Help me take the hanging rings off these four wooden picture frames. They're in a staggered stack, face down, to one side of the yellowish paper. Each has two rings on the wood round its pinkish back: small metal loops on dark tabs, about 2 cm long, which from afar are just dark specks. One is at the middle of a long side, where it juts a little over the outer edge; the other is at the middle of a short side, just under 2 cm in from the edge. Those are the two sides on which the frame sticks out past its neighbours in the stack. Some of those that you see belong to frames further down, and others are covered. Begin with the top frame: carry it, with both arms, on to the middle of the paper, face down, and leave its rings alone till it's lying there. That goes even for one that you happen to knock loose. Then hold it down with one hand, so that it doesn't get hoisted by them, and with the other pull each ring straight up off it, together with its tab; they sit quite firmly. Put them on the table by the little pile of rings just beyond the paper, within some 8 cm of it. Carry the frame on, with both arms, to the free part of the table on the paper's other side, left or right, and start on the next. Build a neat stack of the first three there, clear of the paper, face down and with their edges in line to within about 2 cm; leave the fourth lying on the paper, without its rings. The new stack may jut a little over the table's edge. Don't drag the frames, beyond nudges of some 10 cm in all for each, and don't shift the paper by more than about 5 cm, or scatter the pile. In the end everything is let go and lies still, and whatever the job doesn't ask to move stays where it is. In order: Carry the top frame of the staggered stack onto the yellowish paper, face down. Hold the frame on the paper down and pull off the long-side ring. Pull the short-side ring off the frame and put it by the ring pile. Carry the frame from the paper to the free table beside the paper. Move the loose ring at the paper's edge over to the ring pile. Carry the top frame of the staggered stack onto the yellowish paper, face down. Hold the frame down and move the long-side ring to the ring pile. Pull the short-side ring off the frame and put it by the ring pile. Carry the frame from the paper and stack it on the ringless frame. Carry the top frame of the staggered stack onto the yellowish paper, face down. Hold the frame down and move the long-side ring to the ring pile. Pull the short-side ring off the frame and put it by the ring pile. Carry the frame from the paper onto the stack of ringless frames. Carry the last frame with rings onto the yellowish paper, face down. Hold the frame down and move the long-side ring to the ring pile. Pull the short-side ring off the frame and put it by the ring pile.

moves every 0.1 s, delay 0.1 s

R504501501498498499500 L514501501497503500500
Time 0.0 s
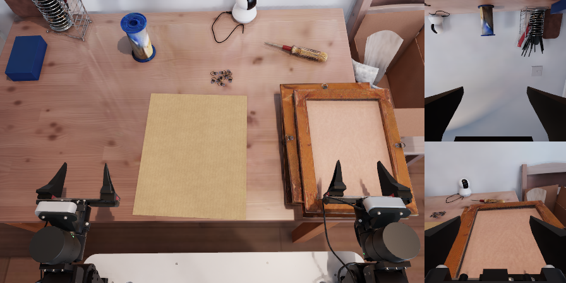C565 R575665309501507600400492501088 L426662310501504600400496502088

R507502501496495499500 L528503503495505501500
R508504502493491499500 L545504505492507502500
R508504503492488498500 L554503506490507502500
R511504503491485497500 L560500507490508501500
R512503503490483496500 L561499508490508500500
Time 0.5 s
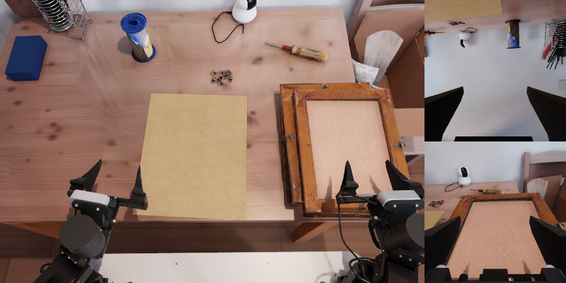C565 R581667310494519598400493495088 L447666311516520597402493518088

R514503504489482496500 L564500508490509499500
R515506503488482496500 L566502507489510499500
R517508502488482496500 L567503507488510500500
R517509501488481496500 L567505506488511500500
R516509501487481496500 L568508505487512501500
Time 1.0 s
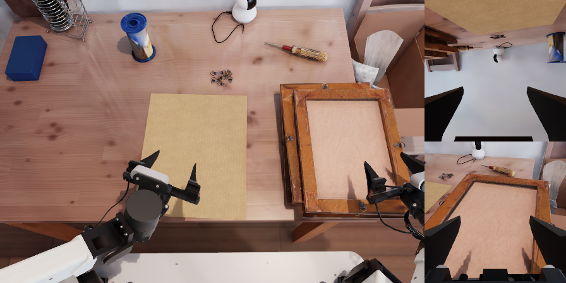C565 R592669312473540588404495472088 L479667315532538587407496536088

R515510500487482496500 L569509504486512502500
R516510500487483497500 L569509503486513502500
R517511499486483497500 L568511503486513502500
R517510499485483497500 L568511503486513502500
R517510498485484498500 L568511502486513503500
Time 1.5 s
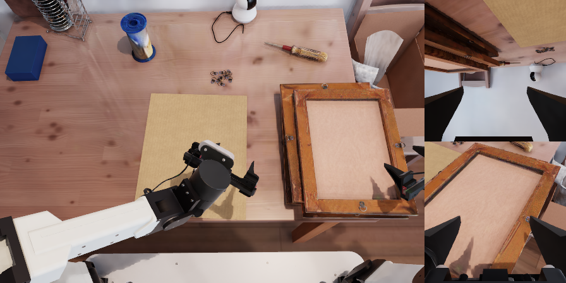C565 R603672315456560567414493449088 L513670318547555569416504554088

R515510497486485499500 L568512502485513503500
R512511497487486500500 L567513501485513504500
R508511497489489500500 L563515500486513504500
R506512497491491501500 L559517499487513504500
R501511497494495502500 L539522498490509503500
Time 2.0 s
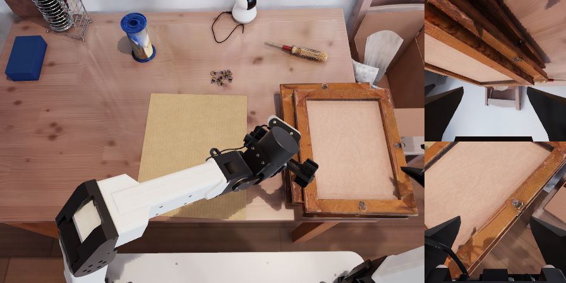C565 R612677316448573544426487434088 L546673320557569545428515568088

R497511497496498503500 L521526497493505503500
R496506498498500503500 L509518498497502502500
R497504499 L505510498
R497502499 L503505499
R496501499499500503500 L503504499
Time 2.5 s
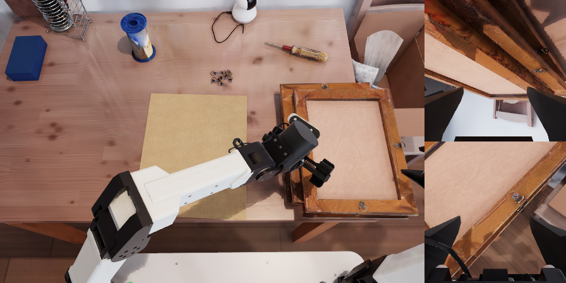C565 R613680315447575540428485432088 L554679320558573536432519571088

R496501499499500503500 L502504499
R496501499499500503500 L502505499
R496501499499500503500 L502505499
R496501499499500503500 L502505499
R497500499 L502505499
R498500500 L502505499
R498499500 L502504499
L502502499
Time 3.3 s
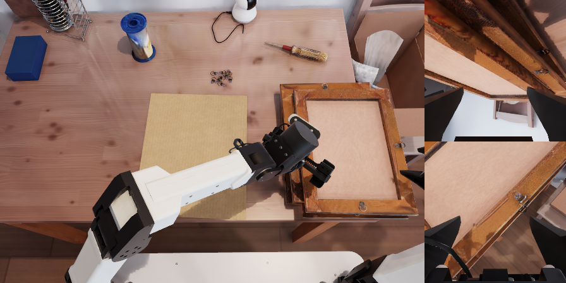C565 R612680315446574539428483432088 L554679320558573536432519571088

hold
hold
hold
hold
hold
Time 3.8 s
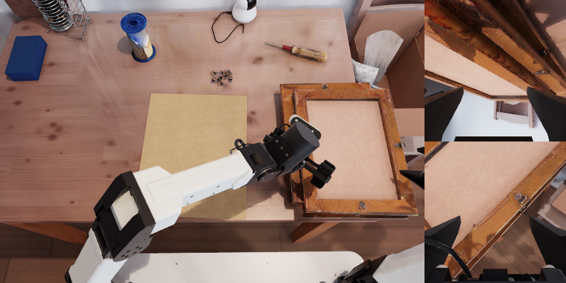C565 R612680315445574539428483432088 L555680319558573536432519571088

hold
R501508500 L499510500500500501500
R502516499499500499500 L498519499499500502500
R503522499 L497526498499501503500
R504523499499499497500 L496527498499501503500
R505523499499499497500 L497524499500500503500
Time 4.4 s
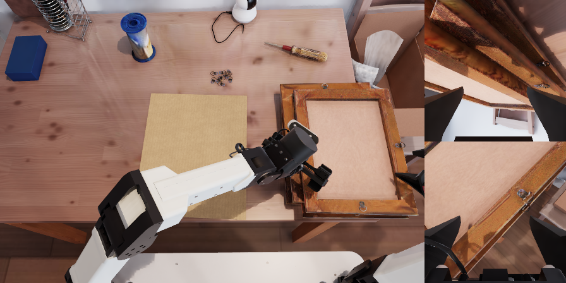C565 R611685315445574539429482432088 L554686319556575535432518571088

R506521498499499497500 L498522499
R505515498499499497500 L495521499499500504500
R506514498498499495500 L492519498499500506500
R507513498498498494500 L490519497498500507500
R508513498498498493500 L489519497498500507500
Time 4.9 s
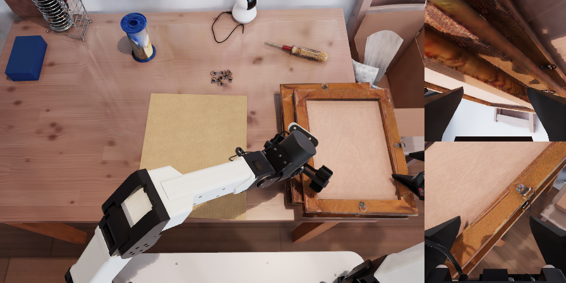C565 R611688315443571541428481433088 L556688320560572536433520571088

R507513498497498493500 L489519496498500507500
R507513498497498493500 L489519496498500507500
R508513497497498493500 L489519497498500507500
R509513497497498493500 L489519496498500507500
R504508498498498494500 L494514497498500507500
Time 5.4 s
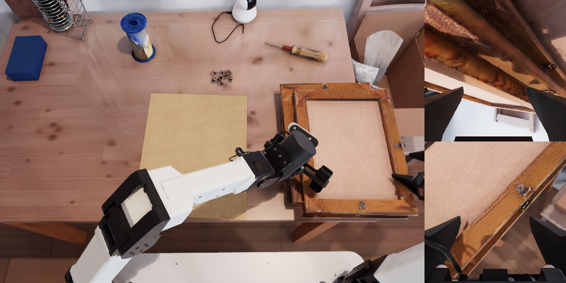C565 R611688315443571542428481434088 L556688320560572536433520571088

R500503498498498494500 L499509497498500506500
R498505497497498494500 L499513496498500507500
R497508497496498495500 L498517495498500508500
R495508496496498498500 L501514493498502505500
R495506496497499500500 L505511489499504502500
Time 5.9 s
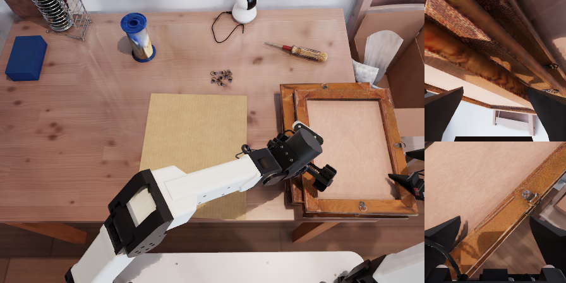C565 R609687315445573540429484432088 L558688320557574536431519570088

R489504495497498503500 L514504482498508497500
R485502495496497505500 L523498476498512494500
R480499494496497508500 L531492469497515490500
R474496493496497511500 L538485462497519487500
R470490496498498514500 L545470461498520482500
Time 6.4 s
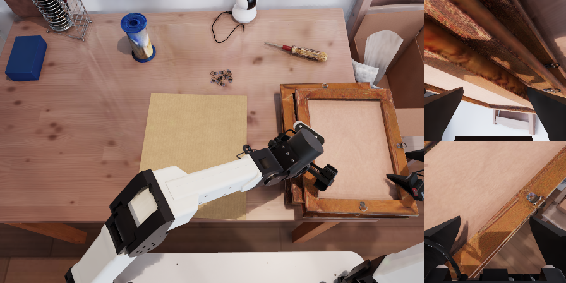C565 R608688315444572540429482432088 L558688320557574536431519570089

R467483498500498517500 L552454460500522477500
R467478501501498517500 L552447462502522476500
R467474503503499518500 L553440464503521475500
R465469503504499518500 L550436464503521475500
R463466503504498518500 L547435463503521476500
R460466502503498519500 L544434462502521477500
R458468503503498519500 L542436462502521478500
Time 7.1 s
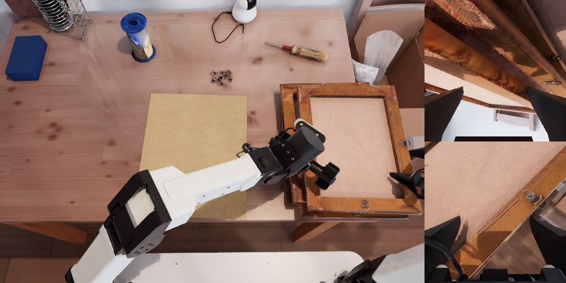C565 R608683315445573541428484432088 L559684320558572537432519570089

R460473503503498519500 L544441463502521478500
R462477504503498519500 L546446464502521477500
R463479504504498519500 L547448465502521477500
R464479504504498519500 L548448465502521477500
R464479504504498519500 L548448465502521477500
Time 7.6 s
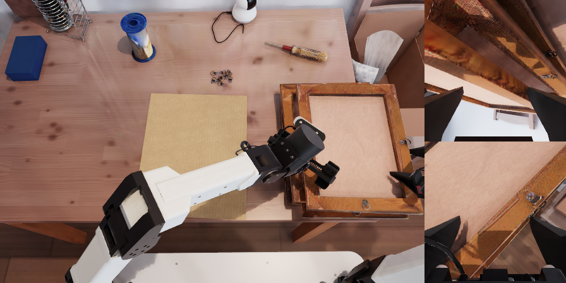C565 R607681314445573541428483433088 L558682320558573537431519570089

R464479504504497519500 L548448465503521477500
R464478505504497519500 L548448464503521477500
R464478505504498519500 L548448465502521477500
R463479504504498519500 L547448465502521477500
R464479504504498519500 L547448465502521477500
R464479504504498519500 L548448465503521477500
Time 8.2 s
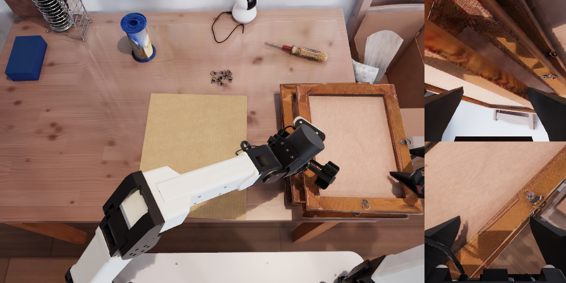C565 R607681314445573541428483433088 L557682320558573537431519570089

R464479505504498519500 L548448465503521477500
R453478506505498519500 L538447465503522476500
R442477507505498520500 L529446466503523476500
R429474509506497521500 L516446468503524475500
R421472509508496522500 L510447468503525475500
R416471508508495523500 L506447469503525475500
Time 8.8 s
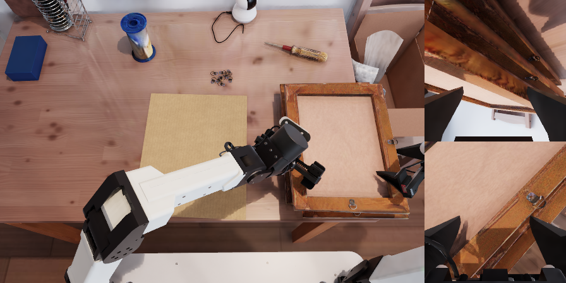C565 R597681315445573540428483433088 L548682320557573536432518571089

R415469507509494524500 L505447470504525475500
R415469505508493524500 L505448471504526475500
R415469503508491523500 L505449472504526475500
R415469501507490522500 L505450473505526475500
R415470499507488521500 L506451473505527476500
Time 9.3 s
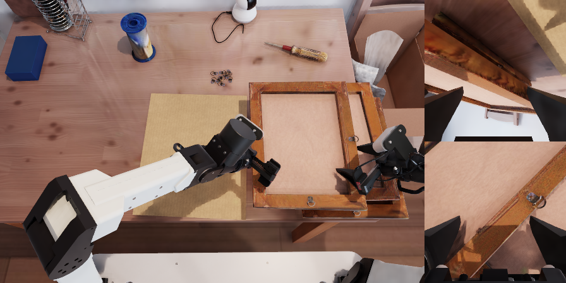C565 R574680317444572541429484432088 L524681321557573537431518571089

R415470498507487521500 L505452473505528476500
R414469497507485521500 L504454473505528477500
R413467496507484521500 L504456473505529477500
R412467495507484520500 L503459474505529477500
R411466494507483520500 L502461473505529477500
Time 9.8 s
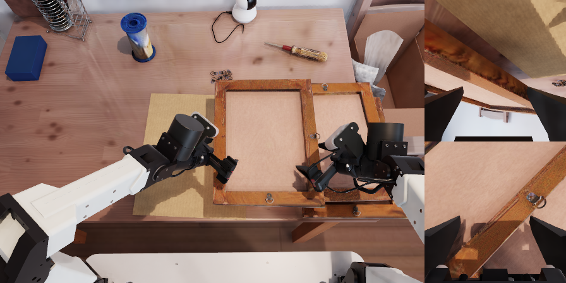C565 R550680318445572542428484432088 L501681323557573537432518571089

R411465495507483520500 L501463473504529478500
R410463496508483521500 L501464474504529478500
R409461496509483521500 L500466475504529477500
R408457497509483521500 L500466476505528477500
R406454498510483522500 L500466476505527476500
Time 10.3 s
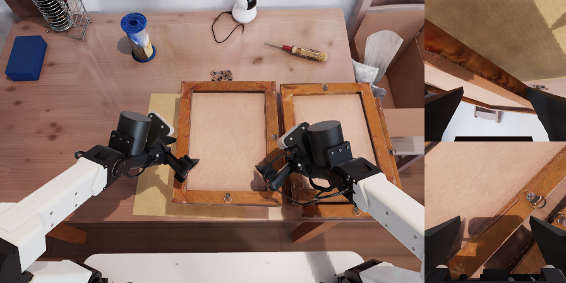C565 R527681319445573541428483433088 L477682324557574535432519571089

R407457498510484522500 L501471477505526476500
R407460497510484523500 L502476478505526475500
R417474496510484523500 L514490479506525475500
R427486497511485522500 L524501481507525474500
R439492497511484522500 L537505481507525474500
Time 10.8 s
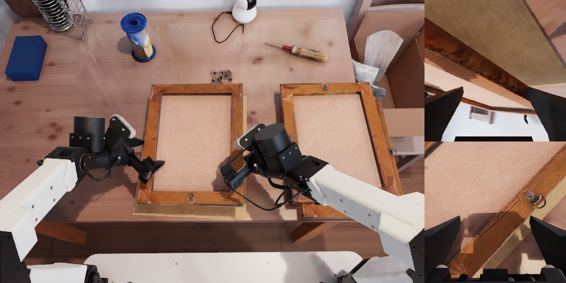C565 R507687320445573540427482434088 L457689325557575534432519571089

R446492497512484523500 L545503482507524473500
R450482498512484523500 L549493484508523473500
R450473498512483523500 L549484484508523472500
R451467496510483522500 L548477482506522473500
R452465493508482521500 L547475479503521474500
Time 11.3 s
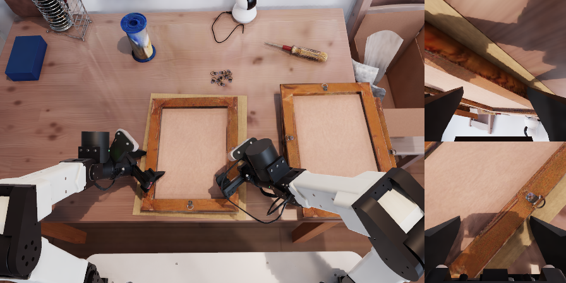C565 R505703321446573541426482435088 L455704325558574534434518573089

R456469490506483519500 L542480475500519477500
R461475488504484516500 L538485474498517480500
R469483489502487512500 L529490480497513486500
R479491490501490508500 L519496485496508492500
R488497492500494504500 L511501489497505496500
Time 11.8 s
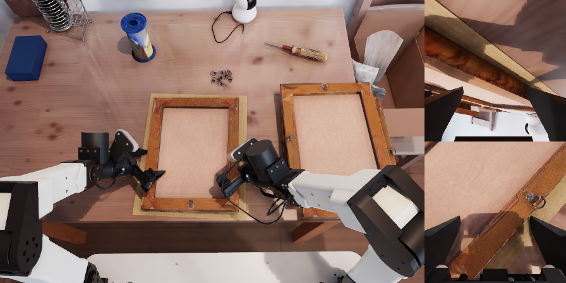C565 R505704321446573542426482435088 L455705326559573535435518573089

R498504495499498500500 L503505494497502500500
R497503495 L503504493498502500500
R496502495 L504504492
R496502495 L504504492
R496502496 L503504492498502501500
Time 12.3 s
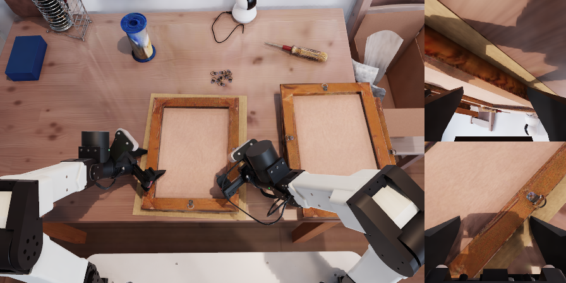C565 R505705321446573541426483435088 L456705326559573534434519573089

R496502496 L503504492498502501500
R496502496 L503505492498502501500
R496502496 L503505492498502500500
R496502495 L503505492498502500500
R502498498 L497500496499500501500
R508495501500499501500 L491495501500498501500
R507489501 L491489500
R506482505 L493483500
R503475506502499498500 L508487502502507500490
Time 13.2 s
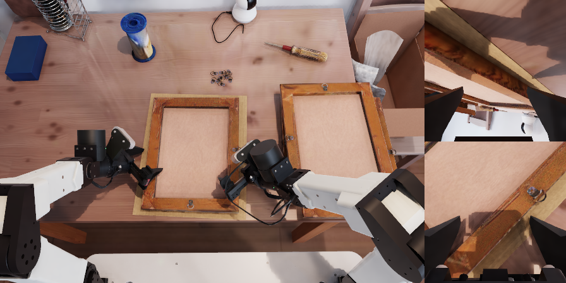C565 R507703319445574538428481433088 L453702327558573536433518572089

R502471507502498496500 L521493504504514500490
R503478511499490487487 L540492509508524499476
R506488515496482479487 L550490514510530499481
R510498515494477473481 L553491515511532499474
R512504513493474470487 L550494512511531499483
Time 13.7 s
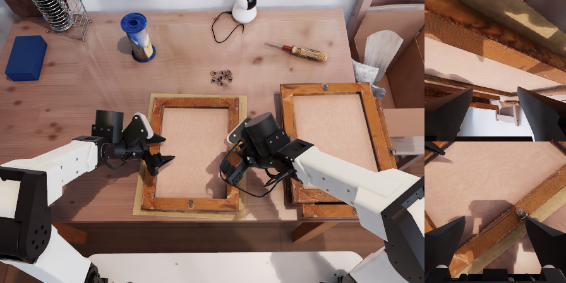C565 R507691324452584527438490423073 L468698334567570525458508590057

R512506513494473469481 L533504505507522499488
R513507514494473469487 L517512499503513499500
R513510513494475470483 L505510497500506499500
R513513512494477472489 L503501497500503499500
R510518507496485481493 L502497498
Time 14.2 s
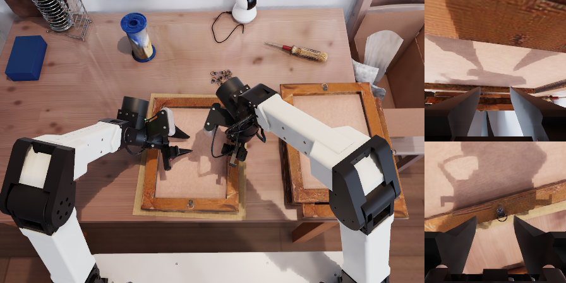C565 R510693332488599504472500404044 L479701337572568513481500598041

R508523503498492490500 L501498497
R504516502501497496500 L501498497
R501507505 L501498496
R500502506 L501498496
R500501505 L501498497
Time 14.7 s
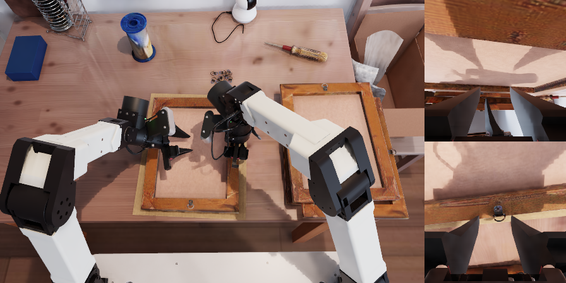C565 R512699332500600499483499402040 L480701337572568514481500598041

R500501504 L501498497
R500501504 L501498496
R500501505 L501498496
R500501504 L501498497
R500501502 L501498497
L501498496
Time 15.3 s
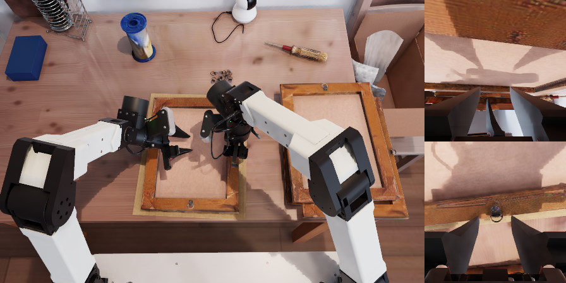C565 R512699333500600501483501402040 L480701337572568514481500598041

L501498496
L501498496
R501501501 L501498496
L501498496
L501498496
L501499497
L500500498
hold
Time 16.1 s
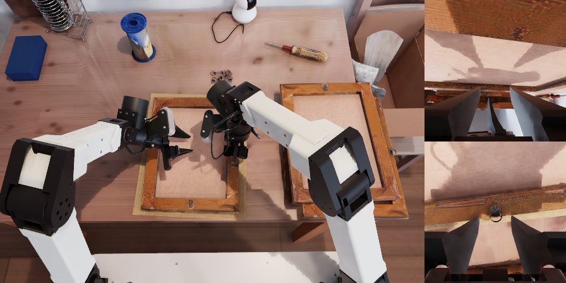C565 R512699333500600501483501402040 L480700336572568513482500598041

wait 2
R502504501 L500504500
R504508501500501500500 L500508500
R503509501 L497514499499500501500
R501507501 L494516498498499503500
R501507499499501499500 L488522494496497508500
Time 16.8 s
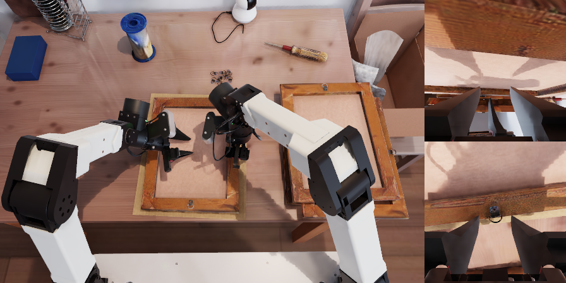C565 R513702333501600501482501402040 L480703336573568512483501599041

R501508498 L482532490492495514500
R501505499 L474542484489494519500
R501504499 L466552478486492525500
R502504498499500499460 L467550480487492524500
R502504498499500499460 L467549481488492524500
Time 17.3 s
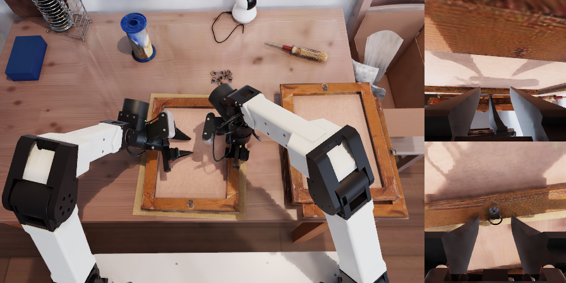C565 R513703333501600501482501402033 L480703336573567512484500599041

R501504500499500499475 L467549481488492524500
R501504499499501500484 L467549481488492524500
R501503498499501500484 L467549481488492524500
R501504498499500500484 L467549481487492524500
R499497501500500501490 L467549481487492524500
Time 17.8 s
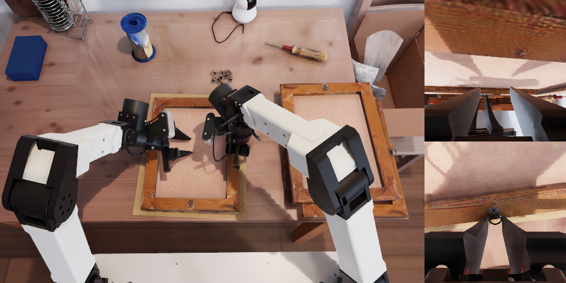C565 R513703334501600501482501402017 L480703336574567512484500599041

R497491503502500502490 L467549481487492524500
R496487505503501502490 L467548481488492524500
R495482506504501503490 L467549481487492524500
R496478506503500503490 L467549481487492524500
R496474505503500503490 L467549481487492524500
R499479500500500501490 L467549481488492524500
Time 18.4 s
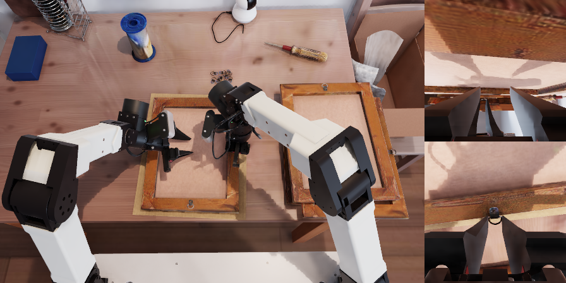C565 R512698335499600504482503402017 L480703336574567512484500599041

R506491491495500497490 L467549481488492524500
R505497492496500497490 L467549481487492524500
R502499496 L467549481487492524500
L467549481487492524500
L467549481487492524500
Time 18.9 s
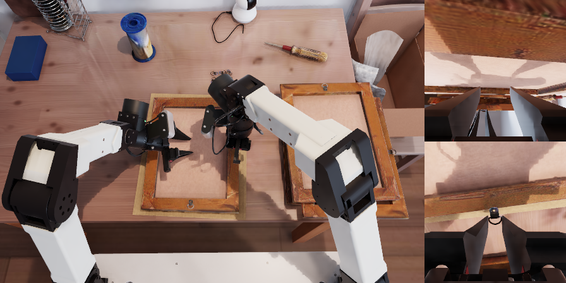C565 R513694334501600502482502402017 L480703336574567512484500599041

L467549481487492524500
L467549481487492524500
L467549481488492524500
L467549481488492524500
L467549481487492524500
R500500513502505504490 L467549481487492525500
R499499526505510508490 L467549481487492525500
R499499546510517513490 L467549481487492525500
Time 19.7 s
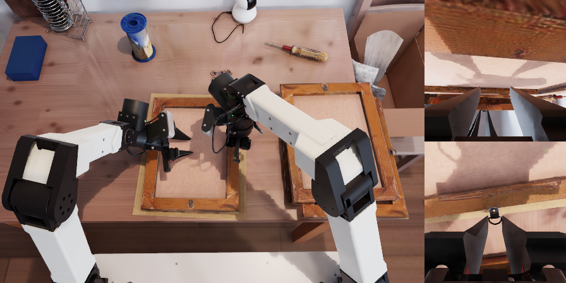C565 R513694336499600503479502402017 L480703336574566512484500599041

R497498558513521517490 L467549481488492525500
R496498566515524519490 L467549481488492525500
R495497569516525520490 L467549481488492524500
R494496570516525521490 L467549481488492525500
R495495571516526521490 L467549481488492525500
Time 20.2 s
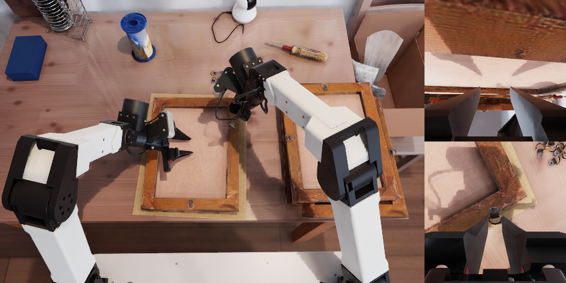C565 R513694363480594528445512417017 L480703336574566512484500599041

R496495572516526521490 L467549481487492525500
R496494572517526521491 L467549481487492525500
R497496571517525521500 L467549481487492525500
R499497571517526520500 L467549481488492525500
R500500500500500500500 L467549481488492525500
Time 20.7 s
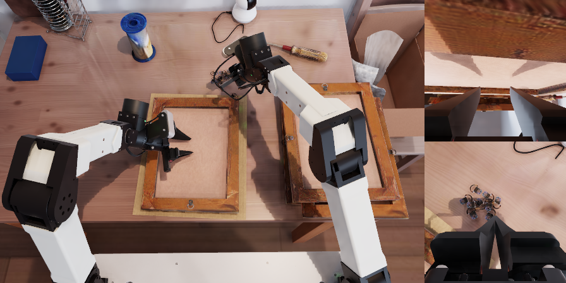C565 R511695396471575560414507449000 L480703336574567512484500599041

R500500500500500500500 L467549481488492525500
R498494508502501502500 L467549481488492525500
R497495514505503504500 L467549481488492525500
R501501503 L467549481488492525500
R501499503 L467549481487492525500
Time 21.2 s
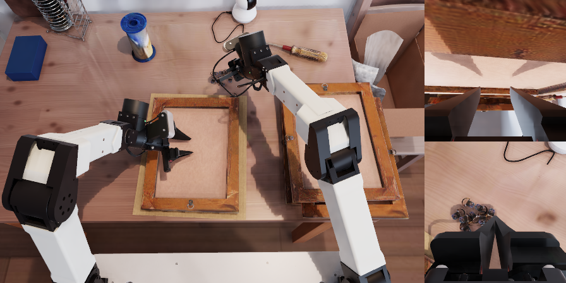C565 R511695398471574561412506452000 L480703336574566512484500599041

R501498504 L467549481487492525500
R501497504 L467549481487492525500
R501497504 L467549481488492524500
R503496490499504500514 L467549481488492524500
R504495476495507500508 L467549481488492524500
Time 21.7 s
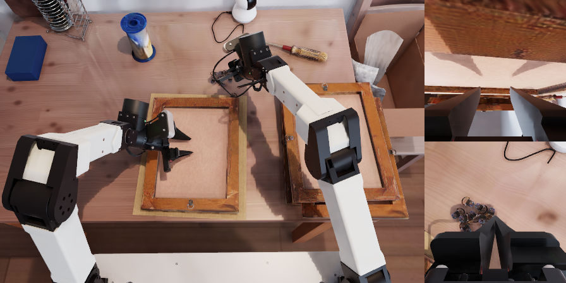C565 R511696397472574561412505452002 L480703336574566512484500599041

R506491458491512501512 L467549481488492525500
R507489446488516501507 L467549481487492525500
R507490438486518501515 L467549481487492525500
R508491436485519500512 L467549481487492525500
R508493434485519500516 L467549481488492525500
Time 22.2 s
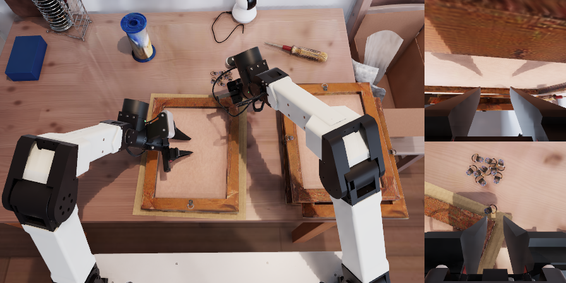C565 R514693372483585549405498470023 L480703336574566512484500599041

R510494435485519500510 L467549481488492525500
R505496434485517500509 L467549481488492525500
R501497433485516499505 L467549481488492525500
R497498433486515499500 L467549481488492525500
R495499433487514499500 L467549481487492525500
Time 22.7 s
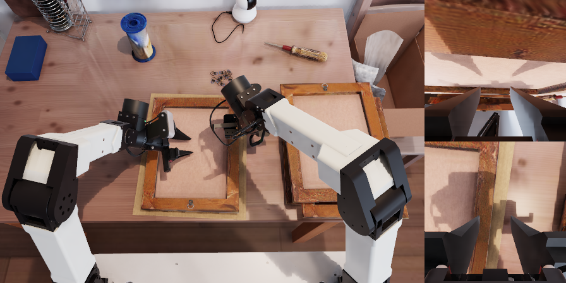C565 R515692339494596528400495495039 L480703336574566512484500599041

R493500433487513499500 L467549481487492525500
R491500433487512499500 L467549481488492525500
R484500436487512499500 L467549481488492525500
R478500439488512500500 L467549481488492525500
R460502455492509500500 L467549481488492525500
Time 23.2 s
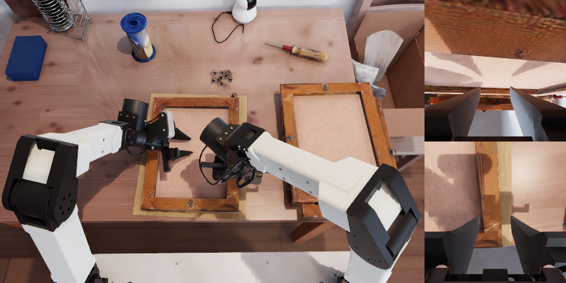C565 R508692307499600507401498512040 L480703336574566512484500599041

R446502472496506500500 L467549481488492525500
R441505486499504500500 L467549481488492525500
R445505491500503499500 L467549481488492525500
R464510496500503499500 L467549481487492525500
R481514498 L467549481487492525500
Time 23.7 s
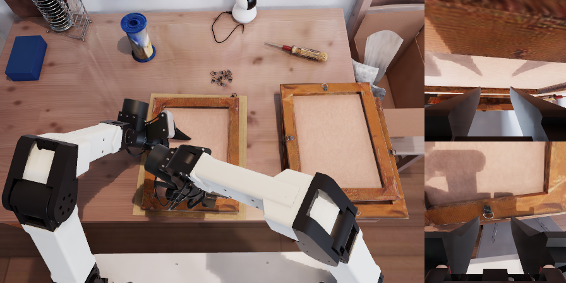C565 R481694296498600501402498518040 L480703336574566512484500599041

R494510501 L467549481487492525500
R498503501 L467549481488492525500
L467549481488492525500
R501500502 L467549481488492525500
R501500502 L467549481488492525500
R500499502 L467549481488492525500
R500499502 L467549481488492525500
R501500502 L467549481487492525500
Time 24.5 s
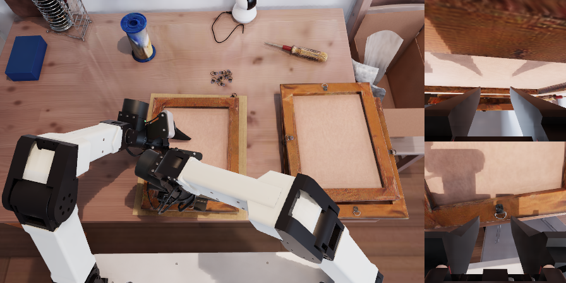C565 R478697295499600500402499519040 L480703336574566512484500599041

R501500502 L467549481487492525500
R501500502 L467549481488492525500
R501500502 L467549481488492525500
R501500502 L467549481488492525500
R501500502 L467549481488492525500
R501500502 L467549481488492525500
R501500502 L467549481488492525500
R501500502 L467549481488492525500
R502500502 L467549481487492525500
R501500502 L467549481487492525500
L467549481487492525500
L467549481488492525500
L467549481488492525500
R502503500 L467549481488492525500
R504507497500499499500 L467549481488492525500
R504507496 L467549481488492525500
R501502498 L467549481488492525500
L467549481487492525500
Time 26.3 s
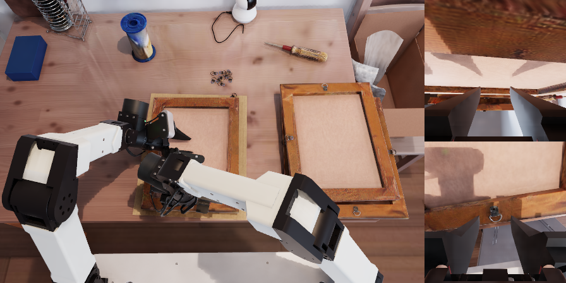C565 R480700294501600500402501519040 L480703336574566512484500599041

R498497500 L467549481487492525500
R499498500 L467549481488492525500
R499498500 L467549481488492525500
R499498500 L467549481488492525500
R499498500 L467549481488492525500
R499498500 L467549481488492525500
R499498500 L467549481488492525500
L467549481487492525500
L467549481487492525500
L467549481488492525500
L467549481488492525500
R502504499499498500500 L467549481488492525500
R503509499 L467549481488492525500
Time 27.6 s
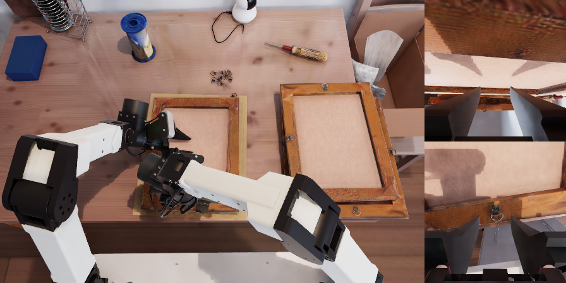C565 R479700294500600501402500519040 L480703336574566512484500599041

R502510499 L467549481488492525500
R500508500 L467549481488492525500
R501508500499500499500 L467549481487492525500
R502509499 L467549481487492525500
R502508499499500498461 L467549481487492525500
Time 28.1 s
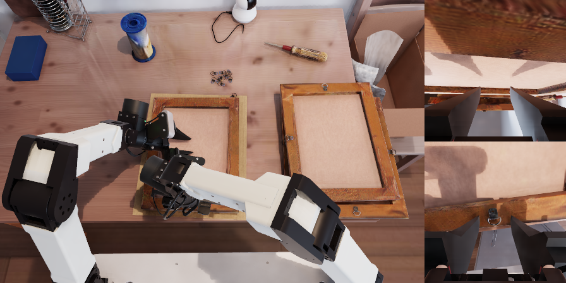C565 R480703294500600501401500517040 L480703336574566512484500599041

R502506499499500499461 L467549481488492525500
R502506499499500499476 L467549481488492525500
R503506499499500498484 L467549481488492525500
R503506499498500498484 L467549481488492525500
R503506499499500498484 L467549481488492525500
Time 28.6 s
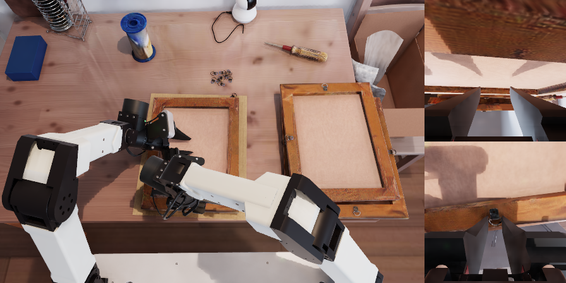C565 R480703294500600501401500517017 L480703336574566512484500599041

R500500500499500500490 L467549481488492525500
R498494502500500502490 L467549481487492525500
R496490502501500503490 L467549481487492525500
R494485503501501504490 L467549481488492525500
R495481503501501504490 L467549481488492525500
R496477502501500503490 L467549481488492525500
R500482500499500500490 L467549481488492525500
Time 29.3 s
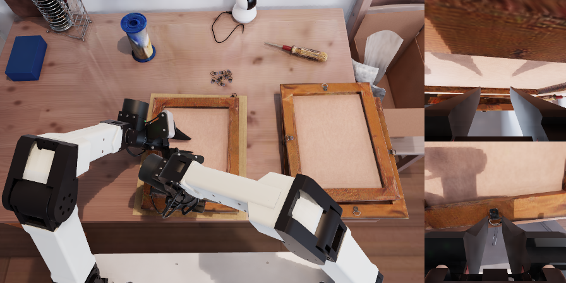C565 R479698295497600502401497516017 L480703336574566512484500599041

R510494495497500494490 L467549481488492524500
R509499495497501495490 L467549481488492525500
R505502497498501497490 L467549481487492525500
R502502499 L467549481487492525500
R501502499 L467549481487492525500
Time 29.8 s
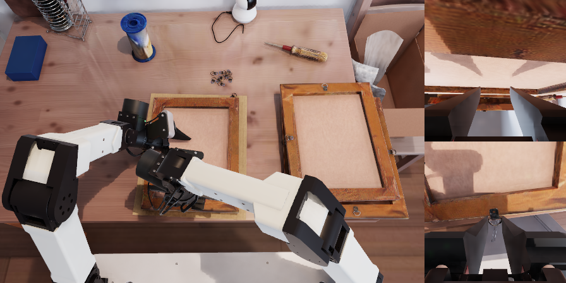C565 R480694294500600501401499516017 L480703336574566512484500599041

R501502499 L467549481488492525500
R501503499 L467549481488492525500
R501503499 L467549481488492525500
L467549481488492525500
L467549481488492525500
L467549481488492525500
L467549481487492525500
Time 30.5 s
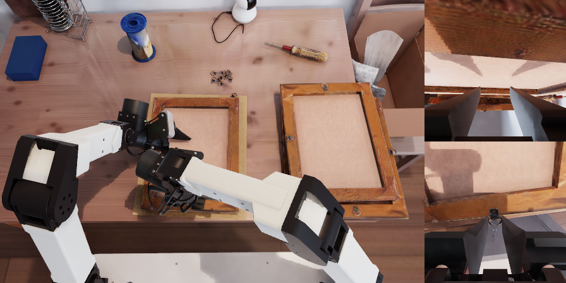C565 R480695294500600501401500517017 L480703336574566512484500599041

L467549481487492525500
L467549481488492525500
L467549481488492525500
R512498509502498501490 L477534488492493518500
R523496518504497501490 L487519495496494510500
R537491534508495502490 L494506499498496505500
R546489542512493502490 L501493503501498500500
R544490554515491502490 L496484499499496501500
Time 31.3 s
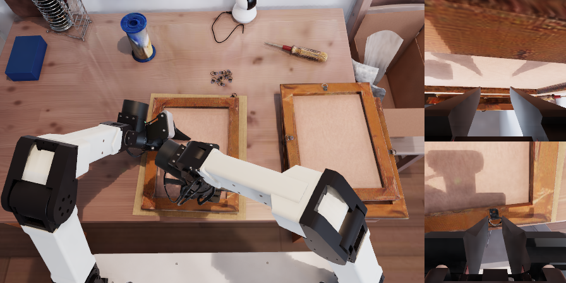C565 R492694301500600504401499515017 L480703336573567513482500598041

R536491561516489502490 L490475496497493500500
R521495569517488502490 L467480486492481501525
R510496573518488502490 L447490476487469502525
R503498575519488502490 L439498474485464502532
R503498576518488502490 L440500477486464501520
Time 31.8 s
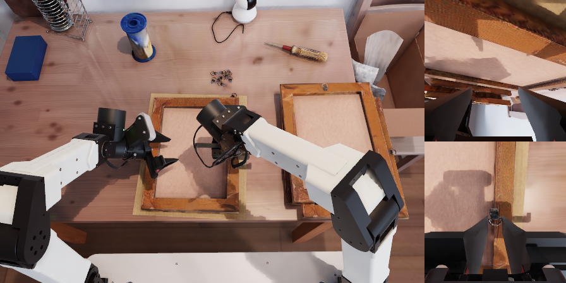C565 R506692330495596527400495501017 L466694329568569525457510590069

R502497576518489502490 L459509485490475501514
R502497576519489501490 L477517492494485501505
R501497575519489501490 L490513498498493501500
R502497576519489501490 L494504503501496501500
R502496576518489502490 L497500504
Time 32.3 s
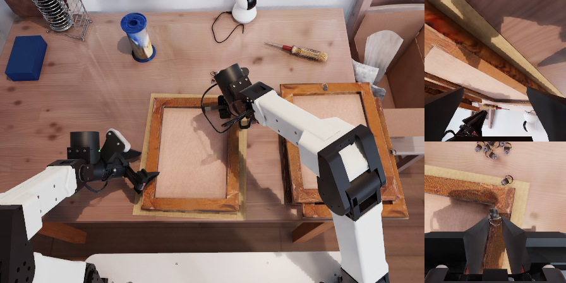C565 R508694365488586550401495485017 L453698322559573534433520572088

R501496575518488502490 L497500503
R500497574518488502490 L497500502
R500498573518489502490 L498500502
R500513558515490501490 L498500502
R499527544512492501490 L498500502
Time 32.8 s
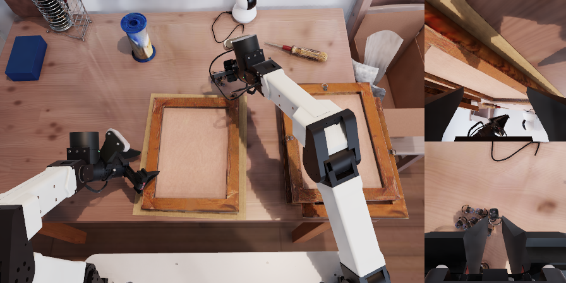C565 R511696400478570567405498470017 L453698323559573535433520572088

R496530524507494501490 L498500502
R496523510504496501490 L498500502
R495506505504498501490 L498500502
R496497505504499501490
R497496503503499501490
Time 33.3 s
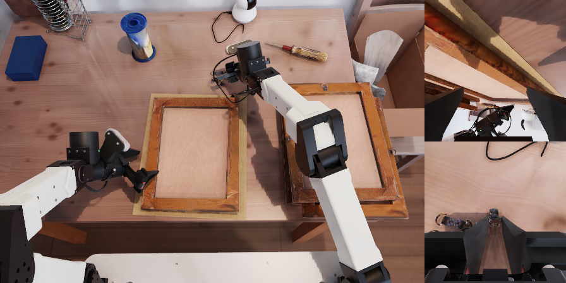C565 R511707408474566570406500466017 L452698323558573536432519571088

R497497503503499500490
R497497503
R497496503
R497496503
R498496503
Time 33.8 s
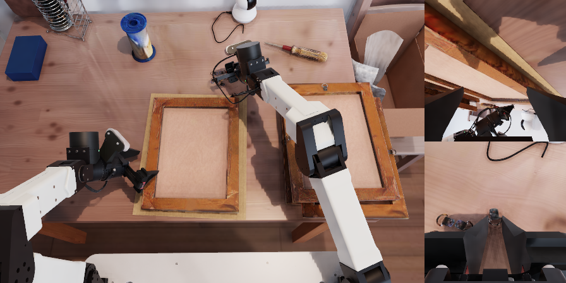C565 R511708408474566571406500465017 L452698323558573536432519571088

R497496503
R497496503
R498497502
R498498502
R497497502
R497495503
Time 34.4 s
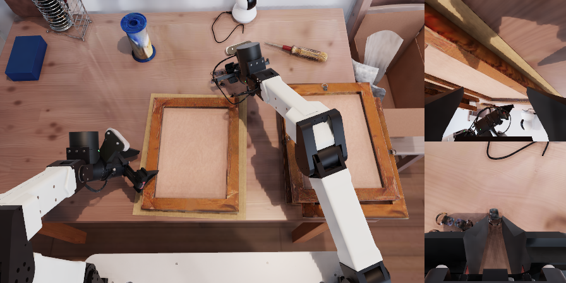C565 R511708408474566570406500465017 L452698323558573536432519571088

R497495503
R498495503
R498495503
R497494503
R497494504
R497494503
R498496503
R498497502
R498496503
R498496503
R498496503
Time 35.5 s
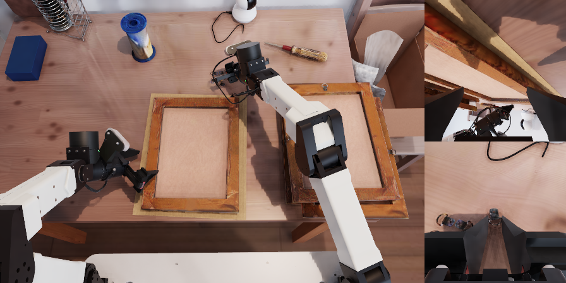C565 R511708408474566571406500465017 L452698323558573536432519571088

R498497502
R498497502
R498497502
R498497502
R498497502
R498497502501499501514
R498497502501499501511 L500500499499501500500
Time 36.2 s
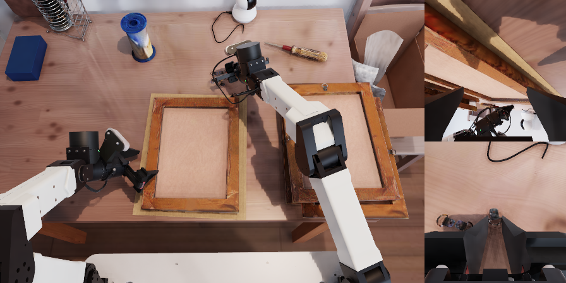C565 R511707408474565571406500465018 L452698323558573536432519571088

R499485501501499500508
R499473501
R499463483500497501506
R498458465499495502506
R495470449499492503513
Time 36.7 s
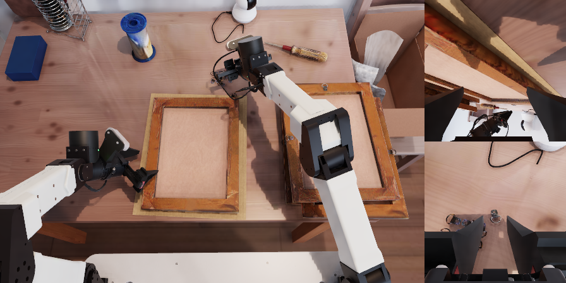C565 R512699404473567569407500464031 L452698323558574535432519571088

R494485441498490503510
R494493437498489503514
R494493436498489503510
R493490437499490504515
R495491438498490504510
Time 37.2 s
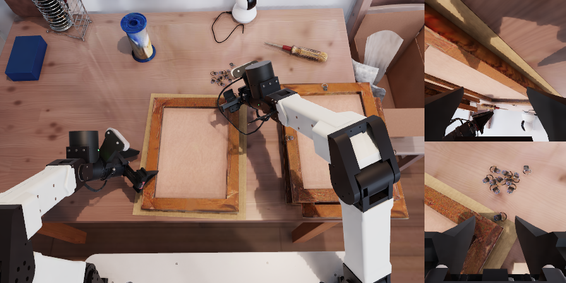C565 R511695372462572559413494451053 L452698323558574535432519571088

R495492437498490504514
R495492436498490504510
R495492436498490504515
R495493437497490504511
R495497441497491503513
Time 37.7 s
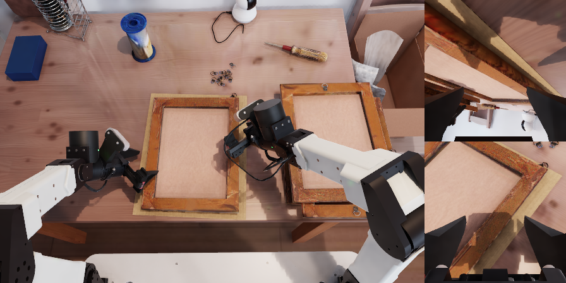C565 R511694340452574547421487440076 L452698323558574535433519571088

R495501443497492503508
R496509465499495503505
R497515487500497503500
R497508500502499503500
R496499502502499503500
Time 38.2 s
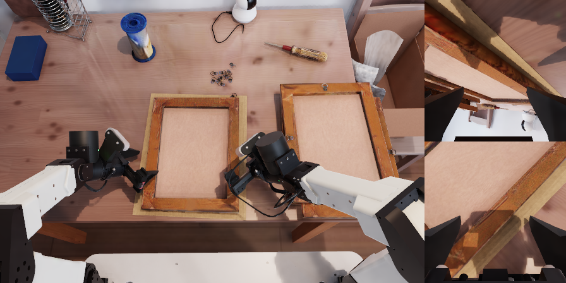C565 R510699321447576538427483434087 L452698323558573535433519571088

R496494503502500503500
R497495501
R498495501
R498496501
R498496501
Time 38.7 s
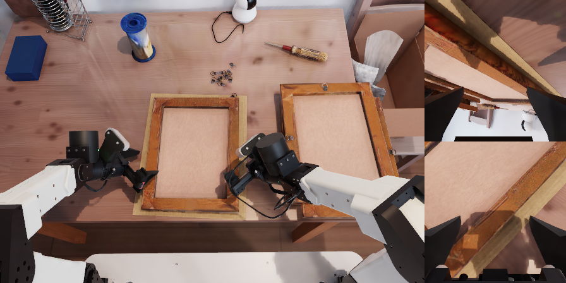C565 R510699321447575539427483434087 L452698323558574535433519571088

R497495501
R497495501
R498495501
R497495501
R497495501
R498495501
R498495501
R497495501
R497495502
R497495502
R498495501
R498496501
R498496501
R498496501
R498496501
R498496501
R497495501
R497495501
R498496501
R498496501
R496502501 L501506500
R495509501 L503512500
R495512501 L504515500
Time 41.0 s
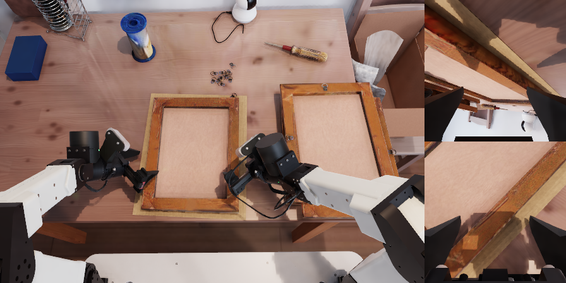C565 R510700321446575539427483434087 L452700323558574535433520571088

R495511502 L504514501
R496510501501500500500 L502513500500499502500
R498511498500500498500 L501513499499498503500
R499510497499500497500 L501510499499498504500
R501511495498501496500 L502508498499498504500
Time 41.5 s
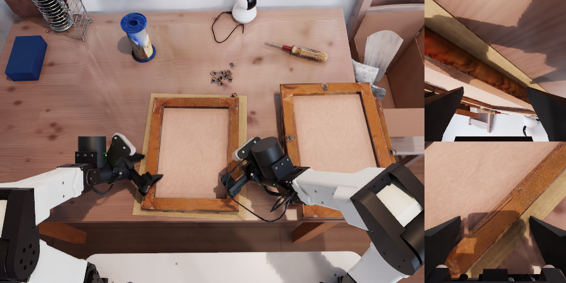C565 R507705322445573539428482433087 L454705323558573534433520572088

R498508494498499497500 L504506496498499502500
R496505493498497499500 L505504494498501501500
R489499490498494502500 L512500491498504497500
R481493488499491506500 L520496488498508493500
R474487486500487509500 L527492485498511488500
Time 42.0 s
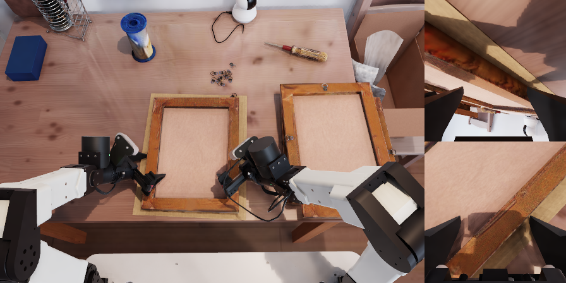C565 R506705322444573539428481433088 L456705323558573535433519571088

R465481483501484513500 L534488481499514485500
R459470484503481517500 L540479482501517481500
R452459485505479521500 L545471483502519477500
R450453487507479522500 L545466485504520477500
R449447489509479522500 L546461487506520477500
R448443489509479522500 L544457486506520477500
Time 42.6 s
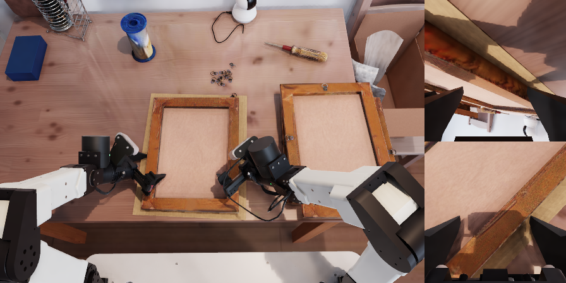C565 R506704322444573539428481433088 L456704323558574535433519571089

R447440488508479522500 L542454487506520477500
R445440486508479522500 L540455486505520477500
R444442485508479522500 L539456485505520477500
R446448484507479521500 L541461484505520476500
R449452484507479521500 L543465485506521476500
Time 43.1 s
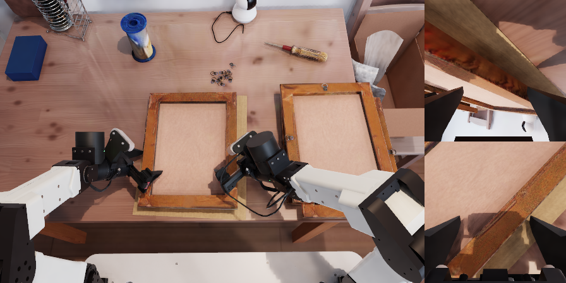C565 R504699323444573540428482433088 L454699323557574536432519571089

R450454484507479521500 L545467485506521476500
R450454484508479521500 L545466486506521476500
R450454484508479521500 L545466486506521476500
R450454485508479521500 L545466486506521476500
R450454484507479521500 L545467486506520476500
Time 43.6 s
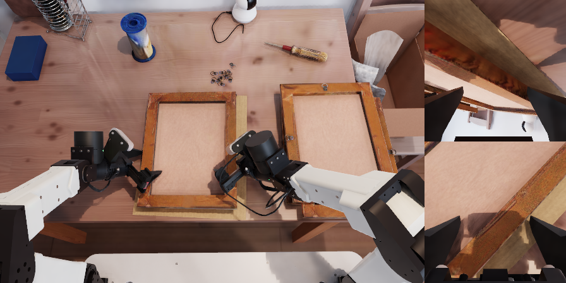C565 R504698323444573540428482433088 L454699323557574535432519571089

R450454484507479521500 L545467486506520476500
R440452485508480522500 L536464486506520475500
R431450485508482522500 L527461485506520474500
R417448484509482523500 L513462486506518474500
R409448483509482524500 L506463488506517474500
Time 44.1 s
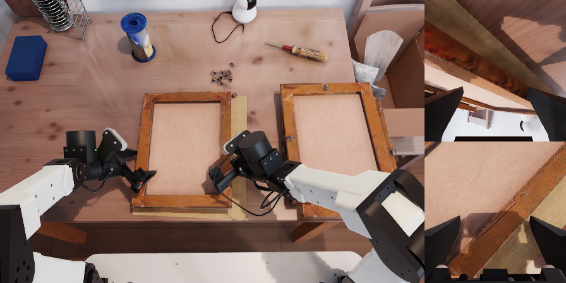C565 R499697323444572541428482433088 L449698323558574535432520571089

R405449481509481525500 L501466490506515475500
R404449479508481525500 L500468491507513475500
R404449477507482525500 L499469493507511475500
R404449475507482524500 L499471494507509475500
R405450474507482524500 L498472496507508476500
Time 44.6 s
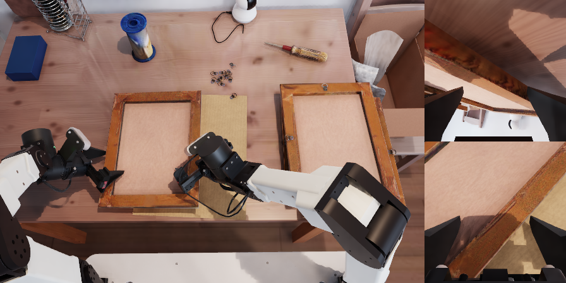C565 R477696323442568544428482433088 L427697323557575534431520570089

R405451472506482524500 L498473497506507477500
R407453469505482523500 L498474498506506478500
R408453467504482522500 L497476498505505479500
R408453466504482522500 L496479497503505480500
R409453464503482522500 L495481496502504481500
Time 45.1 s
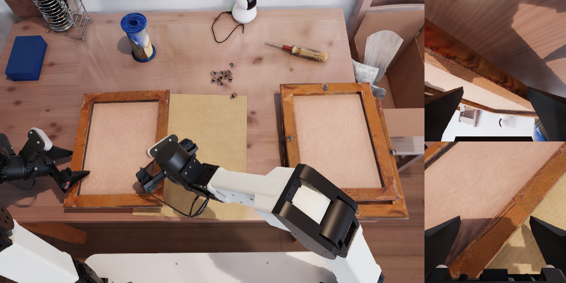C565 R454696324440564548428482433088 L405697323556575535431519570089

R409454462503482522500 L495483494500504483500
R410454461503482522500 L495485493498504484500
R411453461503482522500 L495485494498505484500
R412452460502482521500 L495485495498504483500
R416454460502482520500 L499487496498504482500
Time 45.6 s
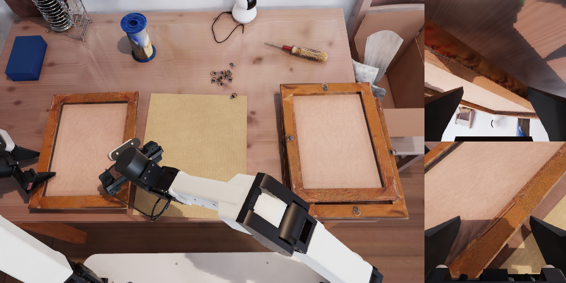C565 R431696323438561549428480433088 L382697322554577534431518570089

R421457459502482519500 L503489497498504482500
R435463460501483519500 L518495498499504482500
R447467460501483519500 L530499498499504482500
R455464461501483519500 L538494500499504482500
R456458461502482520500 L539488501500504483500
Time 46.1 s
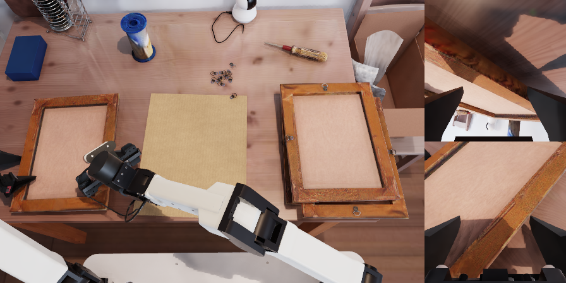C565 R419699323437560550428480433088 L369701321554578532431519570089

R456454461502482520500 L539484502500503483500
R456453461502482520500 L539484503501503483500
R456453461502482520500 L539484503501503483500
R456453461502482520500 L539484503500503483500
R456453460502482520500 L539483503500503483500
R456453460502482520500 L539483502500503482500
R456455460502482521500 L539486504501503482500
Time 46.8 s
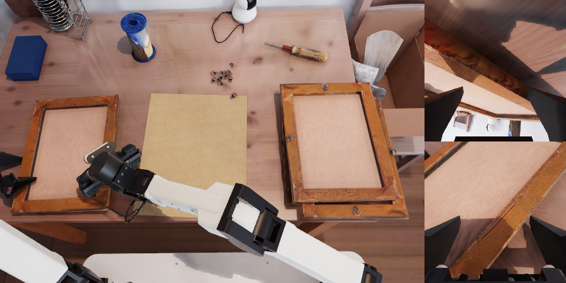C565 R419700323438560550428481433088 L369702321554578532431519570089

R456458459502482521500 L540488506501503483500
R456460459502482521500 L540492506501503483500
R456461459502482520500 L540494506500502482500
R457467458500481519500 L540495503499503482500
R458473456499481517500 L540495501498503483500
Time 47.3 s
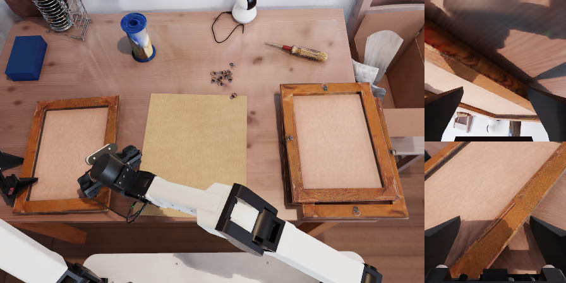C565 R418702323437560550428480434088 L369704321554578532431519570089

R463482457498482514500 L537496499497503485500
R468491457496482510500 L533499498496504487500
R476495465496485506500 L526500499497503490500
R485503472495487501500 L519501500498502493500
R494509480495491498500 L511503500499501497500
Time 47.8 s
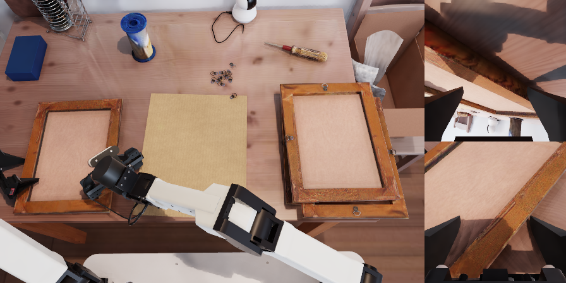C565 R419705323438561550428481433088 L369705321554578532432519570089

R502515488496495495500 L502505501499501500500
R501513488496496496500 L503504501
R500512487496496497500 L504504500
R500512488497496497500 L504504499
R500512488497496497500 L504504499
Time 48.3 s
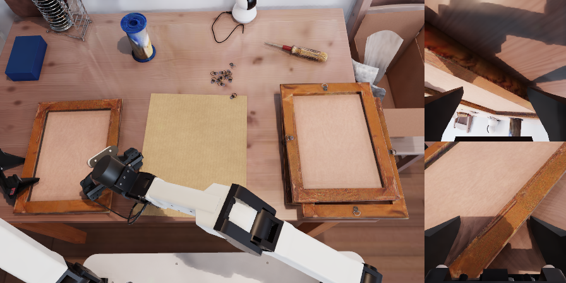C565 R419705322438562548428481433088 L369705322554578532432519570089

R500512488497496497500 L504504499
R500512488497496497500 L504504499
R500512488497496497500 L504504499
R500512488497496497500 L504504500
R499511489497496498500 L504504500
R499510490497496498500 L504504499
R504501496498498499500 L497499500500500500500
R508492502499500500500 L491495500501499501500
R509486504 L491489500
R508480508503503500500 L493483498
R504467509503503501500 L498475497
R501454513504504502500 L501469497
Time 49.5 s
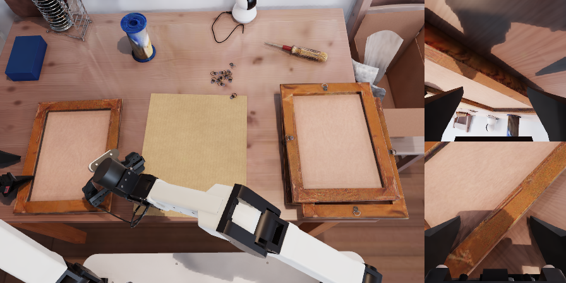C565 R421704317438567542431480430088 L366701322553578533431517571089

R511440515504504503500 L519470504499500499495
R524434515504504503500 L536474511500500500495
R546451517504504502500 L550483520500499500492
R562471518503504502500 L553491524501498500494
R568484518503504502500 L553496525501497500491
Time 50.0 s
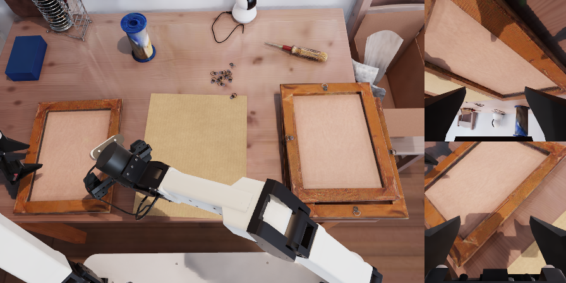C565 R434686317439568541431480430088 L381691327553579532433515573080

R567483518504503503500 L553496526502497501494
R565480517505503504500 L552496526502497501491
R565480517505503504500 L553496527502497500494
R566482517505503503500 L553496526501497500491
R566483517505502503500 L552496526501497500494
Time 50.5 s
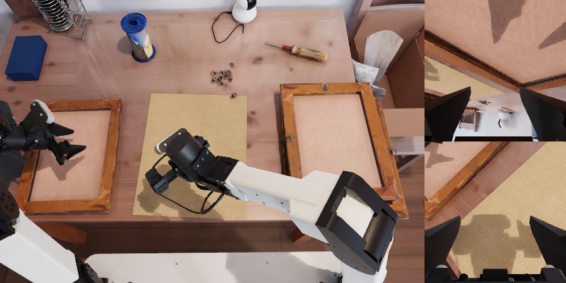C565 R468685319441570539430480431088 L409690338551579533434512574066

R566485516505502502500 L551497526501497501491
R567485516505502502500 L551497526501497502493
R568486515505502501500 L551497526501496502492
R569487514505501501500 L551498526502496502495
R569489513505501500500 L551499527502496501494
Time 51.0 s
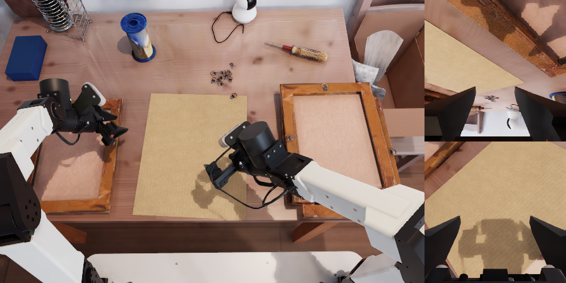C565 R502683321440571538430479431088 L436690349550580533434510575053

R570490513505501499500 L551500528501497501500
R570490512505500499500 L551500528502497501495
R571491510504500499500 L551501527502497502500
R571492509504499498500 L551501528502497502495
R572493508504499497500 L551501528502496501500
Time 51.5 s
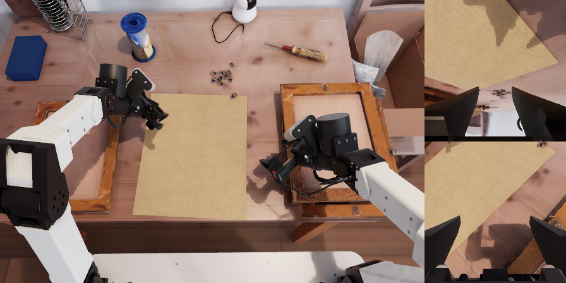C565 R535682323440571538430477432088 L463692360548581534435507575045

R572493508504499497500 L551501527502496501500
R572494507504498497500 L552501527502497501500
R572495506504498496500 L551501528501497502494
R573496504504498495500 L551502526501497502494
R573497503503498495500 L550504525501497502495
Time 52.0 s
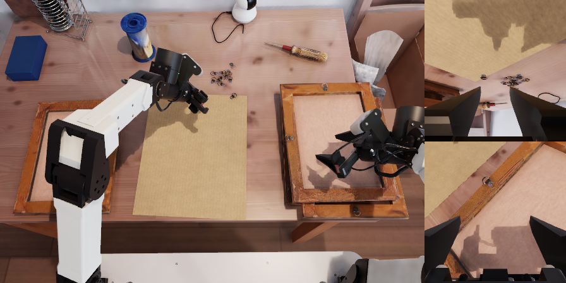C565 R569681325440571537430477432088 L491693373546581537435503576038

R573497502502497495500 L550505524500497502500
R569498501502497496500 L540516520500497502500
R566499500501497496500 L530526515499497502500
R547506499501498496500 L513528510
R529513498501499496500 L501525506
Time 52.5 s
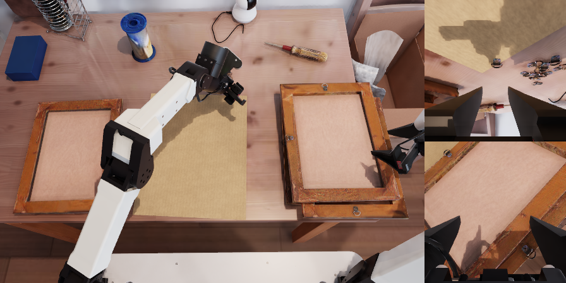C565 R600681327441572537431479431088 L513701381544582537435501576035

R515509498500499496500 L497511506
R511503499501500496500 L497503507502498499500
R509499499501500496500 L497499506
R509499499500501496500 L497498506
R508499500500501496500 L497498505
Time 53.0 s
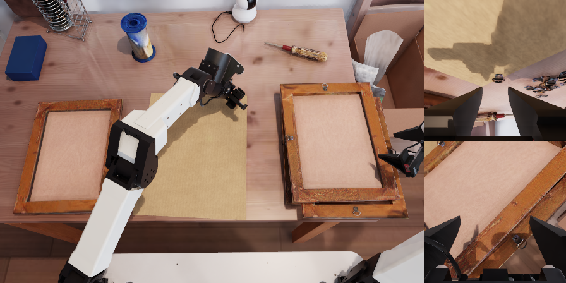C565 R604685327440572536432479429088 L513706381544582537434501575035

R508499499500501496500 L497498505
R508499499500501496500 L497498505
R508499499500501496500 L497498505
R508499499500501496500 L497498505
R508499499500501496500 L497498505
R508499499500501496500 L498498503
R506499500500500497500 L499499502
R504499500
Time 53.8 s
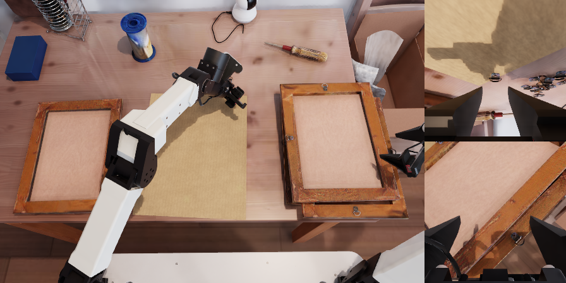C565 R605684327442573536432481429088 L513706382544582538434501575035

L499498501
hold
hold
L500498501
L500498501
L500498501
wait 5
L499503500
L499507499
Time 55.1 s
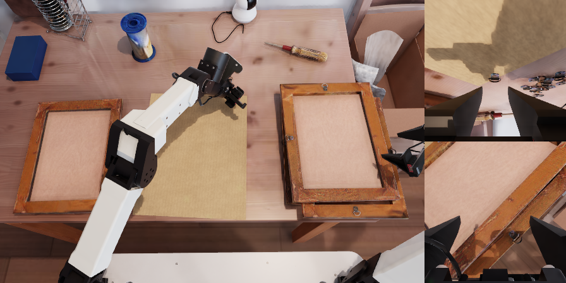C565 R606684327443574536432481429088 L512706382543582538433501574035

L499508500
L499507501
L497513498499500501500
L495520494496499503500
L496516495497500503466
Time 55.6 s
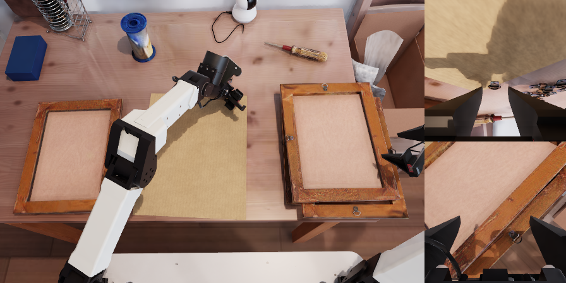C565 R606684327443574536432481430088 L512709382544581538433501574035

L496514495497500502466
L494514496497499503481
L494513496497499503485
L494514496497499503485
L494514496497499503485
L496503499499500502490
L498493502501500500490
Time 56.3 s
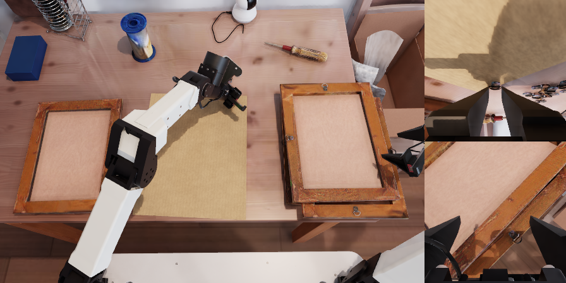C565 R606684327443574536432481430088 L513709382544581538433502574017

L498488501
L499482501
L500487500
L499496499
L499502498
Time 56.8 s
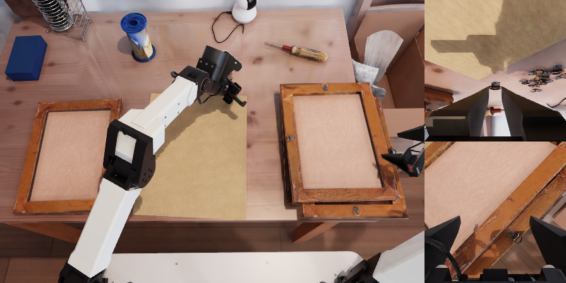C565 R606684327443574536432481430088 L512704383544581539433501574017

L499502498
L499502499
hold
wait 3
L504501509503498497490
L509500519506497494490
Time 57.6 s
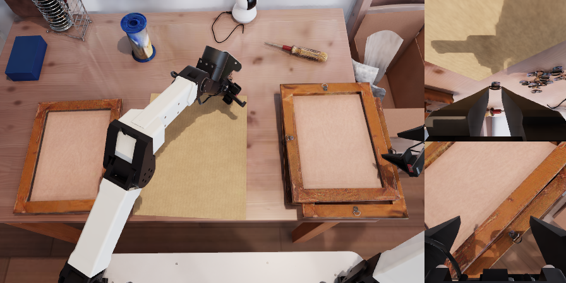C565 R606684327443574536432481430088 L512704383544581539433501574017

L512502527509495491490
L513506528509494490490
L509510519506496493490
L504513509503498497490
L501508504
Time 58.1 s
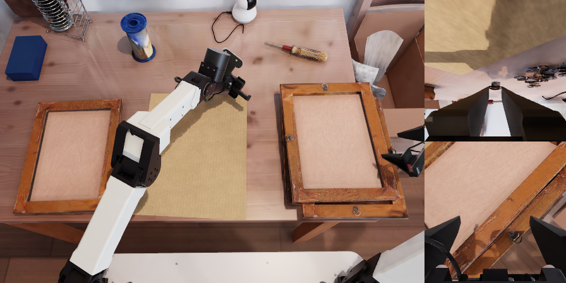C565 R606684327443574536432481430088 L517706392550571550429501570017

L501504502
L500503501
L500502501
L500502501
L500502501
L500502501
L500502501
L500502500
L500503500
L500503500
hold
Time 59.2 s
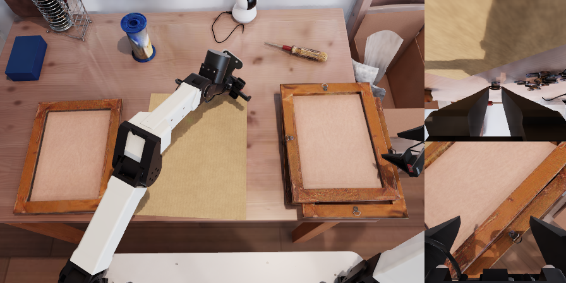C565 R606684327443574536432481430088 L517708393550570551429500570017

hold
hold
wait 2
L500501500500500500514
L500501500500500500511
L500501500500500500508
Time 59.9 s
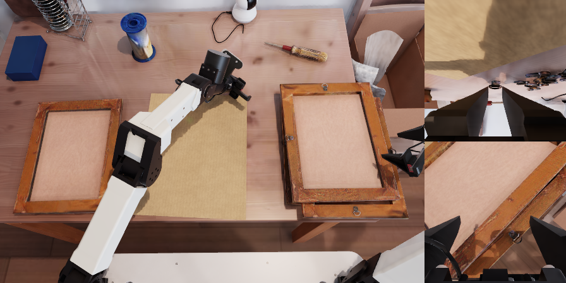C565 R606684327443574536432481430088 L517708393550570551428500570023

hold
hold
hold
L499487498
L498474496
L496452493
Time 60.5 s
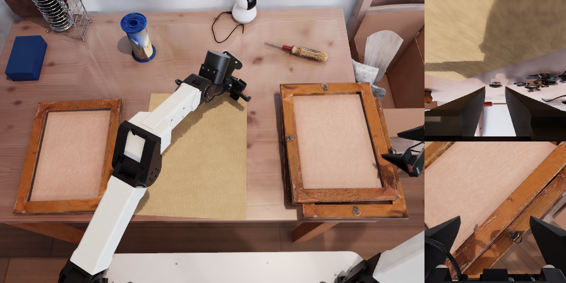C565 R606684327443574536432481430088 L517707392550571551428501570027

L496438492
L503442476499500499507
L511452462497500499507
L524472448495501498515
L530488442495501498511
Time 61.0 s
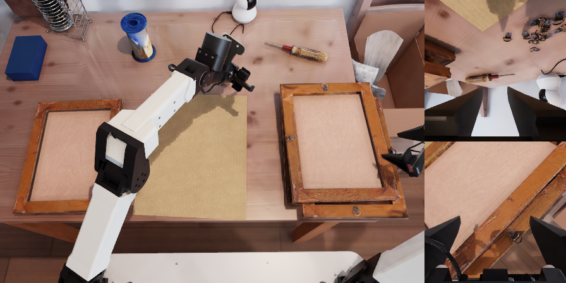C565 R606684327443574536432481430088 L518683382551570550428502570036

L531496441495500498517
L531494443496499497512
L531492444497499496517
L531492444497499496511
L531494444496499496516
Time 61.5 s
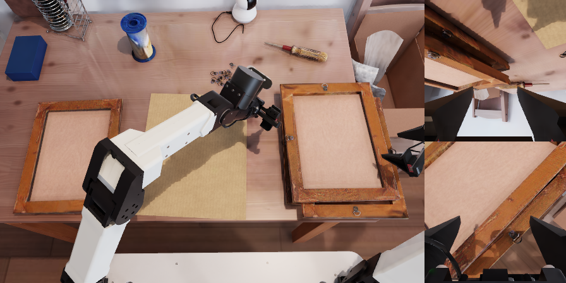C565 R606684327443574536432481430088 L533682353553573542430510570063

L530494443496498496511
L528495447496498497515
L526496450496499497510
L517503468498499498508
L509509483
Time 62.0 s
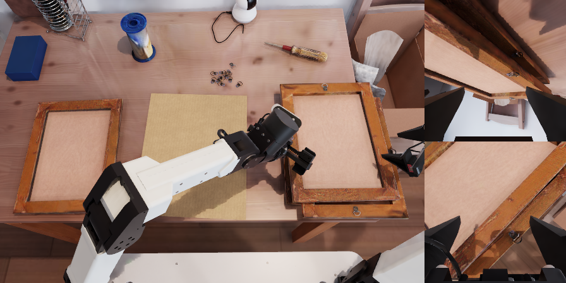C565 R606684327443574536432481430088 L547683326556575537430518569086

L502505496
hold
L501496501
L501496501
L501497500
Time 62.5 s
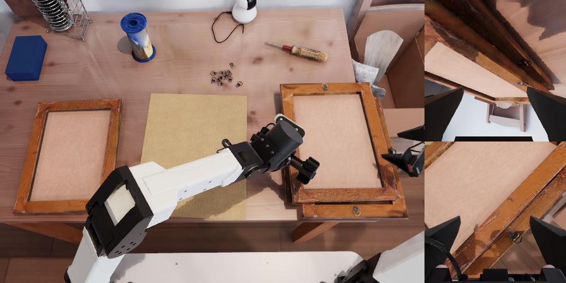C565 R606684327443574536432481430088 L548685323556574537429519568088

L501497500
L501497500
L501497500
L501496500
L501496500
L500497500
L500498500
L500498500
L500498501
L500498501
L500498500
L500498500
L500498501
L500498500
L500498500
L500498501
L500498500
L500498500
L500498500
L500498500
R498509500 L501507501
R497518500 L502515501
R497521501 L503522500
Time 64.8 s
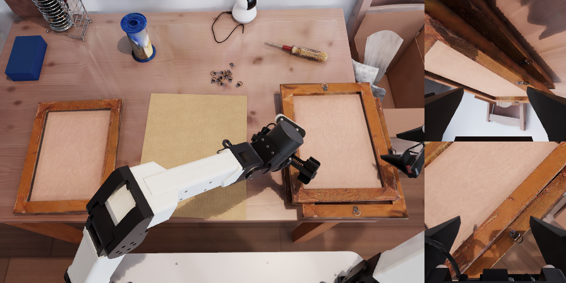C565 R605686326442574536432481430088 L548686324556574538429518568088

R497520502 L503523499
R498517501501501498500 L501520499499500501500
R499513500500500497500 L499519498498500503500
R498508500499500497500 L500515498498500504500
R496507499499499496500 L500516496498500505500
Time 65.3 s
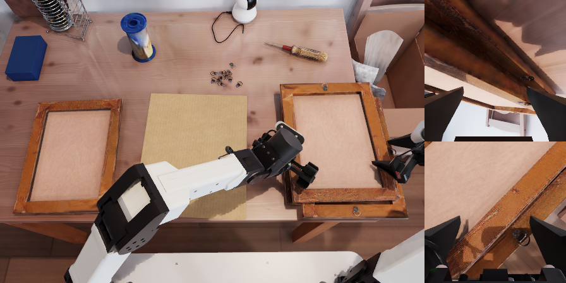C565 R603693326443573536431481430088 L550693324556574538429519568088

R494506498498499498500 L502512493498502504500
R492505497498498500500 L504509491498503502500
R487503495497498503500 L512502486498506498500
R482500494497497506500 L521495482498510494500
R477498493496497509500 L529488477498513490500
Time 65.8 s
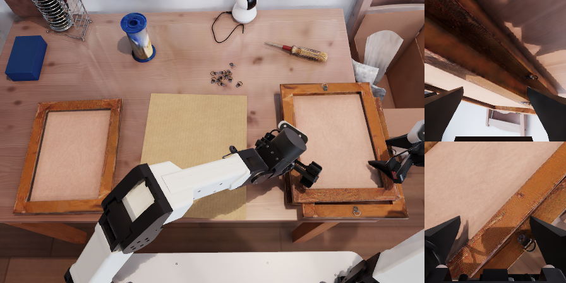C565 R601693326442573537431481430088 L552693324556574538429519568088

R470495492496496512500 L538481471498516486500
R466488494497497516500 L545466471501518481500
R462481496499497519500 L552450472503519476500
R462476498501497519500 L553443474504519475500
R462471500503497520500 L553436476506519475500
R460466500503497520500 L550433475506519475500
R458463500503497520500 L547431474506519476500
R455464500503497520500 L545432474505519477500
R454465500503496520500 L543434474505519477500
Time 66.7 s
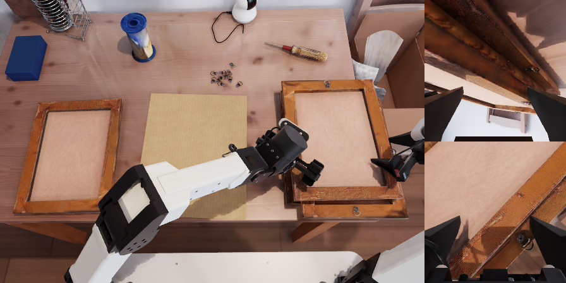C565 R601689326443573537431481431088 L552689324557573539429519568089

R455470500503495520500 L544440474505519477500
R457474500503495521500 L547444475505519477500
R458477500503495521500 L547447475505519477500
R458477500503495520500 L547448475505519477500
R458477500503496520500 L548448475505519477500
R458477500503496520500 L548448475505519477500
R458477500503495520500 L547448475505519477500
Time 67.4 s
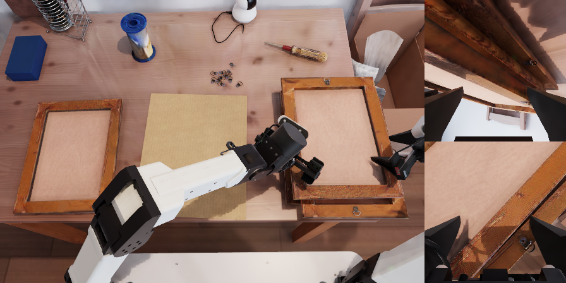C565 R600687326443573537430481431088 L551686324557572539429519568089

R458477500503495520500 L548448474505519477500
R458477500504495520500 L548448474505519477500
R459477500504495520500 L548448474505519477500
R459477500504495520500 L548448474505519477500
R458477500504495520500 L548448474505519477500
R458477501504495520500 L548448474505519477500
R448476500504495521500 L539447474505520477500
R438475500504495521500 L530446473505522477500
R425473500505494521500 L518446474505523477500
R418472499506494522500 L511447473505524476500
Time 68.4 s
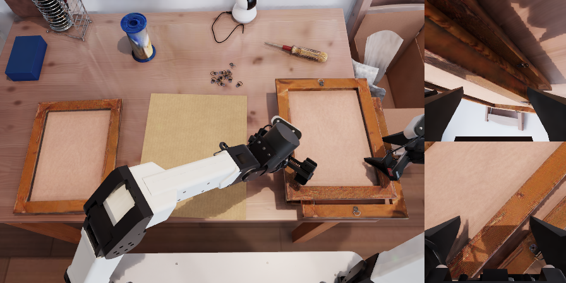C565 R595687326443573537430480431088 L545686324556573539429518568089

R414472497506493522500 L507448472505524476500
R415471496506492521500 L508448473505524476500
R415470494506490521500 L508449474505525476500
R414471492506489521500 L507450475505526476500
R413470492506487521500 L507451475505527477500
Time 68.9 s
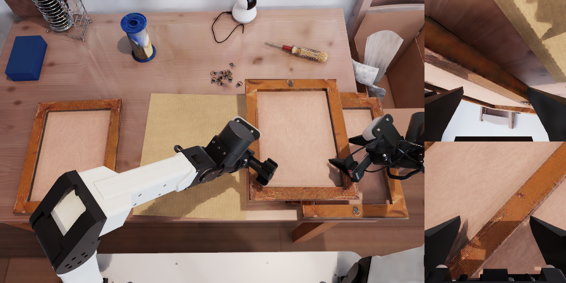C565 R572687325443573537430480431088 L523686323555574538429518568089

R413468491507486521500 L506452476506527477500
R413468490507485521500 L506454475506527478500
R412468488507484520500 L505456475505527478500
R411467488507483520500 L504459475504527478500
R411466488508482520500 L503462475504528478500
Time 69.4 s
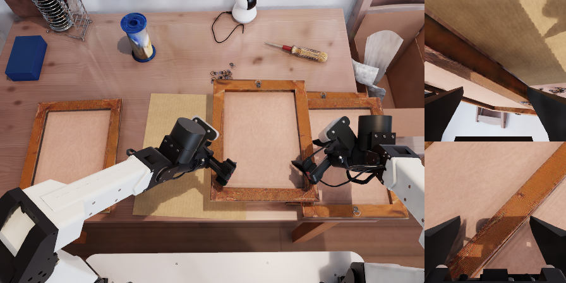C565 R550686324444574538429481432088 L500685323554576536430517569089

R411466488508482520500 L503463475504528478500
R410464488508482520500 L503464476504528478500
R409463489509482521500 L502465477504527478500
R408461489509482521500 L502466477504527477500
R407458490510483521500 L501467477505527476500
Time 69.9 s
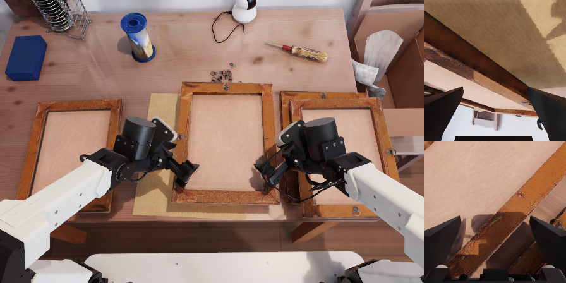C565 R527688322444574538429480433088 L477687322554577534431517570089

R406455491510483521500 L502468478505526475500
R409463491510483522500 L506478479505525475500
R413471491510484522500 L510487481505524474500
R428483491510484522500 L526496482506524473500
R441488494511484522500 L539500485507523473500
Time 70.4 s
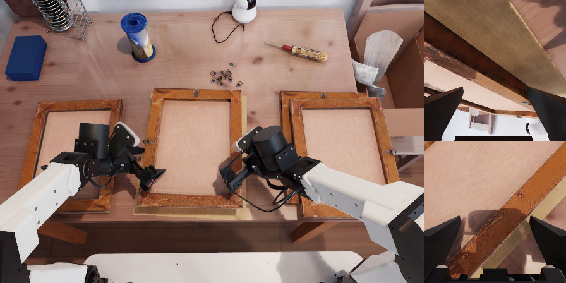C565 R506694321445574538428480433088 L456693321553578532432518571089

R449482496511483523500 L547493487508523473500
R449473495511482523500 L548484488508522473500
R450467493510482522500 L547477487506521473500
R452466490508482521500 L547475484504520473500
R457471488505483518500 L543476482502518476500
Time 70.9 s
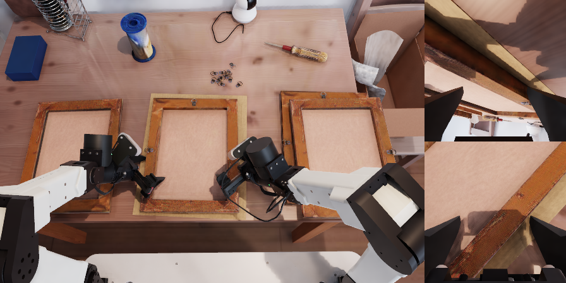C565 R505705321446574540427481435088 L455705321554578531433517572089

R463478486502484515500 L539480480500516478500
R472485487501488511500 L530487484499512484500
R481492489500491507500 L521494488498509490500
R490498493500495503500 L512498492497505495500
R500505496499499499500 L504502495497502499500
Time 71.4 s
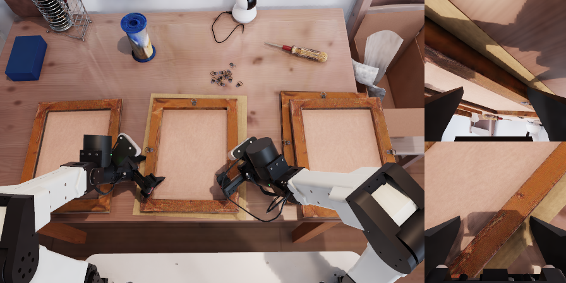C565 R505705322446574540427481434088 L455705321554578531433517572089

R499504496 L504502494498502499500
R499503496 L505501494499503498500
R499503495 L505501494499503498500
R498503495 L505501494499503498500
R498503496 L505501494499503498500
R499503496 L505501494499503499500
R499503495 L505501494499503498500
R499503495 L505502494499503499500
R503499498 L499499497500500499500
R508495501501499500500 L494496500500497500500
R507489500 L493490500
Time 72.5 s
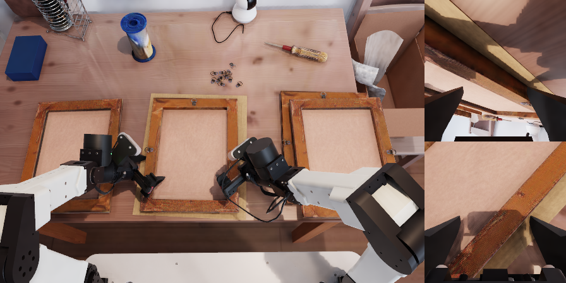C565 R505705321445574539427481434088 L455705321554578531433518572089

R505482503 L495484499
R489482511506492500484 L498476499499503501500
R476486519510484500484 L499472499499507503500
R461488527514474500466 L498479503498518512487
R453487532517468500473 L497489505497527520487
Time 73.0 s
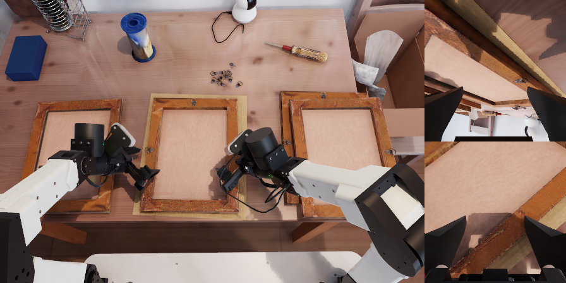C565 R501699325441572536437487423067 L453695324551580530435514574086

R464497524514475500480 L496498505497534525481
R479509513510484500492 L495501505497536526487
R492509505505492500500 L494503506497536526482
R496500504504497501500 L494503506496536526488
R497495504503499502500 L494506506496535525484
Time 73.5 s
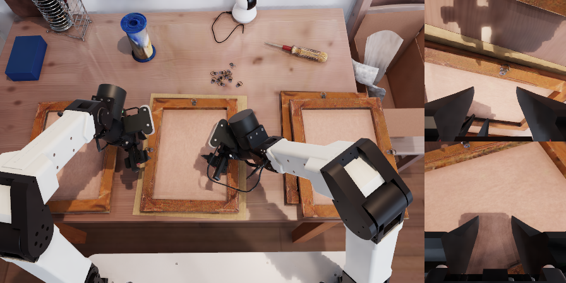C565 R490701333433569526462498407041 L451694331525596509478497597056

R497496504 L494508505496533524489
R498496503 L495515501497522515493
R498497503 L496521498497512508500
R498497503 L498515497498505503500
R498497503 L500506497498503500500
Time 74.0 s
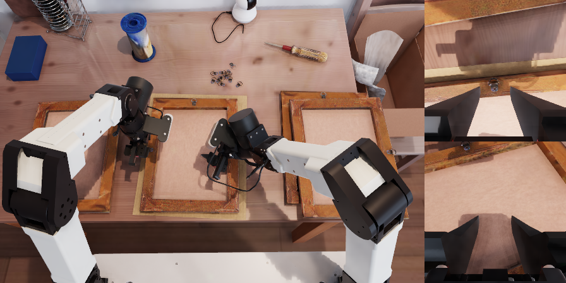C565 R489701333432569527463499407041 L449700334499600502514498599041

R498497503 L501500496
R498497503 L501500496
R498497503 L501500496
R498497503 L501500495
R498497502 L501500495
R498497502 L501500495
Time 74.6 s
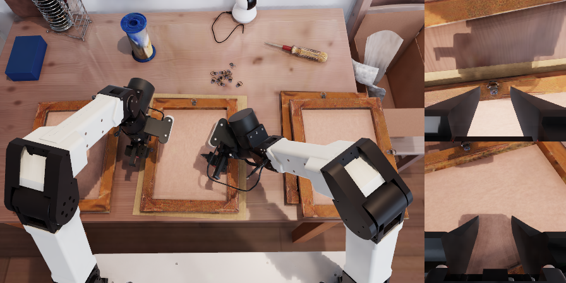C565 R489701333432568527463499407041 L449701335499600502515498599041

R499498502 L501500495
R499498502 L501500495
R499498502 L501500495
R499498502 L501500495
R499498501 L501500496
R499498501 L500500497
R499499501
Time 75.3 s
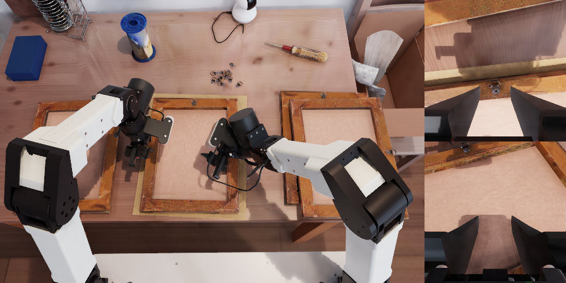C565 R489700334432568527463499407041 L449701334500600501516499599041

R499499501
R499499501
hold
hold
hold
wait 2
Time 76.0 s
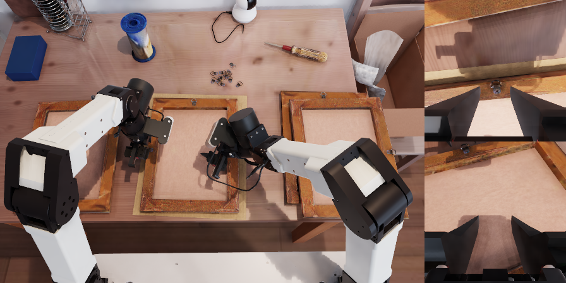C565 R489700334431567527463500407041 L449701334500600500516500599041

R500504499 L500503499
R500509499 L500506499500500501500
R503515497498501497500 L500507500
R506518495496501495500 L500507501
R515528489493502491500 L500508500500500501495
R524541482489504486500 L500509499499500501495
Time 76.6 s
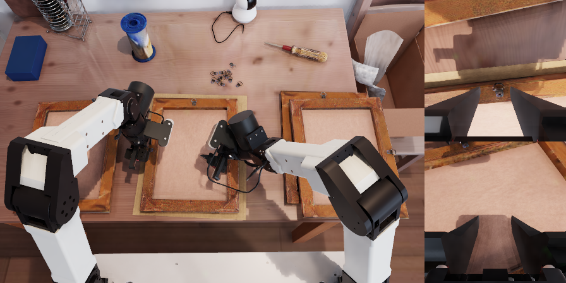C565 R489703334431568527463500407041 L449703333500600500516500599040

R534552473485505481500 L500506500
R544565465481506475500 L500505499
R543562466482506476500 L500505499499500501464
R542559467482506476500 L500505499499500501464
R542559467482506476500 L500505497498500501479
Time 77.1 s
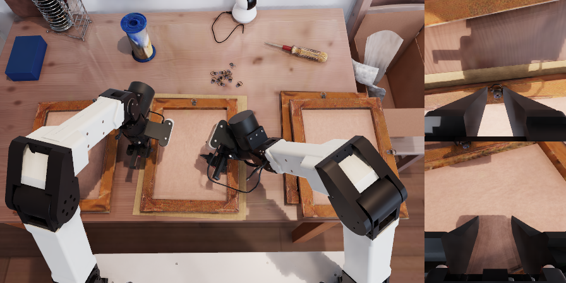C565 R489703334431567527463500407041 L449704334500600501516499599019

R543560467482506476500 L499505495498500501484
R543560467482506476500 L499505495498500501484
R542560467482506476500 L500505496498500501484
R542560467482506476500 L500500498499500501490
R542559467482506476500 L501495502501500500490
R543559467482506476500 L501492503502500500490
R543560467482506476500 L501488505
R543560467482506476500 L501483504502500500490
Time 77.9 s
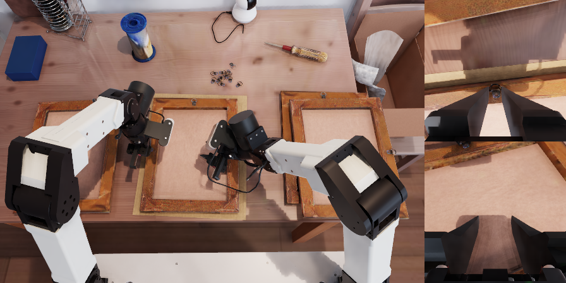C565 R489703334431567527463500407041 L449703334500600501516499599017

R542559467482506476500 L501479504
R542559467482506476500 L500485498499500501490
R543560467482506476500 L498490491496500502490
R543560467482506476500 L499494493497500501490
R542559467482506476500 L500497498
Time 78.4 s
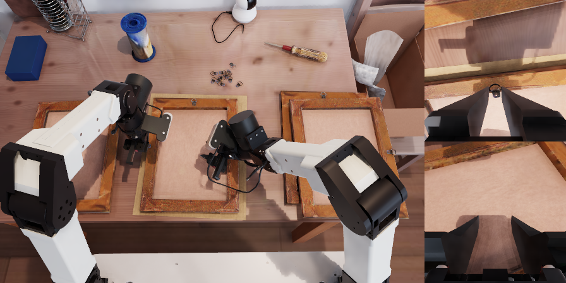C565 R489703334431567527463500407041 L449696333500600500516500599017

R542559467482506476500
R543560467482506476500
R542560467482506476500
R542559467482506476500
R543559467482506476500
R543560467482506476500
R542560467482506476500
R542559467482506476500 L507500513502494496490
R543560467482506476500 L515500526505487492490
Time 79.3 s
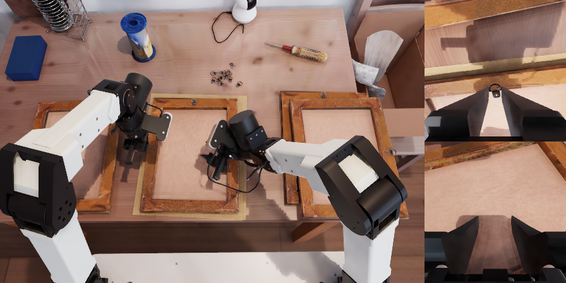C565 R489703334431567527463500407041 L449695334500600500515500599017

R542560467482506476500 L527499544508478485490
R542559467482506476500 L534498557510472480490
R543560467482506476500 L538498564512468478490
R543560467482506476500 L538498566512467477490
R542559467482506476500 L539497567513467477490
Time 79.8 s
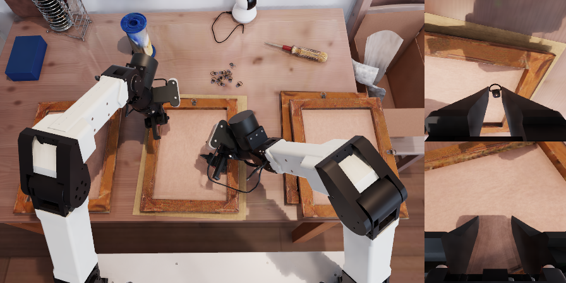C565 R489703334431567527463500407041 L463695357521596518477487596017

R542560467482506476500 L540497567513467476490
R542560467482506476500 L540496568513467476490
R543559467482506476500 L539495570513466476490
R542560467482506476500 L537495570513466477490
R542560467482506476500 L535495569514466477490
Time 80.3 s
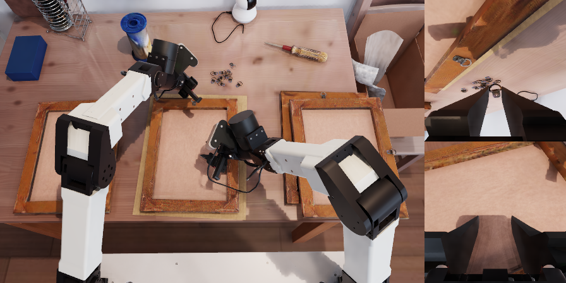C565 R489703334431567527463500407041 L482695388535579550428488569017

R542560467482506476500 L527510557512471481490
R542559467482506476500 L520525546509476484490
R542559467482506476500 L509530526505486491490
R542560467482506476500 L500526512503493496490
R543560467482506476500 L498509507503497498490
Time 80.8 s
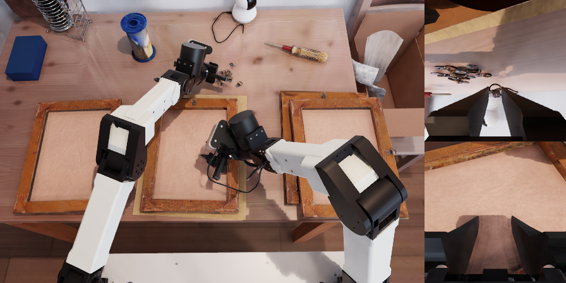C565 R489703334431567527463500407041 L494706408531565569408501540017

R543559467482506476500 L498501506503498499490
R542559467482506476500 L497500504502498500490
R542560467482506476500 L497500504
R543560467482506476500 L497500504
R543560467482506476500 L497500504
R542559467482506476500 L497500504
R542559467482506476500 L497500504
R543560467482506476500 L498499503
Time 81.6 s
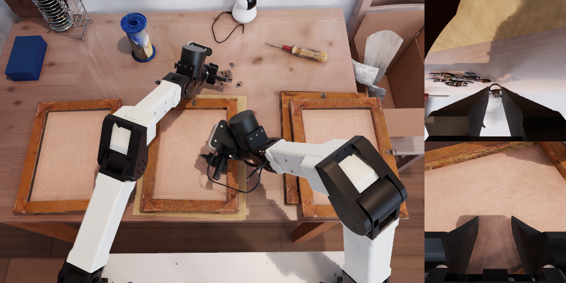C565 R489703334431567527463500407041 L494707408530564571408501538017

R543560467482506476500 L498499502
R542559467482506476500
R542559467482506476500
R542560467482506476500
R543560467482506476500
R543560467482506476500 L499500501500500500514
R542559467482506476500 L500500500500500500511
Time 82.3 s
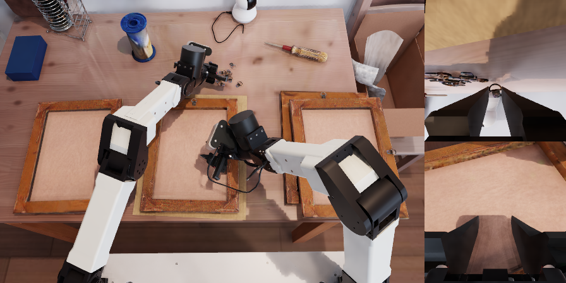C565 R489703334431567527463500407041 L493707409530563572407501538018

R542559467482506476500 L500500500500500500508
R542560467482506476500
R542560467482506476500
R542559467482506476500
R543560467482506476500 L501486500
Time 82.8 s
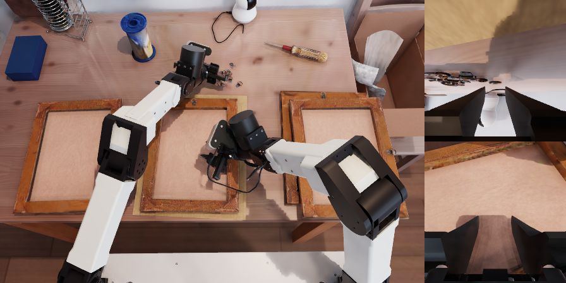C565 R489703334431567527463500407041 L493707409530563572407501538027

R543560467482506476500 L500471500
R542559467482506476500 L494462481493499503500
R542560467482506476500 L489458463485498505500
R542560467482506476500 L484476444476497509509
R542559467482506476500 L480497431470496511509
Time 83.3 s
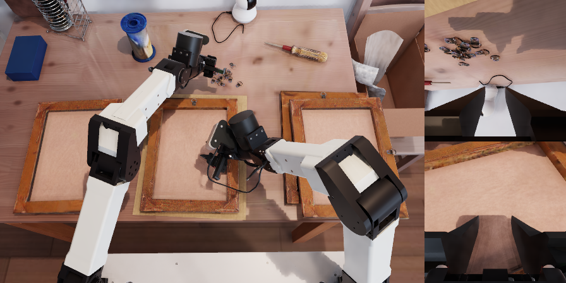C565 R489703334431567527463500407041 L490692402526572565407501536029

R543560467482506476500 L478513428468496512509
R543560467482506476500 L478514431470496511505
R542559467482506476500 L486518455481497507500
R542559467482506476500 L494523477490499503500
R543560467482506476500 L499515493497500501500
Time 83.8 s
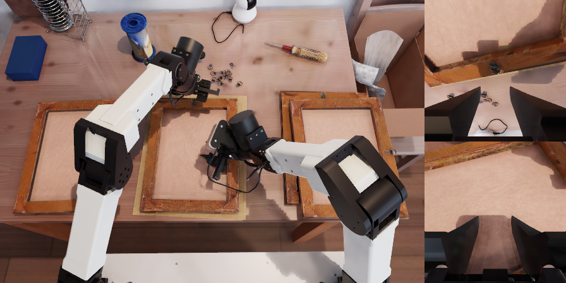C565 R489703334431567527463500407041 L482697375510594532405500530040

R543560467482506476500 L501504499
R542560467482506476500
R542559467482506476500
R543560467482506476500
R543560467482506476500
R542560467482506476500
R542559467482506476500
R542559467482506476500
R543560467482506476500
R542560467482506476500
R542559467482506476500
R543560467482506476500 L500504500
R543560467482506476500 L500508500
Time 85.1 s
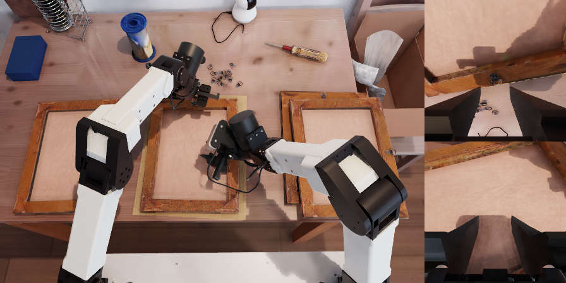C565 R489703334431567527463500407041 L482700374510595531405500530040

R542560467482506476500 L500510500
R542560467482506476500 L500509500
R543559467482506476500 L499511498499500500500
R543559467482506476500 L498514496497500501500
R542560467482506476500 L499510496497500501461
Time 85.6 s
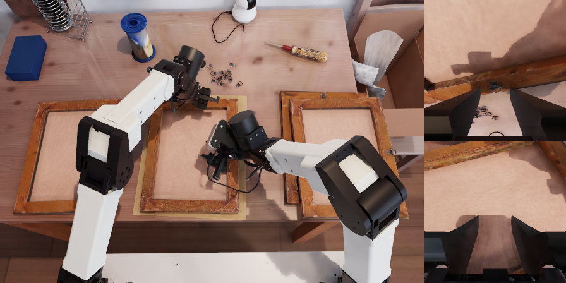C565 R489703334431567527463500407041 L481703374510595531405500530040

R542560467482506476500 L499509497498500501461
R542560467482506476500 L498509496498500501476
R542559467482506476500 L499509495497500500485
R542559467482506476500 L499509495497500500485
R543560467482506476500 L499509495497500500485
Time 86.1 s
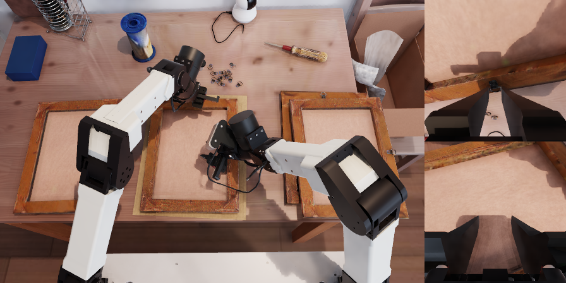C565 R489703334431567527463500407041 L481703374509595531405499530017

R543560467482506476500 L502497502501500499490
R542559467482506476500 L505485509505500497490
R542560467482506476500 L506476513508500496490
R543560467482506476500 L507468516510500495490
R543560467482506476500 L507464516510500496490
R542560467482506476500 L506461515509500496490
R542560467482506476500 L501478502501500499490
R543559467482506476500 L493510482489500504490
R543559467482506476500 L493515483490500504490
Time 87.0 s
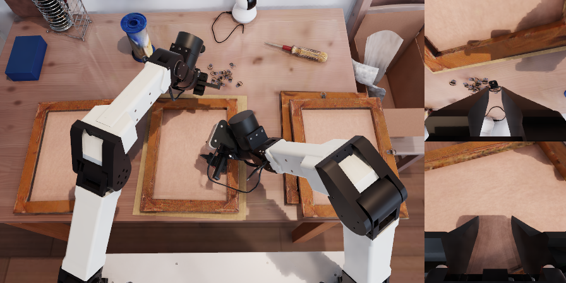C565 R489703334431567527463500407041 L483692377512592537405500530017

R542560467482506476500 L497506492496500501490
R542560467482505476500
R543560467482506476500
R543560467482506476500 L501498501
R542559467482506476500 L501498501
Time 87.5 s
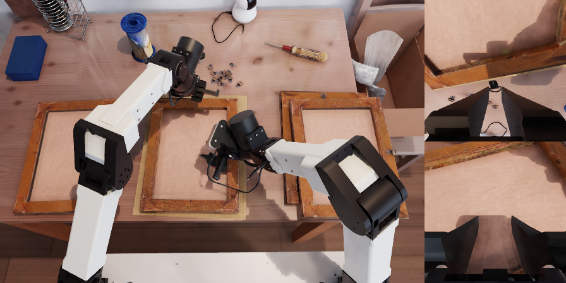C565 R489703334431567527463500407041 L481696374509595531405500530017

R542560467482506476500
R543560467482506476500
R529541479488504483500 L502498512505501498490
R515522491494503490500 L504498524509501497490
R506506497498502496500 L507498542516502494490
R497490503502500501500 L507500552521503493490
R501483500500502500500 L509503560524504492490
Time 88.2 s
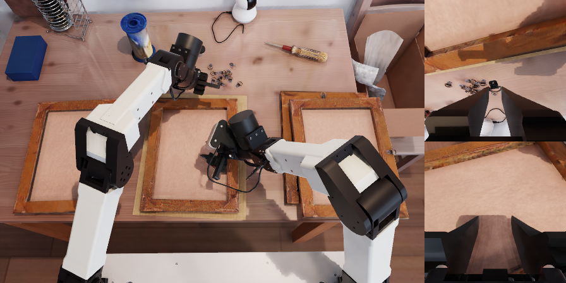C565 R489703334431567527463500407041 L484695384515589543405501531017

R506477497498504499500 L510505563526504492490
R523478487493515500524 L508520545519503495490
R540486477488524500524 L505530528512502497490
R547495474485529500533 L503528513506502499490
R546499476486530501522 L501522506
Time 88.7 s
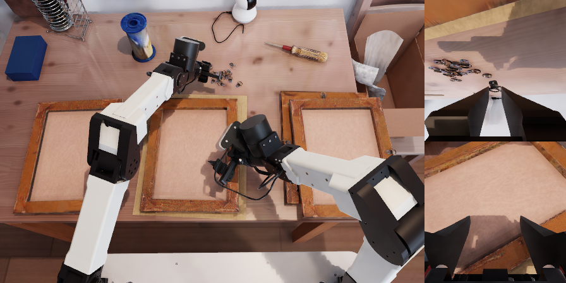C565 R499695327437570533447491416068 L487703404525572565406501535017

R531508485490521501514 L499510503
R516514495495513500500 L499504502
R506509501498506500500 L499503501
R502502503500503500500 L499502501
R501498503 L499503501
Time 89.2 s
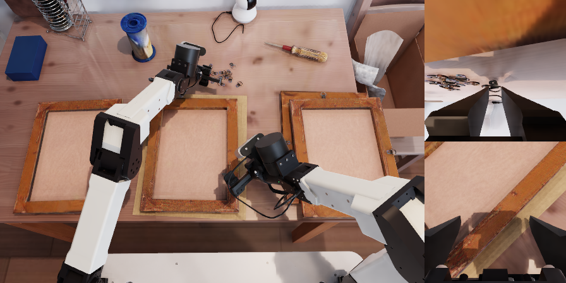C565 R509699320445575538429482432087 L488707405525571566406501535017

R501498502 L498503501
R501498502 L498502501
R501498502 L499502501
R501498502 L499502501
R501498502 L499503501
R501498502 L499503501
R501498502 L499502501
L499502501
L499502501
L499502501
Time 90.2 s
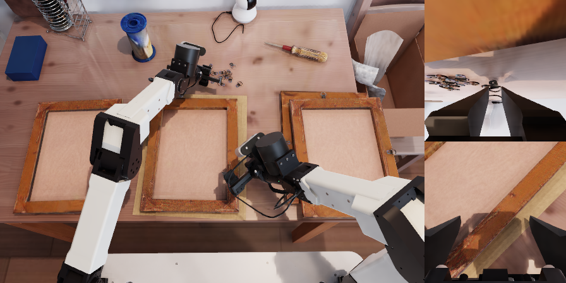C565 R509698321445574539428482433087 L487707405525571566406501535017

L499502501
L499502501
hold
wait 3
L500500500499500500514
L500500500499500500511
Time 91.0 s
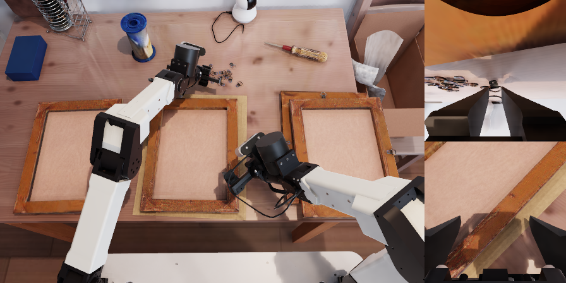C565 R509698321445574539428483433087 L487707405525570566407500536018

L499501499499500500508
L499502498
L499502498
hold
L500485500
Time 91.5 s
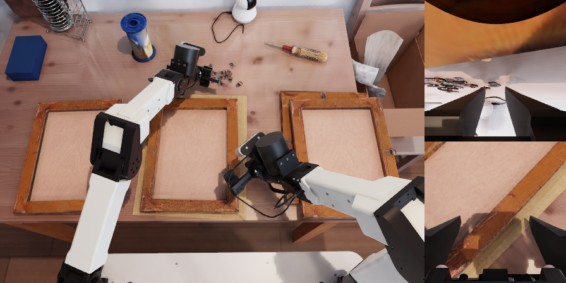C565 R509698321445574539428483433087 L487708405525571566407500536027

L500471500
L494461483499501499506
L487459467498503499506
L481473452497505498513
L477488443497506498510
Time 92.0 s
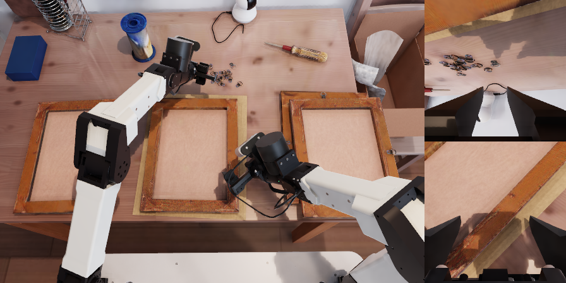C565 R509698321445574539428483433087 L484695396527573563407502538035

L476497439496507498514
L477496440497508497510
L477494441497508497515
L477494440497507497510
L477495439497507498514
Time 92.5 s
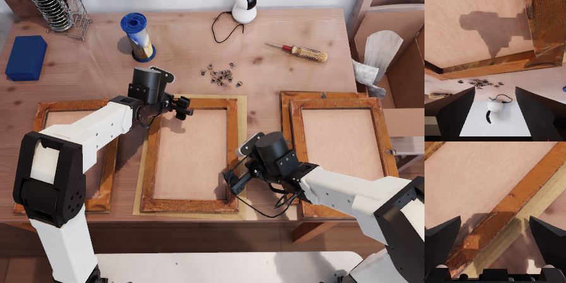C565 R509698321445574539428483433087 L471694366536576553412509547058

L477496438497508498510
L477497438496508498515
L476498437496508497510
L478502439495508498513
L480506442495508498509
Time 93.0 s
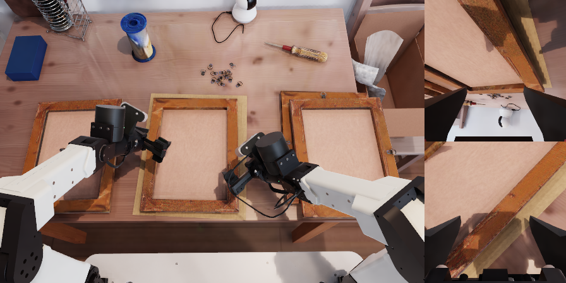C565 R509698321445574539428483433087 L458692336544578545418515555081

L489514462497506499506
L496520481499504499500
L500512495
hold
L502497500
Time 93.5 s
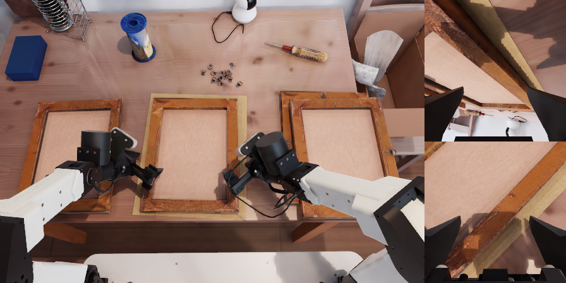C565 R509698321445574539428483433087 L454699324547579539421518559088

L501498498
L501499498
L501499498
L501499498
L501499498
L501498498
L501498498
L501499498
L501499498
L501499498
L501499498
L501499498
L501499498
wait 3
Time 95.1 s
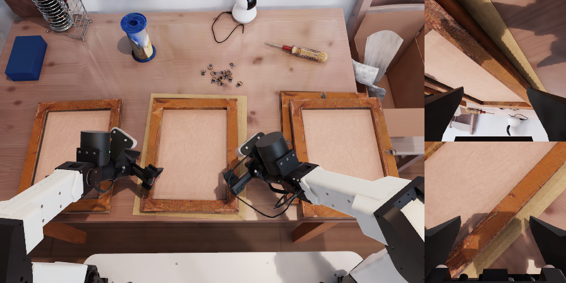C565 R509698321445574539428483433087 L454698324548579539422518559088

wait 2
R498507500 L501506500
R497513500 L502512500
R496515500 L502515501
R496513501 L502513503
R497513500500500499500 L501512502500498501500
R499514497499501498500 L500511500499498503500
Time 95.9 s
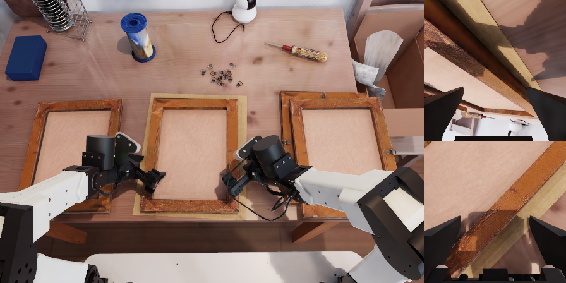C565 R508704321446575539428482433087 L455704323549579538422519560088

R499511497499501497500 L500508499499498503500
R499512495498500496500 L499508498499498504500
R497509493498499497500 L501506496498499502500
R495506492498497499500 L505504495498501500500
R488500490498494503500 L514500492498506496500
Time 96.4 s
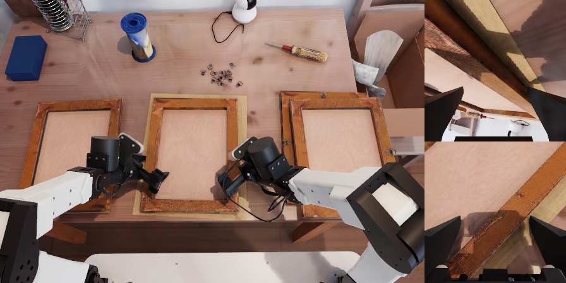C565 R505705322445574539428482433087 L457705323548579539422519559088

R481494488499491506500 L522496490499509492500
R474488486499487510500 L530492486499513488500
R465482482500484514500 L538488483499516484500
R458471483502481517500 L544480485501519481500
R451460485505479521500 L550471486503521477500
R450454487507479522500 L550467488505522477500
R449448489508479523500 L550462491507522477500
R448444488508479522500 L549457490506522477500
R447440488508479522500 L547454490506522477500
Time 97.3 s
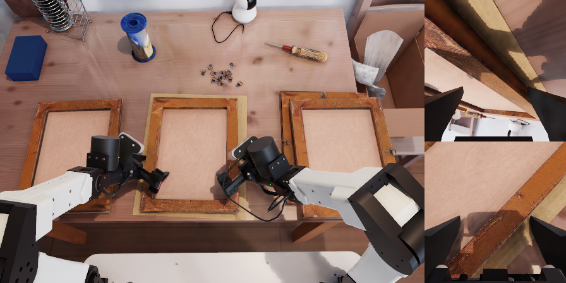C565 R505703322445573539428482433088 L457704323548578539422519559089

R445441486508479522500 L544456489506522477500
R443443484507478522500 L542458488505522477500
R444449483507478522500 L544463487505522477500
R447453483507478521500 L547467487505522477500
R448455483507479521500 L548468488505522477500
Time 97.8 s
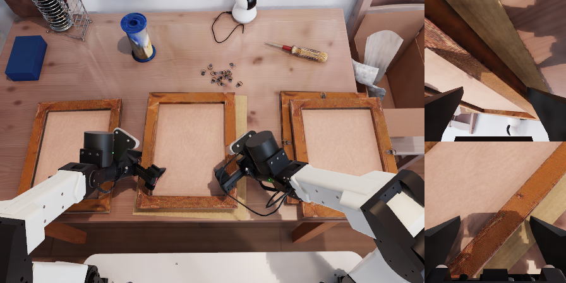C565 R504698323444573540428482433088 L455699324548578540421519559089

R448455483507479521500 L548468488505522477500
R449455484507478522500 L548468488506522477500
R449455484508478522500 L548468489506522477500
R448454484508478522500 L548468489506522477500
R448454485508478522500 L548468489506522477500
R442448485508480521500 L541460488506523476500
R435441485508481521500 L534453487506523475500
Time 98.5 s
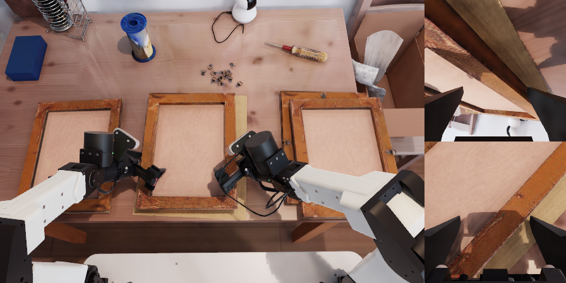C565 R503698322445573540428482433088 L455698323548579539421519559089

R423438483508481522500 L522450487507522474500
R415438480507481523500 L514451487507521474500
R408444478507480523500 L506458488507519474500
R405450475506480523500 L503464489508518473500
R404454474506481523500 L502468491508516473500
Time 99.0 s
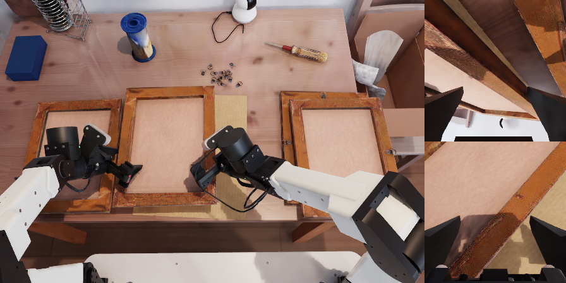C565 R488690324443570543428483433088 L439692323549578540421520558089

R404455473506481523500 L501469493509514473500
R404454472506481524500 L500469497511512473500
R405455471505481523500 L500470499512511473500
R406455469505482523500 L500470501512509474500
R406455467504482523500 L499470502512508474500
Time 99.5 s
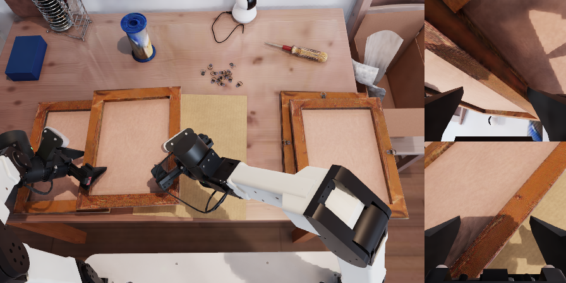C565 R464690324441566546428482433088 L416692322549577541420521557089

R407456465504481522500 L498471502511506475500
R408457463503481522500 L497472503510505475500
R409458461503481522500 L497473504510505476500
R410458459503481521500 L497474505509504477500
R411459458502481520500 L496475506509503477500
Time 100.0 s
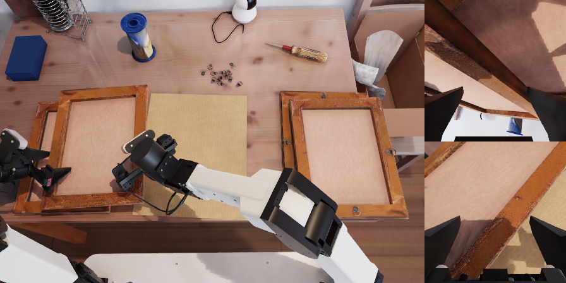C565 R441689325438561549429481433088 L393692322550575543421520557089

R412460456502481519500 L496476506508502478500
R415463455501481519500 L498479505506502479500
R419466453500480518500 L501482505505502480500
R434471453500480517500 L516490505505503480500
R446476452500480517500 L529496505504503480500
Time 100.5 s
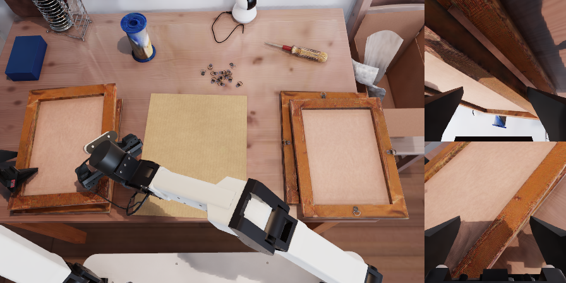C565 R421689325436558550429480432088 L373693323550574545420520557089

R454472454500480517500 L536491507504503481500
R455466453500480518500 L537484508504503481500
R455461453500480519500 L537481507505502481500
R455461453500480519500 L537481507504502481500
R455460453501479519500 L537481507504502482500
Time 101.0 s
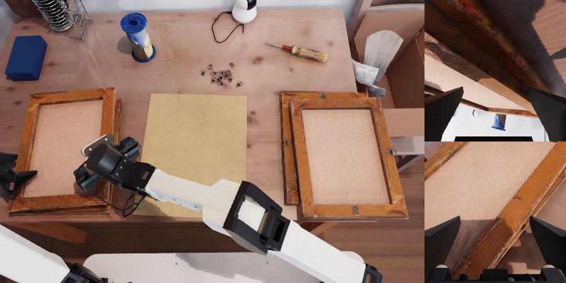C565 R419693325437559550428481433088 L371696322552573544421521558089

R455460453501479519500 L537481508504502482500
R455460453501479519500 L537481508504502481500
R455460453501479519500 L537481508504502481500
R455460453501479518500 L538481508504502482500
R455461453501479518500 L538481507504502481500
R455461453501479518500 L538481507504502481500
R455460453501479519500 L538481508504502482500
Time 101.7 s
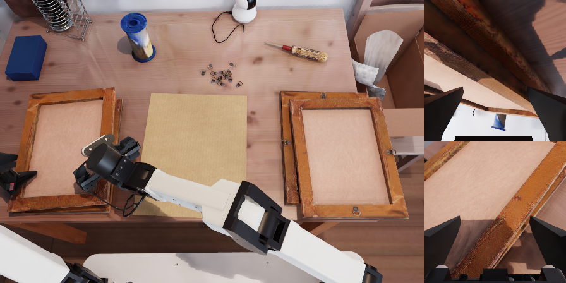C565 R419693325437559550428481433088 L371696322552573544421521558089

R455460453501479518500 L538481508504502482500
R455463449501479519500 L537483508504502482500
R454465446501480519500 L536485510504502482500
R454467447501480519500 L537488509504502482500
R454467450501480519500 L537491509504502481500
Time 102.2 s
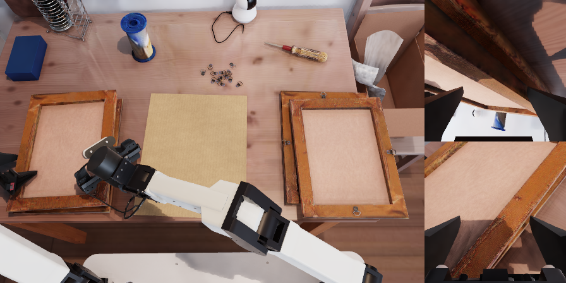C565 R419695324437559551428481433088 L371696322551573545421520558089

R456472452499479518500 L539493506502502481500
R457477452498479517500 L539493504501502481500
R461486452497480514500 L536493502500503483500
R466495453495481510500 L533496501498503485500
R474498462495483506500 L526499499497503489500
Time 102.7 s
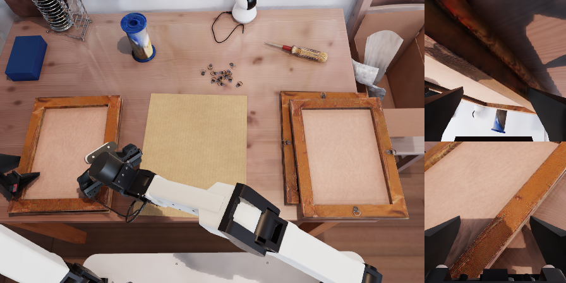C565 R419699323438561550428481434088 L371699322552573545421520558089

R483505471494486502500 L518502498497502493500
R491511479495489498500 L510503499498502497500
R500517488495494495500 L502505499498501501500
R499516487496495497500 L503504499
R498514488496495498500 L504504499
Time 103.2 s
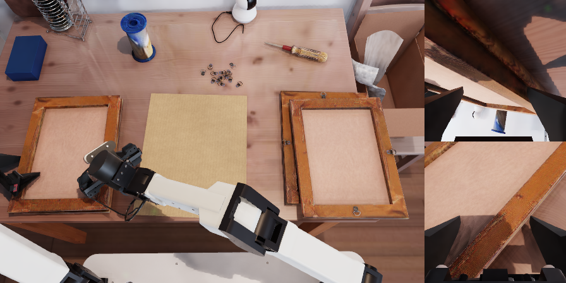C565 R420699323439563548429482432088 L371699322551573544421520558089

R498514488497495498500 L504504499
R498514488497495497500 L504504499
R498514488497495498500 L504504499
R498514488497496498500 L504504499
R497514488497496498500 L503504499
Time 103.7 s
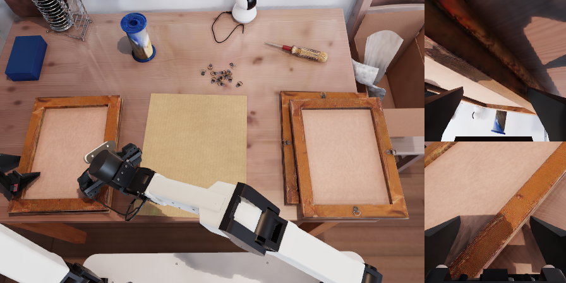C565 R420699323438563547429482432088 L371699322551574544421520558089

R498514488497496497500 L503504499
R498514488497495497500 L503504499
R498514488497495498500 L503504499
R498514488497496498500 L504504498
R497514488497496498500 L503504499
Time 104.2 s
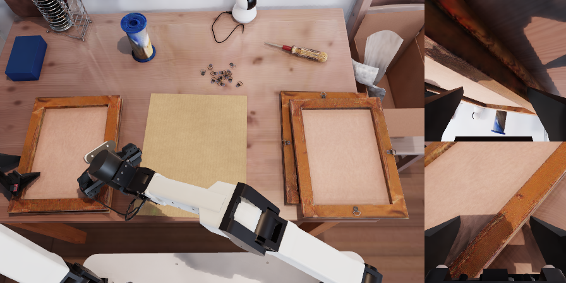C565 R420699323438563547429482432088 L371699322551574544421520558089

R498514488497496498500 L503504499
R498514488497495498500 L503504499
R498514488497495498500 L503504499
R497514488497496498500 L503504499
R497514488497496498500 L503504499
R498514488497495497500 L503504499
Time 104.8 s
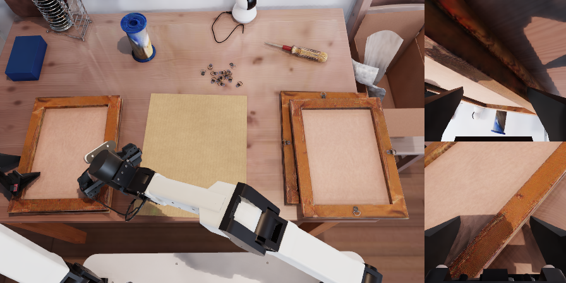C565 R420699323438563547429482432088 L371699322551574544421520558089

R498514488497495498500 L503504498
R498514488497496498500 L503504499
R497514488497496498500 L503504499
R498514488497496498500 L503504499
R498514488498495498500 L503504499
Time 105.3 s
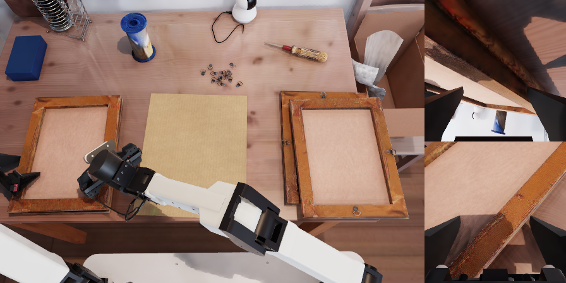C565 R420699322438563547429482432088 L371699322551574544421520558089

R498514488498495498500 L503504499
R497514488497496497500 L503504499
R497514488497496497500 L503504499
R498514488497496498500 L503504499
R498514488498496498500 L503504499
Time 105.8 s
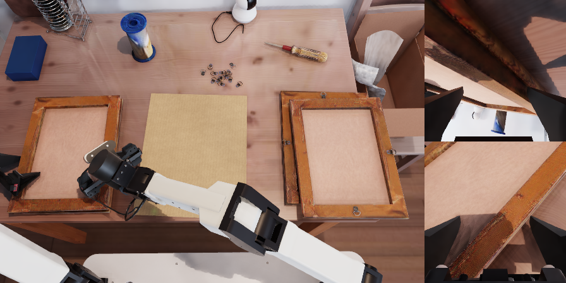C565 R420699322439563547429482432088 L371699322551574544421520558089

R498514489498496498500 L503504498
R498514489498496498500 L503504498
R498514488498496498500 L503504499
R503504495499497499500 L497499499500500500500
R508494502500499500500 L491495500501499500500
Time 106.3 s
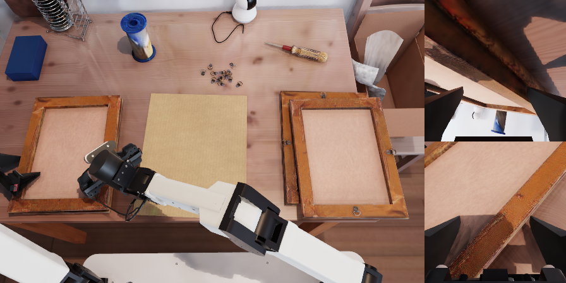C565 R420699322438563547429481432088 L371699322551574544421520558089

R508489501 L491489500
R505483501 L493483498
R506477501 L498474497
R509473500 L501466497
R531480499499500498500 L526470497
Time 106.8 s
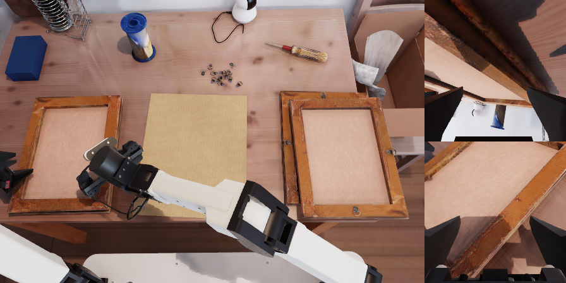C565 R422691321437563546430480431088 L369693323551574545421519558089

R552489498 L549478497
R563496501500500499500 L562487500
R564496501501499500500 L562494502
R563497499 L563497502
R562496499500498500500 L563496503502497499500
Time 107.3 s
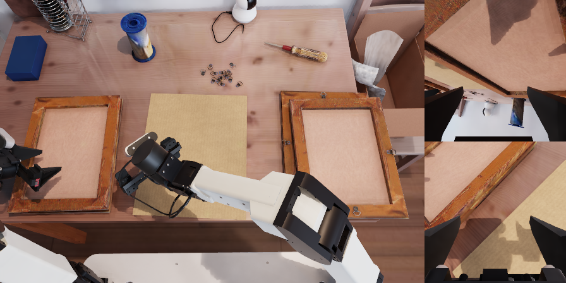C565 R451687320440566545429482432088 L396686321551575543422520560089

R563497499 L563495504502497499500
R564497499 L562495504502497499500
R564498498501499500500 L562496504501497499500
R563497498501498500500 L561497504500496500500
R563498498500498499500 L561497504500495500500
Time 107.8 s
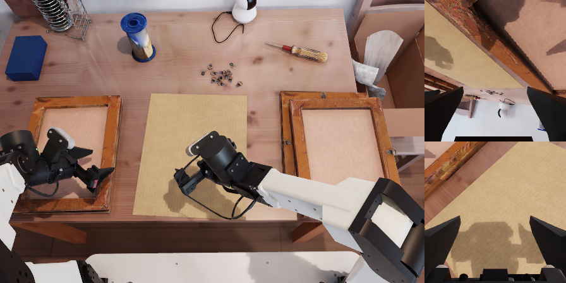C565 R484686319441567544428481433088 L429686320552574542424519561089

R564499498 L561497505501495499500
R565500497 L561496506501495499500
R565500496499497498500 L561495507501495499500
R565500495499497498500 L562495506502494499500
R565502494499496498500 L562496506502494499500
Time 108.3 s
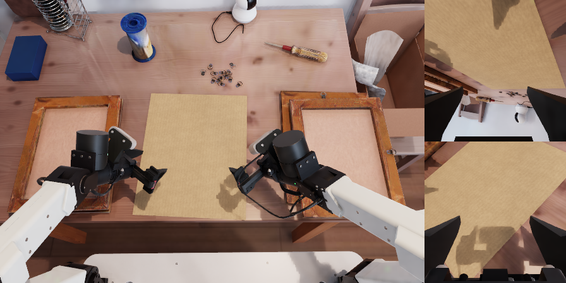C565 R517685319442568544427481434088 L462686319552575541424519562089

R564503493499496498500 L562495507502494499500
R564502493499496499500 L563493509502495498500
R564501492499495499500 L564493509502495498500
R563501492500495499500 L565493508502495498500
R562500492500495499500 L565493507502496498500
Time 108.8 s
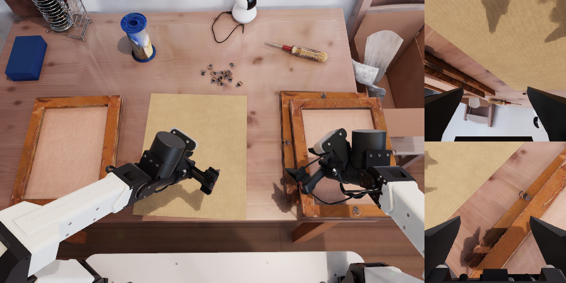C565 R551685318444571543426481436088 L494687318551576541423519561089

R562501492500494499500 L565493507502496498500
R561500492500494500500 L564494507502496498500
R561500492500494500500 L564496506502496499500
R560499492500495501500 L563497506501496499500
R560499492500495501500 L563497506501496499500
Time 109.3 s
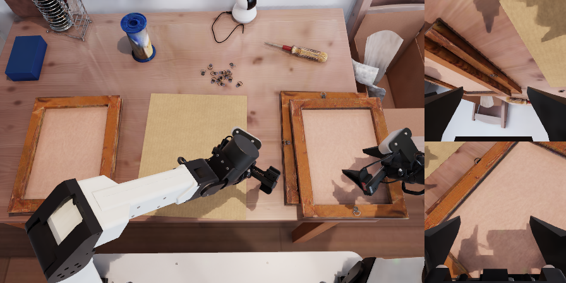C565 R585686317446573541426482435088 L528686318551575542423518561089

R556500493500496501500 L560498506501497499500
R553502493500496501500 L556500505500497500500
R534509494499497501500 L537507505500497500500
R517514494499497502500 L519514506500497500500
R503509496499498502500 L506509508501497500500
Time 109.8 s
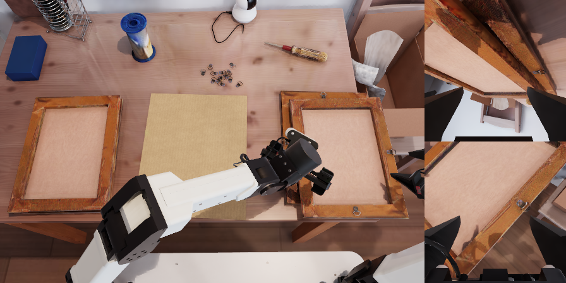C565 R611688315446574540427483433088 L554689318551575542423519561089

R499503498 L501500508502497499500
R497500499 L500494507502497499500
R496500499 L501494507502497498500
R496499499 L500495507501498499500
R496499499 L500496507
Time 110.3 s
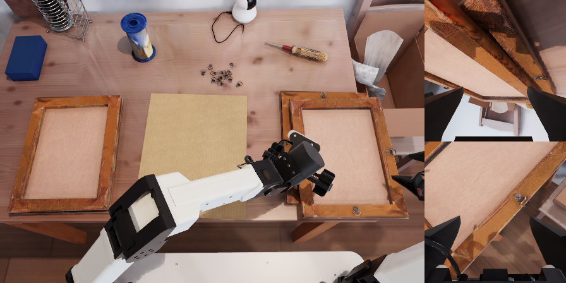C565 R612690315446574539428482433088 L555691318550575542422518560089

R496499499 L500496507
R496499499 L499497507
R496499499 L499498506
R497499499 L499498506
R498499500 L499498507
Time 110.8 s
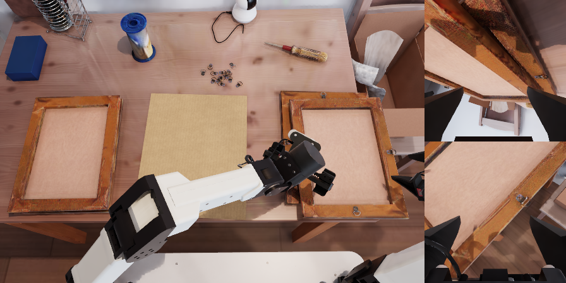C565 R612690315445574538428482433088 L555691318550575543422518560089

R498500500 L499498507
L499498506
L499498507
L499498507
L499498506
L499498506
L499498507
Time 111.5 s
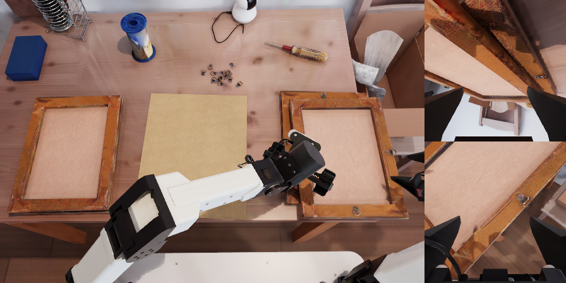C565 R611690314445574538428481433088 L555691318550575543422518560089

L499498507
L499498506
L499498506
L499498507
L499497507
L499498506
L499498506
R499508500 L501506506501498499500
R498517499500499500500 L502515505501497499500
R498521500 L503520504501497499500
R498521500 L503519504501497498500
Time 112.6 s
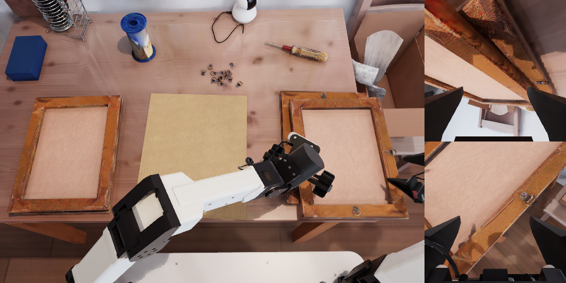C565 R610694314443573538429480432088 L556695318550576542422518560089

R499517500500499498500 L501516504501497500500
R500513499500499497500 L499515504501498502500
R499508499499499497500 L499513503500498504500
R498506498499499497500 L498515502499499505500
R495505497498498498500 L500512499499500503500
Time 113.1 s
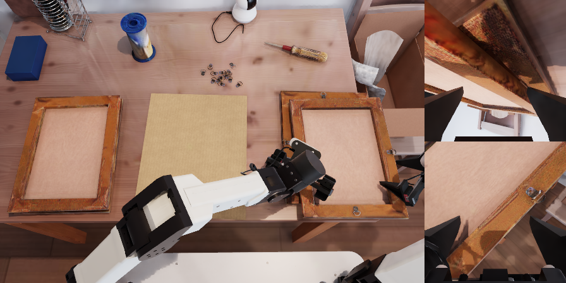C565 R608699314443573538430481431088 L558699317550575543422519559089

R494504496497498499500 L503508496498502501500
R489502495497498502500 L513502490498505497500
R483500493496498506500 L522496484497509493500
R477497493496497509500 L531489477497512489500
R470494492496497512500 L540483471496516485500
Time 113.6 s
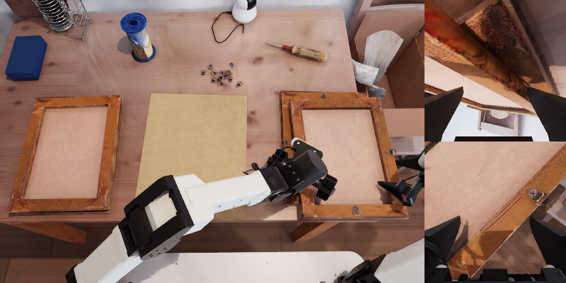C565 R607699314443573539430481432088 L559699317550575543421518559089

R467488494497498515500 L548467471498517480500
R463482496499498518500 L556451471500518475500
R463477499501498519500 L556445473501517474500
R464472501502499519500 L556438475503517473500
R462467501502499519500 L554435475503517474500
R460465501502499519500 L551432474502517474500
R457466500502498520500 L548432474502517475500
R456467500502498520500 L546433474502517476500
R458471501502498520500 L548438474502517475500
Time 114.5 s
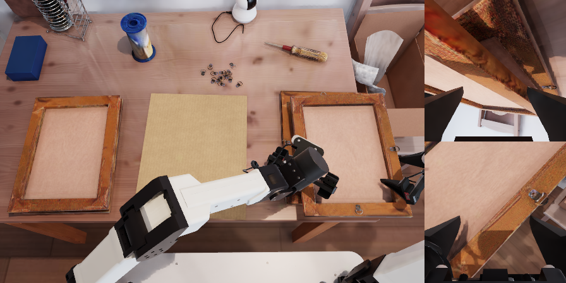C565 R607694314444573540429483432088 L559695317550575544421519559089

R460475501502498520500 L550443475502517475500
R461478502502498520500 L551445476502517475500
R461478501502498520500 L551446476502517475500
R461479501502498520500 L551446476502517475500
R461479501502498520500 L551446475502517475500
R461478501502498520500 L551446476502517475500
R461479501502498520500 L551446476502517475500
R451478502502498521500 L543445476502519474500
R441477504503498521500 L534445476502520474500
R428474505505498522500 L523444479502520475500
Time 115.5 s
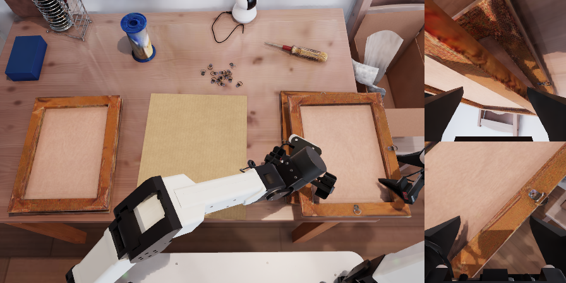C565 R604693314444573539429482432088 L555694317550575543421519559089

R421471506506498523500 L517444480502521475500
R416470506507497524500 L513444481503522475500
R415469505507496525500 L512445482503522474500
R415469503507494525500 L513446482503522474500
R416468501507492524500 L514446483503523475500
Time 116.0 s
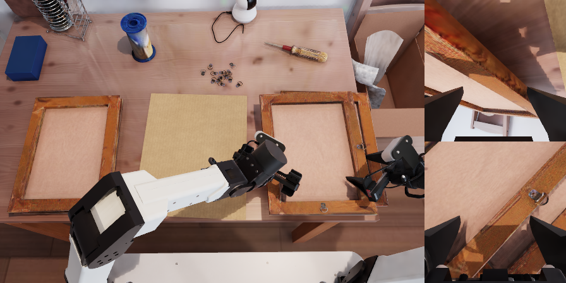C565 R583692316444573539429483431088 L535693318548577541421518559089

R417468500507491523500 L513447484503524475500
R417470498506490521500 L513448485504524475500
R416471496505488521500 L513450485504524475500
R416470496505486521500 L513450487505525475500
R415468496506485521500 L513452488505525475500
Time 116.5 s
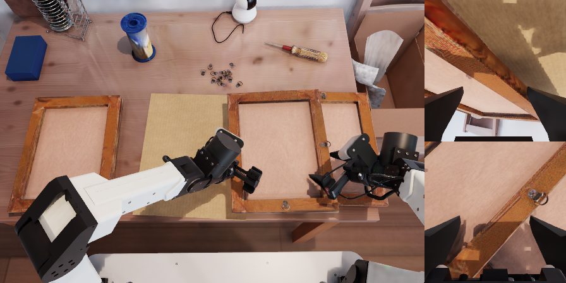C565 R561691317444573540429483431088 L512693319547580538421519558089

R415467495507484521500 L512454489505525476500
R413467495507484521500 L511457489504525476500
R412465495508483520500 L509459488504526477500
R410463495508483521500 L508461488504526477500
R409462496508483521500 L508462489504525476500
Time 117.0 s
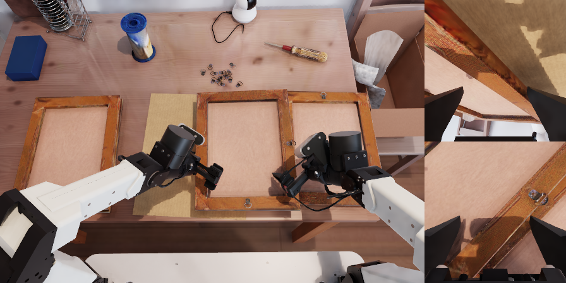C565 R538692318445574540428483433088 L490693321545582535421519559089

R408459497509483521500 L508463490504525476500
R408455499510483522500 L508463491505525475500
R407455499511484522500 L508465491506525474500
R406456498511484523500 L508469491506524474500
R416466497510484523500 L519479492506524473500
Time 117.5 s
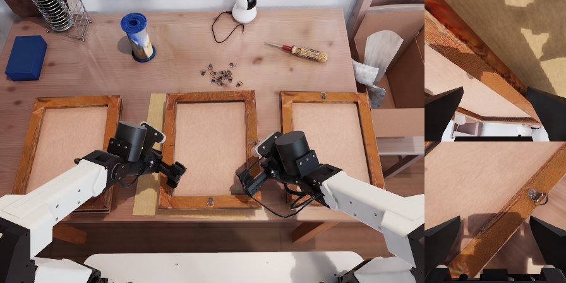C565 R516694319446574540427483433088 L467695322544584532421519559089

R426475497510484523500 L530488493507524473500
R439475497511484522500 L543487493508524472500
R446471497511483523500 L550482494509523472500
R451467495510483522500 L553476493507522472500
R452467490507482522500 L552474489504521473500
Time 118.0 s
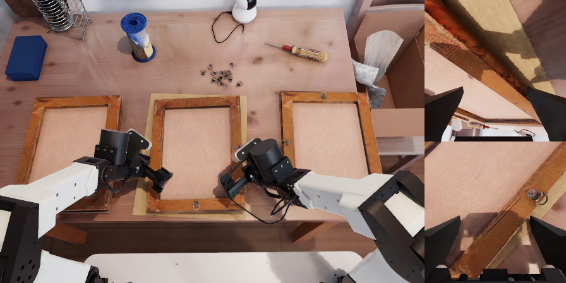C565 R508703320447574542426483435088 L459704323545584532423518561089

R456471486504482519500 L547478484500519475500
R461477484502483516500 L542483482498518478500
R470483485501486512500 L532489487498513484500
R479491486499489508500 L521494492498508489500
R489497488498493504500 L512498495498504494500
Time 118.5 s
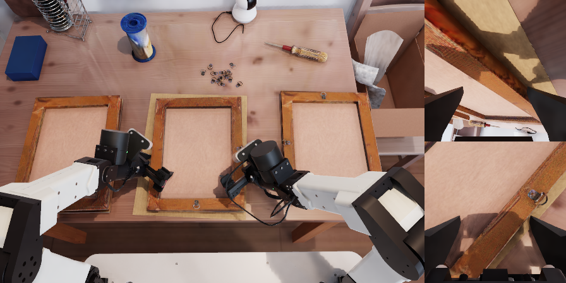C565 R508704321447574542425483436088 L460705323545583533423517562089

R498504490498496500500 L502501499499501498500
R497504491498496500500 L503501499
R496503492498497500500 L503501498
R496502492498497501500 L503501498
R496502492498497501500 L504501498
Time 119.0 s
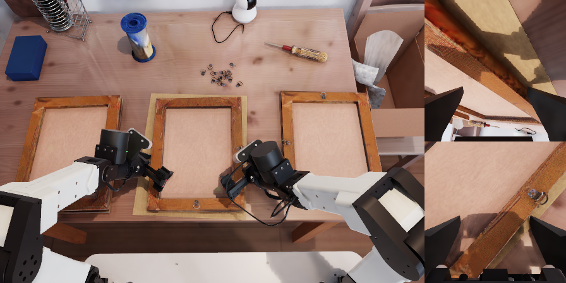C565 R508705320447574542425483436088 L460705324546583533423518561089

R496502492498496501500 L503501498
R496502492498497501500 L503501498
R496502492498497501500 L503501498
R496502492498497501500 L503501498
R496502492498497500500 L503501498
R496502492498497500500 L503501498
R502498497499495500500 L498498500500497499500
R508494501500494501500 L493495501501493500500
R507488501500495501500 L493489501501494501500
R505482504 L493482504501496501500
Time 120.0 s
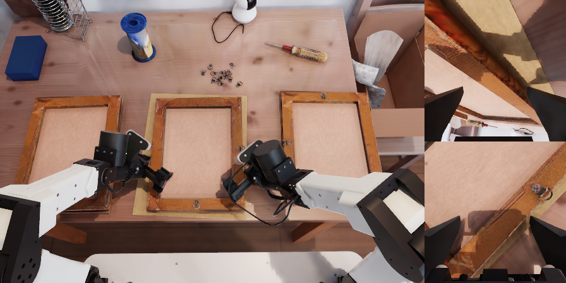C565 R509704318445575536429481432088 L459704323545583534421519559089

R502474506502499499500 L506484509504506498490
R503471507501498497500 L517489513507515497490
R505477513499490487487 L533489519513528495477
R507486516497482478487 L544486524516536493482
R510496517495477472481 L547486526518539492475
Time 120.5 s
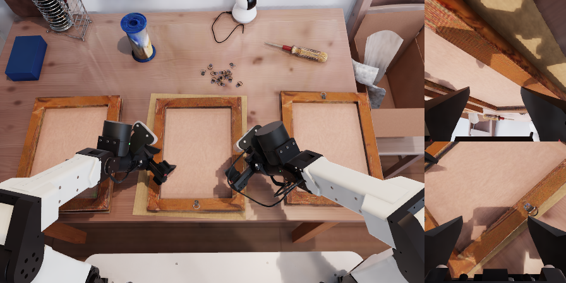C565 R509693322448580530435486425079 L467700327555578529437515576066

R513502515494475470487 L546488524518539492483
R515505516494474469481 L532499515513528494487
R515505516495473469487 L518508508508517496494
R515508515495474471483 L507506505504508498500
R513511513495476473489 L503499505503503498500
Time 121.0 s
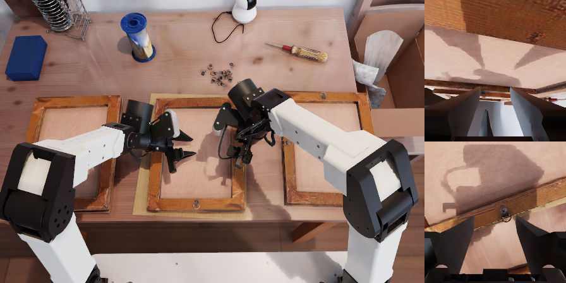C565 R512692331481598506468499405050 L482700334571569514477503597041

R511517508497485482493 L501495504
R508522503499492490500 L500496503
R505513503501497496500 L500496502
R502505505 L500496503
R501500505 L500496503
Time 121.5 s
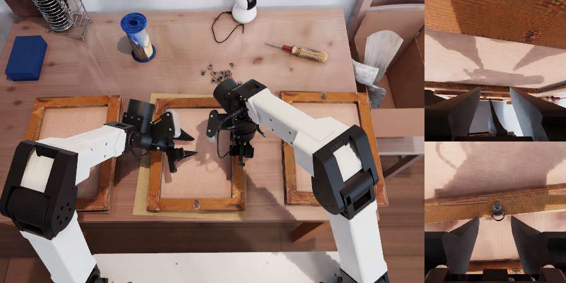C565 R515700333500600498486498401040 L483700335571569514479502598041

R501500505 L500496502
R501500505 L500496502
R501499505 L500496503
R501499505 L500496503
R501500504 L500496502
R501500504 L500496502
R501500504 L500496503
R501500504 L500496503
R501500504 L500496503
R502500504 L500496503
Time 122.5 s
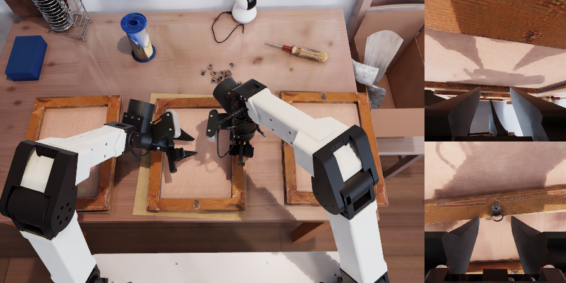C565 R515699334500600499486499401040 L483701335571569514479502598041

R501500503 L500496503
L499497502
L499498502
hold
hold
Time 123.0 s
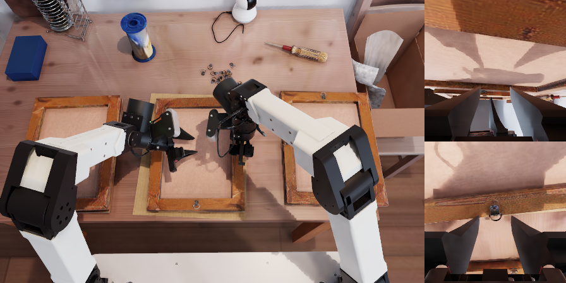C565 R515699334501600500486500401040 L483700335572568514479502598041

R501505501 L500503501
R501509500 L500508501
R501510500 L497514498499500502500
R501508501 L494517495497499504500
R501507500499501499500 L487523492494497509500
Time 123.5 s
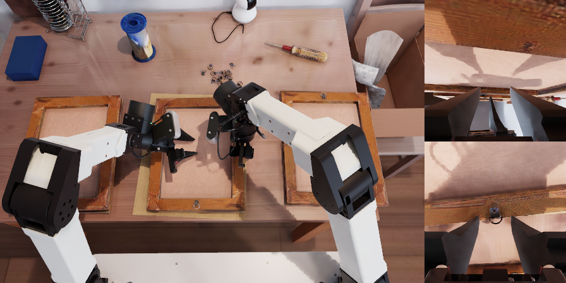C565 R515702334501600500486500401040 L483702335572568514480502598041

R502508499 L481532488492495513500
R502506499 L473542482489494518500
R502505498 L465552476485492524500
R503505498499501499460 L466550477485492523500
R503505498498501499460 L467548478486492523500
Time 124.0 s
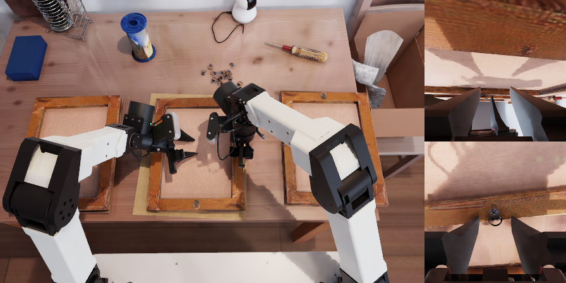C565 R515703334501600500486500401033 L483703335572568514481500598040

R502505499499501499475 L467548478486492523500
R502505498499501499484 L467548478486492523500
R502506498499501499484 L467548478486492523500
R502505498499501499484 L467548478486492523500
R500499501500501500490 L467548478486492523500
R499493503502501501490 L467548479486492523500
R498489505503501502490 L467548478486492523500
R497484506504501503490 L467548478486492523500
R497480506503501503490 L467548478486492523500
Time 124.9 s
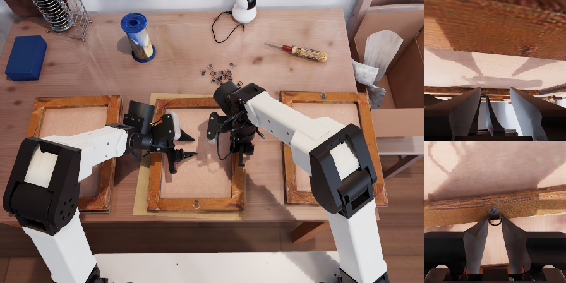C565 R515703334501600500486500401017 L483703335572568514481500598040

R497476505503501502490 L467548478486492523500
R500478501501501501490 L467548478486491523500
R506491492495500497490 L467548478486491523500
R505496492495500497490 L467548478486492523500
R503499496 L467548479486492523500
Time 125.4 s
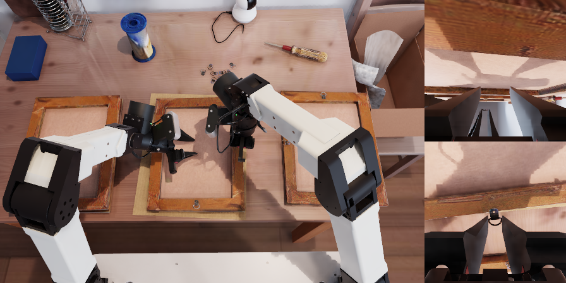C565 R515695335500600501486501401017 L483703335572568514481500598040

R502501498 L467548478486491523500
L467548478486491523500
L467549478486491523500
L467548478486492523500
L467548479486492523500
L467549478486492523500
L467548478486492523500
L467548478486491523500
L467548478486491523500
R499500514503507504490 L467548479486491523500
R500499529507513508490 L467548479486491523500
R500498553512522514490 L467548478486491523500
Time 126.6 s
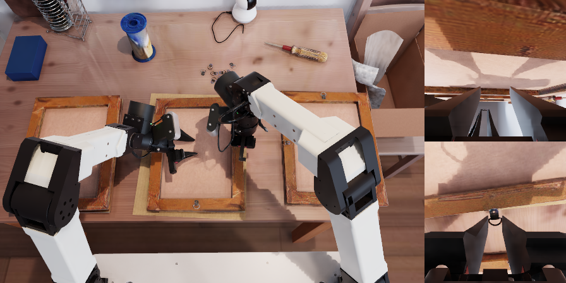C565 R516695337499600501481501402017 L483703335572568514481500598040

R499497566515527517490 L467548478486491523500
R498497574516531519490 L467548479486492523500
R497497575516532520490 L467548479486492523500
R497496576517532521490 L467548478486492523500
R498495576517532521490 L467548478486492523500
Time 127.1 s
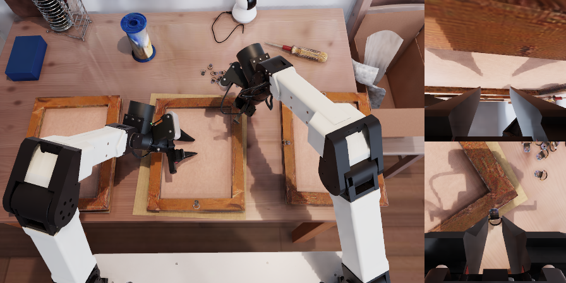C565 R517695367480594528440511421017 L483703335572568514481500598040

R498495577517533521490 L467548478486492523500
R499495577517533521490 L467548478486491523500
R500511563514528517490 L467548478486492523500
R501526549511522513490 L467548478486492523500
R501529528507513507490 L467548478486491523500
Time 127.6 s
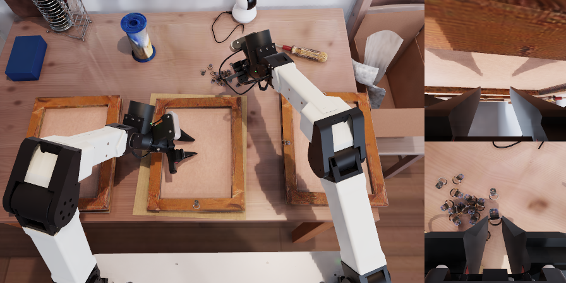C565 R517699399476577559409503459017 L483703335572568514481500598040

R501522513504506503490 L467548478486491523500
R500506507504503502490 L467548478486492523500
R500499506503502501490 L467549478486491523500
R500497505503502501490 L467548478486492523500
R501497505 L467548479486492523500
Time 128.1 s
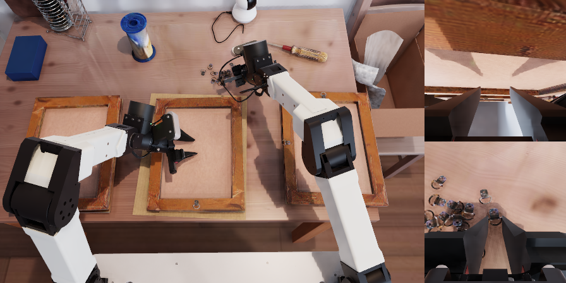C565 R517708403477574563406500465017 L483703335572568514481500598040

R501497504 L467548478486492523500
R501495504 L467548478486492523500
R501496504 L467549478486491523500
R501495504 L467548478486492523500
R501495504 L467548478486492523500
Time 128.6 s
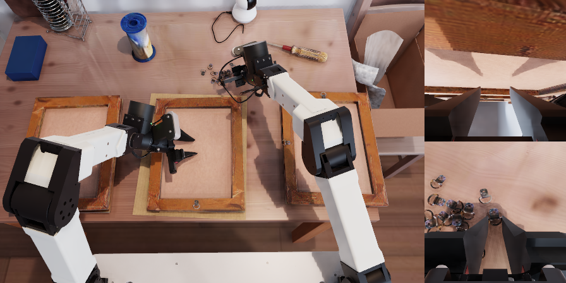C565 R517708403477574563406500465017 L483703335572568514481500598040

R501495504502501500514 L467549478486491523500
R501495504502501500511 L467548478486491523500
R501495504502501500508 L467548479486492523500
R501496504 L467548478486492523500
R501496504 L467548478486492523500
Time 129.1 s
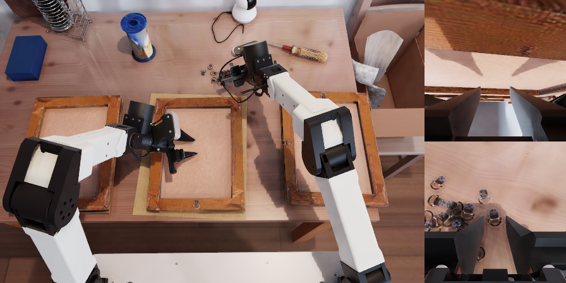C565 R517708403477574564406500465027 L483703335572568514481500598040

R501497503 L467548478486492523500
R500483503 L467548478486492523500
R500468503 L467549478486492523500
R501458484498504500500 L467548478486491523500
R502458463493506499500 L467548478486491523500
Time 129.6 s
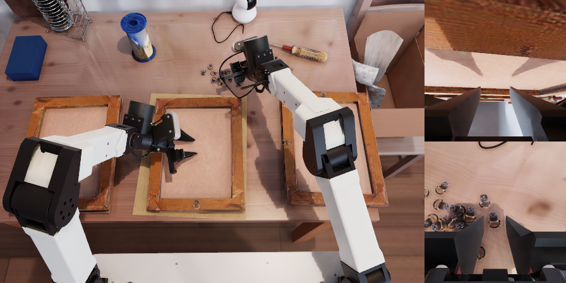C565 R517702402477574563406500466027 L483703335572568514481500598040

R504473445489509498506 L467548479486492523500
R503488435487510498506 L467548478486492523500
R503495432485511498506 L466548478486491523500
R504494433486511498500 L467549478486491523500
R506493434486512498505 L467548478486492523500
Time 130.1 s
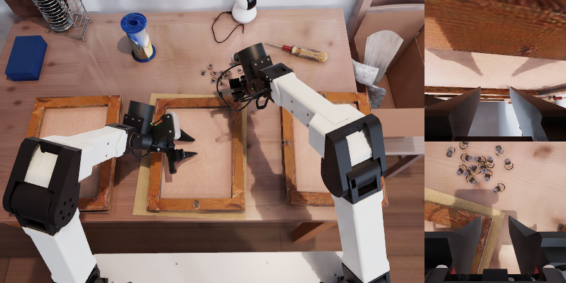C565 R517693373485587547403496476034 L483703335572568514481500598040

R506494433486512498500 L467548478486492523500
R502496432486512498500 L467548478486491523500
R500496432487512497500 L467548478486491523500
R498497432487512497500 L467548478486492523500
R497498432488512498500 L466549478486492523500
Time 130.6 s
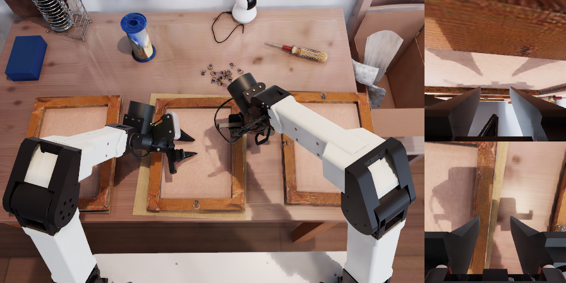C565 R518691338494597525400496492038 L483703335572568514481500598040

R495498432488513498500 L466549478486491523500
R494498432487513498500 L467548478486492523500
R485499435488512498500 L467548478486492523500
R476499439489511498500 L467548478486492523500
R457500457494508499500 L467548478486491523500
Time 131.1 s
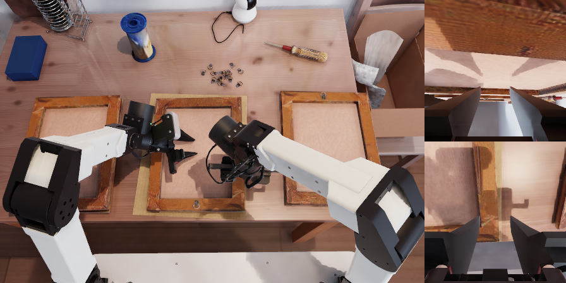C565 R512691305500600503400499508038 L483703335572568514481500598040

R444502473498506499500 L467548478486492523500
R440508486501504499500 L467548478486492523500
R443510490501504499500 L467548478486492523500
R466517496501503499500 L466549478486491523500
R488523499 L467548478486492523500
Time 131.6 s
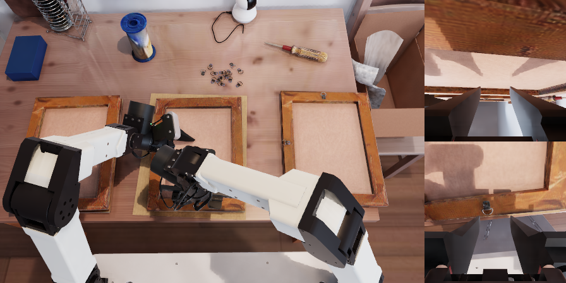C565 R485695294499600498401500513038 L483703335572568514481500598040

R499515503 L467548479486492523500
R498505504 L467548478486492523500
R499499504 L467548478486491523500
R500499503 L467548478486491523500
R500499503 L467548478486492523500
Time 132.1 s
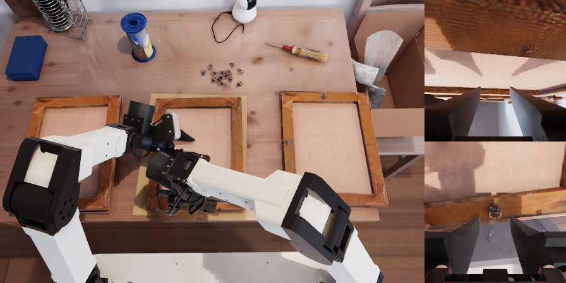C565 R484700293500600498401500514038 L483703335572568514481500598040

R500499503 L467548478486492523500
R500499503 L467549478486492523500
R501499503 L467548478486492523500
R501499503 L467548478486492523500
R500499503 L467549478486492523500
R501499503 L467548478486492523500
R501500503 L467548478486492523500
R501500503 L467548478486492523500
R501499503 L467548478486492523500
R501499503 L467548478486492523500
R501499503 L467548478486492523500
R501499503 L467548478486492523500
R501499503 L467548478486492523500
R500499502 L467549478486492523500
L467548478486492523500
L467548478486492523500
L467548478486492523500
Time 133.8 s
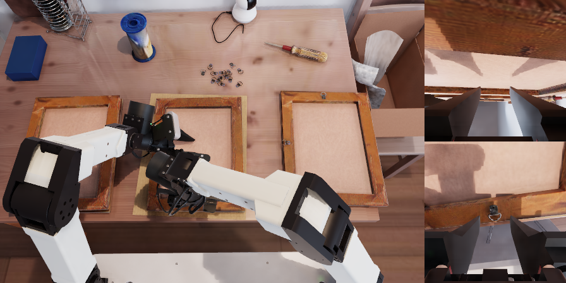C565 R484700294501600499401501515038 L483703335572567514481500598040

L467548478486492523500
R500504500 L467548478486492523500
R500509500 L467548478486492523500
R500510500 L467548478486492523500
R500509500 L467548478486492523500
R501509500500500499500 L467548478486492523500
R502510499499500498500 L467548478486492523500
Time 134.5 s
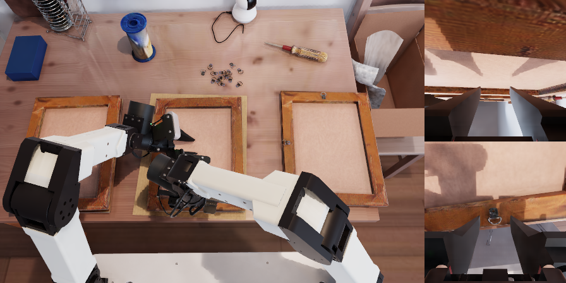C565 R484702294500600500401500515038 L483703335572567514481500598040

R502507499499500498462 L467548478486492523500
R502506499499500499462 L467548478486492523500
R504506499499500498477 L467548478486492523500
R503504499499500499484 L467548478486492523500
R502504499499500499484 L467548478486492523500
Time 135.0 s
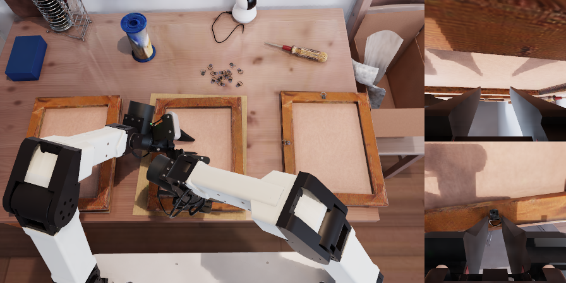C565 R484703294501600500401501514017 L483703335572567514481500598040

R502504499499500499484 L467548478486491523500
R500498500500500501490 L467548478486491523500
R497492502500500502490 L466548479486491523500
R495488502501500503490 L467548478486492523500
R494484503501500504490 L467548478486492523500
R494480503501500504490 L467548478486492523500
R495476502501500504490 L467548478486492523500
R502485499499500499490 L467549478486492523500
R510493494497500494490 L467548478486492523500
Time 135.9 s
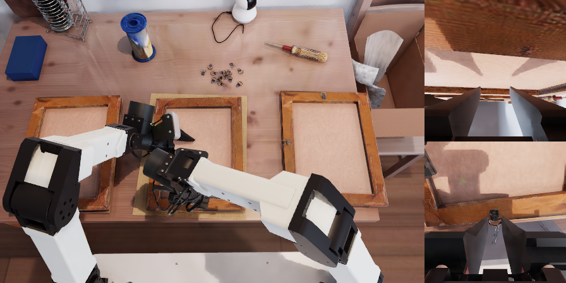C565 R481695295496600502401496514017 L483703335572567514481500598040

R508497495497500496490 L467548478486492523500
R505501497498500497490 L467548478486492523500
R502502499 L467548478486492523500
R501502499 L467549478486492523500
L467548478486492523500
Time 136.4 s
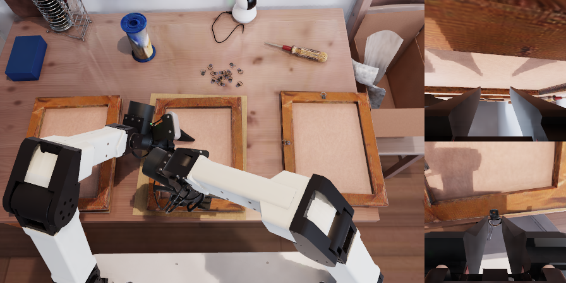C565 R483694294500600500401500515017 L483703335572567514481500598040

L467548478486492523500
L467548478486492523500
L467548478486492523500
L467549478486492523500
R510498508502499501490 L477533487490493516500
R521496516504498501490 L487518495495495509500
R534492531507495502490 L494505499498497504500
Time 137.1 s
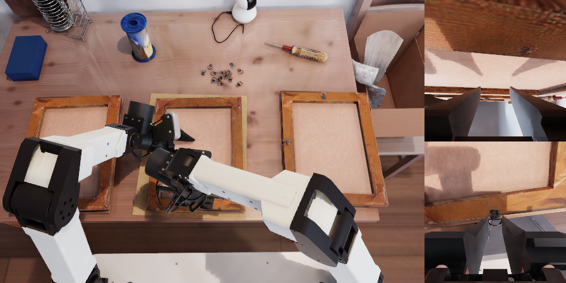C565 R486695295501600500401502515017 L483703335573567514481500598040

R541490539510493502490 L501493503500499499500
R541491548512492502490 L497484500499496500500
R537492554513491502490 L494476498497494501500
R525495562514489502490 L479480491492483505517
R515496566514488501490 L465491484486472508517
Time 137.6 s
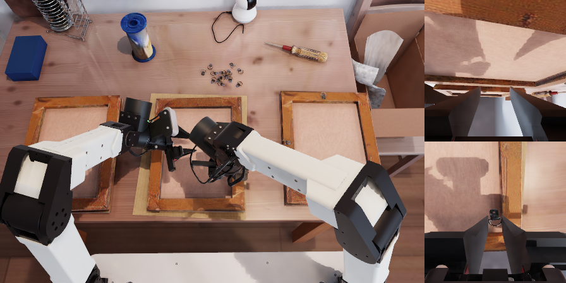C565 R506691315499599514400498507017 L481696334572568517476502597044

R507498568514487501490 L457497481483466510525
R505500569514488501490 L455500481483464510517
R504500569514488501490 L457504481483465509521
R503499569514488501490 L459506481484466508514
R503499569514488501490 L471512487489476506509
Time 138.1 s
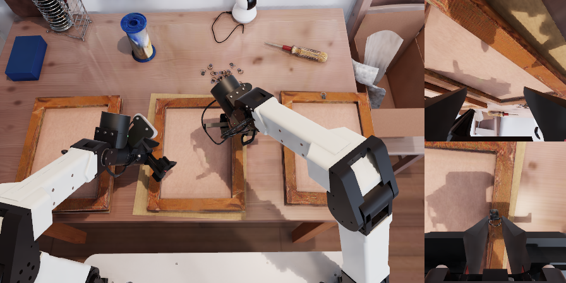C565 R510692346493594532401496490017 L463694326549582530431516571082

R503499569514488502490 L482518493494486504500
R502500569514488502490 L492513498498493502500
R502499568514488502490 L496504502500496502500
R501501567513488501490 L497500503
R502503567513488501490 L498500502
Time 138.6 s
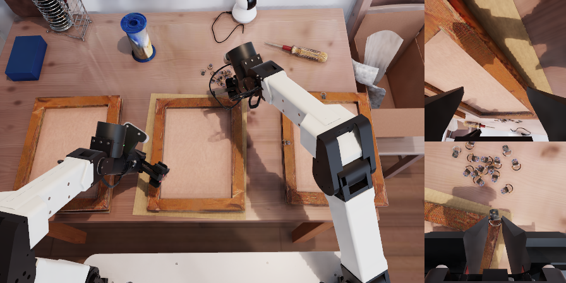C565 R513693379486586549403498475017 L458698323541586530420518557087

R501519550510490501490 L498500502
R500532534507492501490 L498500502
R496531517504495501490 L498500501
R494522508503497501490 L498500501
R495507506503498501490 L498500501
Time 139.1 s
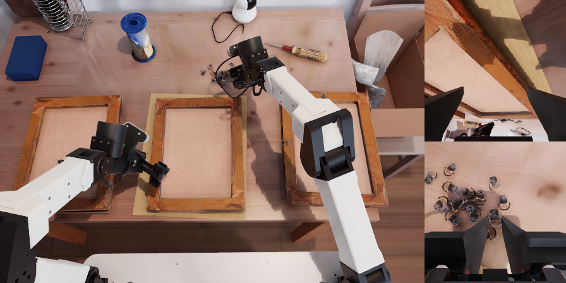C565 R515706397480581555406501465017 L458698323541586530420518557087

R496501505503498501490 L498500501
R496498503503498501490 L498500501
R496498503502499501490
R497496503
R497496503
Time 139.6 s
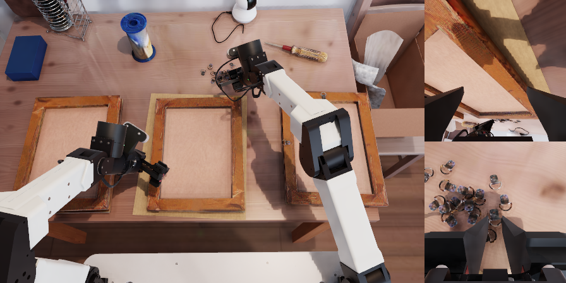C565 R515707397480581556406501465017 L457698323540586531419517556087

R497499502
R497498502
R497498502
R497499502
R497499502
R497499502
R497499501
R497499501
R497499502
R497498502
R498498502
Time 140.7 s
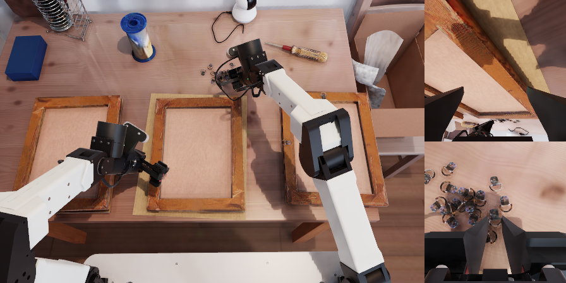C565 R515707397480580556406501465017 L457698323540586531419517556087

R497498502
R497497503
R497496503502499501490
R497497503
R497498503
R497498502
R497498502
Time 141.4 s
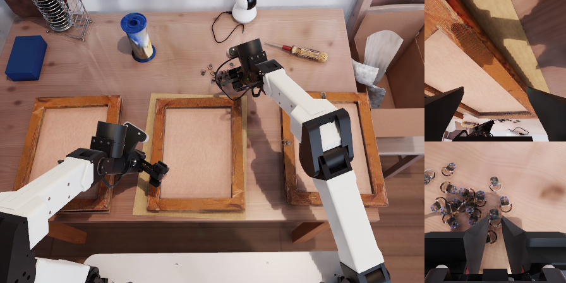C565 R515707397480580556406501465017 L457698323540586531419517556087

R497498502
R497497503
R498498502
R497498502
R497498502
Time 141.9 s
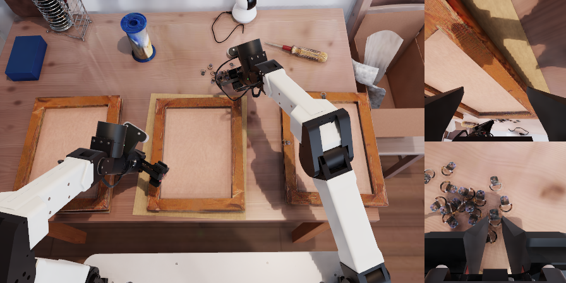C565 R515707397480581556406501465017 L457698323540586531419517556087

R497497503
R497497503
R497497503
R497498502
R498499502
R498499502
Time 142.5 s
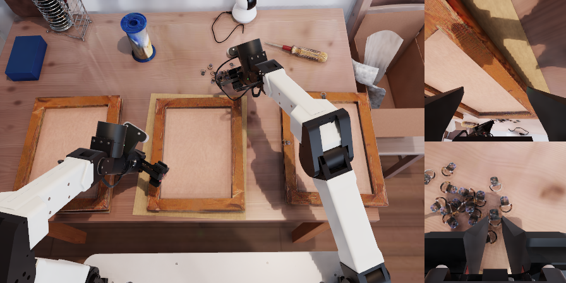C565 R515707397480580556406501465017 L457698323540586531419517556087

R497498502
R497498502
R497497503
R497497503
R497497503
R498498502
R498498502
R497498502502499501514
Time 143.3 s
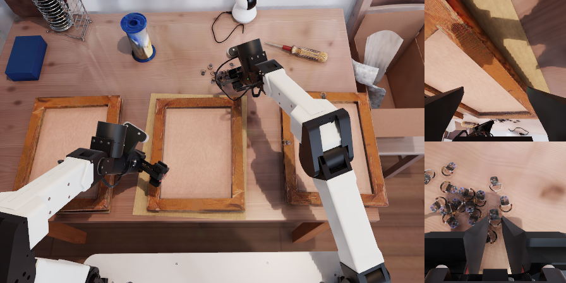C565 R515707397480581556406501465017 L457698323540586531419517556087

R497497503502499501511
R497496503502499501508
R497495503502499501500
R497497503
R497497503
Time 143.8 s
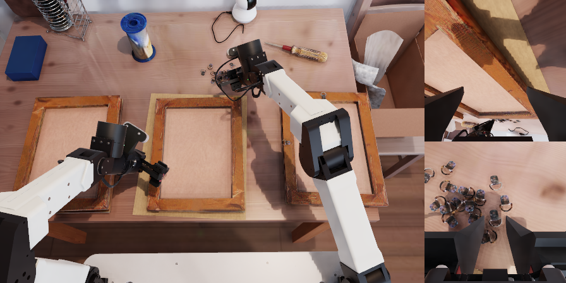C565 R515707397480581556406501465027 L457698323540586531419517556087

R497484502
R498471501
R497461484501496502507
R496457466501493504507
R494470449502490506515
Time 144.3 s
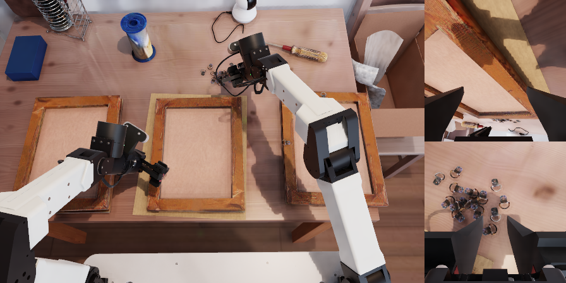C565 R516698393479581554407500464032 L457698323540586531419517556087

R493485441502488507512
R492493437502487507517
R491492438503487508512
R492490439504488508517
R491490438503488508512
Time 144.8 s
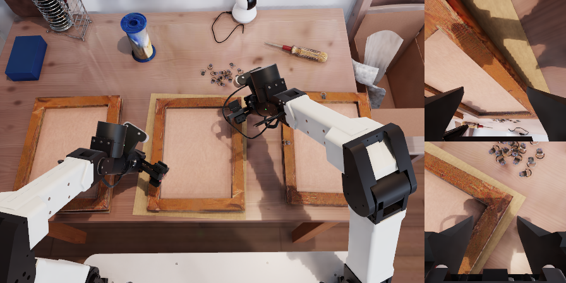C565 R515694360464580547414491449058 L457698323540586531419517556087

R491490437503488508517
R492491437502488508512
R493495441502488507515
R493499444502489507510
R494507466503492505506
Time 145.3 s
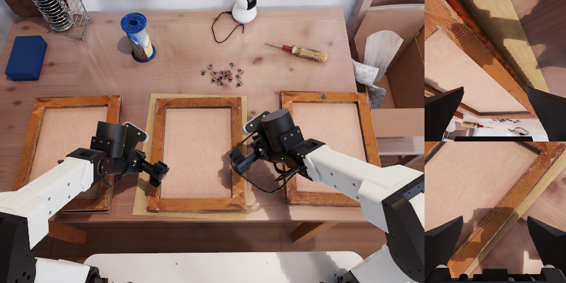C565 R514694328450577539425484436084 L457698323540586531419517556087

R494513487503495504500
R495507500503498503500
R495499502503498503500
R495494503503498503500
R496495502502498503500
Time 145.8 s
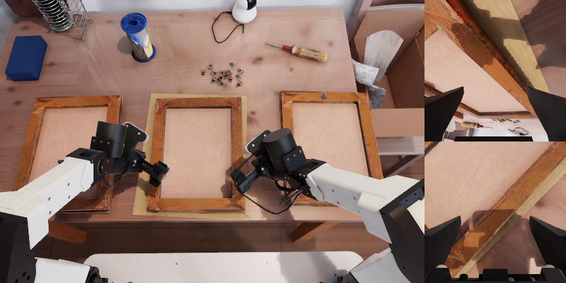C565 R514699322446576537428482433087 L457698323540586531419517556087

R496495501502499502500
R497495502502499502500
R497495502503499502500
R497495502503499502500
R497495502502499502500
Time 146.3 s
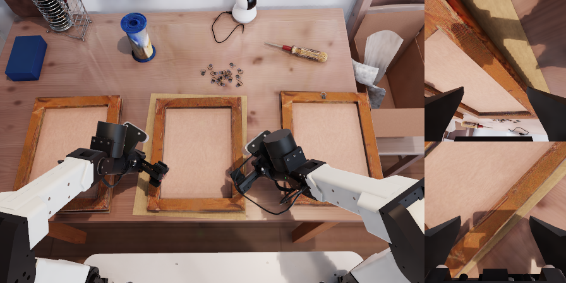C565 R513699321446576537429482432087 L457698323540586531419517556087

R497494502502499501500
R497495502502499501500
R497495502502499502500
R497495502502499502500
R497495502502499502500
R497495502502499502500
R497495502502499502500
R497495502502499502500
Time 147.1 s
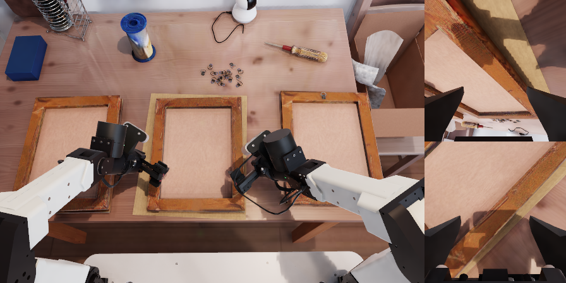C565 R513699322446575537429482432087 L457698323540586531419517556087

R498496501
R499498501
hold
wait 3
R498505500 L501506501
R497512500 L502512501
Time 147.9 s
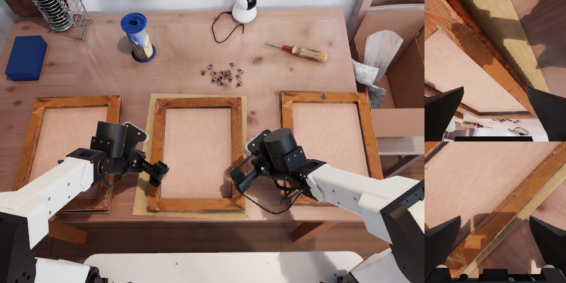C565 R513698322444574538429481432087 L457699323540586531419517556087

R496515499 L503515500
R496514500 L502514501
R498513499500500498500 L501512500500500501500
R500514497499501497500 L500511498499500502500
R499511497499501497500 L501508498
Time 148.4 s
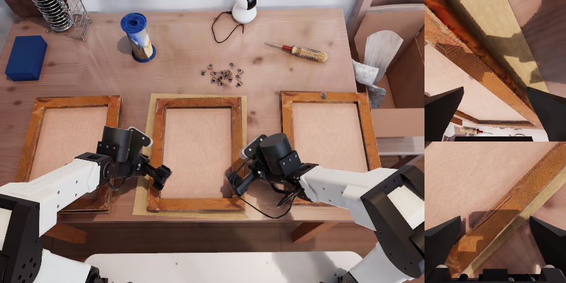C565 R511704322444575537430482431087 L458705323539587531419517557087

R498509497499501496500 L501507497498499503500
R496506495498500498500 L504505495498500501500
R495503493498498500500 L506504494497502499500
R488498491498495503500 L515500492498505495500
R480492489499491507500 L524495490498509490500
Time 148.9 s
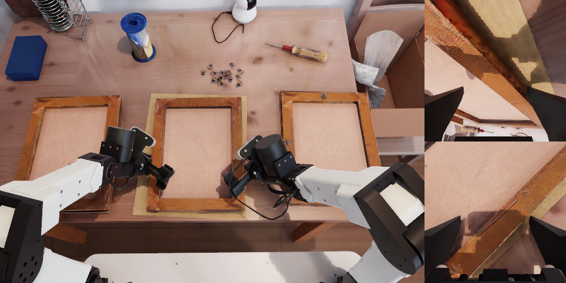C565 R509705322444574537430482431087 L460705324540586531419517557088

R474486487499488510500 L532491488498512486500
R466480483500485514500 L541487485498516482500
R459470485502482518500 L547479487500518478500
R452459486504480522500 L553471489502520475500
R451453488506480523500 L554467492504520475500
R450447490508480523500 L554462494506520475500
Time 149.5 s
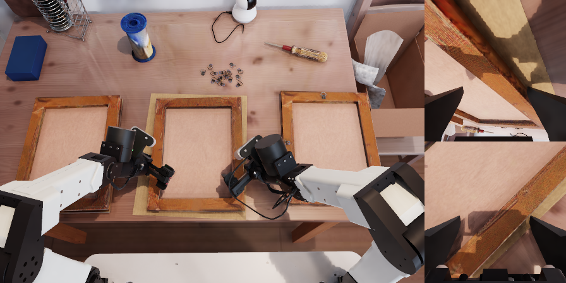C565 R509705322444574537430482431088 L460705324540586531419517557089

R448443489508479523500 L552458493505520475500
R447441488508479522500 L550455493505520475500
R445442486507479522500 L548456492504521476500
R444444484507479522500 L546458491504521476500
R446450482506479521500 L548464490504521475500
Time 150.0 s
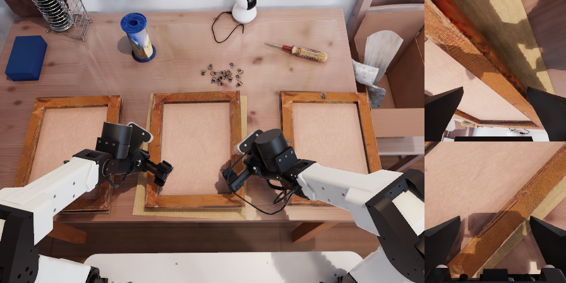C565 R508699323443573539430482431088 L459699325540586533419516556089

R449455482506479521500 L551468490504521475500
R451458483506479521500 L553468491505522475500
R451458483506479521500 L553468491505522475500
R451458483506479521500 L553469491505522475500
R451458483506479521500 L553469491505521475500
R451458482506479521500 L553468491505521475500
R451458483506479521500 L553468492505521475500
R451458483506479521500 L553469492505521475500
R451458482506478520500 L553469492505521475500
R446450482506479520500 L548460490505522473500
R441442482506480520500 L543451489505522472500
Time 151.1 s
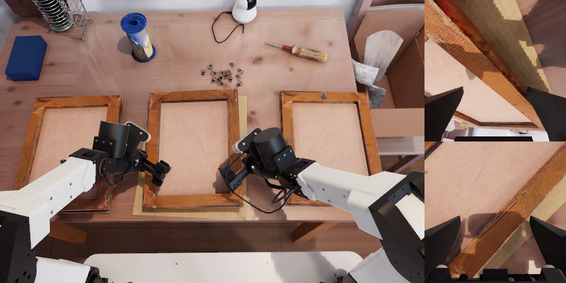C565 R506697323443572539430482431088 L458698324539586532419516556089

R433432481507481521500 L534442489506522472500
R429428480507482521500 L529437489507522472500
R420435477506481522500 L520443488507521471500
R415443475505481522500 L513452488507521470500
R410452473505481522500 L509462489508520470500
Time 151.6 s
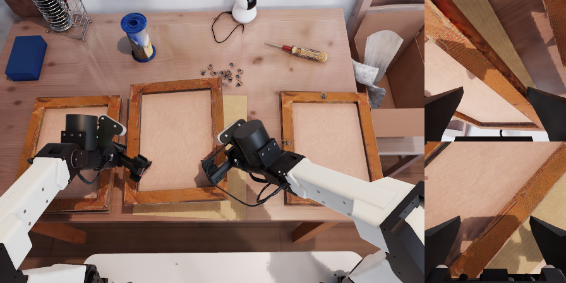C565 R494684325441569543430483431088 L446687324541585534418517555089

R409456472505482523500 L508465492511518470500
R409457471506482523500 L507467496512516469500
R408456471506483524500 L507467499513515469500
R409457469505483523500 L506466502514514469500
R410459466504482522500 L505466503515512470500
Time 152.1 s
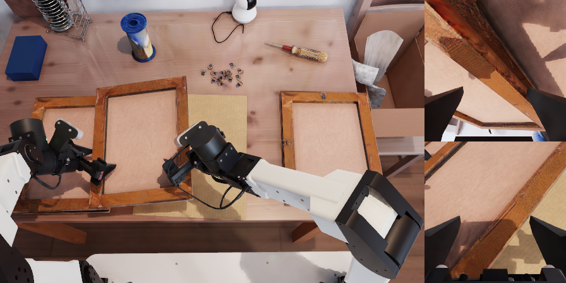C565 R471682325438563547430482431088 L423687322544583535418520554089

R411460464504481522500 L504466504516510470500
R412461462503481522500 L503467506516508470500
R413463460502482521500 L502467507516507471500
R414464457502482519500 L501467509516506472500
R416467455501481518500 L500467510516505473500
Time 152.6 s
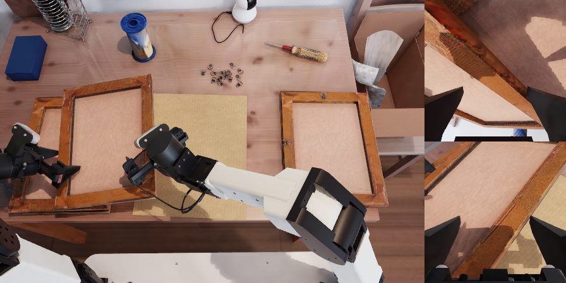C565 R448680326434555551430480431088 L401687321547580538419521555089

R418471453500481517500 L499468510515504474500
R419473451500481516500 L499469511514503475500
R419474450499481515500 L498470511513502475500
R423476450498480514500 L501473512511502476500
R427479449498480513500 L504476511510502477500
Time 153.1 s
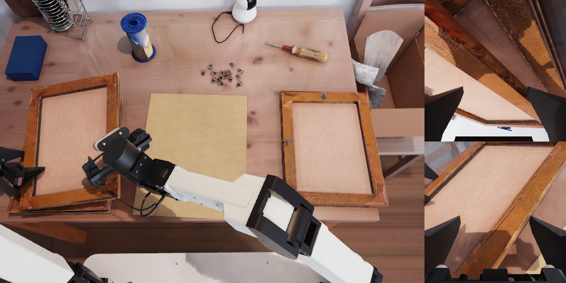C565 R426679326432550553431479431088 L379688321549577541420521556089

R441484450498481513500 L518482512509502478500
R452488449498480513500 L530487512509502479500
R460484450498480513500 L537483513509502479500
R461478449498479513500 L538479513509502480500
R461473449498479514500 L538476513509502480500
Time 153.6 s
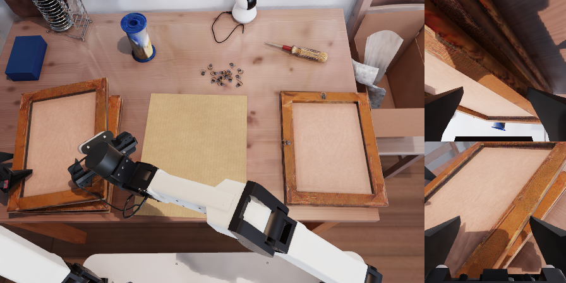C565 R418684326433551555429480432088 L371691321551576542421522557089

R461472449498479514500 L538476513509502480500
R461472449498479514500 L538476513509502480500
R461472449498479514500 L538476513509501480500
R460472449498478514500 L538476513509501480500
R460472449498478514500 L537475513509501480500
R460471449499478515500 L537475513509502481500
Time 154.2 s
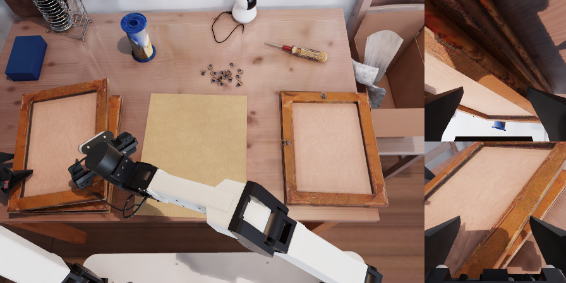C565 R419684326434551554429480432088 L371691321551575542421522557089

R460471449499478515500 L538475514509502481500
R460470449499478515500 L537475513509502481500
R460470449499478515500 L537475513509501480500
R460470449499478515500 L538475513509501480500
R460474445499479515500 L538476517509501480500
R460477441499479515500 L538477520509501480500
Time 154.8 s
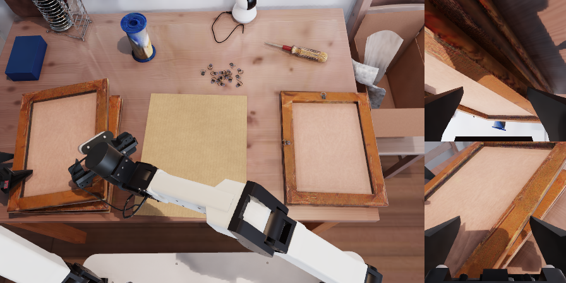C565 R418684326433551554429480432088 L371691321551575542421522557089

R460479441498479515500 L538481519509501480500
R460477445498479515500 L540483517508501479500
R461479449498479515500 L541486513506501479500
R462484449497479514500 L541488510504501479500
R466494450496480510500 L538491506502502481500
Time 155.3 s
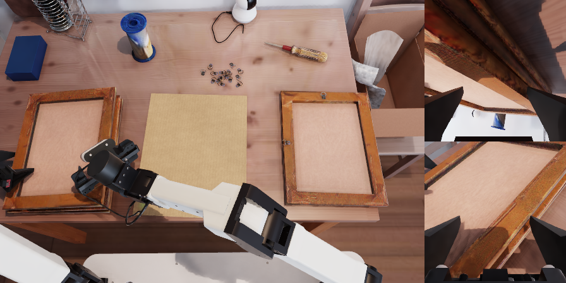C565 R419690323434553553429480432088 L371693323550574544421520558089

R470503451494480506500 L535495503500503483500
R477502462494483503500 L527499499498503488500
R485507472494486500500 L519502496497503493500
R493512481494490497500 L511504496498502496500
R500517490495495495500 L503506496498501500500
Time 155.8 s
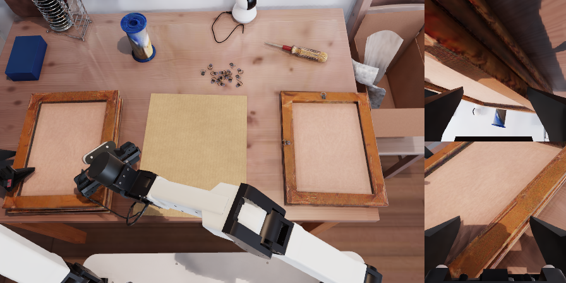C565 R419693322435556552429482432088 L371693324551573545421519558089

R500516489496496496500 L504505496
R499514490497496497500 L504504496497501498500
R499513491497497498500 L504504496497501498500
R499513490497497498500 L505504496497501498500
R498513490497496498500 L505504496497501498500
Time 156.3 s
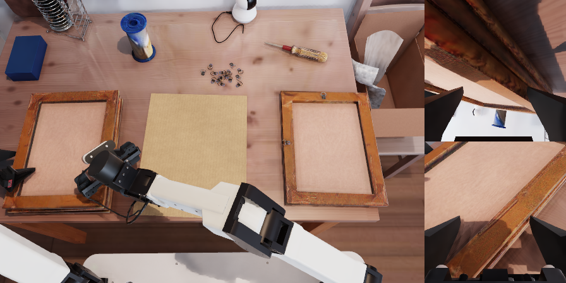C565 R419693322435558550430481431088 L371693324551574545421518558089

R498513490497496498500 L505504496497501498500
R499513490497497498500 L505504496497501498500
R499513490497497498500 L504504496497501498500
R498513490497497498500 L505504496497501498500
R499513490497496497500 L505504497498501498500
R499513490497496497500 L504504497
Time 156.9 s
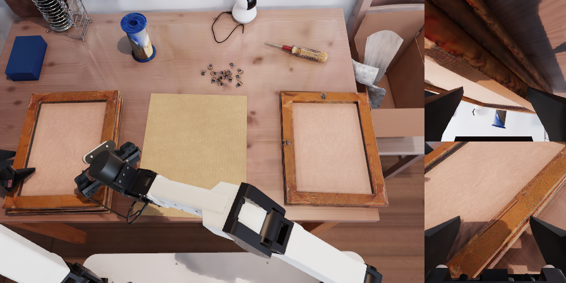C565 R419693322435558550430481431088 L371693323551574545421519558089

R498513490497497497500 L504504497
R498513490497497498500 L504503497
R499513490498497498500 L504503497
R498512491498497498500 L504504497
R498512491498497498500 L504504497
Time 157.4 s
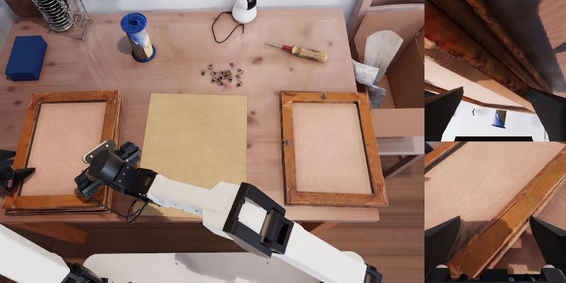C565 R419693322435558549430481431088 L371693323551574545421519558089

R499513491498497498500 L504504497
R498512490498497498500 L504504497
R498512490498497498500 L504503497
R499513491498497497500 L504503497
R499512491498497497500 L504503497
R503502496499499499500 L498499498499500500500
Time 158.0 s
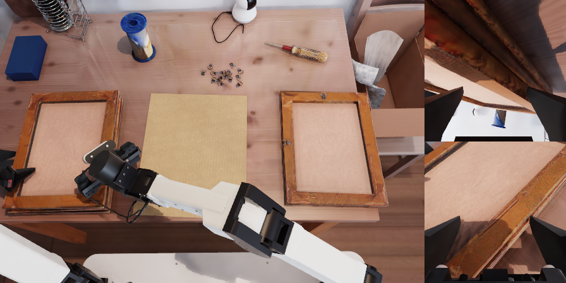C565 R419693322435558549430481431088 L371693324551573545421519558089

R508492502500501500500 L491495501500499500500
R509487502 L491489500
R505482500 L492482501
R508476501 L499472501
R511472501 L505465501
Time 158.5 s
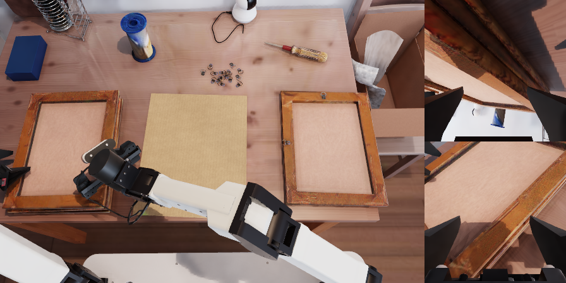C565 R421688320434558548432480430088 L369690323551574543421520558089

R535479503499501498500 L530470502502500500500
R557489503 L554481502
R568496506499501498500 L565489505502501499500
R567495506 L564493507503500500500
R567496504500500500500 L565494508504499499500
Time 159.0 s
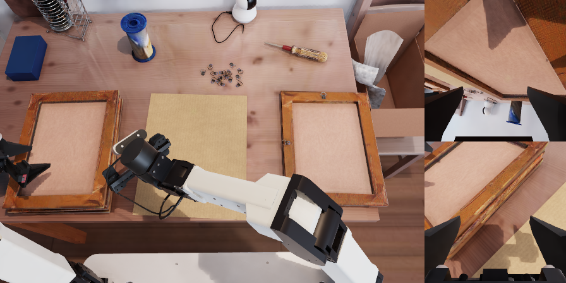C565 R445681321437561547430481432088 L391682322552575540423520561089

R567497503500500499500 L565493509504499499500
R567497504500500499500 L565493509504499499500
R567497503500499499500 L565493508503499499500
R568498503499499499500 L565493508502498499500
R568498502499499498500 L565493508502498499500
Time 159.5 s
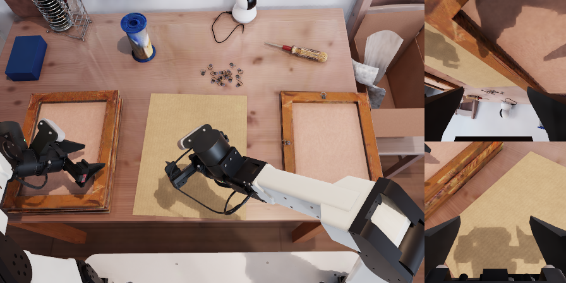C565 R479680322438564547429480432088 L425682322554575538426520565089

R568499502 L565494509503498498500
R569501501499499498500 L565494509503498498500
R569503500499499497500 L566494510503498498500
R569504499498498497500 L566495510503498498500
R568507499498498497500 L567497510503497498500
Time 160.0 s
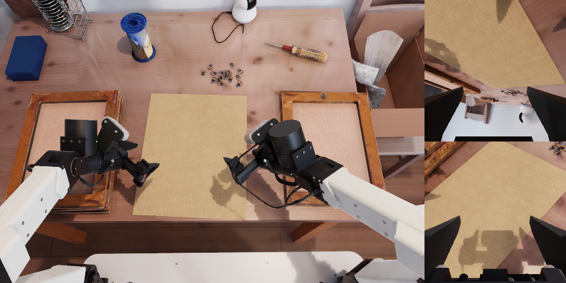C565 R514679324440566546427481434088 L458683322555576536429519568089

R568510499498498498500 L567498510502497497500
R567511498498497498500 L568498510503498497500
R567510497499496498500 L569497511504498496500
R566510496499496498500 L570497510503499496500
R566509497499496498500 L571496510503499496500
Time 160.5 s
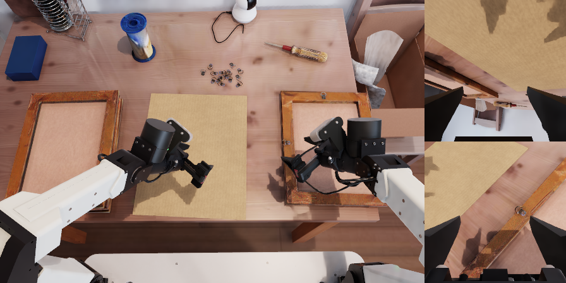C565 R549683325443569545426481436088 L491688322554577534430518569089

R566509497498496498500 L571496509503499496500
R565509496498496498500 L571497509503499496500
R564510495498496499500 L571498509502499496500
R564510496499496499500 L571499508502499496500
R560510496499496500500 L566500506501500497500
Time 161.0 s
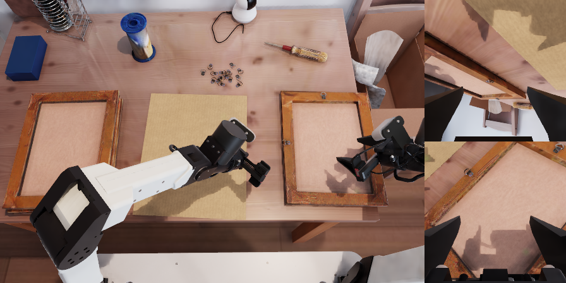C565 R584688326446573543425482436088 L525691324556576534432517572089

R557509496498496500500 L563502505
R536513495498497501500 L543507505
R518518495498498501500 L525511505500499497500
R504512496498498502500 L511505507501498497500
R501504497 L507495507502498496500
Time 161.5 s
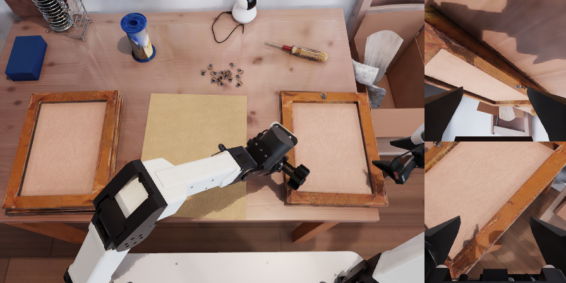C565 R605694326446574541427482434088 L546698323555577532433517573089

R498500497 L506489506502499496500
R496500497 L505490505501499496500
R496500497 L505491505501499496500
R496500497 L505491505501499496500
R496500497 L505491505501499496500
R496500497 L505491505501499496500
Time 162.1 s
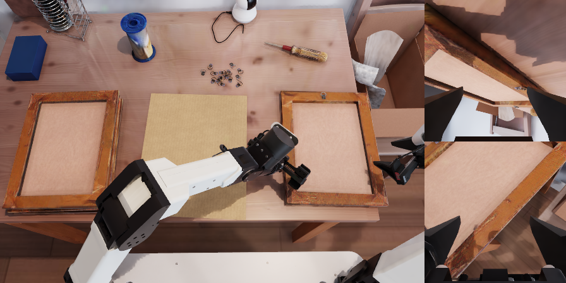C565 R606695326446574541427483434088 L546698324555576533433517572089

R497501498 L505491505501499496500
R498500499 L505491505501499496500
L503493504
L501496503
L501497501
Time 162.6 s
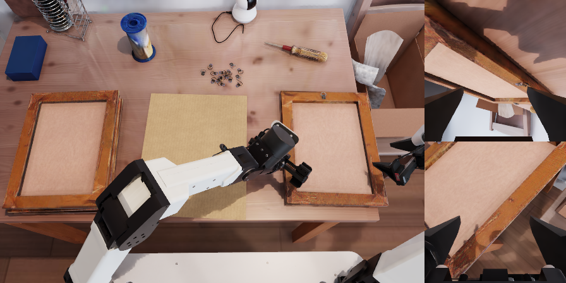C565 R605695325445574540427481434088 L547697325557575534433518572089

L501497501
L501498501
L501498500
L501497500
L501497501
L501498500
L501498500
L500498501
L501498500
L501498500
L500498501
L501498501
R499509500 L502506500
R497518500 L503515500
R497522501 L504522499
R498521502 L503523499
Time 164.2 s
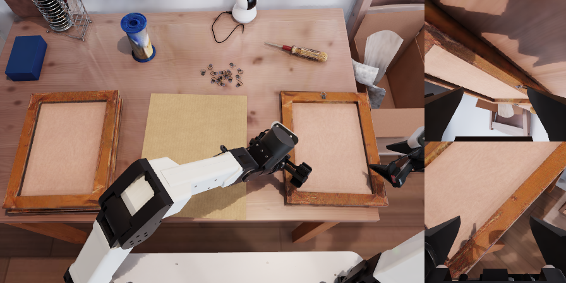C565 R604699325444573539428480434088 L548700325557574535433518572089

R500517501500499498500 L502520497499499502500
R500514500499499497500 L500518496499499504500
R498509499499499496500 L500514496499500504500
R497507498499500496500 L499515496498500505500
R495503498498500499500 L502512494498501503500
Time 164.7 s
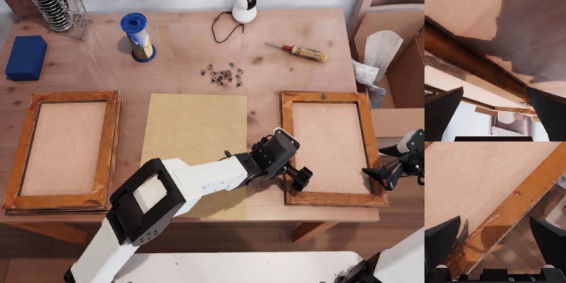C565 R602705325445574538429482432088 L550705325557574535432518571089

R493502497498500501500 L504508491498503501500
R486500495498499505500 L512501486499506498500
R479498494497498509500 L521494481499510494500
R474494493497497512500 L530486476499513490500
R467492491497497515500 L539479470499517486500
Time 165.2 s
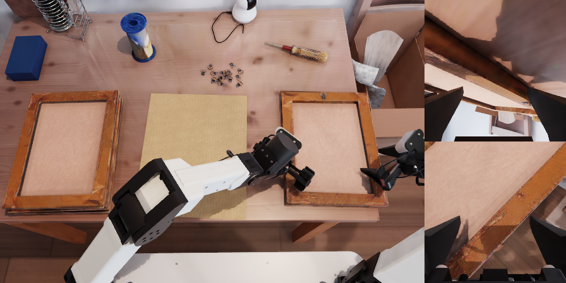C565 R601705325445574539428482433088 L551705325557574535432519571089

R463485493499497519500 L547463470501518481500
R459478496500498522500 L554448470503520476500
R459473498502498522500 L555441472505520476500
R459468501504497523500 L556434474506519475500
R458464501505497522500 L553431474506519475500
R455462500505496523500 L550429473506520476500
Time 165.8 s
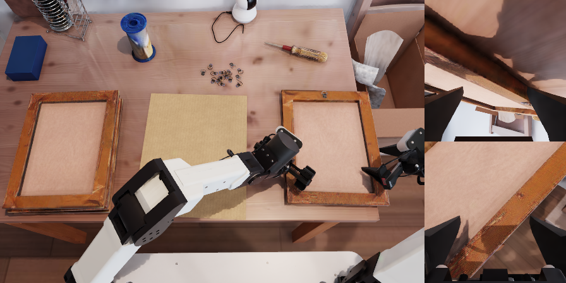C565 R601703325445574539428481434088 L552704325558574535433519571089

R453463500504496523500 L547430472506520476500
R451464500504496523500 L545433472505520477500
R452468501504496523500 L547439473505520477500
R455473501505495523500 L549444473505520477500
R456476500505495523500 L550447472505520477500
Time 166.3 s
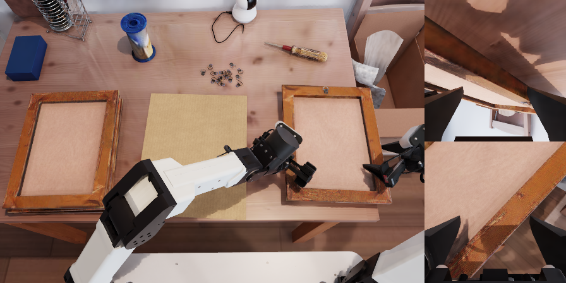C565 R600698325445574540427481434088 L550698326558573536433519571089

R456475501505495523500 L550447472505520477500
R456475501505495523500 L550447472505520477500
R456475500505495523500 L550447472505520477500
R456475501505495523500 L550447472505520477500
R456476501505495523500 L550447472505520477500
R446473500505495523500 L541446471504521478500
R436470500505495523500 L531445470503522479500
R424468500506493523500 L519445471502522480500
R418468499507492523500 L513446470501524480500
R414470497506491523500 L509451470500524481500
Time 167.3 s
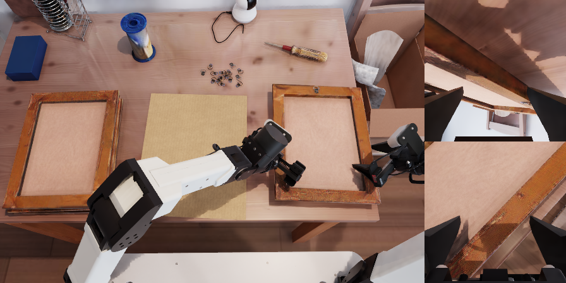C565 R591697325445574539427481434088 L541696325555576535431517571089

R414472496506491522500 L509453470500525481500
R414472495506490522500 L510456471500525481500
R414472494506488521500 L510458472500525480500
R413471492507487521500 L511459473500525480500
R413469492507485521500 L511459475500526480500
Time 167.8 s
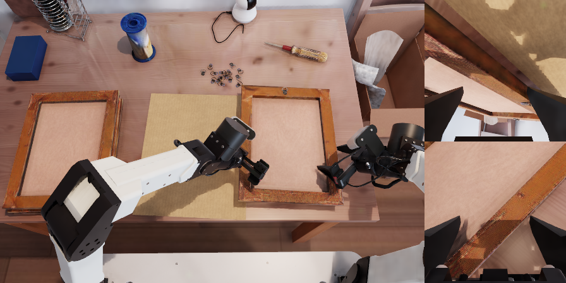C565 R568696323445574539428480434088 L518695325549582530430516570089

R413468492507484521500 L511460476500526480500
R412468491507483521500 L511461477500525479500
R412466491508483521500 L511463478499525479500
R412464491509482521500 L511464479499525479500
R411462492509482521500 L511466479499525478500
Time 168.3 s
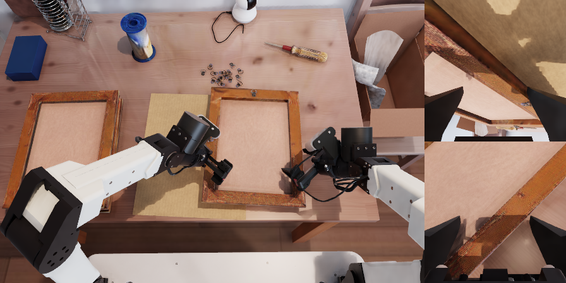C565 R545696322445574538428480434088 L495696324542587524430515570089

R410461492510482521500 L511467480499524478500
R408459493510482521500 L510469481498523477500
R407457494510482521500 L510470482498523477500
R406455494511482521500 L510471483499522475500
R405453495511483522500 L510472483500521473500
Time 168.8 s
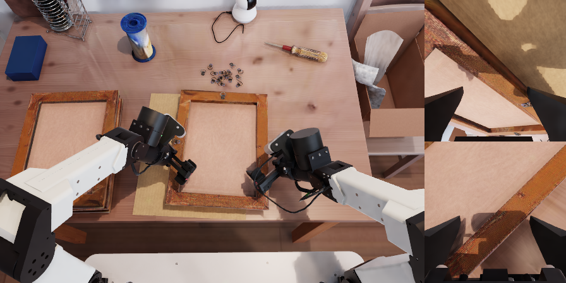C565 R523697321445575537428480434088 L473696323536592518430514570089

R411458495511483522500 L516478485501521472500
R417463496511483523500 L523484487503520471500
R432468497512483523500 L539488489503520470500
R444469498512484522500 L551488492504520470500
R452466497511484521500 L557484491503519469500
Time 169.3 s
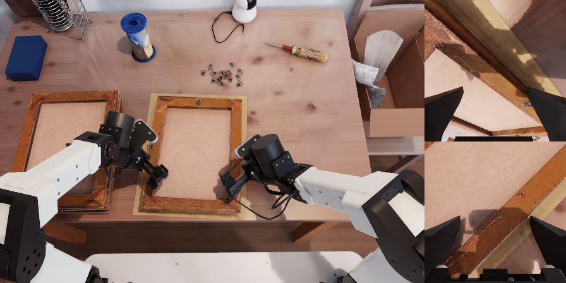C565 R507702320445575537428480434088 L457702322534592516430514570089

R453465493509483521500 L556481487501518470500
R458471490506484518500 L552481486499516472500
R463476488504485516500 L547483484497515475500
R472483490502489512500 L536488487497511481500
R481491491501492507500 L525494490497508487500
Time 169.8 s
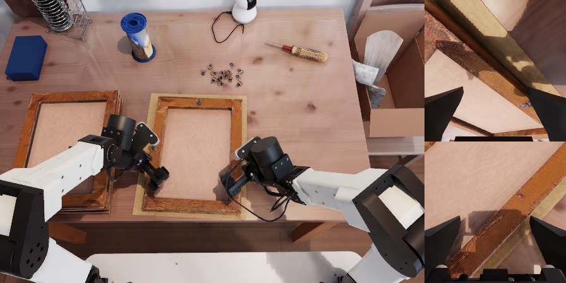C565 R508704321446574539427481434088 L457704322535592517431513572089

R491497494500496503500 L515498491497505492500
R500503497500500499500 L505502493497502497500
R500502497 L506502493497502497500
R499501498 L507502493497503497500
L507501493497503497500
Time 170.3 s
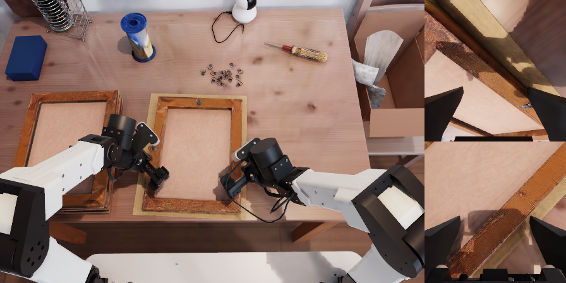C565 R508705320446575539427481434088 L457705322535592516432514572089

L507501493498503497500
L507501493498502497500
L507501493498503497500
L507501494498503497500
L507501493498503497500
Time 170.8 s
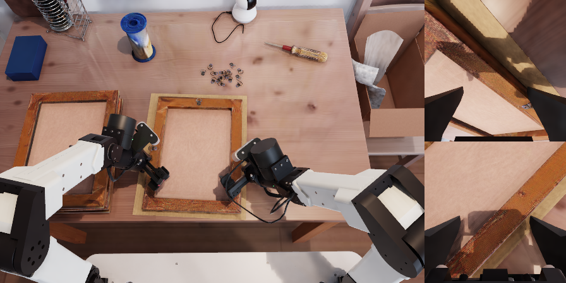C565 R508705320446575539427481434088 L457705322535592515431514572089

R504496500501501500500 L501498497498502498500
R508492501502503500500 L494495501499501499500
R509486503502503500500 L494489500
R507480507502503500500 L496483500
R493483516506495500484 L499476499499504500500
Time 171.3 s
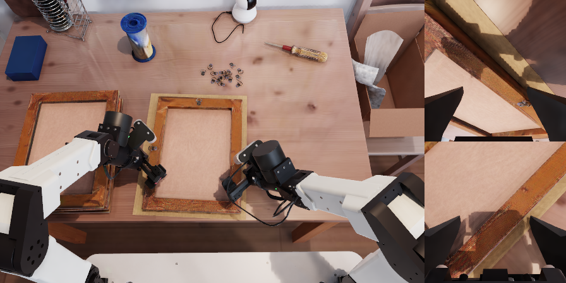C565 R508702318446575538428481434088 L456702323535593515432514571089

R480487524510486499484 L500473499499506501500
R465488533515476499466 L499479503499517507487
R457486539518470499473 L497487507499528512487
R468497530514477499480 L495496508500535515481
R483509518509485499492 L494499507500538516487
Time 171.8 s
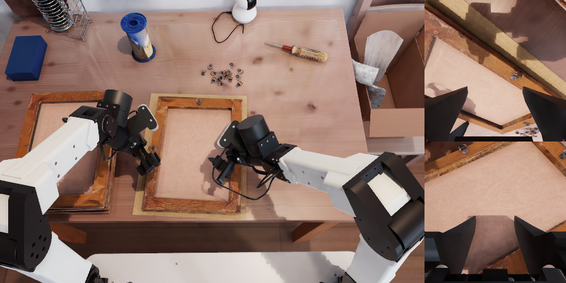C565 R494697330435569531452494413046 L455693327528596509449507586073

R495510509505494499500 L494501509500539516482
R500501508504499500500 L494502510499539517487
R501495508503501501500 L493505509499536516483
R501496507 L494508507499534515489
R501497507 L495515503499522509494
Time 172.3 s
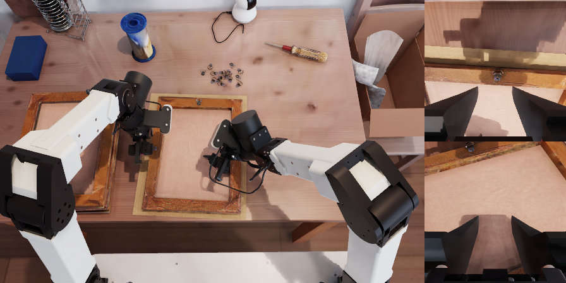C565 R491700332432569527461498408041 L452695334505600501504499600045

R502497507 L498521499498512504500
R502497507 L499514498499505501500
R502497507 L500505498
R502497507 L501500497
R502497507 L501500496
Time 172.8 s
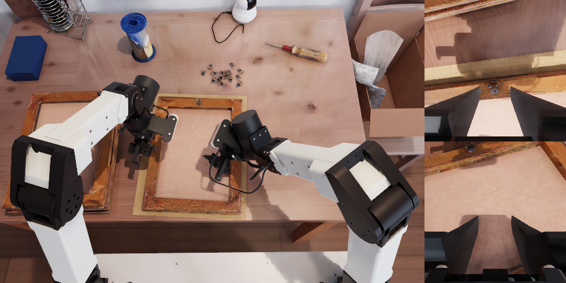C565 R491700332432568527461498408041 L451700336499600501518499598041

R501498505 L501500496
R501499503 L500499496
R501499502 L500499496
R501499502 L500500496
R501500502 L500500496
L500499496
R501500502 L500499496
R501500502 L500500496
R501500502 L500500496
L500499496
L500499496
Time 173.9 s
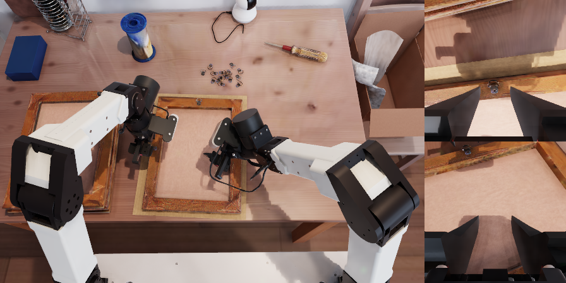C565 R491699333432568529460499408041 L451701336499600502519499598041

L500499496
L500500496
L500500496
L500500496
L500499496
L500499496
L500500496
L501500496
L501500497
L501500497
R500504500 L500503497
R500509500 L500507497
R504515497498500497500 L500509497
R507518494497501496500 L500508497
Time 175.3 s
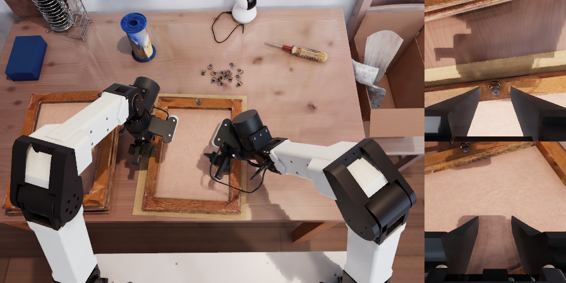C565 R492701334433568529460499408041 L451702335499600501519499598041

R514527488493502492500 L500508496498500500495
R522538481489503487500 L500508496497500500495
R532550472485504482500 L500506496
R542562464481505477500 L500504496
R541558465481505477500 L500504496498500500464
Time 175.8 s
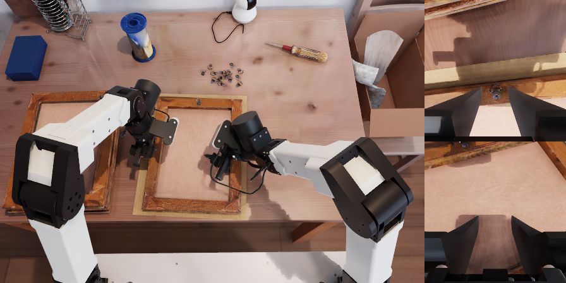C565 R492703334433568529460500408041 L451704335498600501519500598037

R540556466482505478500 L500504496498500500464
R540556466482505478500 L500504496498500500479
R540556466482505478500 L500504496498500500484
R540556466482505478500 L500504496498500500484
R540556466482505478500 L500504496498500500484
R540556466482505478500 L500498499500500500490
R540556466482505478500 L501493502501500499490
R540556466482505478500 L502489504502500499490
R540556466482505478500 L502486506503500499490
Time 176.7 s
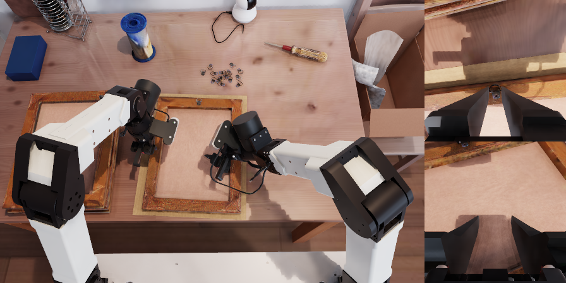C565 R492703334433568529460500408041 L451704335498600501519500598017

R540556466482505478500 L502481505503500499490
R540556466482505478500 L502476504503500499490
R540556466482505478500 L501476501501500499490
R540556466482505478500 L498486491496500501490
R540556466482505478500 L498492491496500501490
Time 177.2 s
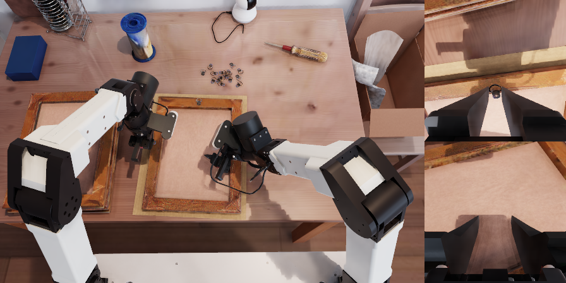C565 R492703334433568529460500408041 L451697336499600502519498598017

R540556466482505478500 L500495496
R540556466482505478500 L501496500
R540556466482505478500 L501496500
R540556466482505478500 L501496500
R540557466482505478500 L500496500
R540557466482505478500 L500496500
R540556466482505478500 L501496500
R540556466482505478500 L501496500
R540556466482505478500 L500496500
R540556466482505478500 L500496500
R540556466482505478500 L500496500
R540556466482505478500 L501496500
R540556466482505478500 L501496500
R540556466482505478500 L500497500
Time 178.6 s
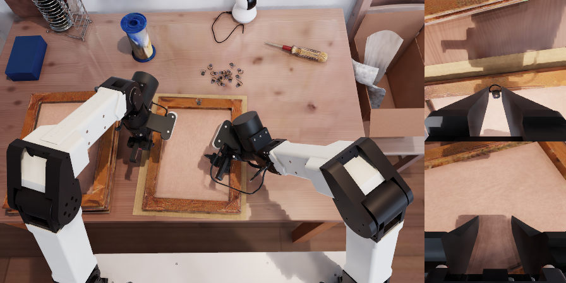C565 R492703334433568529460500408041 L451696334498600499519501598017

R540556466482505478500 L500497500
R540556466482505478500 L501497500
R540556466482505478500 L501498500
R540556466482505478500 L500498500
R540556466482505478500 L500497500
R540556466482505478500 L501497500
R540556466482505478500 L501498500
R540556466482505478500 L501498500
R540556466482505478500 L500497500
R540556466482505478500 L500497500
R540556466482505478500 L507497511502493496490
R540556466482505478500 L514497522504487493490
R540556466482505478500 L524498537506477487490
R540556466482505478500 L530498547508471484490
R540556466482505478500 L534498554509466482490
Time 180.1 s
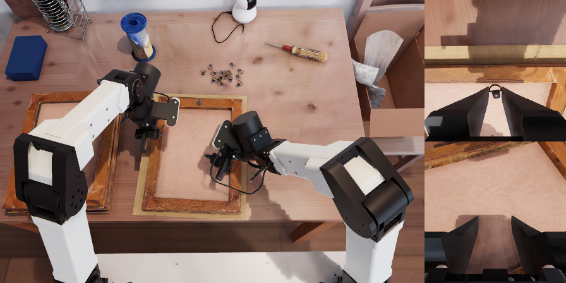C565 R492703334433568529460500408041 L457695344507600505500495600017

R540556466482505478500 L536497556510464481490
R540556466482505478500 L537496557510464480490
R540556466482505478500 L538495558510464480490
R540556466482505478500 L537495559510464480490
R540556466482505478500 L536496558510464480490
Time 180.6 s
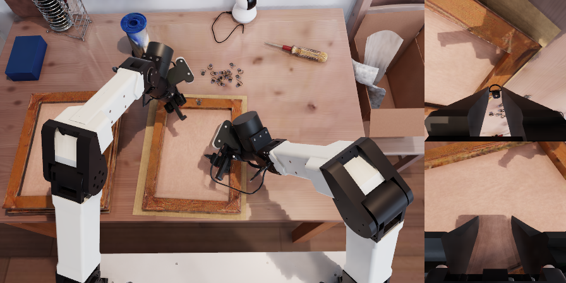C565 R492703334433568529460500408041 L473695371524592529446488583017

R540557466482505478500 L534497559510463481490
R540556466482505478500 L533499560510463481490
R540556466482505478500 L525514546508471485490
R540556466482505478500 L516529532506478489490
R540556466482505478500 L506528519504488494490
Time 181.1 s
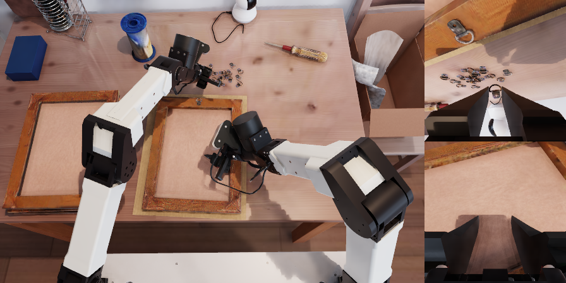C565 R492703334433568529460500408041 L489700395525581553411498545017

R540556466482505478500 L502520511504494497490
R540556466482505478500 L501506507504498498490
R540556466482505478500 L500501506503498499490
R540557466482505478500 L500498505
R540556466482505478500 L500498504
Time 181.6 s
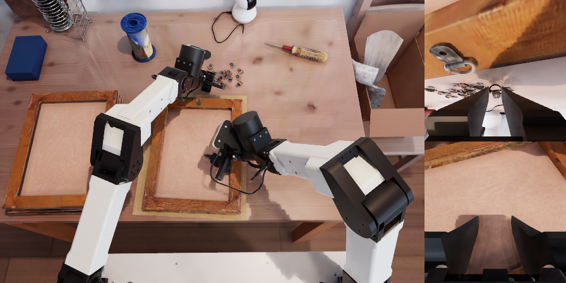C565 R492703334433568529460500408041 L490708397524579557408501539017

R540556466482505478500 L500498504
R540557466482505478500 L500498504
R540556466482505478500 L500498504
R540556466482505478500 L500498503
R540556466482505478500 L500498503
R540556466482505478500 L500498503
R540556466482505478500 L500498503
R540556466482505478500 L500498503
R540556466482505478500 L500498503
R540556466482505478500 L500498503
R540556466482505478500 L500498503
R540557466482505478500 L500498503
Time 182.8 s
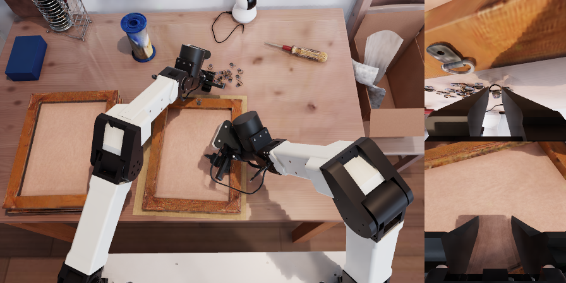C565 R492703334433568529460500408041 L490708398524578557408501538017

R540556466482505478500 L500498503
R540556466482505478500 L500498503
R540557466482505478500 L500499502
R540556466482505478500 L500499502
R540556466482505478500 L500499502
R540556466482505478500 L500499502
R540556466482505478500 L500499502
R540556466482505478500 L500499502
R540556466482505478500 L500499502
R540556466482505478500 L500499502501500500514
R540556466482505478500 L500499501500500500511
R540556466482505478500 L500500501500500500508
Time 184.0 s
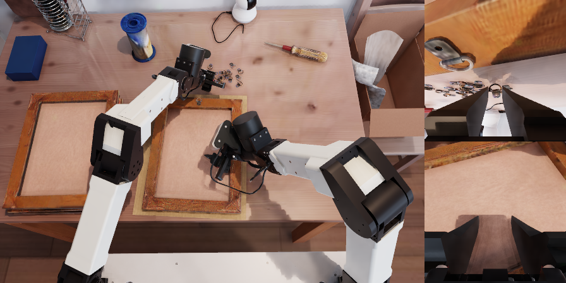C565 R492703334433568529460500408041 L490707398524578558407500538023

R540556466482505478500
R540556466482505478500
R540556466482505478500
R540557466482505478500 L500485500
R540556466482505478500 L500470500
R540556466482505478500 L496462479492499503506
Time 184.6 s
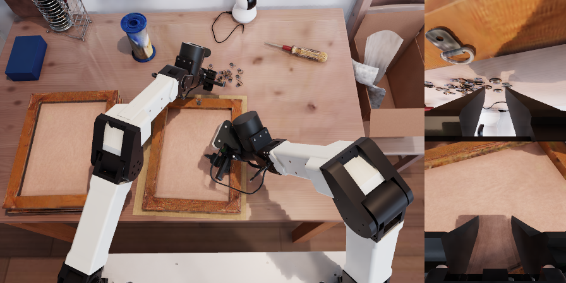C565 R492703334433568529460500408041 L490705398524578558407500538027

R540557466482505478500 L492460458484498506506
R540556466482505478500 L490480441477497509510
R540556466482505478500 L488501433473496510507
R540556466482505478500 L489520452480496508505
R540556466482505478500 L493526475490498504500
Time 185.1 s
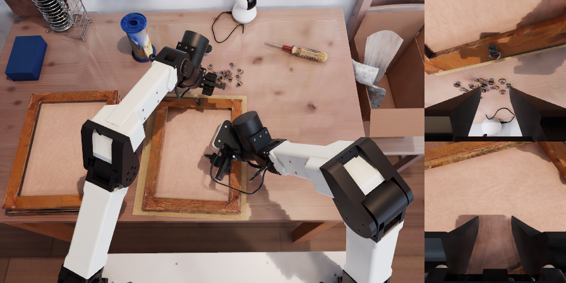C565 R492703334433568529460500408041 L487695378513593535406500535039

R540556466482505478500 L496515494
R540556466482505478500
R540556466482505478500 L500495502
R540556466482505478500 L499497500
R540556466482505478500 L499497500
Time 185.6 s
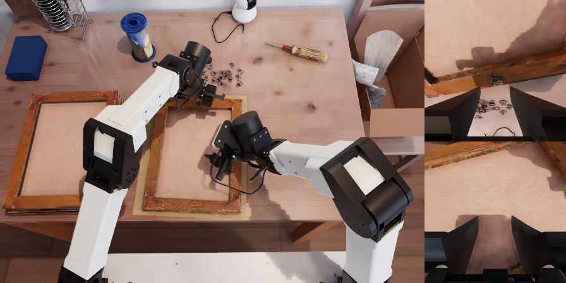C565 R492703334433568529460500408041 L485701374511595530406500534041

R540556466482505478500 L499497500
R540556466482505478500 L499497500
R540556466482505478500 L499497500
R540557466482505478500 L499497500
R540556466482505478500 L499497500
R540556466482505478500 L499497501
R540556466482505478500 L499497500
R540556466482505478500 L499497500
R540556466482505478500 L499498500
R540556466482505478500 L499498500
R540556466482505478500 L499498500
R540557466482505478500 L499498500
R540556466482505478500 L499498500
R540556466482505478500 L499498500
R540556466482505478500
R540556466482505478500
R540556466482505478500
R540556466482505478500
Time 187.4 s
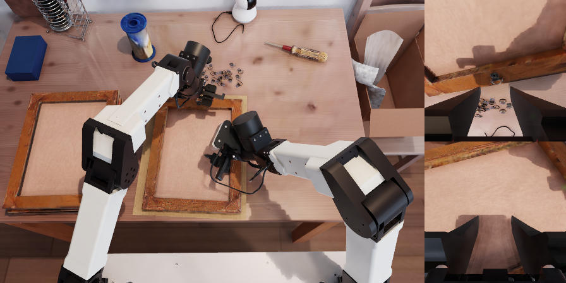C565 R492703334433568529460500408041 L485700374511595530406500533041

R540556466482505478500
R540556466482505478500 L499505501
R540556466482505478500 L500509501
R540556466482505478500 L500510501
R540556466482505478500 L501510501
R540556466482505478500 L500513498498500501500
R540556466482505478500 L498515495497500502500
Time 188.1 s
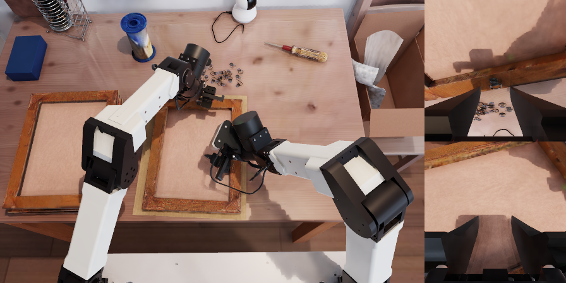C565 R492703334433568529460500408041 L485702374511595530406500533041

R540556466482505478500 L499512496497500502460
R540556466482505478500 L499509496498500501460
R540556466482505478500 L499509495497500501475
R540556466482505478500 L499509495497500501485
R540557466482505477500 L499509495497500501485
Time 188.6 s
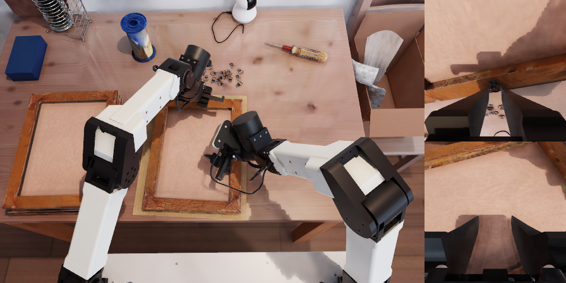C565 R492703334433568529460500408041 L485703374510595531406500533017

R540556466482505478500 L499509496498500501485
R540556466482505478500 L502497502501500499490
R540557466482505478500 L505485509505500498490
R540556466482505478500 L506477512507500497490
R540556466482505478500 L507469516510500496490
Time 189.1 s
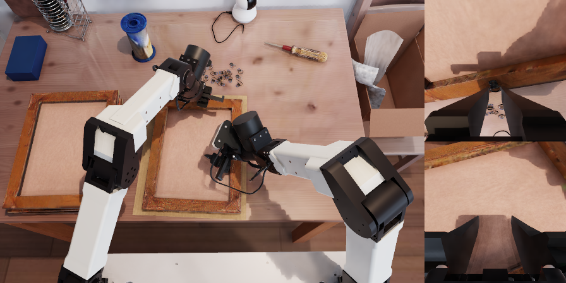C565 R492703334433568529460500408041 L485703374510595531405500533017

R540557466482505477500 L507465515510500496490
R540556466482505478500 L507461515509500496490
R540556466482505478500 L501484500500500500490
R540556466482505478500 L493514481488501505490
R540556466482505478500 L494517483489501505490
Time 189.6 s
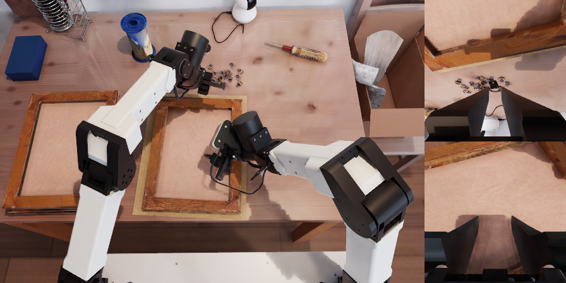C565 R492703334433568529460500408041 L486692378513592537405500532017

R540556466482505478500 L498508492495501502490
R540556466482505478500 L501502498
R540556466482505478500 L502501500
R540556466482505478500 L502500500
R540556466482505478500 L502500500
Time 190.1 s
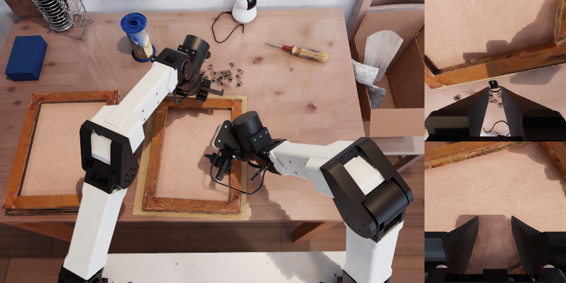C565 R492703334433568529460500408041 L485695374510595530405499532017

R540556466482505478500 L502500500
R540556466482505478500 L502500501
R540556466482505478500 L502500501
R540556466482505478500 L502499500
R540556466482505478500
R540557466482505477500
R540556466482505478500
R540556466482505478500
R540556466482505478500
R540556466482505478500
R540556466482505478500
R527538478488503485500 L503500512504501498490
R513519490494502492500 L504500524508502497490
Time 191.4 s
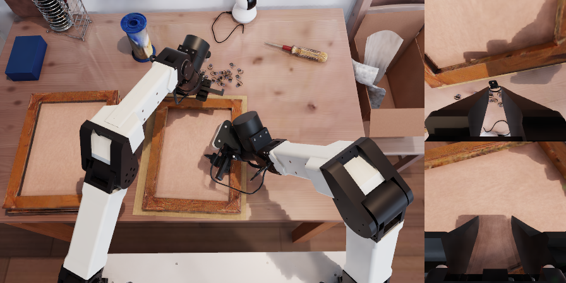C565 R492703334433568529460500408041 L485695375510594531405500533017

R504503497498501497500 L504504541515504495490
R496488503502500502500 L503508550518505494490
R497480502 L503522540514504495490
R498472500 L503534523508502497490
R511463493499503500500 L503532509504502499490
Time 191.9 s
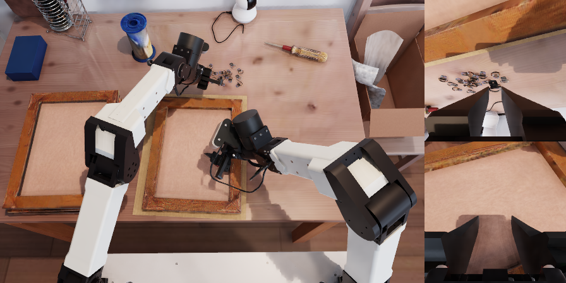C565 R492699334433568530460501409041 L487700391519585548407500537017

R524461485498506499500 L501524505
R539468478497510498500 L500510504
R547475475497513497500 L500505503
R548481475496514497500 L499503501
R545482478497513498500 L499503501
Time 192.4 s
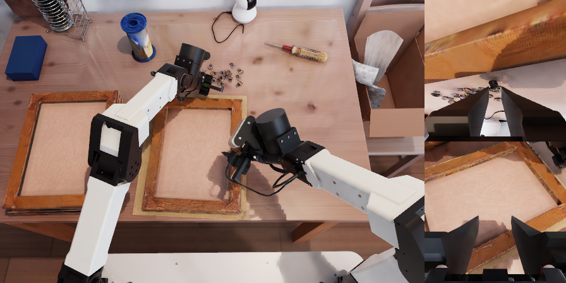C565 R506682326438569538448501414041 L488707392520584550407500538017

R534487483497510498500 L499503501
R525491487497508498500 L499503501
R513497492498504499500 L499503501
R505499496 L499503501
R501500498 L499503501
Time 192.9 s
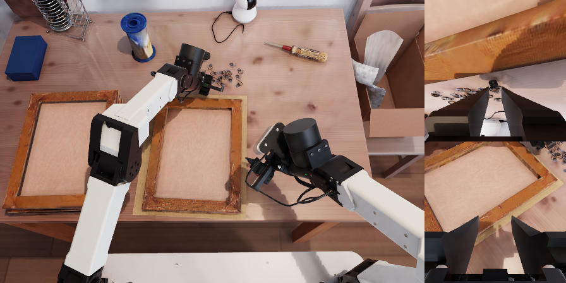C565 R519677320445571544438501421041 L488707392520584550407500538017

L499503501
L499503501
L499503501
L499503501
L499502501
L499502501
hold
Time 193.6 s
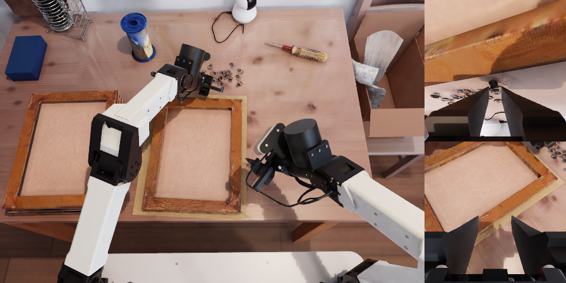C565 R519677320445571543438500421041 L487708392520584550408500538017

hold
L500500501500500500514
L500500501500500500511
L499500500500500500508
hold
hold
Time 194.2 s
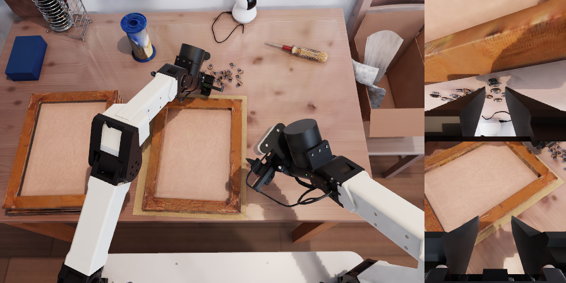C565 R519677320445572543438500422041 L488708393521584550408500538027

hold
L500488500
L500475500
L495458496
L491447492501500499500
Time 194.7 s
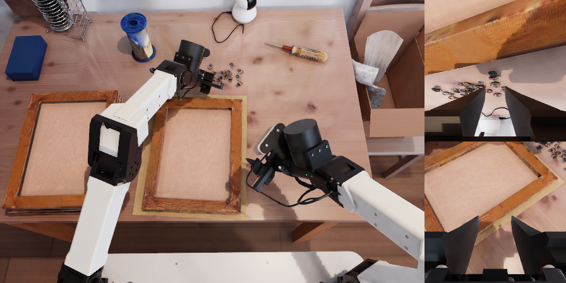C565 R519677320445572543438500422041 L487703393520584550408500538027

L476454480502500498500
L464466469504501498500
L457476465506502498500
L456478466508502497500
L457479466508502497500
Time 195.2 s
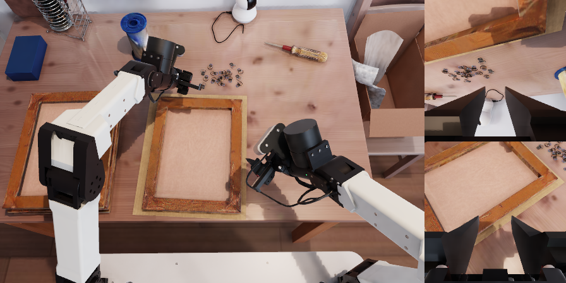C565 R519677320445572543438500422041 L472685379523581553408501539027

L457480466508502497500
L460481468508503497500
L463482470507503497500
L473486477506502498500
L481489483504502498500
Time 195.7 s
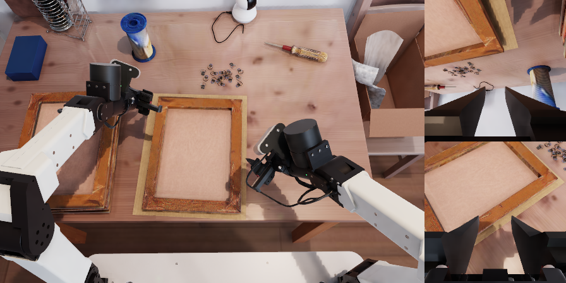C565 R519677320445572543438500422041 L451678363528574561408501540027

L492493492503502499500
L498496497
L502498499
L501497500
L501497500
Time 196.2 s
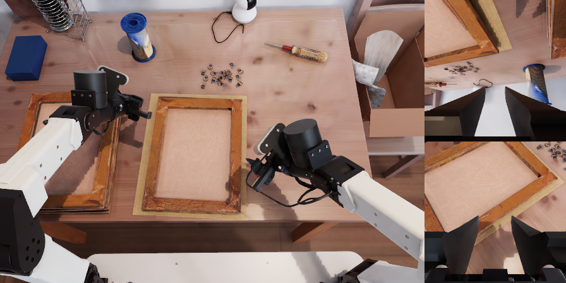C565 R519677320445572543438500422041 L447676360529573562409501542027

L501497500
L501497500
L501497500
L501497500
L501497500
L501497500
L501497500
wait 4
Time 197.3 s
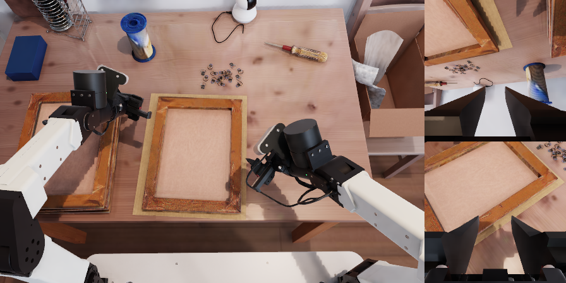C565 R519677320445572543438500422041 L448675360529572563409501542027

hold
hold
hold
hold
hold
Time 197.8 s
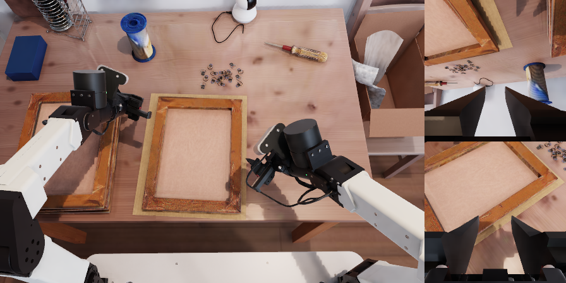C565 R519677320445572543438500422041 L448675360529572563409501542027

hold
hold
hold
hold
hold
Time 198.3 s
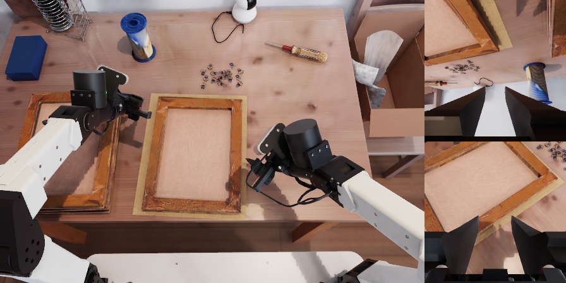C565 R519677320445572543438500422041 L448675360529572563409501542027

done
